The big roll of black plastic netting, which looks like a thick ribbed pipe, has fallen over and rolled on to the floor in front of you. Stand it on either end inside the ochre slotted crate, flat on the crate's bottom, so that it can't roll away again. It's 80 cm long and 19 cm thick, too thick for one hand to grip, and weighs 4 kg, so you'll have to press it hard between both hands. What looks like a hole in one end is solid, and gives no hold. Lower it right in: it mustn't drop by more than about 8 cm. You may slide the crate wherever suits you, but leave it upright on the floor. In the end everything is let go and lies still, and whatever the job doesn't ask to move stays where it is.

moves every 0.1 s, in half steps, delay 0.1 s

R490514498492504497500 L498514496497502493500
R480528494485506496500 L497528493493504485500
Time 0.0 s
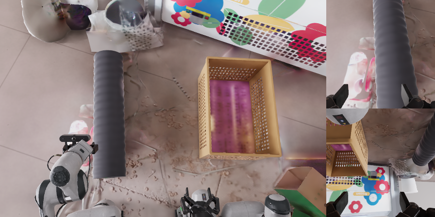C573 R552760244500552586400497502089e648785206 L423798296498588547600503500089e445748147

R463552491472514491500e476418487 L493550485488506475500
R447566489460520490500e462386475 L494568481483510464500
R454550490467520491500 L498554486484508470500
R449550488464522492500 L500560487482510466500
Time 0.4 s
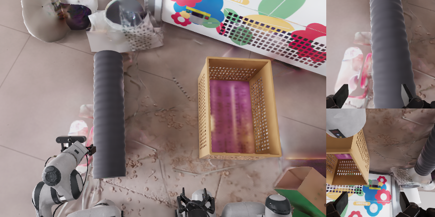C573 R548769244506563578400501507089e646779205 L420806293509590543600491499089e443747148

R444552484460526494500 L504564485480512461500
R440560484453530499500 L502576481477514455500
R438562484450534501500 L498582481476514452500
R437560487449536504500 L496584482475514450500
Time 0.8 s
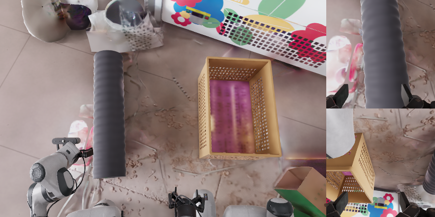C573 R541779242515576563402505516089e640766202 L419817290528590535596472496089e436742153

R437558487450538505500 L494582483475514450500
R437554487451540507500 L489578485475516450500
R436552490453540508500 L485578487473516451500
R437550491454540510500 L482578489472516453500
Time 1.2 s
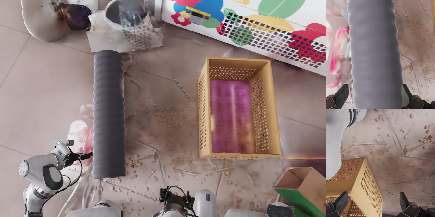C573 R533789240521589540405508531089e633754198 L419830285551582524585448495089e427735164

R436548494456542509500 L477580488472516453500
R437544496457544511500 L474582487473516455500
R435542497457544513500 L470584487471516456500
R436540499460544514500 L468582488473516460500
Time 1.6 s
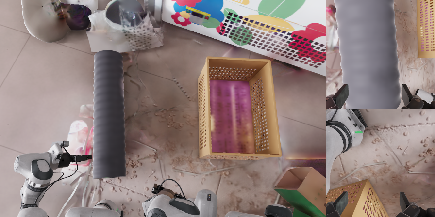C573 R526798239521596517412511546089e625746198 L419841281573568513568427496089e419728187

R452524502471534509500 L465564496478514475500
R452524505471534509500 L462564498479514483500
R463512501479524507500 L466554498482514490500
R456516505476530511500 L472552495483514488500
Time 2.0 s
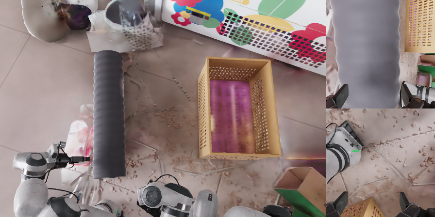C573 R520803239518598500419515557089e619740199 L418849280583556506556417500089e422725219

R450522505473536512500 L473552493484514485500
R441528510469542514500 L478538495487510486500
R439532515466546513500 L481526498491506491500
R438534517466548513500 L486512502495504494500
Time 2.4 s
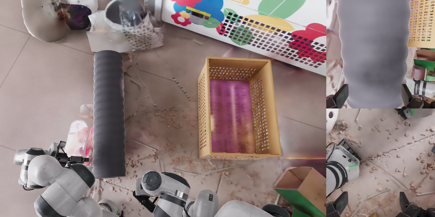C573 R513807240510598484428518568089e615737200 L415856278585552498552415503089e428731243

R437534520466550513500 L493498508
R436532523466550513500 L496490511
R436532525468550512500 L496488511
R440532527468550512500 L497490508
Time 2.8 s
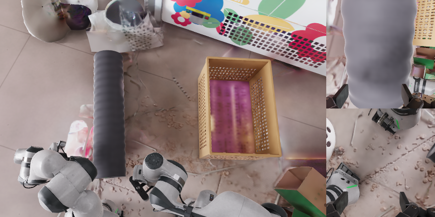C573 R505813242497595468444525579089e609733202 L415856278586551497551414504089e429733248

R441534529470550511500 L497496503
R443534530470550511500
R444534532470552511500
R446534536472552511500
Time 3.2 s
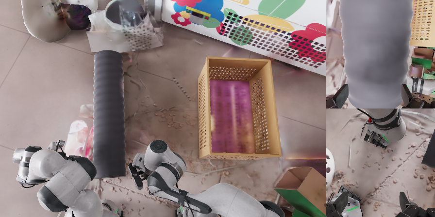C573 R497817245482588456461535585089e603730205 L414855279586550497550414503089e428734248

R448534539471552509500
R450536540473552508500
R451536542473552508500
R452538544472552506500
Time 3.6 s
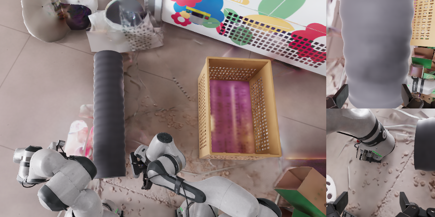C573 R489822250466580451481545587089e598727209 L414856279586550497550414503089e428734249

R455538545472552506500
R455538547471552504500
R456540549473552504500
R456540549473550504500
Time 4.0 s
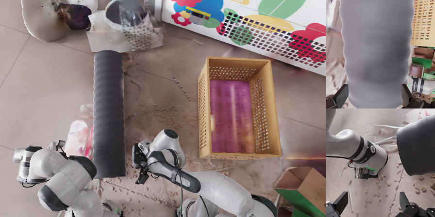C573 R483827256450571451501557582089e592726212 L414856279586550497550414503089e428734249

R458542548473550504500
R461544549472550502500
R463546550471550500500
R466548551471550500500
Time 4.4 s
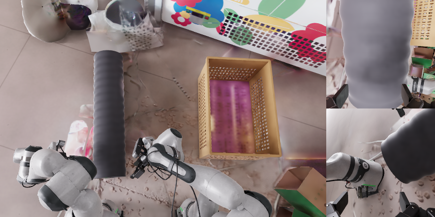C573 R478832262437563455518569571089e586724216 L414856279586550497550414503089e428734249

R469550552472550497500
R470554551472548497500
R471554553472548497500
R473558552472548495500
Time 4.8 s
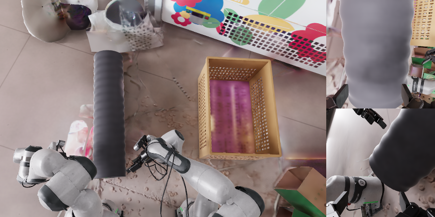C573 R473838268426556463533578552089e577723220 L414856279586550497550414503089e428734249

R476560553473548495500
R478562554473546493500
R481560550474544492500
R484548542481532493500
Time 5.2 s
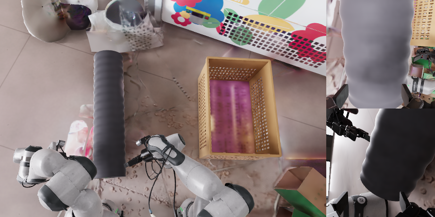C573 R471846274419552473544584531089e567723223 L414856279586550497550414503089e428734249

R486542537483528492500
R484532533484524494500
R485528531483524497500
R486524526486520498500
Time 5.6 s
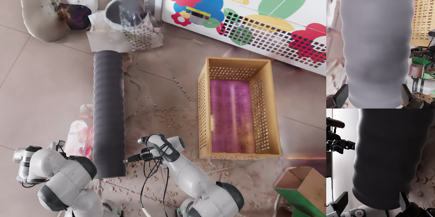C573 R469852278418553480550585518089e559724224 L414856279586550497550414503089e428734249

R488518521488516499500
R488516521488514499500
R487514519488514499500
R487516519488514499500
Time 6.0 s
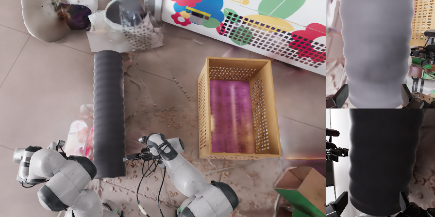C573 R469854279417553483552585510089e555725225 L414856279586550497550414503089e428734249

R486516517490514498500
R489512514493510499500
R490508511496506500500
R489502509
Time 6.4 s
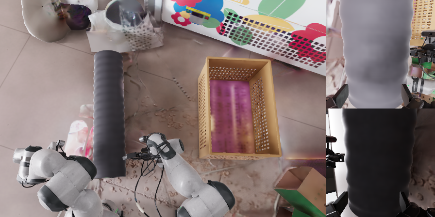C573 R469856281416553486553585505089e553725225 L414855279586550497550414503089e428734249

R489500509
R490498507
R490500507
R492500506
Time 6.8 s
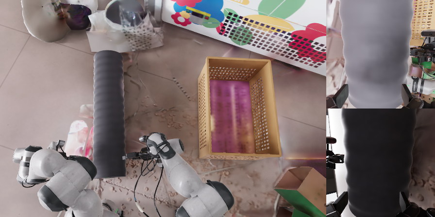C573 R468856281416553486552585505089e552725225 L414855279586550497550414503089e428734249

R495502502
R496502502
hold
hold
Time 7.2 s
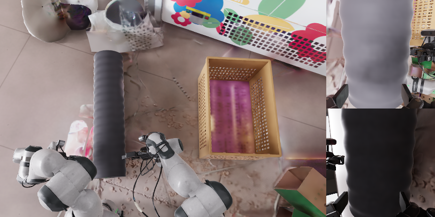C573 R467856282416553486553585504089e550726225 L414855279586550497550414503089e428734249

hold
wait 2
R502508499500500509500 L502512499500500491500
R502518499499500516500 L502522499501500484500
R503538501500500529500 L505542502501500469500
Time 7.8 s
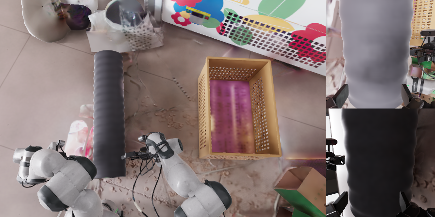C573 R466856281414549485549587502089e547727226 L415855279587549497549413503089e427736251

R507558506501500537500 L503560503502500457500
R508572507502502543500 L502574505502502451500
R505584506503502545500 L505584506502504446500
R492582506502500543500 L517582508502504446500
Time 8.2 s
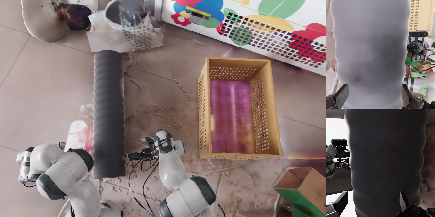C573 R465860280405528486528596500089e533735233 L418861278595531498531405502089e421746261

R479576507503498540500 L528576509504504446500
R470558507502498528500 L531556510503502459500
R466540507504498518500 L529538511505500472500
R468516506504498509500 L523520512505500482500
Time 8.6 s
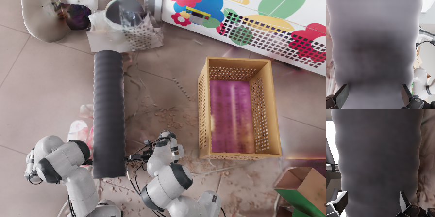C573 R462871280402513486513599499089e519749244 L424870278599512496512401503089e414760272

R469496505505498506500 L517504514506498489500
R476482505505498506500 L515494513506498489500
R475476503506498508500 L521490512505498487500
R469470499504498509500 L526484510504498485500
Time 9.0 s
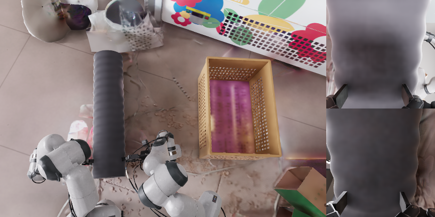C573 R459871280402511485511599499090e516753245 L425871278599511496511401503089e413763273

R463462497503496512500 L533478509505498482500
R457450493502496514500 L539468509503498479500
R450440492501494517500 L545458508503498477500
R447422489499494518500 L550442508502500475500
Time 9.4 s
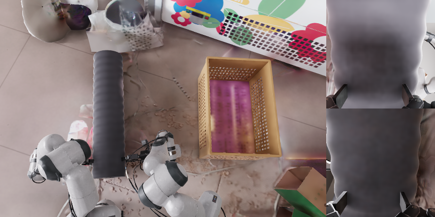C573 R459871280402511485511599499090e516753245 L425871278599511495511401503089e413763273

R444406488498492521500 L552428507498500472500
R441388487497492521500 L553410506496500471500
R439368486493492523500 L553392506495500469500
R441370485495492522500 L555394506497500470500
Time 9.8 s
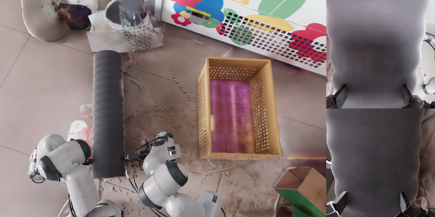C573 R458870280402510485511599498090e517753245 L425869278599510495511401505090e414762273

R442372485497492523500 L557400505499500470500
R443352476496492524500 L563388498497500469500
R444356477496492526500 L565394497496498467500
R445360477496492526500 L566400494497498469500
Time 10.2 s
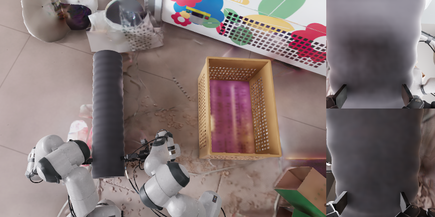C573 R458868280402511485511599496090e518751244 L424866279599510495511401506090e414759271

R446368474498490525500 L566408494498500468500
R445354466495490527500 L569394486496500467500
R445358466496490526500 L568398485496502467500
R445362466496490526500 L568402485496502467500
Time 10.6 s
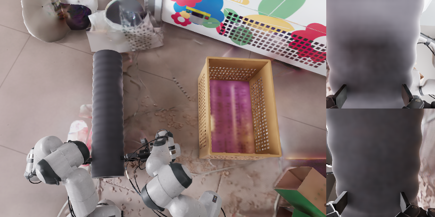C573 R458865281402510485511599495090e520748244 L424863279599510497510401507090e414757270

R445368466496490526500 L569410486498502468500
R446352450495488527500 L571396472494500468500
R446356450495488527500 L571398472494502468500
R445360452496488526500 L572402474496502467500
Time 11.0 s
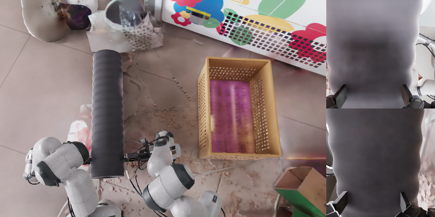C573 R458863280402510485511599493090e522746243 L423861278599510497510401508090e414755268

R445366457496488526500 L572408480498502466500
R445374461498488525500 L572416485498502468500
R445358446496488524500 L573400471494502468500
R443360447496488524500 L571400472494502468500
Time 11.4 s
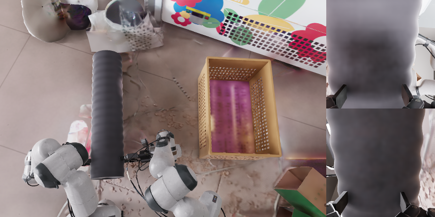C573 R458861279401509485510599492090e524744242 L424859277600510498510401509090e414753267

R443360447496488524500 L572402474496502467500
R443366451496488526500 L572408480498502468500
R443374456498488525500 L572414485498504468500
R444360440494486525500 L572398469494502468500
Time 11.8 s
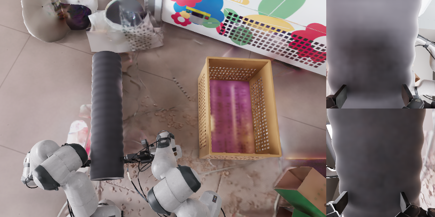C573 R458858278401509486510599491090e527741240 L424857275600509499509401510090e414751265

R442362441496486524500 L573400471494502468500
R443364442496486524500 L573400471496502467500
R443372447498486525500 L573406478498504468500
R444358435494486525500 L575392468496504467500
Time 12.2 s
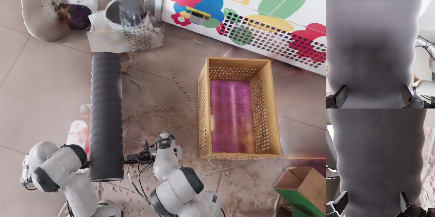C573 R458855276401508486510599490090e529739239 L423854273600509500509401511090e414750263

R446364439496486524500 L574396470496504467500
R444368440496486524500 L575400472496504467500
R445374446497486523500 L576406479497504469500
R447356441495488522500 L576388474494502468500
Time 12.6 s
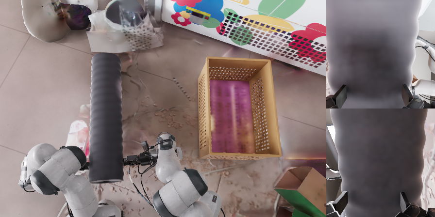C573 R458852275401508486509599488090e532736237 L423852271600509500509401513090e414747261

R445360442495486522500 L575392477494502468500
R446364443496486524500 L575396477497502469500
R446372445496486524500 L577402480498504468500
R448358438493488523500 L578386473496502467500
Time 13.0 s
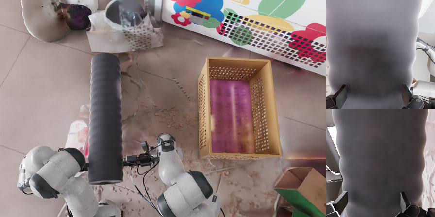C573 R458848274401507487509599486090e536733235 L423849270600509502509401515090e414745258

R448366440495486522500 L577392476496504467500
R447370441497486521500 L577396476497504469500
R448378444497486523500 L577402480498504468500
R447358452494490520500 L576382487495502469500
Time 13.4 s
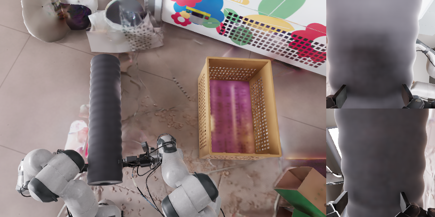C573 R458845273401507487509598485090e541731232 L423846269600509503509402517090e415742255

R448366453494488520500 L575386490495502469500
R447370452495488522500 L576392489497504469500
R449350455492490521500 L573372491497502469500
R450360453494490520500 L574382488496504467500
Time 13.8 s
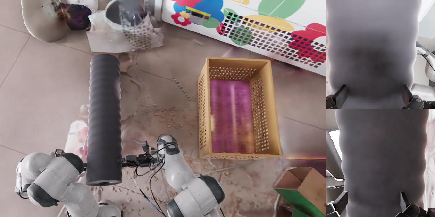C573 R458841273401507489509598482090e546728230 L423842269599510505509402519090e416739251

R449368451497488521500 L575390486496504467500
R449350461492492521500 L570374494494502468500
R451360461492492521500 L572384494494502468500
R450368459494490520500 L572392494497504469500
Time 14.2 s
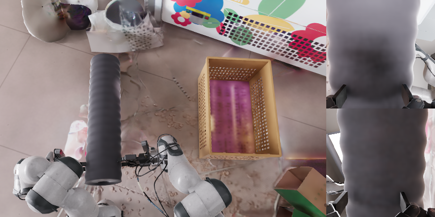C573 R457836274401508491510597480090e552726227 L422837270599511507509403522090e416735246

R451350470492494521500 L568374500495502469500
R451360465494492520500 L567384498497502469500
R452368462495490522500 L568392495497504469500
R451352474493494519500 L564378506495500469500
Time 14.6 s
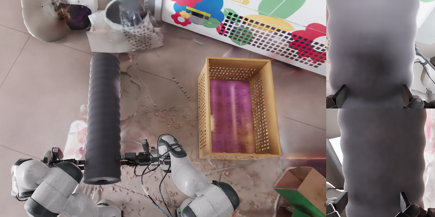C573 R457831276401509494510597477090e558724224 L422832272599511509509403524090e418732241

R452362471493494519500 L564388501497502469500
R452370467496492520500 L566396501497502469500
R453352480493496519500 L560380510495500469500
R454364477493494519500 L563390509497502469500
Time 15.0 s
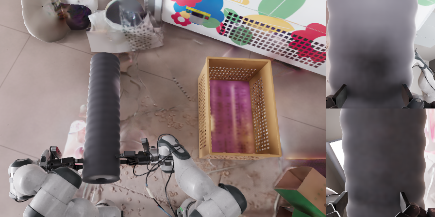C573 R457825278400509496510596474090e565723221 L421827273599512511509404527090e418730236

R449350490491498515500 L558370522495498469500
R451366485493496514500 L561378518497500469500
R448354497492498510500 L553360529495498469500
R442342507490500507500 L542348538493494466500
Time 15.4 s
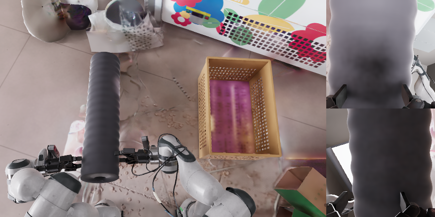C573 R456817281400510500509595469090e572722217 L420822276598512514507405532090e419727230

R444358502493498508500 L544362533496496467500
R438348509492498506500 L535354539497496464500
R444370497495494509500 L544372528499500465500
R436364505493494503500 L534364537498498461500
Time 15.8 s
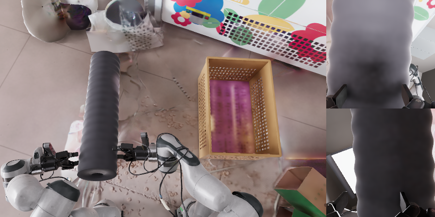C573 R454807286401513504511593464090e579723214 L417814281597510520502407537090e419726224

R428354515489496501500 L524358544496496458500
R431368507492494502500 L527370536497498460500
R423360515491496500500 L519366542497496460500
R417356520488496499500 L514364544495494456500
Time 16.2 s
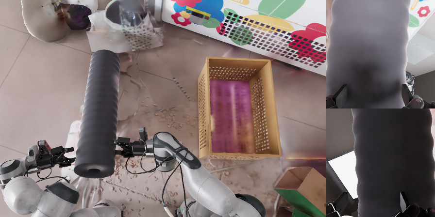C573 R451798291402518505514590459090e581723212 L414806285596505526493409542090e419725223

R424376511491494500500 L521378537498498461500
R416372518490496498500 L514374540497496460500
R410374525487496495500 L511372543496496458500
R405378532486498493500 L505368550494494454500
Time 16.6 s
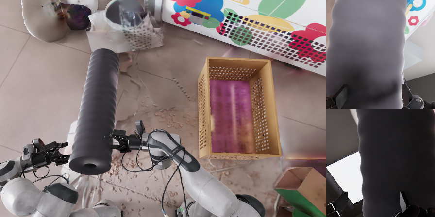C573 R447784297402521506516587454090e580723212 L409798291594498534482413546090e419725222

R403398538486498489500 L501368550494494454500
R500500500500500500500 L500500500500500500500
R500500500500500500500 L500500500500500500500
R514516496 L498508496
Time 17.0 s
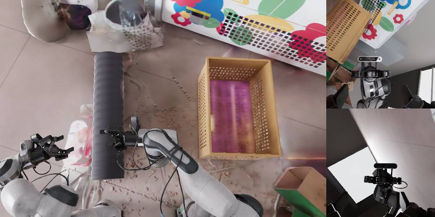C573 R444780297402521505516586452090e579722212 L411787294593486534470417548089e419725220

R515514500 L496496506
R514508502 L496496506
R512504503 L496496506
R512502503 L496496506
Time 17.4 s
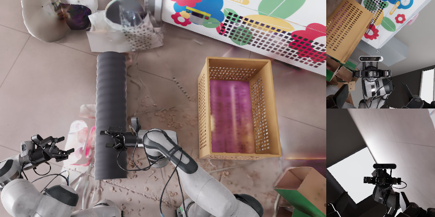C573 R444782297402521505516586451090e579722212 L411787294593486534470417548089e419725220

R512502503 L496496506
R512502503 L496496506
R510500502 L495496504
R508498498 L495498504
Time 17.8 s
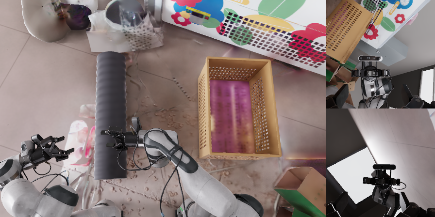C573 R445783298402521505516586452090e579722212 L411787294593486535470417547089e419725220

R505496498
R503494497
R502496499
hold
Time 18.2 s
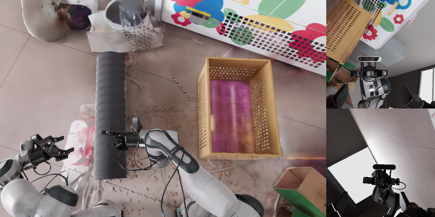C573 R446782297402520505516587453090e580723212 L411786295592485535469417547089e419725220

hold
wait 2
R507520497503496497500 L501516497502504505500
R516540493506490495500 L502530495508508512500
R527566488511484491500 L504550489511514519500
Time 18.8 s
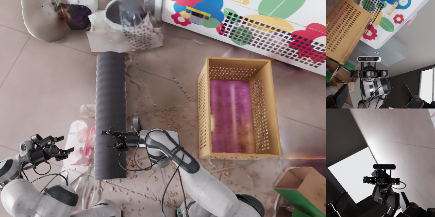C573 R446784297402521505516587454090e580723212 L411787295593486535470416545089e419725221

R534584482514478487500 L506568484512520527500
R531580486514478487500 L504568485512522525500
R530584484516476486500 L501572484512522527500
R530588484516476486500 L500576485513524529500
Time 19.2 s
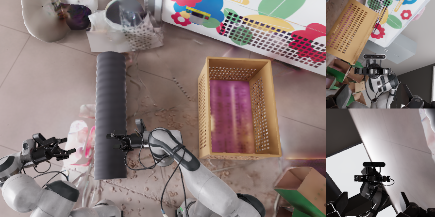C573 R452794295403525498524589461090e580723213 L413794293596494527483411542089e419726226

R530588484516476486500 L499574483512522527500
R532594483515476484500 L499578483513522529500
R534596482517474484500 L497582484514522531500
R532592483515474484500 L497578484514522531500
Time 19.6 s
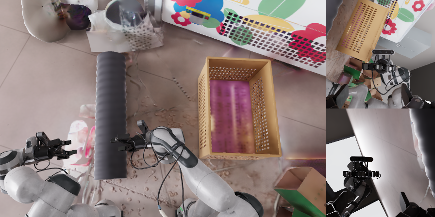C573 R457806292406531491533590471090e577722215 L414803291598504518497407536089e418728231

R535594484515474484500 L499578483514522531500
R536596483517474484500 L499580483515524533500
R535592484515474484500 L501576482514522531500
R535594484515474484500 L501576482515524533500
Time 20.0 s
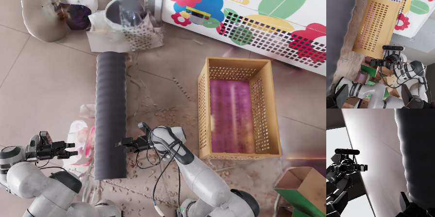C573 R462819289409538483541590483090e572722218 L414813290598516510512405529089e419729233

R535598486515474484500 L502578481517524532500
R535594486515476484500 L502574481516524530500
R532598488513478485500 L504574480516524530500
R530602489512478488500 L506578480516524530500
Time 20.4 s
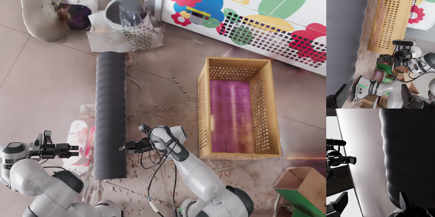C573 R467831287414545478547588494090e566723221 L414822288596528502527406520089e420729234

R526598490510480489500 L508574479516522530500
R522604495508484490500 L509584476515522528500
R517606499505486491500 L511594475515522528500
R511594504504490494500 L513588474513520525500
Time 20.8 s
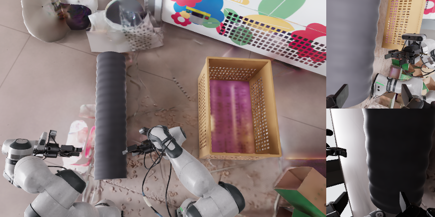C573 R470844284417550474551586502090e559724225 L414833287591541496541409510089e421729236

R504580509500494496500 L512586477511516519500
R498564514 L508578479508512514500
R494550516 L504574480505510511500
R494540516 L502568481503508507500
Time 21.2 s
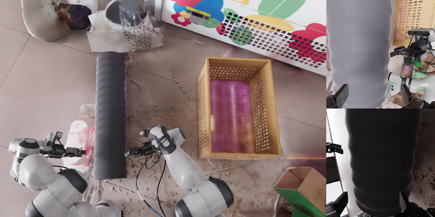C573 R472854284419551473552585503090e551727229 L415843286588547494548412504089e422729237

R493530514 L501558484502508505500
R494520511 L501552488502506505500
R493514510 L499544494502504504500
R493508510 L500540496
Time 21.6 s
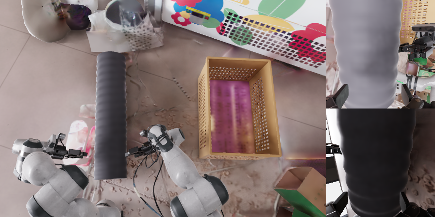C573 R472857284419552473553585503090e548728231 L415849285587549491549413503089e422731241

R493506510 L500536496
R493506510 L498536496
R493506508 L498536496
R494508507 L496532495
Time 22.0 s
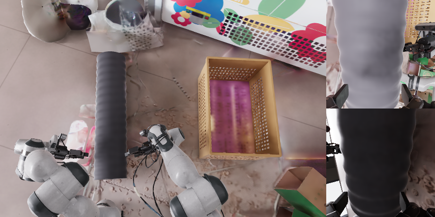C573 R471857285419551473552585503090e547728232 L416853285587549491549413503089e421732244

R495508504 L496526495
R497506503 L496520495
L497516497
L495512498
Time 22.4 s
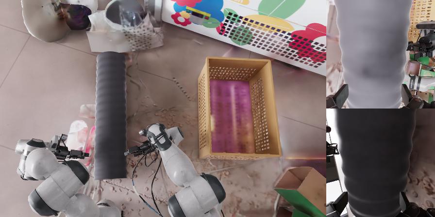C573 R471858286419552472553585503090e545729233 L416854285587549491549413503089e421733245

L497510497
R501496497 L498508496
R501496497 L501504497
R501496497
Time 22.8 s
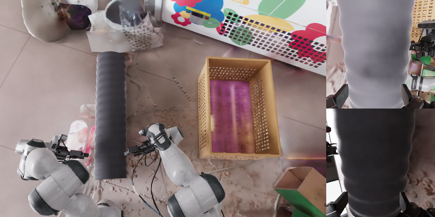C573 R471858286419552472553585503090e545729233 L415856284586550491550413502089e421733245

R501496497
R501496497
R501496497
R501496497
R498506496500500509500 L502510499501500493500
R498514495499500518500 L504522498500500485500
R497532493498500529500 L506540495500500471500
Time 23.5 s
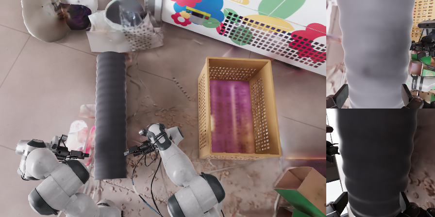C573 R470857285417548472549587503090e544730234 L416857285587549492549413501089e420735248

R497552493497498537500 L509552491499502459500
R492568493498498543500 L512560492497504451500
R487576495497498546500 L511566495497506446500
R476578500498496543500 L521562502497506446500
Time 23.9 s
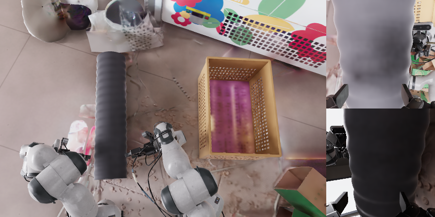C573 R469860283408527472528596502090e537737243 L419864282595531493531405500089e414745258

R467578504499496540500 L528554505498506448500
R460564505499496527500 L530536508498506461500
R459550506499496516500 L526518510499506474500
R461530502499494507500 L519500509500506485500
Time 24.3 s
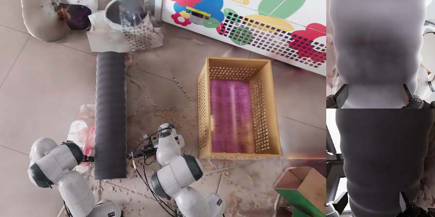C573 R464868283404511473511599501090e529749254 L426873282599511492511401501089e407759268

R465512501499494503500 L515486509499504489500
R471500500499494503500 L518480510498504492500
R467488500500496504500 L524476509498504490500
R462480498499496507500 L530470508499504487500
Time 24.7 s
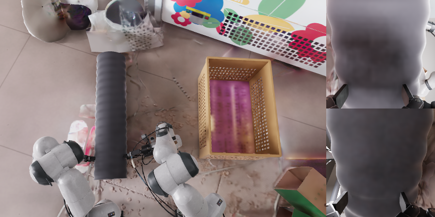C573 R462870283405510471510600502090e527753256 L426872282599509491509400500089e407762269

R455472498498494510500 L536466508498504486500
R448460497499494512500 L541460508497504484500
R441448496498494514500 L549450506496504482500
R436432494497494517500 L553438506495504480500
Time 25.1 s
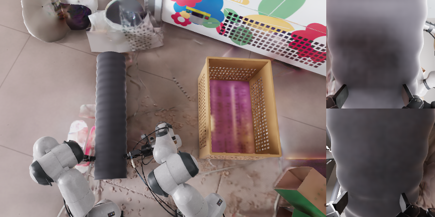C573 R462869283405509471509600502090e527753256 L427871282599508491508400500089e406762269

R430418492493492519500 L559424504495504478500
R426400488492490521500 L563408502491506476500
R422384483490490522500 L567394498490506474500
R421378466488488523500 L569388482488508473500
R422378465488488523500 L569390482489508472500
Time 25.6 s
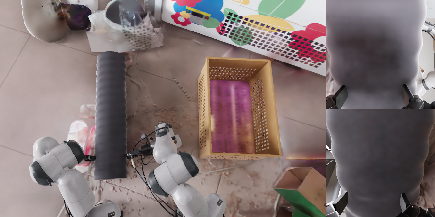C573 R462869283405509471509600500090e527752256 L427870283599507492507400501090e406761269

R424382464490488522500 L570394481490508474500
R426378448490486522500 L574392464489510472500
R426382448490486522500 L574396464489510472500
R428386447490486522500 L574398464489510472500
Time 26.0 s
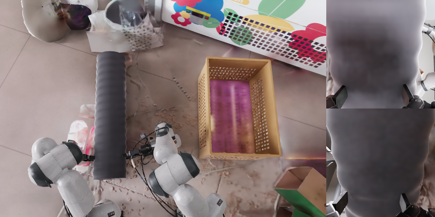C573 R461867283405508471508600499090e528751255 L427869282599507492507400502090e406759268

R428388434490486522500 L576400450489510472500
R427390437492486521500 L576404454491510471500
R427392441492486521500 L575406457491510471500
R428394429495486522500 L577406447491510471500
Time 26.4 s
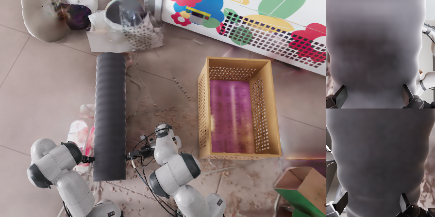C573 R461866280404507471508600498090e528750255 L427868280600507493507400503090e406758267

R427394437495486522500 L578408454492510473500
R428394425495486522500 L578408440494510472500
R429396431497486521500 L577408447495510474500
R428396425497486521500 L576410441495510474500
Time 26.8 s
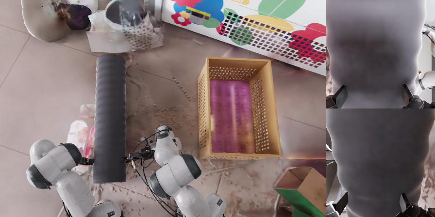C573 R461865277405506471508600496090e529749254 L427867276600506493506400505090e406758266

R428398434497486521500 L576410450496510473500
R427398437498486521500 L578412454496510473500
R427398437498488521500 L577412452496510473500
R428400434498488521500 L576412450496510473500
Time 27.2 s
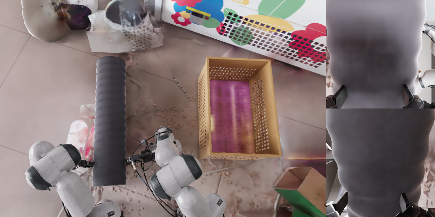C573 R462865274405506471508600496090e529748253 L427867273600506493506400505090e405757265

R427400432498488521500 L577412447496510473500
R425400433498488521500 L575412448496510473500
R425400437498488521500 L576412454496510473500
R424400440498488521500 L574412455496510473500
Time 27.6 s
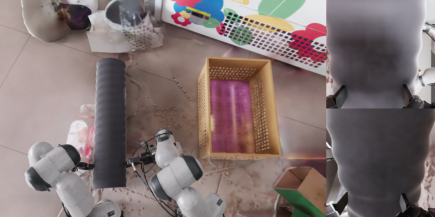C573 R462865270405506470508600496090e530747252 L427867270600506492506400505090e405756265

R425400442498488521500 L575412457496508473500
R425400442497488521500 L575412457496508473500
R425400446497488521500 L574414460496508473500
R425400451497490523500 L575414466496508473500
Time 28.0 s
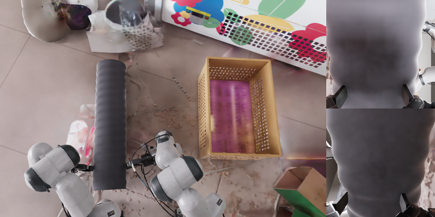C573 R462864268405506470508600496090e530746251 L427866267600506492506400505090e405756264

R425402455499490522500 L574414470496508473500
R425400457499490522500 L575414472496510473500
R424400460497488523500 L575412472496510473500
R424400460497488521500 L573412473496510473500
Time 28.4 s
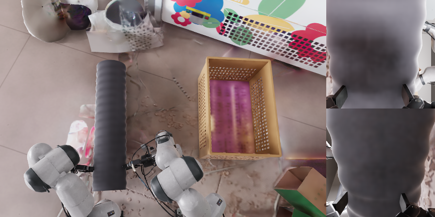C573 R462864267405506470508600496090e530746251 L427866267600506492506400505090e405755263

R424400460497488521500 L573412473496510473500
R424400460497488521500 L575414472496510473500
R427398465497490521500 L571410478495508474500
R428394471497490521500 L569406482495508476500
R430386481496492520500 L564398491494508477500
R430378492495494518500 L561390499494508477500
R433364498492496517500 L559376504492506477500
R435370497493496519500 L561380503491506476500
R437360502492496517500 L560372506489504476500
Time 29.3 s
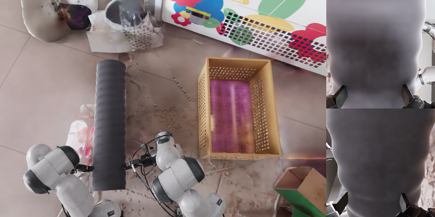C573 R461861268405506471508600495090e532744249 L427863268599507492507400506090e405753262

R440372499493496519500 L563384504491504476500
R442362502492496517500 L562374507491504476500
R444352508490498518500 L564364510488504475500
R445360505492496517500 L565372508489504476500
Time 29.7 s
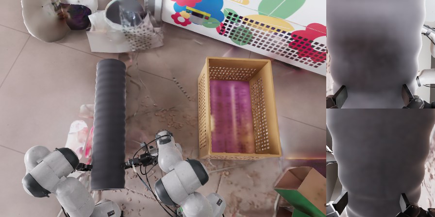C573 R461856269404505472508599492090e535740247 L426858269600506493507401509090e406749259

R447350509490498516500 L564360510489504476500
R446364503492496517500 L566376505491506476500
R448354506490498516500 L565366508489506476500
R448342511487500515500 L563354513485504476500
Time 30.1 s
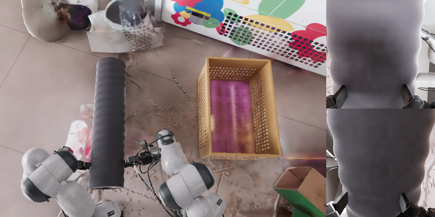C573 R460850272404504474508599489090e539736243 L426852271600506494507401512090e408745255

R448354506489498514500 L563366509487504477500
R450342512489500514500 L561354514487502477500
R452360505491498515500 L562372507489504476500
R450348512489500514500 L559362515487502477500
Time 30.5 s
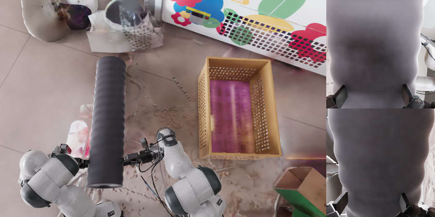C573 R460841274403504476508598484090e544732239 L425843274600506495507402517090e410740251

R452366506491500515500 L561378508489502476500
R450352512488502512500 L558364515487500477500
R451366507491502513500 L559378508490500478500
R449352514488504512500 L554364517486500480500
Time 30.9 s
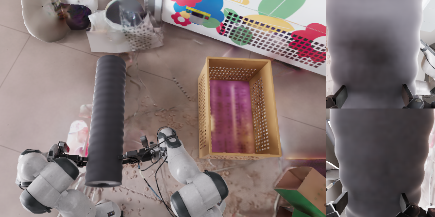C573 R459834277402504479509598481090e550728234 L425837277600506497507402521090e412737246

R451366509491502513500 L556378512490502478500
R448352517486506513500 L550364519488500479500
R450368510489504514500 L551380512491502480500
R447356518486506513500 L546368519488500479500
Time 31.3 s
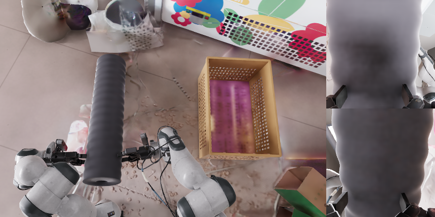C573 R458827280402505482509597477090e555726229 L424830280600507500507403525090e413733241

R445344523484508509500 L543356527486498480500
R447358518487506510500 L544368519488500479500
R440348523486506508500 L538362525487500477500
R442368513489504509500 L540380515491502476500
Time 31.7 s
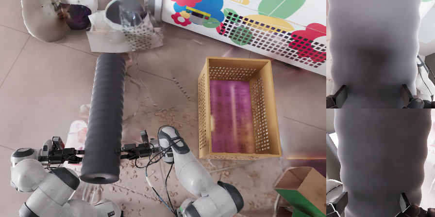C573 R457818284401506486510595472090e561724223 L423822284600507505505405530090e415731237

R438360517486504508500 L531372521488502473500
R430352525485504505500 L523366527486500469500
R433366517485502507500 L525378521489502470500
R427358522485502505500 L519372527489500470500
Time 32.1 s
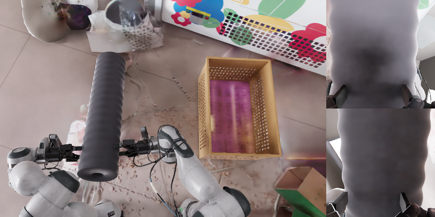C573 R455809289401509491511594467090e566722218 L421814288600504509500406535090e415730234

R422356527483500501500 L516368530487498466500
R429376517486498502500 L519380522490500469500
R423374520487498500500 L514374526491500465500
R420378523485496496500 L511370530490498463500
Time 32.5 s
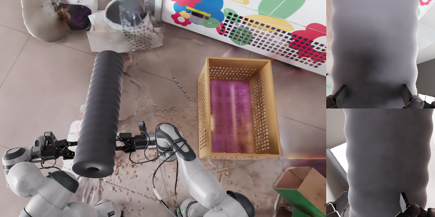C573 R452799295401511495512592462090e569722215 L418808292599499515493408539090e415730234

R414374528481496491500 L505364535486498460500
R410374534480496489500 L499360540485496458500
R407380536480498489500 L495360542485496458500
R404390535480498489500 L492364541487496457500
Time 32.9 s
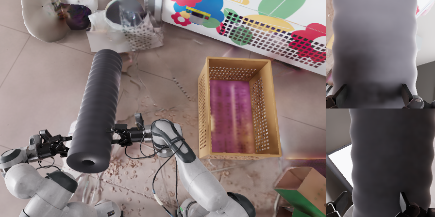C573 R448785303401515496515588456090e569722215 L413800298596490525479413545090e414730233

R402404536480498489500 L490368540489496457500
R412436520485496491500 L499384527494502463500
R410452525485498491500 L496388526496500462500
R407462532485500491500 L494392525494500459500
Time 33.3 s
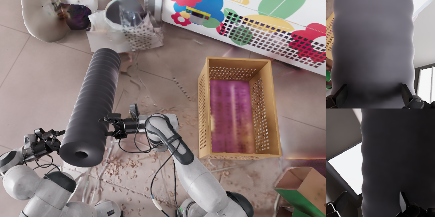C573 R443771309401516497516585451090e567722216 L408794304592482534467419549090e413730233

R401464543485502491500 L486390526496496453500
R393462551486504493500 L482394524497496451500
R389462555486506498500 L482400519500494447500
R388466558487508500500 L481406515500494447500
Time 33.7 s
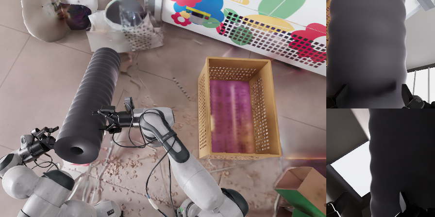C573 R436763317401516499514583446090e562723219 L401790308585471544450428549090e411731235

R383468558487510501500 L484410514501492445500
R382474560488512503500 L483412512501492445500
R386482559490516507500 L484416507504490446500
R396482565492520510500 L478448505499486450500
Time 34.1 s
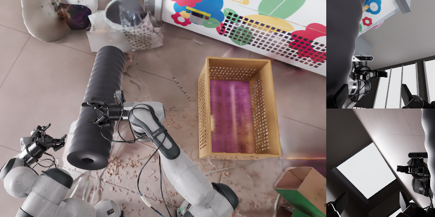C573 R423755323401512503508581443090e554725224 L396782312571452551430443544089e410732236

R406480565491522515500 L470468496496482453500
R409480561494524516500 L467478491495480452500
R416482556499522516500 L470480487497482455500
R421484549500520513500 L475480485499484459500
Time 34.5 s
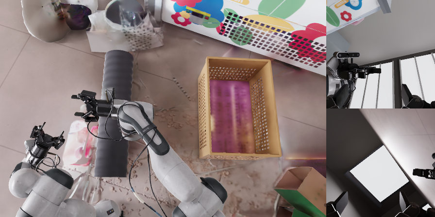C573 R413751331401503513494579440090e546727228 L390781314553440561415461535089e411732235

R436490538501516511500 L484478485500488467500
R450490536501512506500 L491480484501490473500
R459490532499510503500 L493482485501492478500
R468488530501508502500 L493484485501494482500
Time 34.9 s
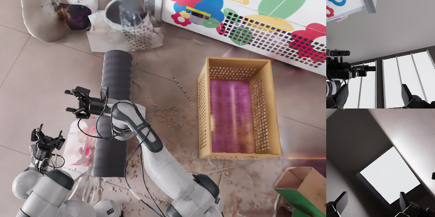C573 R407748335402497519486579440090e541730231 L388782313539435565408473528089e411731235

R470488527500508500500 L494484487500496485500
R472494521 L498484490499498487500
R473498519 L498484492499498489500
R475498518 L499486494499498489500
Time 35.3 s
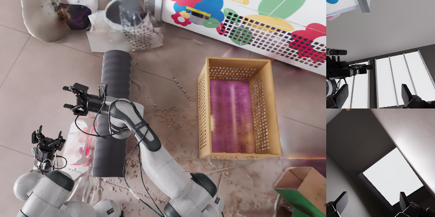C573 R406745337402496521484580442090e540731232 L387782312533433567406478525089e412731234

R475498518 L498490495498498490500
R477498517 L498490496498498490500
R480502514 L500488496498500492500
R481508511 L501484497
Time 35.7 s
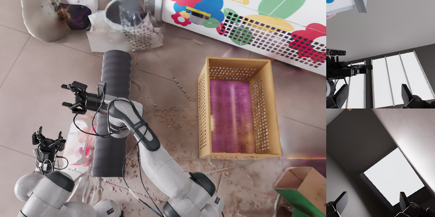C573 R405742339402495522483580442090e539731232 L386783312529433568404482523089e412731233

R483512510 L501484497
R483514510 L501482497
R484514509 L501484497
R485514507 L502484499
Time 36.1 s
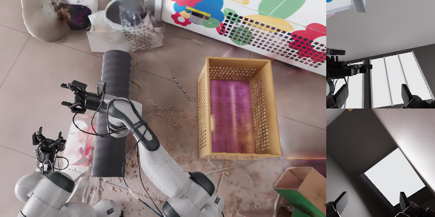C573 R404743340403496522483579442090e538732233 L386782312528432568404483523089e412730232

R488510503 L502490499
R491504500 L502494499
hold
hold
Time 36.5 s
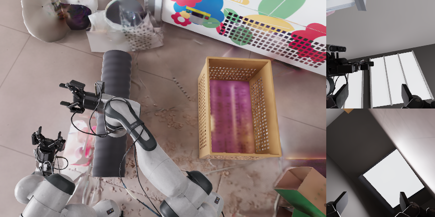C573 R402744340403498522484579441090e536733234 L387780311528432568404484524089e413729231

R504498498
R504500500
R504500498
R503502497
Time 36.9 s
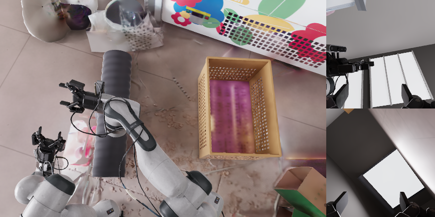C573 R402744340403498523484579441090e536733234 L387781311528432568404484524089e413729231

R503502497
R503502497
R503502497
R503502497
R503502497
R503502497
R503500497
R503500497
R503498497
R503498497
R501496497
R501496497
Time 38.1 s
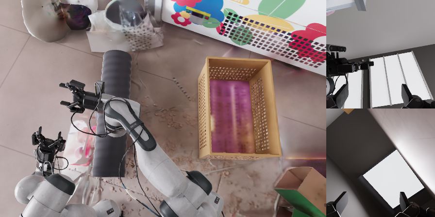C573 R403744340403498523484579441090e536733233 L387781311528432568404484524089e413729231

R501496497
R501498497
hold
hold
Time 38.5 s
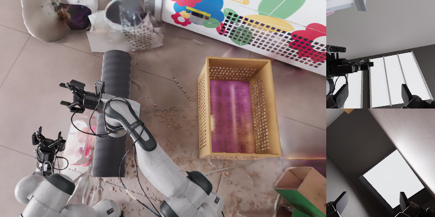C573 R403744340403498523484579441090e537732233 L386781312528432568404484524089e413730231

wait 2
R511518486504496498500 L505508496504502509500
R521534475506494495500 L508516490506506517500
R538554463509492491500 L516526482509510524500
R550564455511490491500 L520536476510512531500
R555566453513488490500 L518538472510512533500
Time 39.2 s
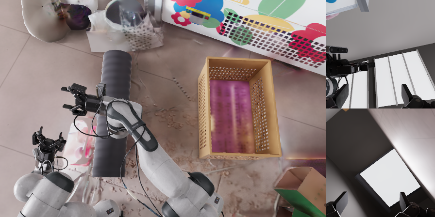C573 R405751336402500519489581443090e539731232 L388783311536433565407475525089e411731234

R560566448512488488500 L517540470510514533500
R562568448514488487500 L517540470513514534500
R564568447514488487500 L517538470513514534500
R548546461509492491500 L512528477509512524500
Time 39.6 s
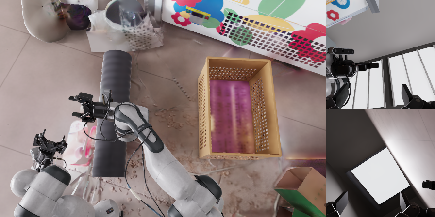C573 R412761328401505513498585447090e545728229 L391789308549437560413459528089e406736240

R549546462509492491500 L513528474509512524500
R549550462511490491500 L515528471511512528500
R553560458513488490500 L518532468512514532500
R544544471510492493500 L512522473509512524500
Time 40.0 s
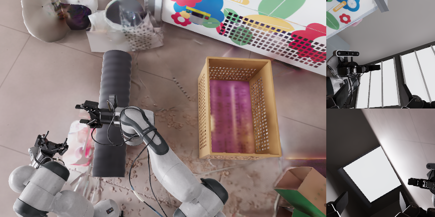C573 R418770322401510508505587451090e549726226 L394793306559442555421447529089e404739243

R546546470510492493500 L509524472509512524500
R548548465512492492500 L513526470510512526500
R553558458515490489500 L516530467511514530500
R544542471512492492500 L509522472509512524500
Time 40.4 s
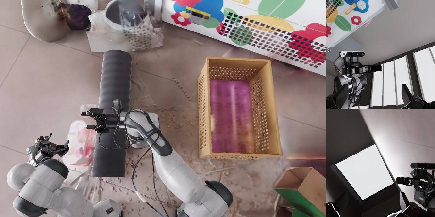C573 R424778316401514504511589455090e553725224 L396798303569448550429436530089e402741245

R546542470512492492500 L509524472509512524500
R548546469511490491500 L511528471509512529500
R554556464513490490500 L516534467510512533500
R544542476510492493500 L510528474505510526500
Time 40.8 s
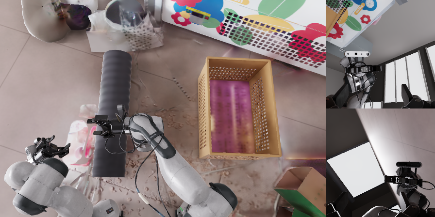C573 R430786310402519499518590460090e556724222 L398801300577454544439427530089e401742247

R545542473510492493500 L511530475506510528500
R548546469512492492500 L513534474507510530500
R552556465513490490500 L516538473508512536500
R542538476510494493500 L512530477506510528500
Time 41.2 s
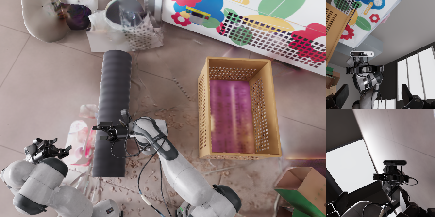C573 R435795304403524496524591465090e559723220 L399805297584462540449419529089e401742247

R544540476512492492500 L513530476507510530500
R547544474512492492500 L517530475508512532500
R553554467514490492500 L522536472508514536500
R544538480510492493500 L519524478504512529500
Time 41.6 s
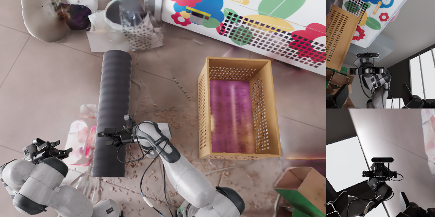C573 R441803298405529492530591471090e562723219 L401810295589471535461412527089e401742247

R543540478512492492500 L520522477507510530500
R546542477514492492500 L521522475509512533500
R550552470514490492500 L523528470508512538500
R542538481510494493500 L519516474507510530500
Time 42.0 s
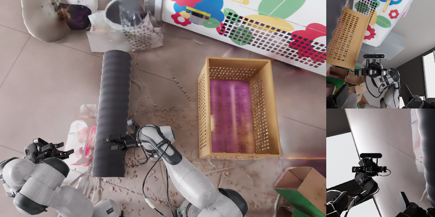C573 R447811292407534488536590477090e564722217 L403815293594481530474407525089e403741247

R544540480512494492500 L518516472507510530500
R545544479514492492500 L521520469509510533500
R552554474516492491500 L524528465508512538500
R542540485512494492500 L522518470507508530500
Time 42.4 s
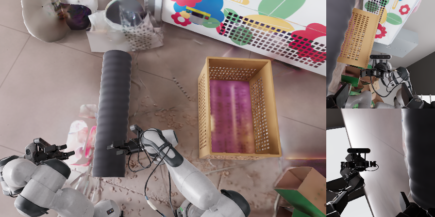C573 R452819285409539485541590483090e566722216 L404820291597494525488403522089e405739245

R544542485512496492500 L524516471508508527500
R545546484513494490500 L527520468509508529500
R552556479517492488500 L529526463509510533500
R542542490514496492500 L527516468508508527500
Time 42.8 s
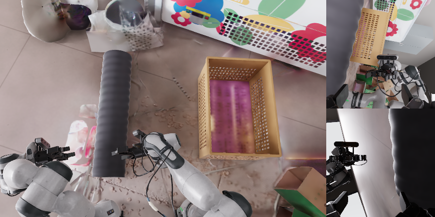C573 R458827279412543482546588488090e567722215 L406824289598505521501402518089e408736242

R539546493514496492500 L528516465508508527500
R539554493514496492500 L528518465510508531500
R544568491515496489500 L530526460511510534500
R535552499512498492500 L526516466507508525500
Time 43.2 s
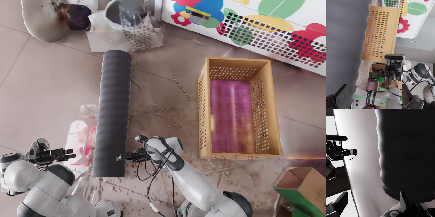C573 R463836274414547480549587494090e568722215 L407828286597518517515402514089e411733238

R526562508510500493500 L528516465510508526500
R518572516508500494500 L527522463510508531500
R514586522508502494500 L530528460510510533500
R508596527507504497500 L535542456514512540500
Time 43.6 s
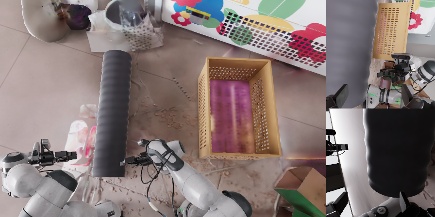C573 R467844270416550479551586498090e565722217 L409833284594530514529405510089e415729232

R502596532505504498500 L538554454515514544500
R497572532 L536568459514512535500
R492544536 L534566465512508525500
R490520540 L529564471507506516500
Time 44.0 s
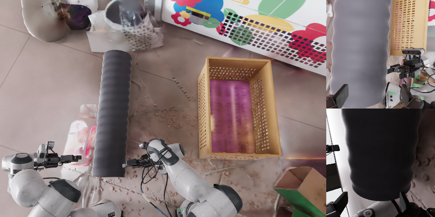C573 R469856269417552479553585499090e559723222 L412842280588546511546411502089e419726226

R488506541505504502500 L521560475505506511500
R488500541505504502500 L518546481503504507500
R489500538505506502500 L513540485502504505500
R493502532 L512536488
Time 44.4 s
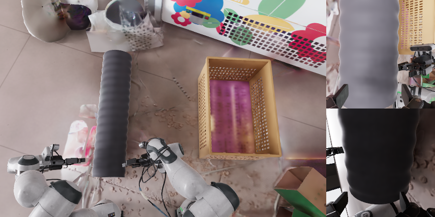C573 R468855271416551480553585499090e556724224 L413849278586549511550413499089e419726226

R496506520 L511534491
R498508510 L510532493
R499506503 L511530495
L511530495
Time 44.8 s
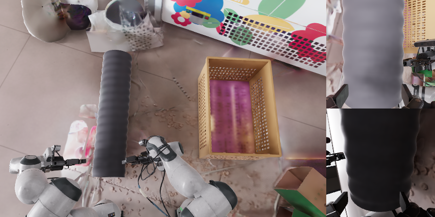C573 R468856274416552482552585499090e555725225 L413852278586550510550414499089e419727228

L509528496
R500496496 L509522496
R500496496 L509516496
R500496496 L507510497
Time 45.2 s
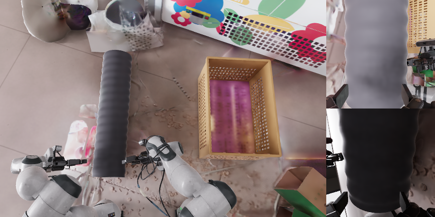C573 R468857274416552482553585499090e555725225 L414855278586550510550414499089e418728231

R500496496 L507508497
R500496496 L507506497
R501496497 L507504497
R501496497 L505502496
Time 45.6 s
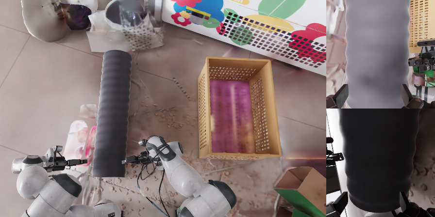C573 R467857274416552482553585500090e555725225 L414856278586550510551414498089e418728231

R502496499
R502496499
L497496499
L498496501
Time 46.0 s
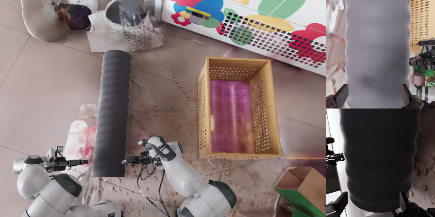C573 R467856274416551482552585500090e555725225 L414857277586550510551414499089e418728231

L500496500
L501496502
L501496502
L501496502
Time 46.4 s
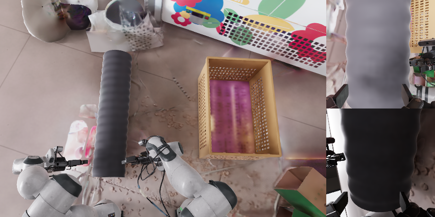C573 R467856274416551482552585500090e555725225 L414857277586550510551414499089e418728231

L500496500
L500496500
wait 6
R500510500498498510500 L502510499498500492500
R502520499499498516500 L502520499497500484500
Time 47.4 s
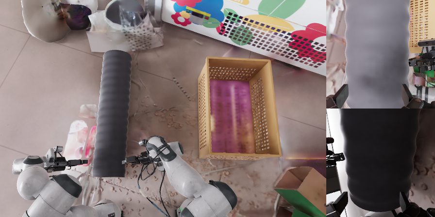C573 R468856274416551482552585499090e554725226 L414856277586550511551414498089e418728232

R500536500499496531500 L504536500497500470500
R502556504499494542500 L502554499497502460500
R502572508500494548500 L498568501498502452500
R498584514502494552500 L499578503496504449500
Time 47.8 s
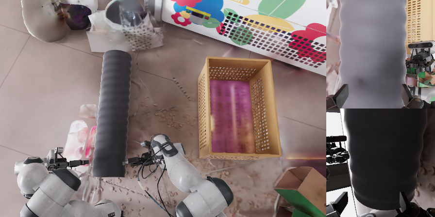C573 R468858272409535480536593499090e549729233 L417859277592538512538408499089e413734241

R489586518503494554500 L504580505497506444500
R478586519503494554500 L511578506498506442500
R468578517502494548500 L519564507499504450500
R460566514502496539500 L526554508500504456500
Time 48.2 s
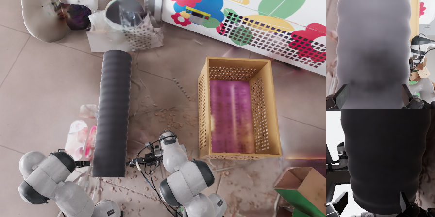C573 R467866273403512478512599500090e536742250 L420868276598516511516401501089e404749256

R459548512502496528500 L523534507501502469500
R460528509502498519500 L522518510503502479500
R465510509502498514500 L516506510504500485500
R469500510501500511500 L515500509504500489500
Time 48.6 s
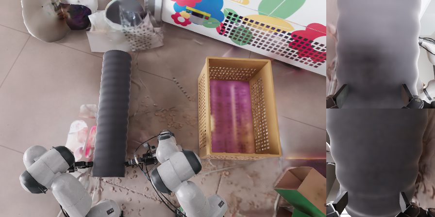C573 R462872273403504477504600500090e530753259 L425872276599506509506400502089e399759263

R476494509501500511500 L514498507504500489500
R477492506501500511500 L517498503502500490500
R472486506501500513500 L521496503501500488500
R468480506500500513500 L527494501503502488500
R461472507500500515500 L533490500502502486500
R455464507501500517500 L539486500501502484500
R451454507500500520500 L546476499501502482500
R444442508499498522500 L552466498502504479500
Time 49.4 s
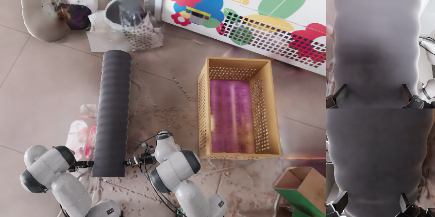C573 R460871273403503476503600501090e529753259 L426872276599505509505400501089e399759263

R442430507497498523500 L554454497501504478500
R440420508498498525500 L558440498499504474500
R436408505496496526500 L562426496498504472500
R434396504495496527500 L566412496497504470500
R432386496493494527500 L568400489495506469500
R430376486494494529500 L569388482494506468500
R431374470494494529500 L570388466494506468500
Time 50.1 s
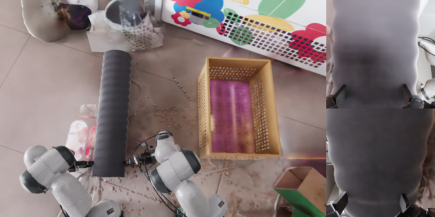C573 R460870273403502476503600499090e530753258 L426870277599505509505400502090e399758262

R433376454494494529500 L572390450494506468500
R434382438494494529500 L572396432494508468500
R434388427495492527500 L572404421494508468500
R433394421495492527500 L573410414496508467500
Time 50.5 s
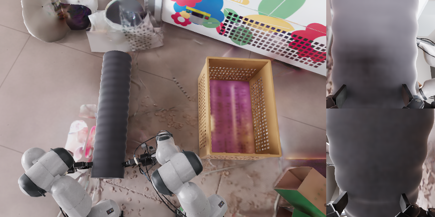C573 R459867270403501476501600497090e531750257 L425866273599505510504400504090e399755259

R434398418497494528500 L573414414496508467500
R434400418499494527500 L573416414498508468500
R434402422501494526500 L575418418498508468500
R433402436501494526500 L575420433499508470500
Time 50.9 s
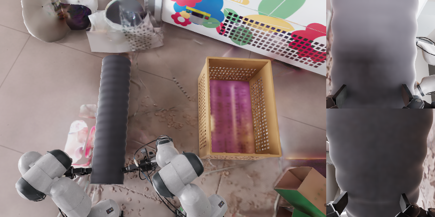C573 R459866261403500476501600495090e531748255 L424865264599504510503400505090e398753257

R434402442503494525500 L576420439499506470500
R435402448504492527500 L576422445499506470500
R434404451504492527500 L575424448502508471500
R432404452502492528500 L576424450502508471500
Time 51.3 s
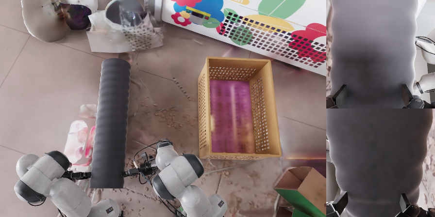C573 R460865257403500477501600495090e531747253 L425864259599503510503400506090e397752256

R432404456502492528500 L574426455500508471500
R432404456502492528500 L574426455499508470500
R432404456502492528500 L574426455499508470500
R434404456502492528500 L576426454499506470500
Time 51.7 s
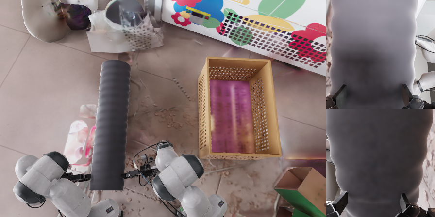C573 R459865254403500477501600495090e531746252 L424864257599503510503400506090e397752255

R433404460502492528500 L576426459499506470500
R433404464502492528500 L576426463499506470500
R431404470502492528500 L575426468502508471500
R432404472502492528500 L574426470502508471500
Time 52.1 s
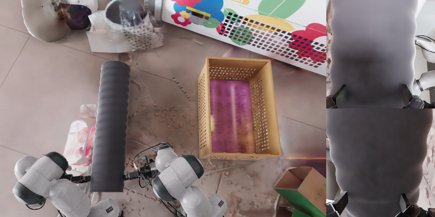C573 R460865253403500477501600495090e531746252 L425864255599503511503400506090e396752254

R431404474502492528500 L575426472502508471500
R433404473502492528500 L575426472500508471500
R433406473502492528500 L575426472499508470500
R433406473502492528500 L575426472499508470500
R433406473502490528500 L575428472499508470500
R433406473502490528500 L575428472499508470500
R432400476501492526500 L574422475499506470500
R432396476501492526500 L572416476499506470500
R432386481498492525500 L570404481497506470500
R433376484497492523500 L566394485495506469500
R433368489495492522500 L564384491492506468500
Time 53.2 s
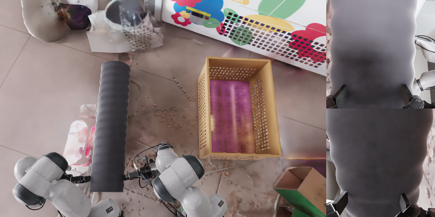C573 R459863253403500478501600495090e532744251 L424862255599504511503400506090e397750253

R435374488495492522500 L565390488494506468500
R437372491495492522500 L564388491494504468500
R440370494495492522500 L564384495492504468500
R440364499492492521500 L561378499490504469500
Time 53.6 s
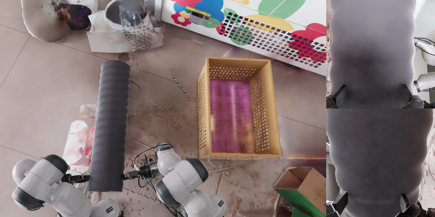C573 R459858253403500478502600492090e535740247 L424858256599504511503400508090e399746250

R442358502492492521500 L560372501490504469500
R445368499494492520500 L563382498492506468500
R448368502494492520500 L562380500493506470500
R449364504494494520500 L563378502491508471500
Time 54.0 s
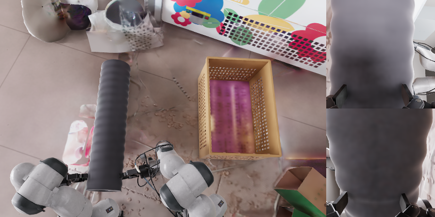C573 R458852255402500478502599488090e539736243 L423851258599503513502401511090e401742246

R451358507491494519500 L563372504490508469500
R452350511491494519500 L563366509489508470500
R455364507494494520500 L565380503493508470500
R456362509494492520500 L566378505491508471500
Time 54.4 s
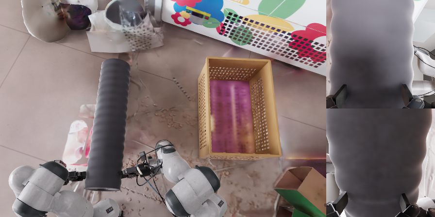C573 R457845257402499479503599484090e544732238 L422844260599503513501401516090e404738242

R457358511494492520500 L564376506491508471500
R456352515491492519500 L564370510489508472500
R457364511493492519500 L564382506492508473500
R458360515493492519500 L563378509492508473500
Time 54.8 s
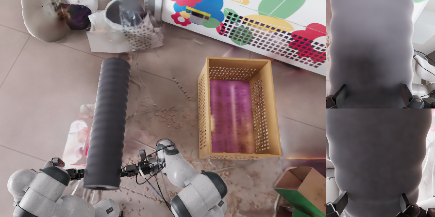C573 R457837259402499479503598480090e549728233 L422837262599504513501402519090e407734237

R459354516493492519500 L564374510491508471500
R460346523490492518500 L562366516489506470500
R459360516493494519500 L561382509491506471500
R459356521492494517500 L560378512491506471500
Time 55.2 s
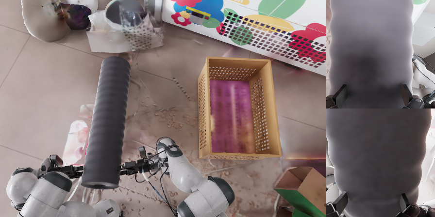C573 R456829262402498479503597475090e555725227 L421829265599504513501403523090e411730231

R456350524492494517500 L555376514489508470500
R457364517494492516500 L557390509490508469500
R455356523494492516500 L554384513490508467500
R450350525493492514500 L547380516489510466500
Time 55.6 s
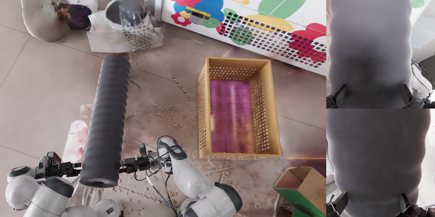C573 R456822265402498481504596471090e560723222 L421821268599503515498404527090e414728227

R450364521493490514500 L546392510491510467500
R445356525492490512500 L542388514491510467500
R443352528492490510500 L538386516489510466500
R444366521494490511500 L540398510490510469500
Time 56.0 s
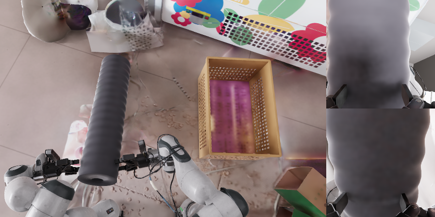C573 R456814269402499481506594467090e564722217 L420814272599499516493405531090e415727225

R441360525494490511500 L537394514490510467500
R438358528492490510500 L535390515490510467500
R440372523494492511500 L537402509492512468500
R437366526493492510500 L534398511492512468500
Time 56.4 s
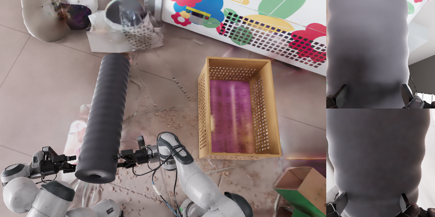C573 R454806273402501480508592462090e567722214 L418807276598494519488407535090e415727224

R434364530493492508500 L530396513491512467500
R431358536490492507500 L526390519489512466500
R433374526493492510500 L531402510492512468500
R429376528494492507500 L526404510492512468500
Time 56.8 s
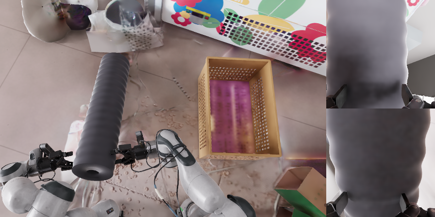C573 R453798278402502481510590458090e569722212 L416801280597490521482410539090e415727224

R427378529493492508500 L525404511491512467500
R423378533492492506500 L520398515491512465500
R417376536491492504500 L515396518490512463500
R414382537491492504500 L513396518492512462500
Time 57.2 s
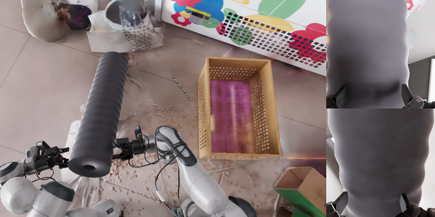C573 R450788283402502481510588454090e570722211 L414795284596485525475413543090e415727224

R411388536490492502500 L511398519491512460500
R409400533490492502500 L508398518492512459500
R408412529489492501500 L503398521493510461500
R403428524491490500500 L497396523494510463500
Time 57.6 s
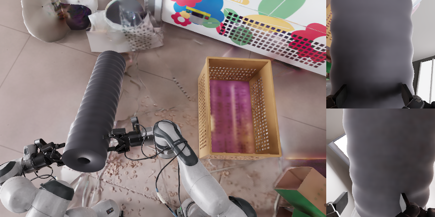C573 R446775292401500484508586450090e569722212 L411790288593478529466419547090e414727225

R403440522490490498500 L494398525494508463500
R402444525491492500500 L491400524496508462500
R400446526491492500500 L490404522498508461500
R398450527492494502500 L489410520498508461500
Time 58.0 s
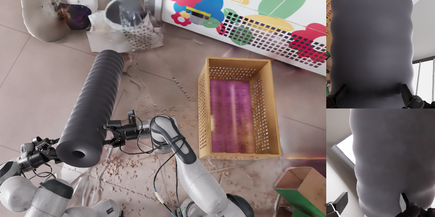C573 R442766299401500485508584447090e567722214 L407784293589471535456425550090e413728226

R394452528492496502500 L487414519500508462500
R393454531491498504500 L486416517500508462500
R393456531491498504500 L483418516502506462500
R392460534492500506500 L483420516502506462500
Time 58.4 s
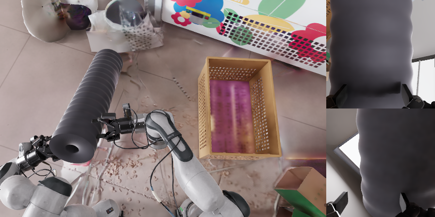C573 R436758305401498488506583444090e563722217 L402781297584462540446433551090e412729228

R392464534492500506500 L483422516502504462500
R392470534492502506500 L481424515502502462500
R392476534492504506500 L478426514504500461500
R390484533494504507500 L475430513505498458500
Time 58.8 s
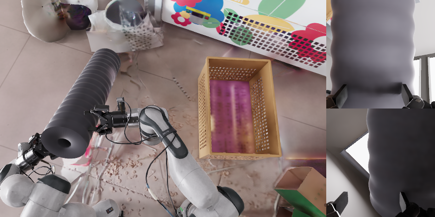C573 R428750312400494493500581442090e559723221 L396778300576454546435443550090e410730230

R389490531494506507500 L475436512505496458500
R385494533497508508500 L476440509505496458500
R384498531497508508500 L475444507505496458500
R384502531500506504500 L477446506508494459500
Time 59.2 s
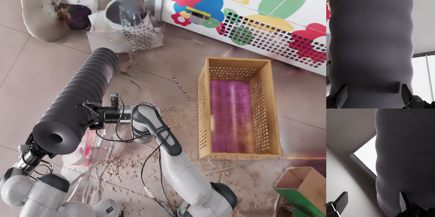C573 R420744318401489500491579440090e554725224 L390777302563444553423456546090e409731231

R384506531502506504500 L477446506509494461500
R386508530 L480446505509494463500
R388512529501500497500 L480444505508492464500
R392516529501496493500 L482444504508490465500
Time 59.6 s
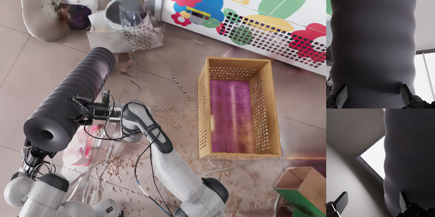C573 R410740323401487504487579440090e547727228 L385778303549436560413471539090e409731231

R396516532498496492500 L484444503507490468500
R403516533498494490500 L488444503508490470500
R413516531499494489500 L490444502505490473500
R427518529500494491500 L493444503506494480500
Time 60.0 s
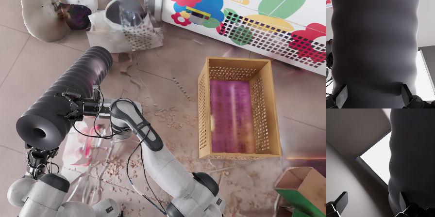C573 R400737326401489504488579440090e541731233 L381778304533431564406485532090e410730230

R443516528501496493500 L496446502506494484500
R456512529499496494500 L501446502506496489500
R464508527 L501448502507498490500
R470504527 L503450501507498492500
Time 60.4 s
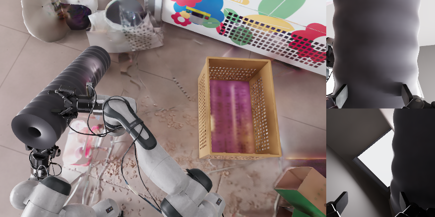C573 R395736328401490503490579440090e537734236 L379779304524430567404494527090e411729228

R476506524 L503448503509500496500
R479508525501500497500 L500450504506500495500
R481508526 L497454503506500495500
R483508525 L495454504506498495500
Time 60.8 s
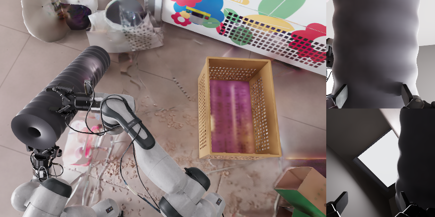C573 R394734330401490504490579440090e535735237 L379779304520430568403497525090e412728226

R484512523 L498454505507500497500
R483518521 L500452504508502498500
R483522516 L502452505509504500500
R483524516 L503450507510504502500
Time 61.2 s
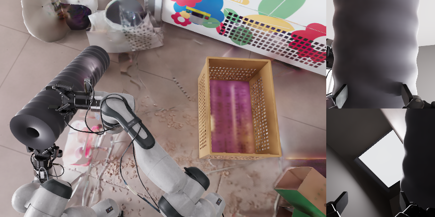C573 R394732331401490504489579440090e535735237 L379779303517430569403499523090e413728226

R482524515 L503450507510504502500
R484522514 L503450507510504502500
R486520513 L503450507510504502500
R489512509 L503450507510504502500
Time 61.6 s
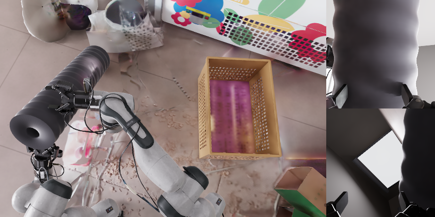C573 R393735332400491504491579440090e534736239 L379779303517430569403499523089e413728226

R494504505 L503450507510504502500
L503450507510504502500
R500494496 L503450507510504502500
R503494492 L503450507510504502500
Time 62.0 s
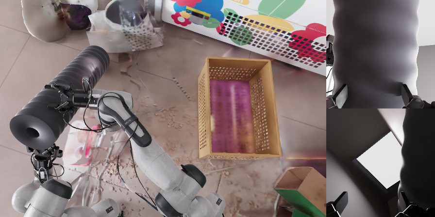C573 R392736334400492504491579440090e532738240 L378779303517430569403499523089e413728226

R503498492 L503450507510504502500
R504500494 L503450507510504502500
R504500494 L503448507510504502500
R505500496 L503448507510504502500
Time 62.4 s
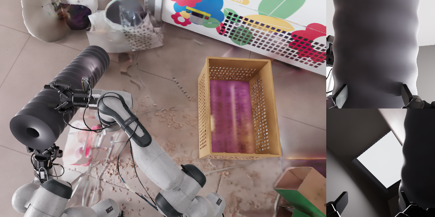C573 R392735333400491503491579440090e532738240 L378779303517430569403499523089e413728226

R505502496 L503448507510504502500
R505502496 L503448507510504502500
R503502497 L503448507510504502500
R503502497 L503448507510504502500
R503502497 L503448507510504502500
R503502497 L503448507508506503500
R503500497 L503448507508506503500
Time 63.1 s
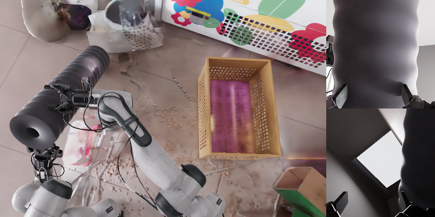C573 R392736333400491503491579440090e532737240 L378779303516430570403499522089e413728225

R503500497 L503450507510506502500
L503450507510506502500
L503450507510504502500
L503450507510504502500
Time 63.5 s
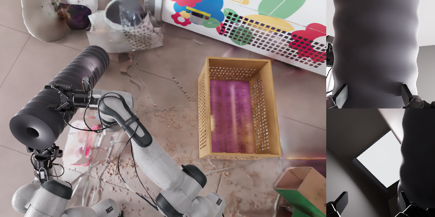C573 R392735333400491503491579439090e533737240 L378779303516430570403500523089e413728225

L503450507510504502500
L503450507511506504500
R522496495 L503450507511506504500
R544492486 L503450507511506504500
R571488478 L503450507511506504500
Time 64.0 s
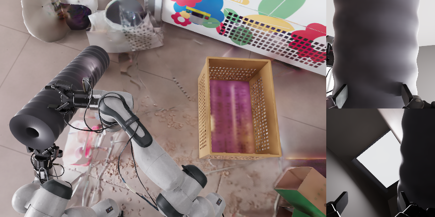C573 R394736332400492503492579439090e535736238 L378779303516430570403500522089e413728225

R593484473 L503450507511506504500
R602484469502498499500 L503450507511506504500
R607494464505496498500 L503450507511506504500
R609502464509492496500 L503450507511506504500
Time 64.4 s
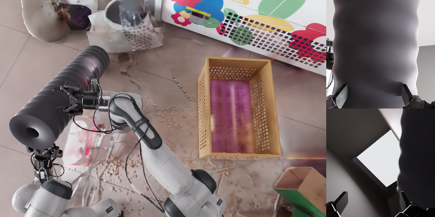C573 R406733329400492502492580440090e543730234 L378779303516430570403500522089e413728225

R610510465510492493500 L503450507511506504500
R583512475508494494500 L503450507511506504500
R580516479513490494500 L503450507511506504500
R580520479516486493500 L503450507511506504500
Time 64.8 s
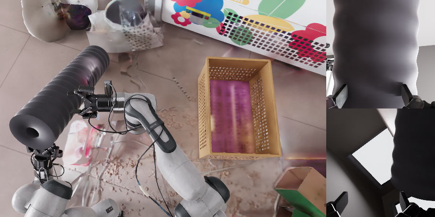C573 R419734324400495497497583444090e551726228 L378779303516430570403500522089e413728225

R590526481520484491500 L503450507511506504500
R573520491515488493500 L503450507511506504500
R576518489516488493471 L503450507511506504500
R577520485518486492471 L503450507511506504500
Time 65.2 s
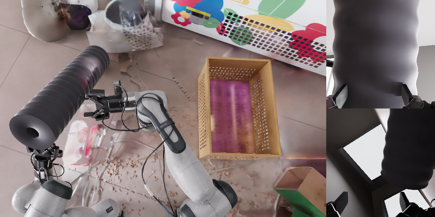C573 R431738322401500488506587451087e556725226 L378779303516430570403500522089e413728225

R587522483522482490474 L503450507511506504500
R568514491516488493483 L503450507511506504500
R574514493516488493492 L503450507511506504500
R575518492521486493500 L503450507511506504500
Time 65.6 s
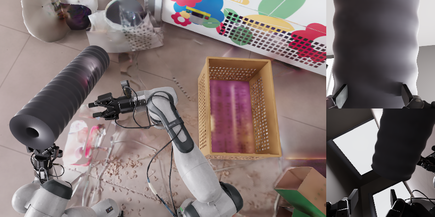C573 R442741318402506480514590459060e560724225 L378779303516430570403500522089e413728225

R585522488523482492500 L503450507511506504500
R568516495519488494500 L503450507511506504500
R571516496519488494500 L503450507511506504500
R574518493520486491500 L503450507511506504500
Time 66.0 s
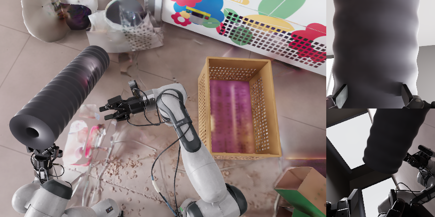C573 R453745316405513473521593469060e563723224 L378779303516430570403500522089e413728225

R585520490522482490500 L503450507511506504500
R567514498519488494500 L503450507511506504500
R570512499519488494500 L503450507511506504500
R573516497521486493500 L503450507511506504500
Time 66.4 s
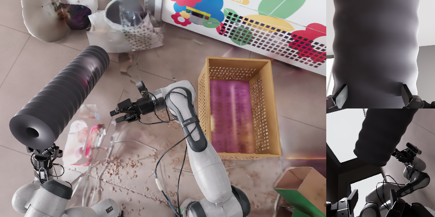C573 R464748313408520466528594479060e565723223 L378779303516430570403500522089e413728225

R583520493524482489500 L503450507511506504500
R566512501521486493500 L503450507511506504500
R568510504521486493500 L503450507511506504500
R572512503523484492500 L503450507511506504500
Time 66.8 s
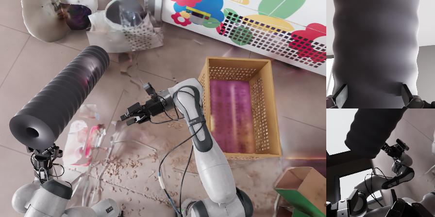C573 R476752310412527460533594490060e567723223 L378779303516430570403500522089e413728225

R581518500525482488500 L503450507511506504500
R565510508520488491500 L503450507511506504500
R567510507523488492500 L503450507511506504500
R572512504523484492500 L503450507511506504500
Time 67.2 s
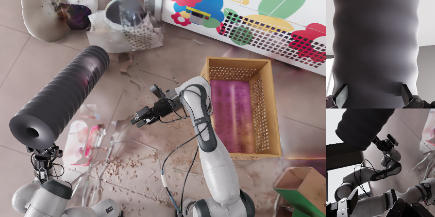C573 R487756307417534456538593501060e568723222 L378779303516430570403500522089e413728225

R584516501526482490500 L503450507511506504500
R565510508521486493500 L503450507511506504500
R568510509523486492500 L503450507511506504500
R572512504524484489500 L503450507511506504500
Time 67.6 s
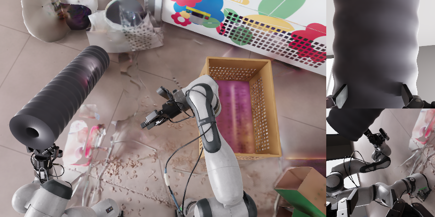C573 R498759305422542453541590512060e570723222 L378779303516430570403500522089e413728225

R585518503527482488500 L503450507511506504500
R565510508522486490500 L503450507511506504500
R570508508523486492500 L503450507511506504500
R573512506523484492500 L503450507511506504500
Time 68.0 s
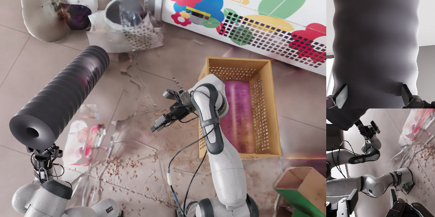C573 R509763302429550451544586524060e571723221 L378779303516430570403500522089e413728225

R585516503526480490500 L503450507511506504500
R567510507521486493500 L503450507511506504500
R570508508523486492500 L503450507511506504500
R575510505524484491500 L503450507511506504500
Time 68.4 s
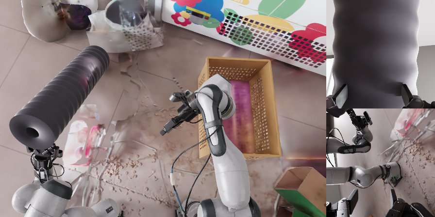C573 R520766300435558450545582536060e573723219 L378779303516430570403500522089e413728225

R587516502525480488500 L503450507511506504500
R567508507521486493500 L503450507511506504500
R569508506523484492500 L503450507511506504500
R573510506524484491500 L503450507511506504500
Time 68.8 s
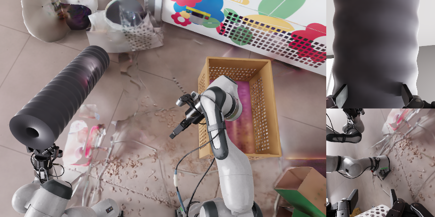C573 R531769298443565450546576547060e574722217 L378779303516430570403500522089e413728225

R587516502526480490500 L503450507511506504500
R566508505521486493500 L503450507511506504500
R569510502522486495500 L503450507511506504500
R572514500523484494500 L503450507511506504500
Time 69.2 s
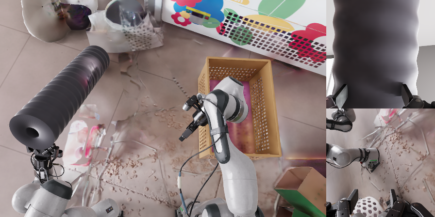C573 R542772296451573452545568557060e576722214 L378779303516430570403500522089e413728225

R584520497525480493500 L503450507511506504500
R565516503522486495500 L503450507511506504500
R566516505523486494500 L503450507511506504500
R571520507526484495500 L503450507511506504500
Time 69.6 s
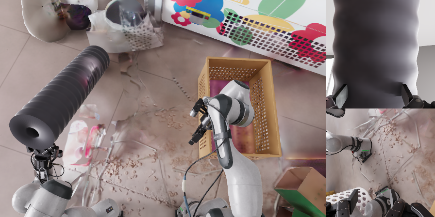C573 R554775293459578454543562566060e578722210 L378779303516430570403500522089e413728225

R582524507529482491500 L503450507511506504500
R563518509524486495500 L503450507511506504500
R565518508526486495500 L503450507511506504500
R571520507528484494500 L503450507511506504500
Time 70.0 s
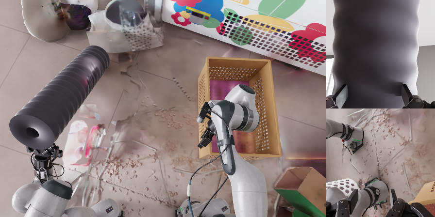C573 R565779291467584457539554575060e581723205 L378779303516430570403500522089e413728225

R584524506532482492500 L503450507511506504500
R565518508526486495500 L503450507511506504500
R567518507527486496500 L503450507511506504500
R571518507526484495500 L503450507511506504500
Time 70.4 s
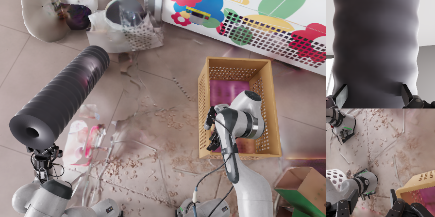C573 R576782289474589463535544583060e584724198 L378779303516430570403500522089e413728225

R584524506530480493500 L503450507511506504500
R566518510524484495500 L503450507511506504500
R568518509526484495500 L503450507511506504500
R574518508528482494500 L503450507511506504500
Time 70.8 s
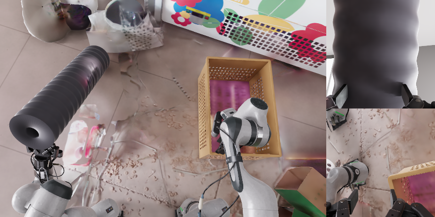C573 R587785287481593469529535589060e587726191 L378779303516430570403500522089e413728225

R585522508530480493500 L503450507511506504500
R566516510524484495500 L503450507511506504500
R567516507527484496500 L503450507511506504500
R574518508528482494500 L503450507511506504500
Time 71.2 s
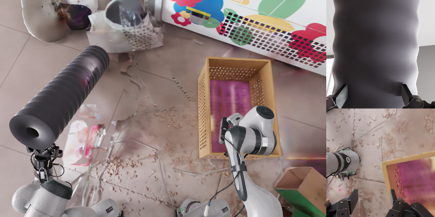C573 R598789285488596476523526594060e590728184 L378779303516430570403500522089e413728225

R587522507530480493500 L503450507511506504500
R568516509524484495500 L503450507511506504500
R568520509525484497500 L503450507511506504500
R573522511526484495500 L503450507511506504500
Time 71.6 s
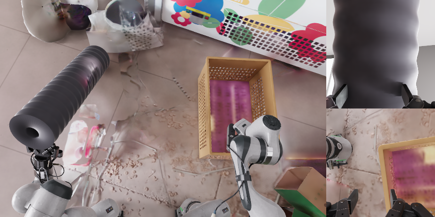C573 R609792282494599484515517597060e593732176 L378779303516430570403500522089e413728225

R586528509528482494500 L503450507511506504500
R567522511524486495500 L503450507511506504500
R560530512521488497500 L503450507511506504500
R553534515519490498500 L503450507511506504500
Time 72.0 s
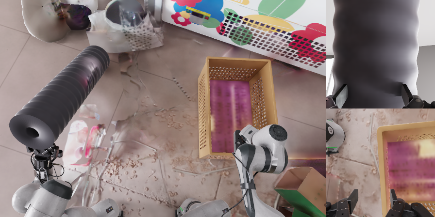C573 R619797281498600492509508599060e596736170 L378779303516430570403500522089e413728225

R554538517517490499500 L503450507511506504500
R550536519515492500500 L503450507511506504500
R541526518513494499500 L503450507511506504500
R533520520511496499500 L503450507511506504500
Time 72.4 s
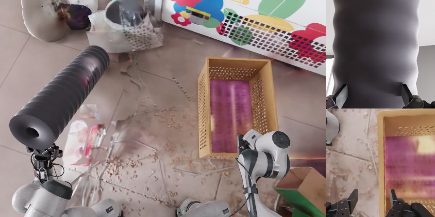C573 R625803280500600496505504600060e597739167 L378779303516430570403500522089e413728225

R530516522509498500500 L503450507511506504500
R528514522509498500500 L503450507511506504500
R528512522507500501500 L503450507511506504500
R528512522507500501500 L503450507511506504500
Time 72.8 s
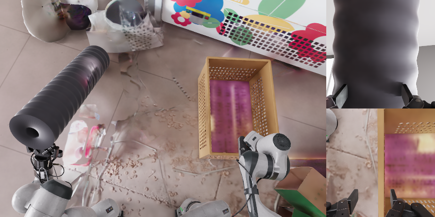C573 R627806280500600497504503600060e598739166 L378779303516430570403500522089e413728225

R526510523507500501500 L503450507511506504500
R528510522507500501500 L503450507511506504500
R523506522506500499500 L503450507511506504500
R522502523506500499500 L503450507511506504500
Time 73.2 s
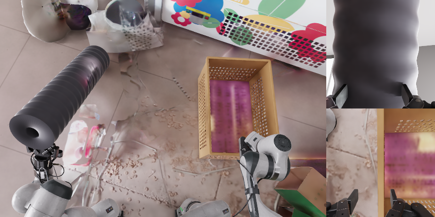C573 R629809280499600497504503600060e598740166 L378779303516430570403500522089e413728225

R519498522506500499500 L503450507511506504500
R517496523506500499500 L503450507511506504500
R519496522506500499500 L503450507511506504500
R519496522506500499500 L503450507511506504500
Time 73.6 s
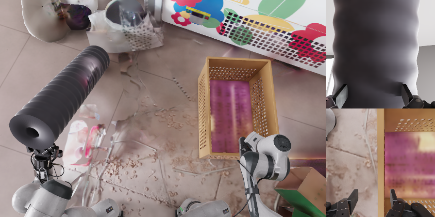C573 R629809281500600498504502600060e598740166 L378779303516430570403500522089e413728225

R517496519 L503450507511506504500
R513496514 L503450507511506504500
R509494509 L503450507511506504500
R505494506 L503450507511506504500
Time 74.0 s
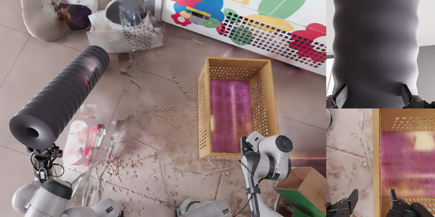C573 R631809282500600501504500600060e598739166 L378779303516430570403500522089e413728225

R502496504 L503450507511506504500
L503450507511506504500
R496498502 L503450507511506504500
R494498501 L503450507511506504500
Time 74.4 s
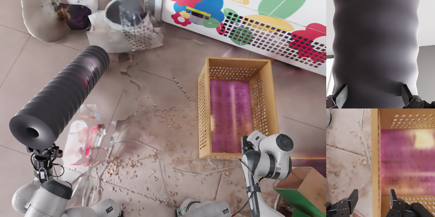C573 R632809283501600500504500600060e598739167 L378779303516430570403500522089e413728225

R494498501 L503450507511506504500
R494500501 L503450507511506504500
R495500498 L503450507511506504500
R495500498 L503450507511506504500
R497500497 L503450507511506504500
R497500497 L503450507511506504500
R497500497 L503450507511506504500
R497500497 L503450507511506504500
R497500497 L503450507511506504500
L503450507511506504500
L503450507511506504500
L503450507511506504500
L503450507511506504500
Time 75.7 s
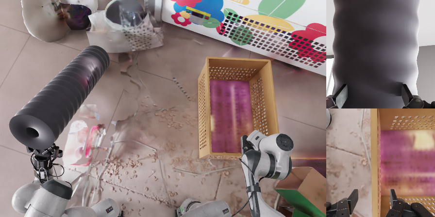C573 R631808283500600500504500600060e598739167 L378779303516430570403500522089e413728225

L503450507511506504500
L503450507511506504500
L503450507511506504500
R498522501 L503450507511506504500
R498542501 L503450507511506504500
R497570503 L503450507511506504500
R501590506 L503450507511506504500
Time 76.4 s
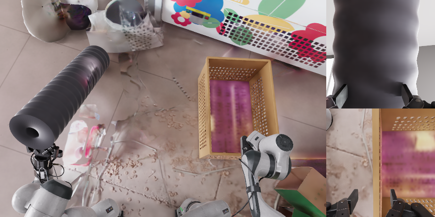C573 R630812282498600499504501600060e599739167 L378779303516430570403500522089e413728225

R503580507 L503450507511506504500
R507576506504502494480 L503450507511506504500
R510570507503502492480 L503450507511506504500
R510550508503502492460 L503450507511506504500
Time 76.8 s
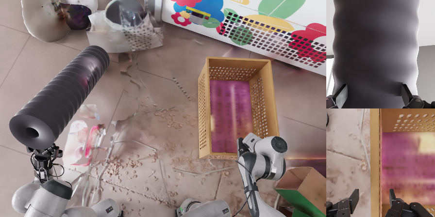C573 R629823282497600500504501600048e600740167 L378779303516430570403500522089e413728225

R512532508501502493460 L503450507511506504500
R513516509501500493461 L503450507511506504500
R515508509501500493471 L503450507511506504500
R515508504500502491480 L503450507511506504500
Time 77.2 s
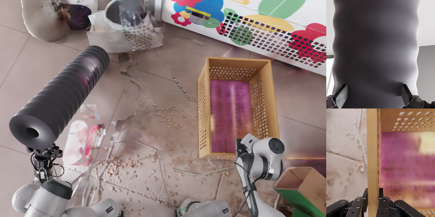C573 R629826284496600501504499600012e601740167 L378779303516430570403500522089e413728225

R515508495498502492489 L503450507511506504500
R515508493497502493493 L503450507511506504500
R515508493497502493493 L503450507511506504500
R515508493497502493493 L503450507511506504500
R515508493497502493493 L503450507511506504500
R515508493497502493493 L503450507511506504500
R515508493497502493493 L503450507511506504500
R515508493497502493493 L503450507511506504500
R514488492497502493493 L503450507511506504500
R512470492497502493493 L503450507511506504500
R485458491494508492493 L503450507511506504500
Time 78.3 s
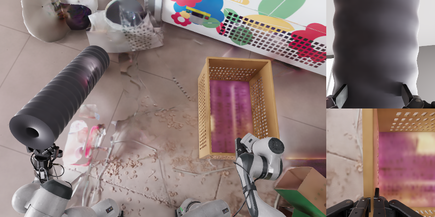C573 R629826284497600502504498600008e601740167 L378779303516430570403500522089e413728225

R456446491492514493493 L505450506511506504500
R454446495493514494493 L505450506511506504500
R437454496497518497493 L503450507511506504500
R426464496499520498493 L503450507511506504500
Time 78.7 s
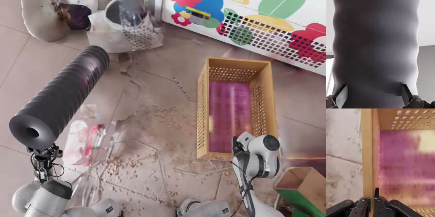C573 R622823283499600497509503600008e600739167 L378779303516430570403500522089e413728225

R428470497502518499493 L505450506511506504500
R418474498504520498493 L505450506511506504500
R411474499506522499493 L505450506511506504500
R419474500506520499493 L505450506511506504500
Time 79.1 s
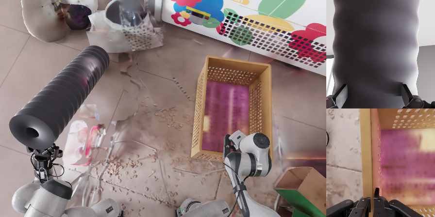C573 R611822282499600495518505598008e598739167 L378779303516430570403500522089e413728225

R415474501509520500493 L505450506511506504500
R412474500509520500493 L505450506511506504500
R420474503509518500493 L505450506511506504500
R414474504509520500493 L505450506511506504500
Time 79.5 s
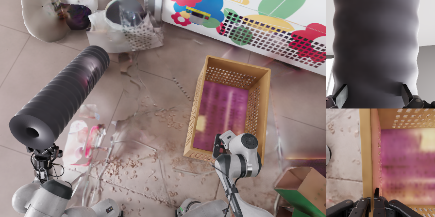C573 R598822281498600495526506596008e597739165 L378779303516430570403500522089e413728225

R410474506509520500493 L505450506511506504500
R417474507507518501493 L505450506511506504500
R411474508507518501493 L505450506511506504500
R407474507508518503493 L505450506511506504500
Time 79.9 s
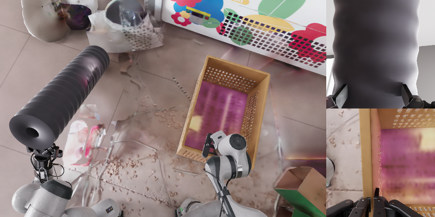C573 R587822281498600495534505594008e596739165 L378779303516430570403500522089e413728225

R414474509508518503493 L505450506511506504500
R408474507508518503493 L505450506511506504500
R405474508508518503493 L505450506511506504500
R413474507508516503493 L505450506511506504500
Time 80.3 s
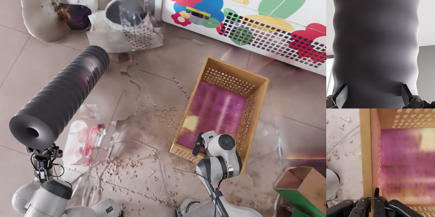C573 R574822281498600495542505591008e596738166 L378779303516430570403500522089e413728225

R407474509507516501493 L505450506511506504500
R404474511507518501493 L505450506511506504500
R411474512507516501493 L505450506511506504500
R406474512507516501493 L505450506511506504500
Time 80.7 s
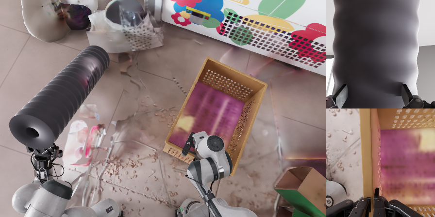C573 R562821280497600496549505587008e595737168 L378779303516430570403500522089e413728225

R403474514505516502493 L505450506511506504500
R409474513506516504493 L505450506511506504500
R403474514506516504493 L505450506511506504500
R399472515506516504493 L505450506511506504500
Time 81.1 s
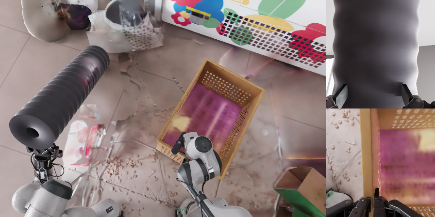C573 R550822280497600497555505584008e594735171 L378779303516430570403500522089e413728225

R406472515505514502493 L505450506511506504500
R401470514505516502493 L505450506511506504500
R396468517503516503493 L505450506511506504500
R403466518504514505493 L505450506511506504500
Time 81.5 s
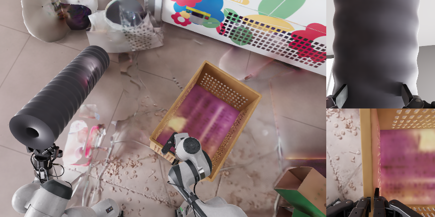C573 R538822279497600497560504580008e592732175 L378779303516430570403500522089e413728225

R396466519504514505493 L505450506511506504500
R392466519504516505493 L505450506511506504500
R398468518504514505493 L505450506511506504500
R394468518503514503493 L505450506511506504500
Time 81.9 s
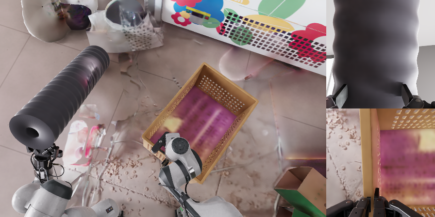C573 R526822279496600498566504575008e589729180 L378779303516430570403500522089e413728225

R387468518503516503493 L505450506511506504500
R396466517504514505493 L505450506511506504500
R388466516504514505493 L505450506511506504500
R384468516502514505493 L505450506511506504500
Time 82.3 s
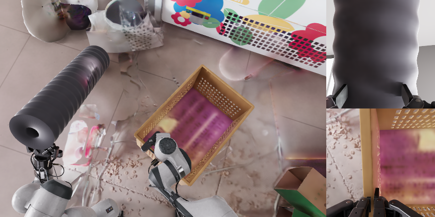C573 R514821280497600498570504571008e584726185 L378779303516430570403500522089e413728225

R393468516502512505493 L505450506511506504500
R387468517502514505493 L505450506511506504500
R382468516502514505493 L505450506511506504500
R390468515503512507493 L505450506511506504500
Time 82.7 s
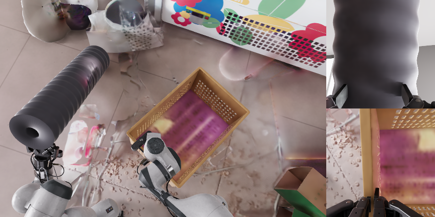C573 R502821280497600498574504567008e579724191 L378779303516430570403500522089e413728225

R383468514503512507493 L505450506511506504500
R379468514503514507493 L505450506511506504500
R379466514503514507493 L505450506511506504500
R381466513503512507493 L505450506511506504500
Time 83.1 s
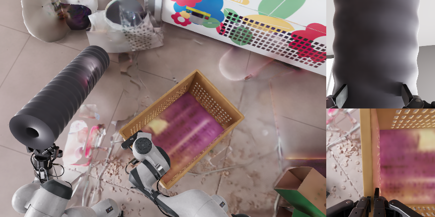C573 R490821280497600498578504562008e573722197 L378779303516430570403500522089e413728225

R389468513503510507493 L505450506511506504500
R398468513503510507493 L505450506511506504500
R420468512503508507493 L505450506511506504500
R431476512502506505493 L505450506511506504500
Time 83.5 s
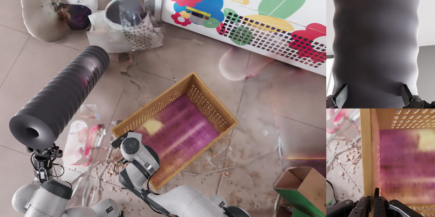C573 R479821281497600498581504559008e567722203 L378779303516430570403500522089e413728225

R440482512504506505493 L505450506511506504500
R445484510504504505493 L505450506511506504500
R452486511506504504493 L505450506511506504500
R458488510508502503493 L505450506511506504500
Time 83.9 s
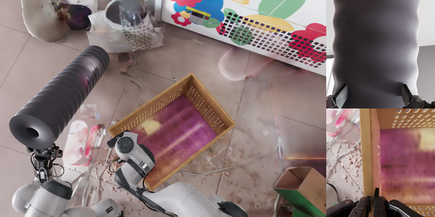C573 R475823281497600498582504557008e564722206 L378779303516430570403500522089e413728225

R465488509508502503493 L505450506511506504500
R467486510508502503493 L505450506511506504500
R470486511508500503493 L505450506511506504500
R473488512508500503493 L505450506511506504500
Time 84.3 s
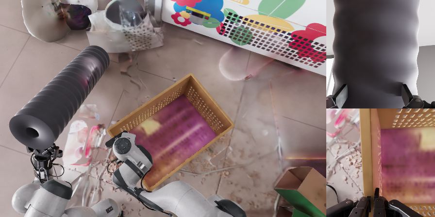C573 R474825280498600498582503557008e563722207 L378779303516430570403500522089e413728225

R475484513509500505493 L505450506511506504500
R475484513509502505493 L505450506511506504500
R475484513509502505493 L505450506511506504500
R475484513509502505493 L505450506511506504500
R475484513509500505493 L505450506511506504500
R475484513509500505493 L505450506511506504500
R479484512506500504493 L505450506511506504500
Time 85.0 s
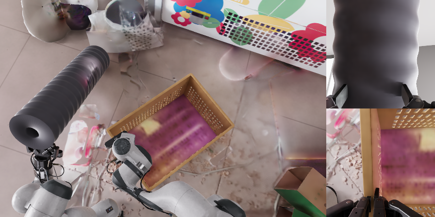C573 R473825281497600500582502556008e563722207 L378779303516430570403500522089e413728225

R485484507 L505450506511506504500
R491484504 L505450506511506504500
R495486504 L505450506511506504500
R499490503 L505450506511506504500
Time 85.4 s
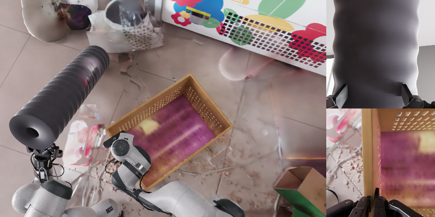C573 R471824282496600502583503556008e562722207 L378779303516430570403500522089e413728225

R503496501 L505450506511506504500
R504498500 L505450506511506504500
R505500498 L505450506511506504500
R505500498 L505450506511506504500
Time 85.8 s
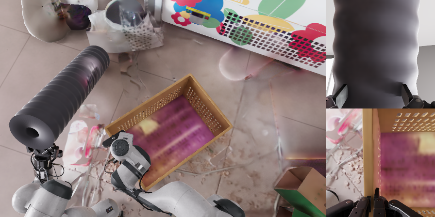C573 R470823282496600502582503557008e562722208 L378779303516430570403500522089e413728225

R504512498 L505450506511506504500
R503524497 L505450506511506504500
R502534495 L505450506511506504500
R501540497 L505450506511506504500
R502536499500500500533 L505450506511506504500
R505530502500502500533 L505450506511506504500
R507526501500502500531 L505450506511506504500
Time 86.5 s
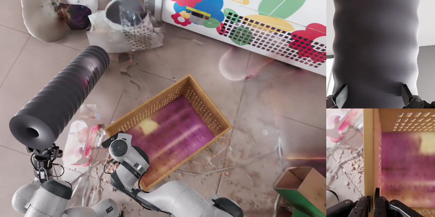C573 R468825282495600502582503557018e561722208 L378779303516430570403500522089e413728225

R514532498499502498522 L505450506511506504500
R517536494498502496514 L505450506511506504500
R519538494498502496505 L505450506511506504500
R517536494 L505450506511506504500
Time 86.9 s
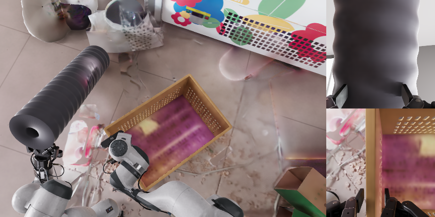C573 R469825282495600502582503557040e561722208 L378779303516430570403500522089e413728225

R514528498 L505450506511506504500
R509518500 L505450506511506504500
R503508503 L505450506511506504500
L505450506511506504500
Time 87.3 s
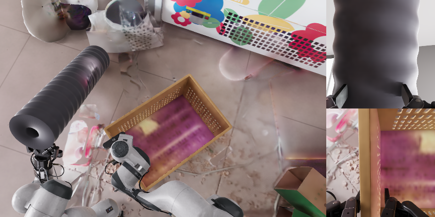C573 R470829281496600502582502557040e561722209 L378779303516430570403500522089e413728225

R499496503 L505450506511506504500
R499496503 L505450506511506504500
R499472503500500500505 L505450506511506504500
R501448502500500500505 L505450506511506504500
R501406502 L505450506511506504500
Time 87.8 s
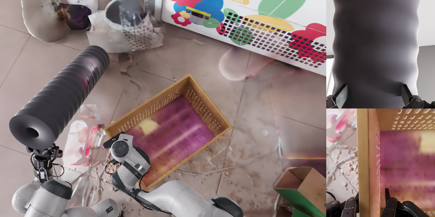C573 R470828282496600502582502556045e562722208 L378779303516430570403500522089e413728225

R505370498498500501500 L505450506511506504500
R495354504493506510500 L505450506511506504500
R484350509487512519500 L505450506511506504500
R469376514478520530540 L505450506511506504500
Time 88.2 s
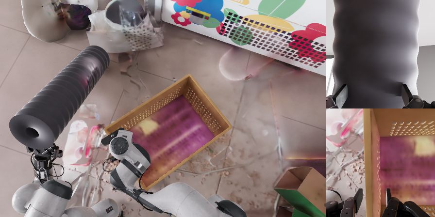C573 R469810285492600503584505554045e564722206 L378779303516430570403500522089e413728225

R455402518472522535540 L505450506511506504500
R448424521471524537540 L505450506511506504500
R445434523470524540533 L505450506511506504500
R439436526470524540524 L505450506511506504500
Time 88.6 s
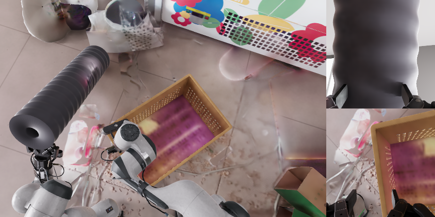C573 R464796289474596495588526540074e566722207 L378779303516430570403500522089e413728225

R436436529471524542516 L505450506511506504500
R434434534473524543507 L505450506511506504500
R433432535473524543500 L505450506511506504500
R433430537473524543500 L505450506511506504500
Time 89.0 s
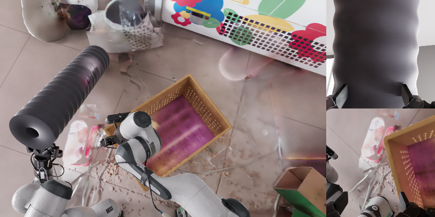C573 R456788294454588488585548523090e565722210 L378779303516430570403500522089e413728225

R433428537474526545500 L505450506511506504500
R433428537476526544500 L505450506511506504500
R433428537476526544500 L505450506511506504500
R435426536475526542500 L505450506511506504500
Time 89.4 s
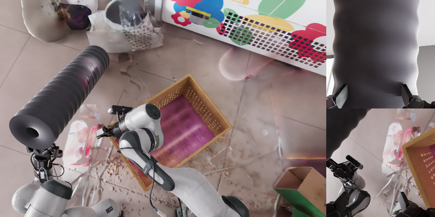C573 R448779299434574487574567505090e564722212 L378779303516430570403500522089e413728225

R436426538473526543500 L505450506511506504500
R436424538474526545500 L505450506511506504500
R434424539474528545500 L505450506511506504500
R434424539474528545500 L505450506511506504500
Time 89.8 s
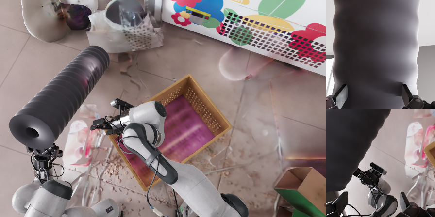C573 R440769305419557490558580486090e563722214 L378779303516430570403500522089e413728225

R436424538476526544500 L505450506511506504500
R435424536476526544500 L505450506511506504500
R436424538476526544500 L505450506511506504500
R437424540479526545500 L505450506511506504500
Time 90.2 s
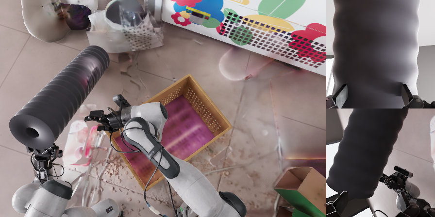C573 R433760311408539497537587468090e561722216 L378779303516430570403500522089e413728225

R435424541479526545500 L505450506511506504500
R436424542481526544500 L505450506511506504500
R436424542481526544500 L505450506511506504500
R434424543481528544500 L505450506511506504500
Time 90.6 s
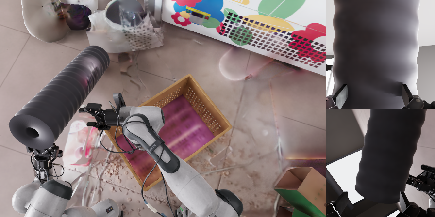C573 R425750317402519508513588454090e559723217 L378779303516430570403500522089e413728225

R434424543481528544500 L505450506511506504500
R423432544483524539500 L505450506511506504500
R412440544486520533500 L505450506511506504500
R414450543490516526500 L505450506511506504500
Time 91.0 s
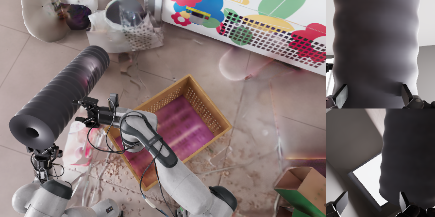C573 R417741322402501519490583445090e554724221 L378779303516430570403500522089e413728225

R413462540493512519500 L505450506511506504500
R420472537497508512500 L505450506511506504500
R428478531500506509500 L505450506511506504500
R437478526502504508500 L505450506511506504500
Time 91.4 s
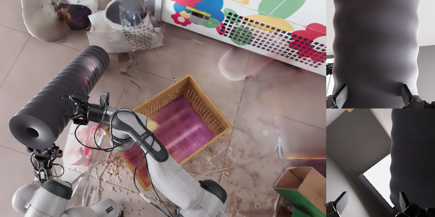C573 R407739326403497523483580442090e547727226 L378779303516430570403500522089e413728225

R450480521501502506500 L505450506511506504500
R457480517501502506500 L505450506511506504500
R463480515501502506500 L505450506511506504500
R466480511501502506500 L505450506511506504500
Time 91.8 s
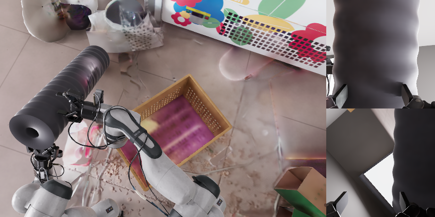C573 R402739329403496524483580443090e543729229 L378779303516430570403500522089e413728225

R465482509 L505450506511506504500
R466482507 L505450506511506504500
R466484507 L505450506511506504500
R472484506 L505450506511506504500
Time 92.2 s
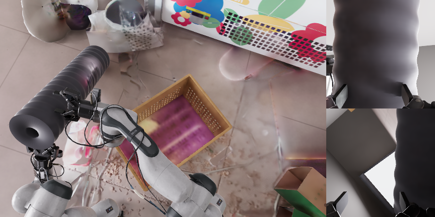C573 R399739330403496524482580443090e541730231 L378779303516430570403500522089e413728225

R477484504 L505450506511506504500
R484484503 L505450506511506504500
R487484501 L505450506511506504500
R488482499 L505450506511506504500
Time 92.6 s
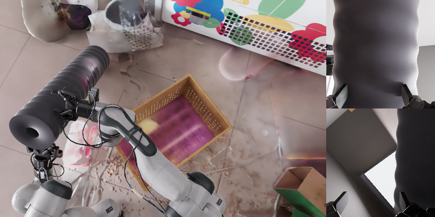C573 R398738330403495524482580443090e539731232 L378779303516430570403500522089e413728225

R491486500 L505450506511506504500
R493490499 L505450506511506504500
R496496502 L505450506511506504500
L505450506511506504500
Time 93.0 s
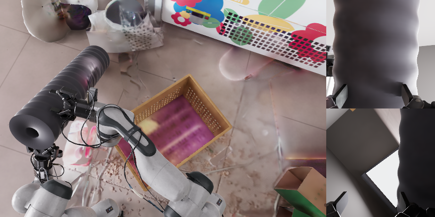C573 R396736330403494524480580443090e539731232 L378779303516430570403500522089e413728225

L505450506511506504500
L505450506511506504500
L505450506511506504500
L505450506511506504500
R503504497501500497500 L507448506511506506500
R501508493 L510446502512506508500
R503514488500496496500 L513442499516508510500
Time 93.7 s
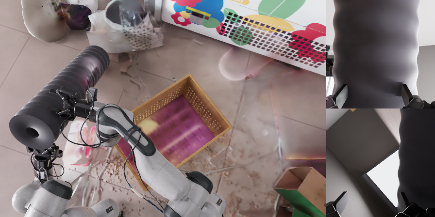C573 R396737331403494525480579443090e538731232 L378779303516430570403500522089e413728225

R502520481499494494500 L517438494517508514500
R505526473499494494500 L520434495519512518500
R509530467499494494500 L524432495521516521500
R517532459499494494500 L525428497521520526500
R527530453500494496500 L525428497522524529500
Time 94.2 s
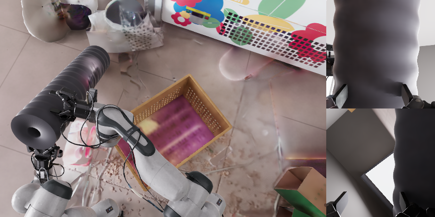C573 R396739330403495525481579442090e539731231 L380778303520430569403496525089e413728225

R539536445500492496500 L528428498525530535500
R544540438501492497500 L532428498527534540500
R553544432498490496500 L536428501527540545500
R556550426498488496500 L537428505529544548500
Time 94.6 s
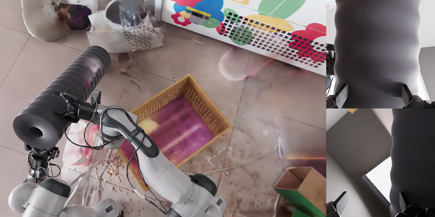C573 R402740328403495526481579442089e543729229 L381777303535432565407484533090e410729227

R559552422498486496500 L542426510528548551500
R558552421498486496500 L547424512528550551500
R557548423496484495500 L556420516528552551500
R556542426496484495500 L564416519527552549500
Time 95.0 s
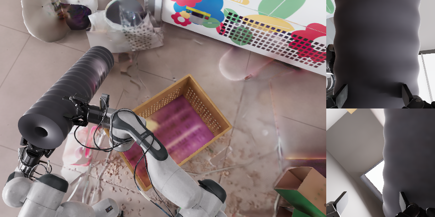C573 R411743324403496525482579441089e550725224 L383774304558440556419464546090e408731231

R555536433494482496500 L575410525526554547500
R554532436494480496500 L585408527524556544500
R554532436492480497500 L595406529523558545500
R553532434490480498500 L604408530522558543500
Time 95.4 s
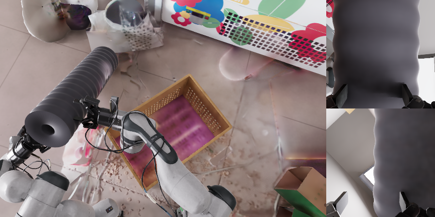C573 R422744322403497523483578440090e557723219 L388768309578453542437447557090e408732233

R557532432491480500500 L615414525519556542500
R559530431492482502500 L624420521517552538500
R563526432491484504500 L633428512516548535500
R566522433492486506500 L638434509513542534500
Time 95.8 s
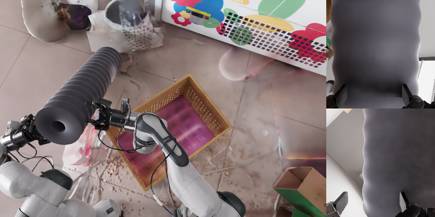C573 R434747321402496521483577438090e564722213 L398762312591468524460435564090e411731234

R567518434494486507500 L646438506511538534500
R568514436495486509500 L647442505509534535500
R567508441498488510500 L652446505509532533500
R566502443499488512500 L652448505508530532500
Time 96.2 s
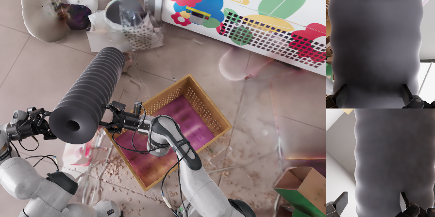C573 R448750319403494522481575436090e571722207 L412758314598483512479428567090e416729232

R539494447500488509500 L623456501505524522500
R537488450500486509500 L624460503502522519500
R538486454500486509500 L627462504502520519500
R524480456500486509500 L611466502500518513500
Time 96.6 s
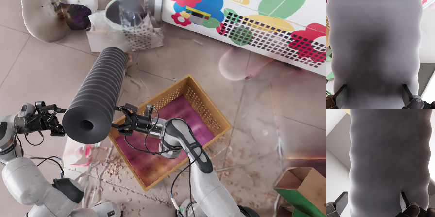C573 R459753317403492523479574436090e577722203 L423755315600494505492426566090e421726227

R537478461500484509500 L622468503500514513500
R546476466500482509500 L631470502499512512500
R533474465497482508500 L618474499499510507500
R542472472494480507500 L625476500498504505500
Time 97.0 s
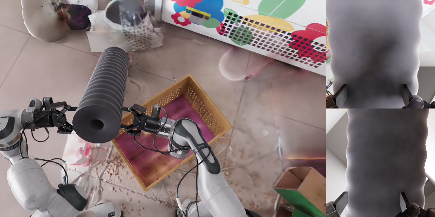C573 R469754318403491521479574436090e580723201 L434752316600501502500425566090e425724222

R548470476494478505500 L632478499496500502500
R534468473495478504500 L616482498
R541466479495476504500 L623482499497494497500
R548464485494474505500 L628482501496490495500
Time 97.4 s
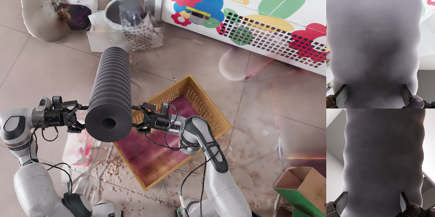C573 R479756319402493517483575435090e582723201 L445752316600505504501425566089e429723214

R532460483494476505500 L611482502497492493500
R537456494494474505500 L616480504497490493500
R539454500493472503500 L619480510498486492500
R523454494493474503500 L602478511498488492500
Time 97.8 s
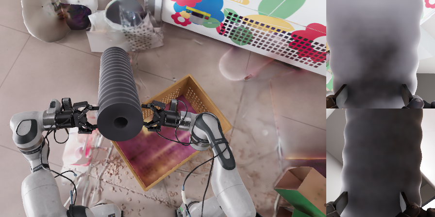C573 R490756321401494512488575435090e582723203 L456752317599504510496425567089e432722206

R530456499493474503500 L610478514498486492500
R534458502492472502500 L615480516498486492500
R517458494492474502500 L598480512497488493500
R526460499492472502500 L607480517498488492500
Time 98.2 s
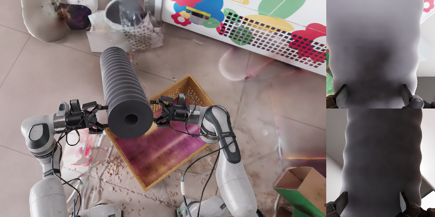C573 R500756326400496506493575434090e580723208 L467751318598502517490425566089e436722198

R530462504494470501500 L610480520498486492500
R515462495492472502500 L593480517498490492500
R522464501492472502500 L601482520498488492500
R526466504491470500500 L606482524498486492500
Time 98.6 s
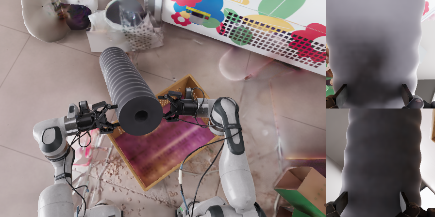C573 R509756330400498501498575434090e577723217 L476751320597500524485425565089e438723191

R536468512493470499500 L614482529500484491500
R544472515492468497500 L624484531501484493500
R545476517494468496500 L625484533503484492500
R543478518493468494500 L621484535504484494500
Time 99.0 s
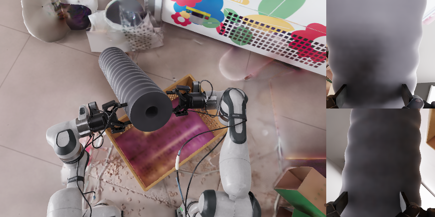C573 R520756337400501494505576435090e572725228 L488752323595498532477426564089e440724186

R539484509494468496500 L617490530506484495500
R538490502496470500500 L612494524509486496500
R527500483496472506500 L597502511512488497500
R520508467500476509500 L583508499513492499500
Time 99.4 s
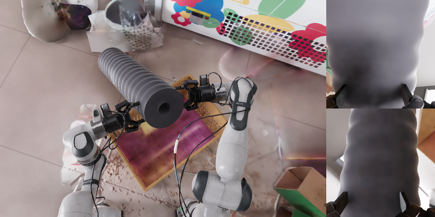C573 R531759342401506487513576436090e569729241 L501754325592497539472425560089e442725183

R509510461500480509500 L563512493509494500500
R501510464499484507500 L548514494508496503500
R497510470500488504500 L533516496506498504500
R497512479498492501500 L524520495504500505500
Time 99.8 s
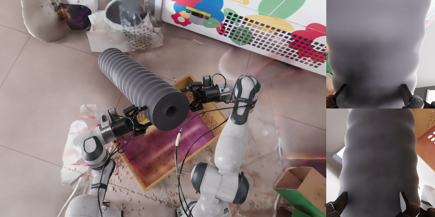C573 R536764340402504483514577438090e569732247 L507759322591497541472423558089e442726180

R508512488497494499500 L513518494
R518514492 L502518490502500505500
R529508502501494493500 L487510491498500510500
R540504510505492487500 L474502490496502515500
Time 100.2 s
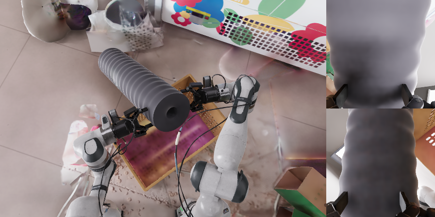C573 R537767341402506483515578439090e568733249 L507760320591498540473423557089e442727179

R535492515511488475500 L470490501487506526500
R528484514516484467500 L471482513482508532500
R517480508520480458500 L482474528478510539500
R509478505522478452500 L490470540477510541500
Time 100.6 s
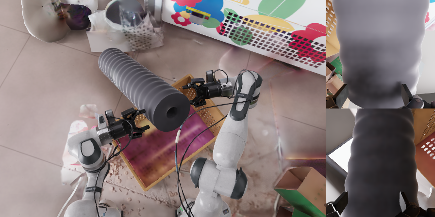C573 R539764346403518481525581447090e568735251 L503759318592512536485424563089e442727177

R505480506524480452500 L497474547476510544500
R503484507526484451500 L501480555475510547500
R503492507527494453500 L507488558478506548500
R502498505527502457500 L511492559480502549500
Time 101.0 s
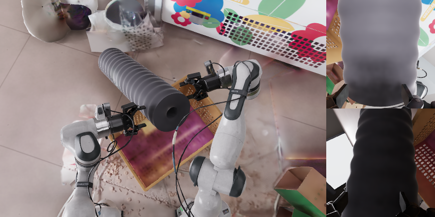C573 R537759349411541479546580462090e567735252 L501754320588535531504429570089e444726179

R506502499522508466500 L512498551485498544500
R509498487517512475500 L512500545489494538500
R517500479509510485500 L508502541494494525500
R520502471502506495500 L503504536496496515500
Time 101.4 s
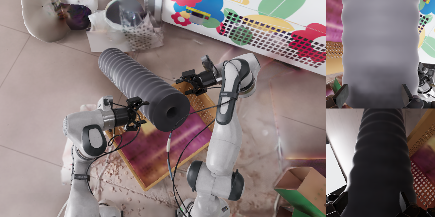C573 R535758352419557489557576470090e565733248 L503753323580553530515434574089e446725183

R522508470 L500508533495498509500
R521514473 L499510531496498506500
R517516475 L500508529496498506500
R515512475 L502506528
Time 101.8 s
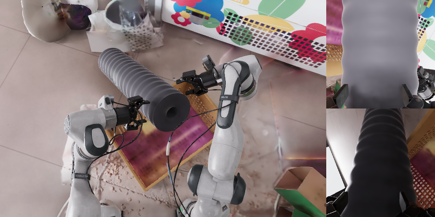C573 R536758351418557491557576470090e565731245 L503753324578554530516435574089e446725185

R512506477 L503504525
R508500483 L502502519
R504498489 L501502511
R500498496
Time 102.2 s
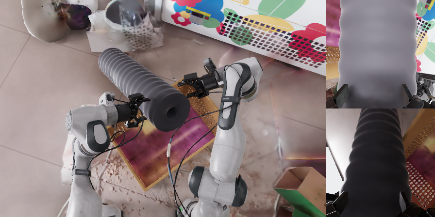C573 R538759348418557490557576469090e566730243 L503754328577556530517436575089e447724187

hold
R499502503 L499498494
R500502504 L499498494
R500502504 L499500494
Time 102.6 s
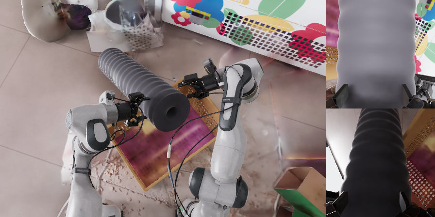C573 R537759348418557490557576469090e566730242 L503754328577556530517436575089e447724188

R502502504 L499500494
R502502504 L499500494
R502502504 L499500494
R502502504 L499502494
R502502504 L500502496
R502502504 L500504496
R502502504 L498506496
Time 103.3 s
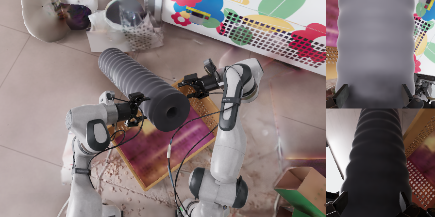C573 R537759348418557490557576469090e566730242 L503753328577556530517436575089e447724188

L498506496
L499504498
hold
hold
hold
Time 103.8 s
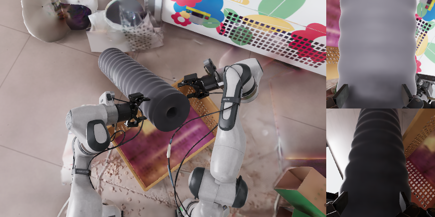C573 R538759348418557490557576468090e566730243 L503754327577556530517437575089e447724187

hold
hold
hold
hold
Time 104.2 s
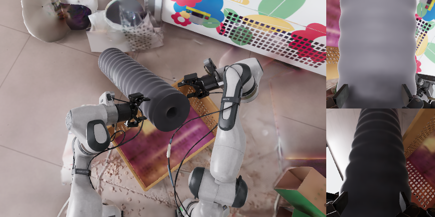C573 R538759349419557490557576469090e566730243 L503754327577556530517437575089e447724187

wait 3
R488500503503498497500 L496506506501500497500
R478500510506494493500 L492512512503498497500
R466502518508490490500 L488520521506496493500
R456506524511488486500 L486522528507496492500
R460512514508490488500 L498520525507498490500
R468516502507494490500 L512516521504500494500
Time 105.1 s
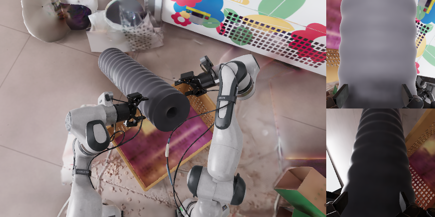C573 R533759351421561489561574473090e564731245 L501757329577555533514435575089e447724188

R476512491505496496500 L522510519504502494500
R480506485 L527504516504502494500
R483502477501496502500 L534504511502504495500
R482500471499494503500 L534506507500504496500
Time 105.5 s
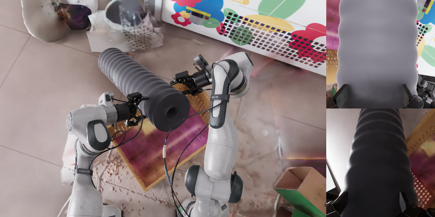C573 R530760351423563487564573475090e563731246 L502759330577554533514435575089e447724188

R483500464498492505500 L537508503500506496500
R483500457496490506500 L541510499498508496500
R483502448496488506500 L551516492498510496500
R481504438494486507500 L561522485498514496500
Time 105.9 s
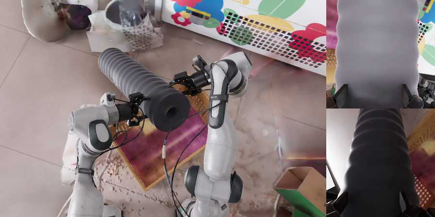C573 R529761350424563486564572475090e563731245 L503759330578554533514435575089e447724188

R483508429494482511500 L572530476500518496500
R483512420494480516500 L583538464503522497500
R491522407497474521500 L591550450507526497500
R498532395497468528500 L598564435511530499500
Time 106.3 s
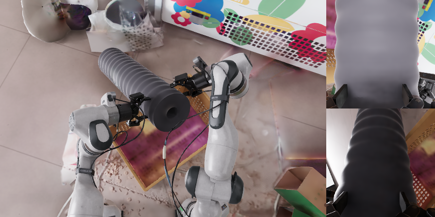C573 R530762348423562485564574478090e564731244 L505759330579553532515433572089e447724188

R506544383499464531500 L601578423513532500500
R510552377501460535500 L600590415517534503500
R512564372502456539500 L594600411520536504500
R512572372505454540500 L587610412523536507500
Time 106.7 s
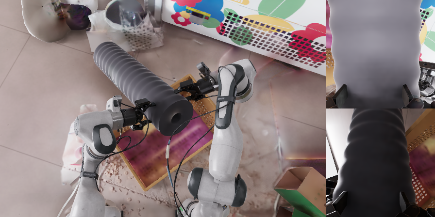C573 R536767342419554480557581488090e566730243 L511764323582549529523426563089e446725184

R509582375508450541500 L579618413524538509500
R509588379511448539500 L573624418524538509500
R496572401507458530500 L561606437515530509500
R497578407508456527500 L558610443513530509500
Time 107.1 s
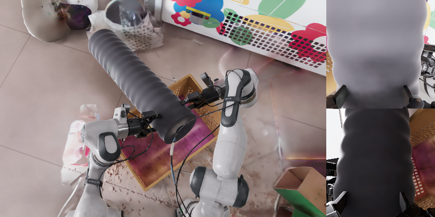C573 R541776331415543469544590503090e567730244 L517772313585548523533419548090e445726180

R498584409512454525500 L554614445516532510500
R492572420509460520500 L548602456511528510500
R496584418511456519500 L551608453511530510500
R499590417513454518500 L553612452512532512500
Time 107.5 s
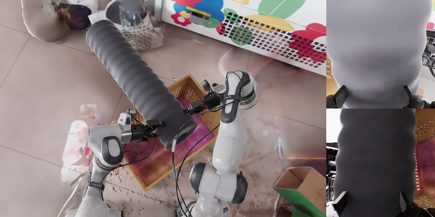C573 R544783325416538461534593515090e567732248 L520780307585549518541416536090e444727179

R494578428509460516500 L548598461509528509500
R494584430512458517500 L547604463508530512500
R496588434516454517500 L549604467510532513500
R496598438521450517500 L548612471512536517500
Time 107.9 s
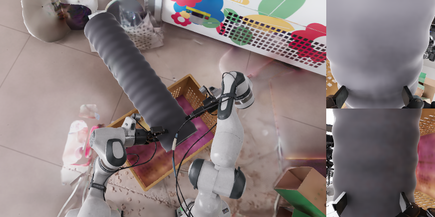C573 R547792320421537451525593528090e567735252 L523789302584552512549416524090e443726179

R497604440523446516500 L550616475513536518500
R493606446524444513500 L547618483514534520500
R488606450525444511500 L547616492516530521500
R483604457526444508500 L547612501521524521500
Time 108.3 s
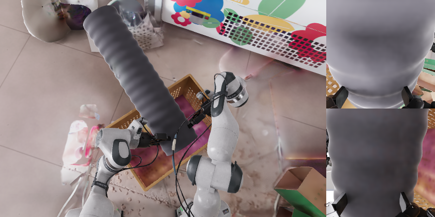C573 R551805315431540440513588545090e565738256 L525801296580560504559420509090e444725183

R475600461527446505500 L545606508523520522500
R472594458525446502500 L547598512523516520500
R468586453523444498500 L548588513524514518500
R467578447520446495500 L551576512520512515500
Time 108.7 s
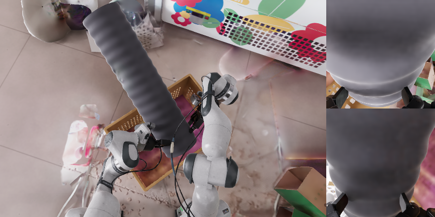C573 R554819314447551432503581559090e562740259 L528815294573568504568427496090e445724187

R466570441515448493500 L555564510518508510500
R460550441508462498500 L551542514513506505500
R457540440505472502500 L551528516511502499500
R453530440503480507500 L549516521512500497500
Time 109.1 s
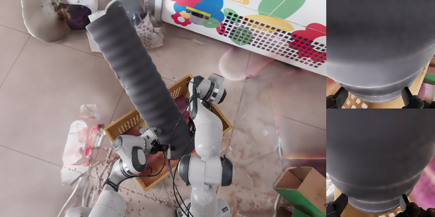C573 R557829311467560427497576565090e558740258 L530826290567574504574433489089e446724189

R449522442504484509500 L548506524511498495500
R449514442502488510500 L547498527510498493500
R450510439501490511500 L548492524507498492500
R450508435497492512500 L549490521507498490500
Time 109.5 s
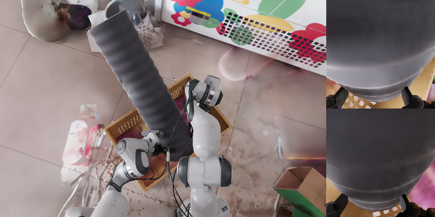C573 R558833310471563428496574567090e557740257 L532830289566575506575435487089e447724191

R452508434497492512500 L553490520507498490500
R450506435495492513500 L551488521506498489500
R453508431495492513500 L552490518504498489500
R454508429494492511500 L556490516504500489500
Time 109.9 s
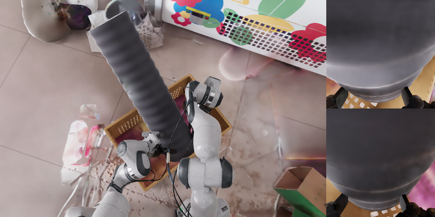C573 R559834310470564430495573568090e557739256 L532831289566575508575435487089e447724191

R454508429492492512500 L556488516502500490500
R453504431492492512500 L556486516502500490500
R451502432492492512500 L553484515502500490500
R450500435492492510500 L553484515502500490500
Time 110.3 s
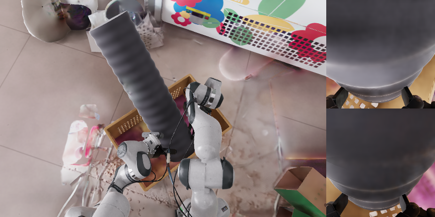C573 R559835309470565430495572569090e558738255 L532832289566575508575436486089e447724191

R450500435492492510500 L553482515502502490500
R450500435490492511500 L553482515501502488500
R450500435490492511500 L553482515501502488500
R450498435490492511500 L553482515501502488500
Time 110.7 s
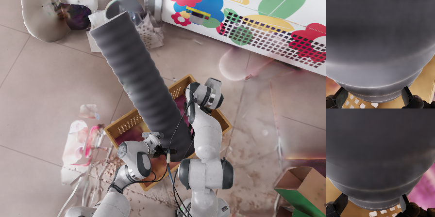C573 R559835309470565430495572569090e558738255 L532832289566575509575436486089e447724191

R450498435490492511500 L553482515500502491500
R448504438492492510500 L550488517500504491500
R446508443492492510500 L545494517499506494500
R441518448494492511500 L541506518501510497500
R438526451497492512500 L538516520500512500500
R438536451500492513500 L540524521503510503500
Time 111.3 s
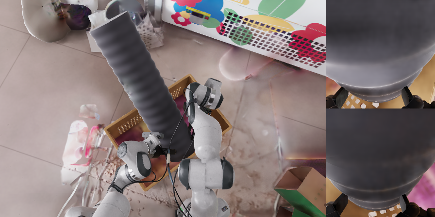C573 R559836309470565431495572570090e557738255 L532833289565576508576437485089e447723192

R438544451505492515500 L545530526506506504500
R438546451506494517500 L549532526509504505500
R440546450506494519500 L552530527511502504500
R440542450507496521500 L554524528510500502500
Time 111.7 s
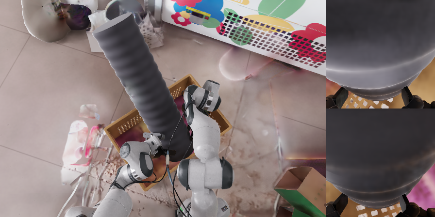C573 R559843310471569433493568573090e557738255 L531840289560580509580442481089e449723196

R438536451507498521500 L557520529511498499500
R440530455509498520500 L556514532511498499500
R440524459509498520500 L555508534511496499500
R438512460506498519500 L553498535507498497500
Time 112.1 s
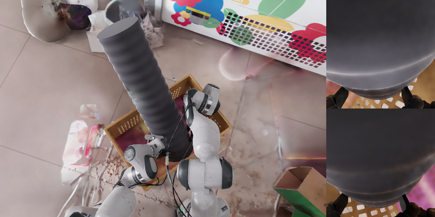C573 R559851310469571437491564577090e557738255 L531847289555583513583448480089e450723201

R440504464506498517500 L552492536507496497500
R439498466506498517500 L551486539508496494500
R439496468506498519500 L551484539509496496500
R439494468506498519500 L553480535508498494500
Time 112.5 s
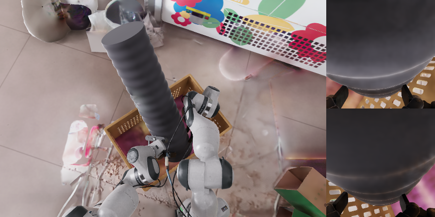C573 R559854311469574440492561579090e557738255 L530851290551585515585452480089e451723205

R439492466505498520500 L557478533508498494500
R442494469506498519500 L552482531508498494500
R444490468504496518500 L548482529506498493500
R446490468503496516500 L547482527503498492500
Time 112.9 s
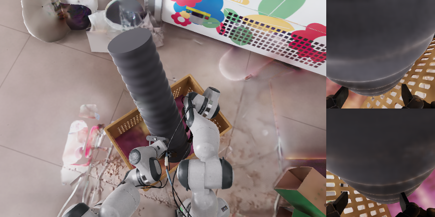C573 R558856311467574441490559580090e557738255 L532851291550585518586454479089e452723207

R446488468503498516500 L547480525503498492500
R446488468502498514500 L547480525502498490500
R446488468502498514500 L547480525502498490500
R446488468502498514500 L545480526502500490500
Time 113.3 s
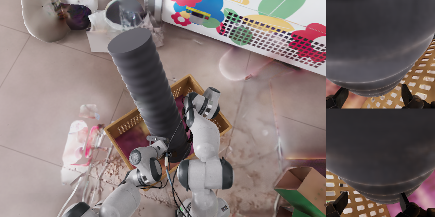C573 R558856311467574441490559580090e557738255 L532851291550585518586454480089e452723207

R446488468502498514500 L546480523503500492500
R446488468502498514500 L546480523503500492500
R450488472502498514500 L540482521501500493500
R452488478504498514500 L535484519501500493500
R461490487508498512500 L522488514502500495500
R468490497509498509500 L511492510501500497500
R480490509512500508500 L495496504500498500500
R491488519513500505500 L479498497
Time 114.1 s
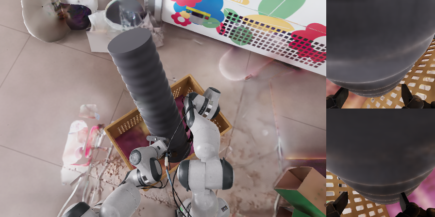C573 R558856312467575443490558581090e557738254 L532852291550585518586454480089e452723207

R496470530513500505500 L467480500
R500452539511502506500 L459460501
R490428546507508516500 L457434511507496497500
R479410545504514527500 L455416518515494493500
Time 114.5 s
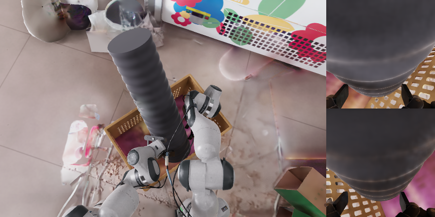C573 R559852318466577447491554584090e558737254 L527849293549585521587455480089e450723202

R465396549500520538500 L450402530524492489500
R459390554498524543500 L448396535529492487500
R453384561497524546500 L442392542535498480500
R447382566495524546500 L438390548537506474500
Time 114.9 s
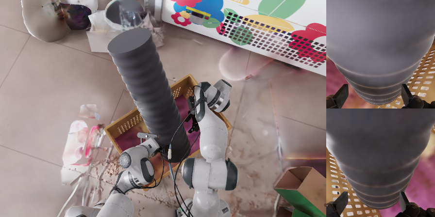C573 R555836325446569452491552585090e562738256 L519834301551578536586454478089e447724190

R442382570495522542500 L434390557537514470500
R440382571495520537500 L432392562535522466500
R440384571495516533500 L435396569534526465500
R439382569496516530500 L434398576534528463500
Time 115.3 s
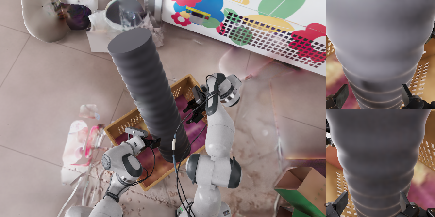C573 R548818336428555459491552585090e566740259 L508819311563563544577449463089e442725183

R441384569495514528500 L437402584533528461500
R443384568495514528500 L441400593534528458500
R446386564495514528500 L445402602532528459500
R448388563495514527500 L449410609532528459500
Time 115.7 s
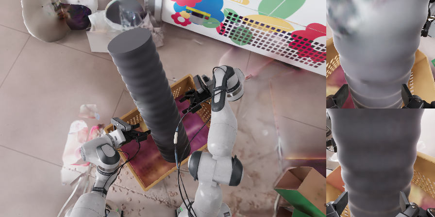C573 R540801346417544465492552585090e569742261 L497805321579542544561443444089e439724187

R448392559495514527500 L451418615528530461500
R448394559495512527500 L453428618526530462500
R449396556496512526500 L454434622526532460500
R450398554496512526500 L457440623524532461500
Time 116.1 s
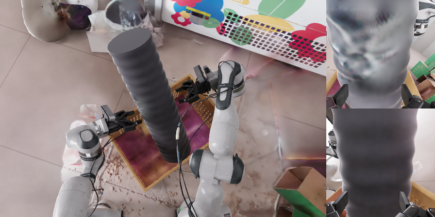C573 R533786355410532472492552585090e570744263 L489791333591519537541442429089e436722203

R450398554496512526500 L460442624523532459500
R452398555497514528500 L462442625523532459500
R453400557496514526500 L465438626522532457500
R454404558496516526500 L466436623520532458500
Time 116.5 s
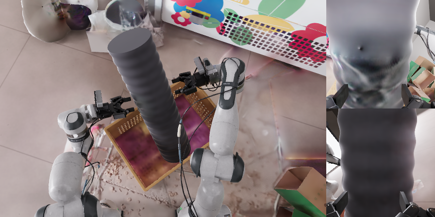C573 R527771362405520477491552585090e571745264 L484780347597497524518444419089e434725226

R458416552497514521500 L471446610518528463500
R463430545498512519500 L475454595516526467500
R475452531499508512500 L482472567512518477500
R483472521499506507500 L489482544507512486500
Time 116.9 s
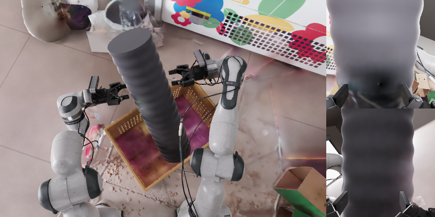C573 R522761368402511483491552585090e571745265 L480774359597481513501449414089e432731245

R489484514 L492488526503508492500
R490488511 L494484516503506492500
R489488509 L493484510501504493500
R489488509 L493486510501504493500
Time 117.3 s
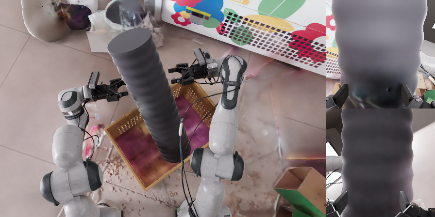C573 R522760369402510484491552585090e571746265 L480773361597479510499451413089e431734250

R490490507 L493492510499502494500
R494494505 L495496509
R496496502 L498500505
hold
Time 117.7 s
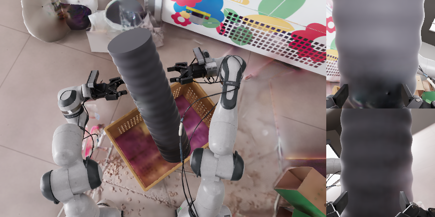C573 R521759370402509484491552585090e571746265 L479772362597477509496451413089e431735251

hold
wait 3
R497502488502502504500 L507496492503500501500
R493506479504504509500 L518494485
R485508476504504509500 L526492486503500503500
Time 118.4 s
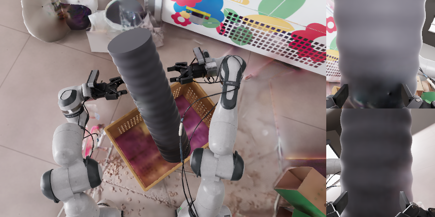C573 R521759370402509485491552585090e571745264 L480772362597476509496451413089e431736252

R477508473504504509500 L532488488
R471504471504502505500 L533490490
R471500469504500505500 L531492495504496505500
R472496467 L529496500502496505500
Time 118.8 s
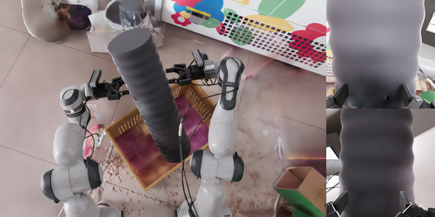C573 R518760368401506485490552585090e570744263 L482771362597476507494451413089e431735252

R474496468503496503500 L531494501502496505500
R475496465503496503500 L537490503504496505500
R474496463503494503500 L540486506503496503500
R469492452504490505500 L546478505504496505500
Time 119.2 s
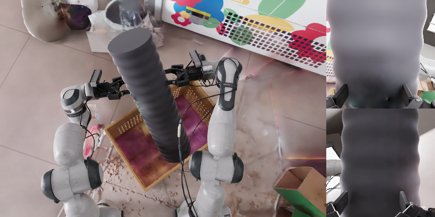C573 R516760367401505484489552585090e570743262 L483771362597476508495451413089e432735251

R463486442504488505500 L555470506504496505500
R468480431505486506500 L564460495509496505500
R472474420508484507500 L573450486511498506500
R480470408510484508500 L582442472514500507500
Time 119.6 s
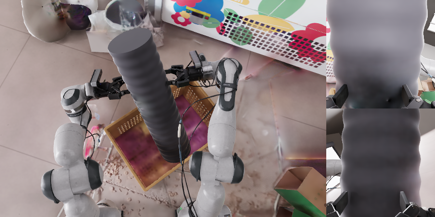C573 R516759366401504484489551586090e570742261 L484770362597477508496452412089e432735251

R487464398513484509500 L588434458515502509500
R491460388513482509500 L593428440518504510500
R494456380513480509500 L597424427520504511500
R497456374514480511500 L602422414523506512500
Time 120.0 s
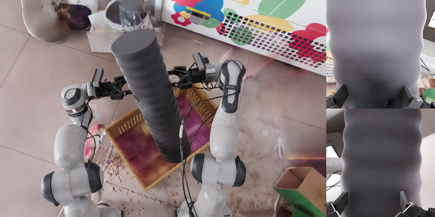C573 R520757363401503485488546588090e571739257 L487767360598480507497455411089e433732247

R500458370516480510500 L604422406523506512500
R489466384513480509500 L595432419519506509500
R494468382513482509500 L597436414519506509500
R497470378516482510500 L598440407520504511500
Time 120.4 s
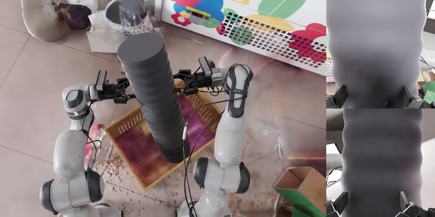C573 R526754355401502484486541590090e573735252 L492762353599484504498461408089e434729239

R506472368518482511500 L603442398524504513500
R515472359521484512500 L607446387525504517500
R503478376516484510500 L595454404521504512500
R506482374517484512500 L593462400522504514500
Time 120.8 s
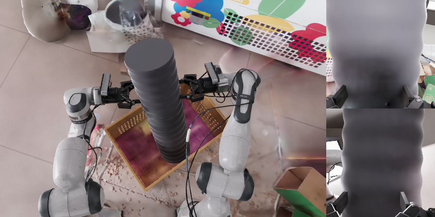C573 R533751346401501483484533593090e574732246 L499757344599490503499467405089e436725230

R507486371517484512500 L591468397522502514500
R497490387516486510500 L581474412519502513500
R505492381517486512500 L585478406520502515500
R512494376518486511500 L587484401521502517500
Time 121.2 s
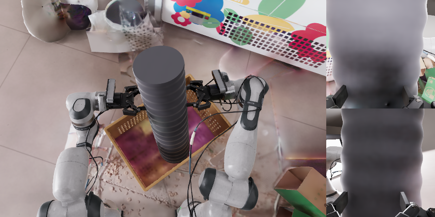C573 R538750337401499483483527595090e576729240 L504754336600495502501473404089e437723220

R503496386516486510500 L578488412519502513500
R510500381516486510500 L579492407520500515500
R514502377518486511500 L579498403521500517500
R504504393516486510500 L568500418517500514500
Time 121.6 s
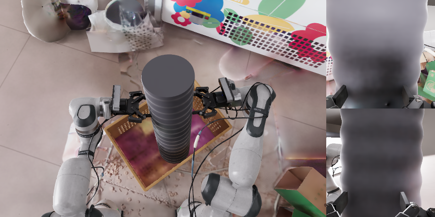C573 R545749328402497483482519597090e577727234 L511752327600500502502480402089e438722210

R508506388516488510500 L569506416518498516500
R512510387516488510500 L568510414519498518500
R515512383518488511500 L568514412519498518500
R519514383518490511500 L565518411520498520500
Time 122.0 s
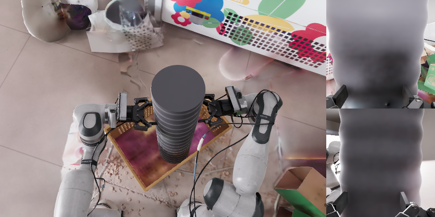C573 R551750319402495482482512598090e578725229 L517751318600506502503486401089e438722200

R505512401515490509500 L552520430517498514500
R501512410512490508500 L544522438516496515500
R498512418512488508500 L534524449515496513500
R496512423512490508500 L530526460515494513500
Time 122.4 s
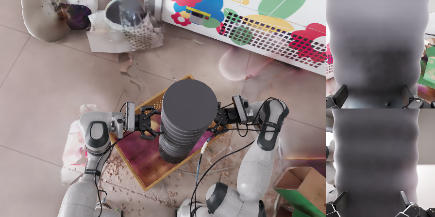C573 R557751311402493483482506598090e579724224 L523751308599511502503492400089e439723190

R490510434510490507500 L522526472511494510500
R492510444510492507500 L517526475510494508500
R494510454509494505500 L512526479510494508500
R497510460509496505500 L511526480510496508500
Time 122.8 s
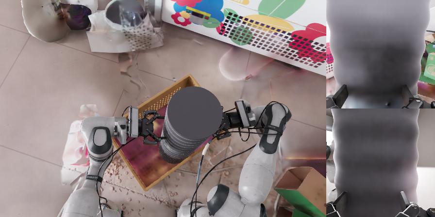C573 R559752307402492482482503598090e580724223 L525752304599513502503495400089e439724185

R500512462508496503500 L509526481509496509500
R500510467506498504500 L508526483508496507500
R501510473506500504500 L503526483508496507500
R504510480505500502500 L500526485508496507500
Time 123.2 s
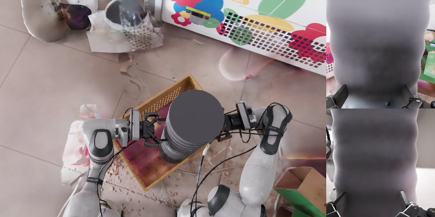C573 R560753306402492482482502598090e580724222 L526752302599514502503496400089e438725183

R503510483505500502500 L499526487508496507500
R502508481 L498526490508496507500
R501508482 L498526492507496506500
R501508482 L499526494507496506500
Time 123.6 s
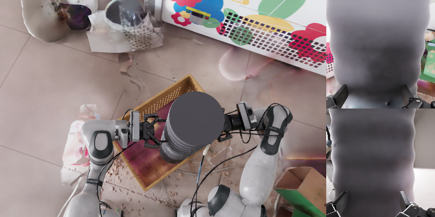C573 R560753306402492482482502598090e580724222 L526752301599514503503497400089e438725182

R501508482 L499526494507496506500
R501508482 L499524494505498506500
R501508482 L500518496
R500504485 L500514496
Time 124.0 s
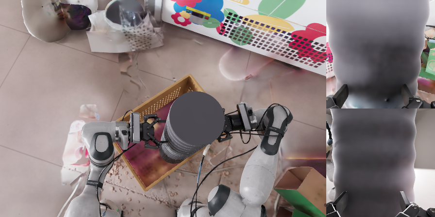C573 R561754305402492483483500598090e580724222 L526754301599516504505499400089e438726181

R499500487 L500508496
R496496491 L501506497
R497496493 L501502497
R497496497
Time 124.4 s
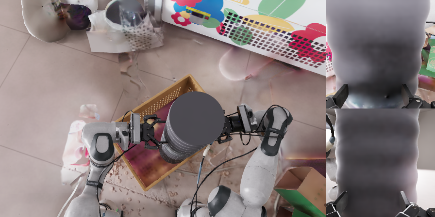C573 R561754304402491482482499598090e580724221 L526755301598517505505500400089e437726181

hold
hold
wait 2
R522500505 L479498498
R542500510 L459498497
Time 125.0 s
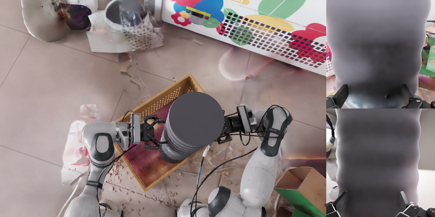C573 R560754303402491482482499598090e580724221 L525755301598517505505500400089e437726181

R563502513 L437498496
R574504521 L425494495
R573508526 L425490495
R565510527 L433488493
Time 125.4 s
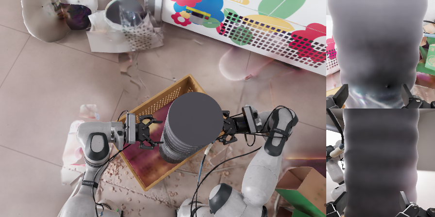C573 R568753303402490483483500598090e581725224 L518756301598518504504499400089e436726180

R551510525 L447490494
R544508524 L453490493
R539506522 L457492493
R536504521 L458492495
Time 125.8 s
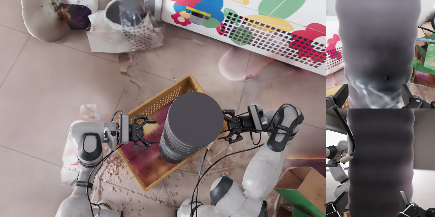C573 R573754304402491482482500598090e583726229 L513756300598518504504499400089e435726179

R535502519 L458492495
R535502519 L461490496
R535502519 L461490496
R533502520 L463490495
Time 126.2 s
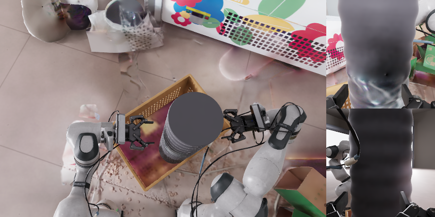C573 R576754304402492482481501598090e584727232 L510756300598518504504499400089e434726179

R526502519 L469492494
R522502519 L474492496
R517500519 L478492495
R515500518 L480490496
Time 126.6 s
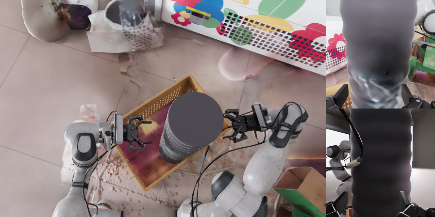C573 R578754305402492481481501598090e584728233 L509756300598518504504499400089e434727179

R514498516 L480490496
R514498516 L480490496
R513500514 L481492498
R509502511 L488496497
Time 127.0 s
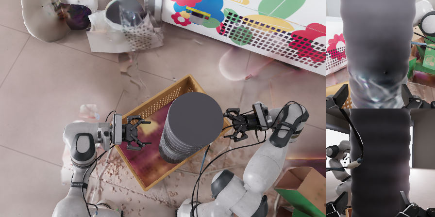C573 R579754306402492482482500598090e585728234 L507755300598517504504499400089e435727178

R505502506 L495498498
hold
hold
R497496497
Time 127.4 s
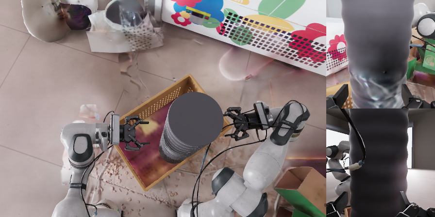C573 R580754307402491482482500598090e585729236 L506755300598517504504500400089e435727178

R497496497
R498498496
R498498496
R498498496
R498498496
R497498497
R497498497
R497498497
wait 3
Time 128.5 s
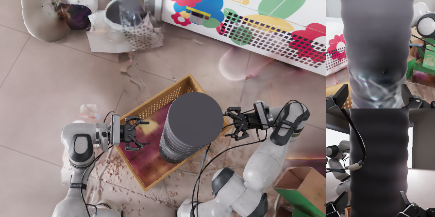C573 R580754307402492482482499598090e585729236 L506755299598517504504500400089e436727178

hold
hold
hold
hold
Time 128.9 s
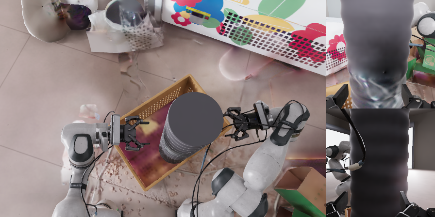C573 R580754307402491482482499598090e585729236 L506755299598517504504500400089e436727178

hold
hold
hold
hold
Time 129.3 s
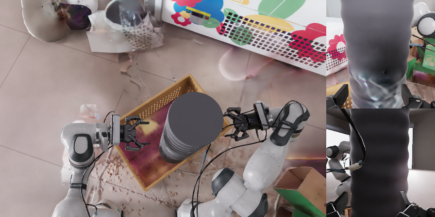C573 R580754307402491482482499598090e585729236 L506755299598517504504500400089e436727178

hold
hold
hold
hold
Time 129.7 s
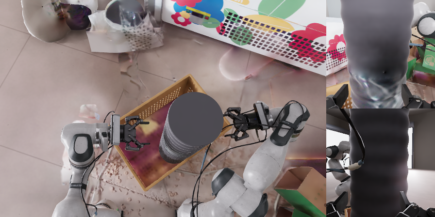C573 R580754307402491482482499598090e585729236 L506755299598517504504500400089e436727178

hold
hold
hold
hold
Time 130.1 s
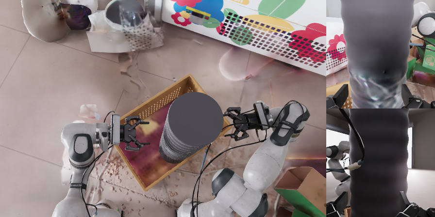C573 R580754307402491482482500598090e585729236 L506755299598517504504499400089e436727178

done
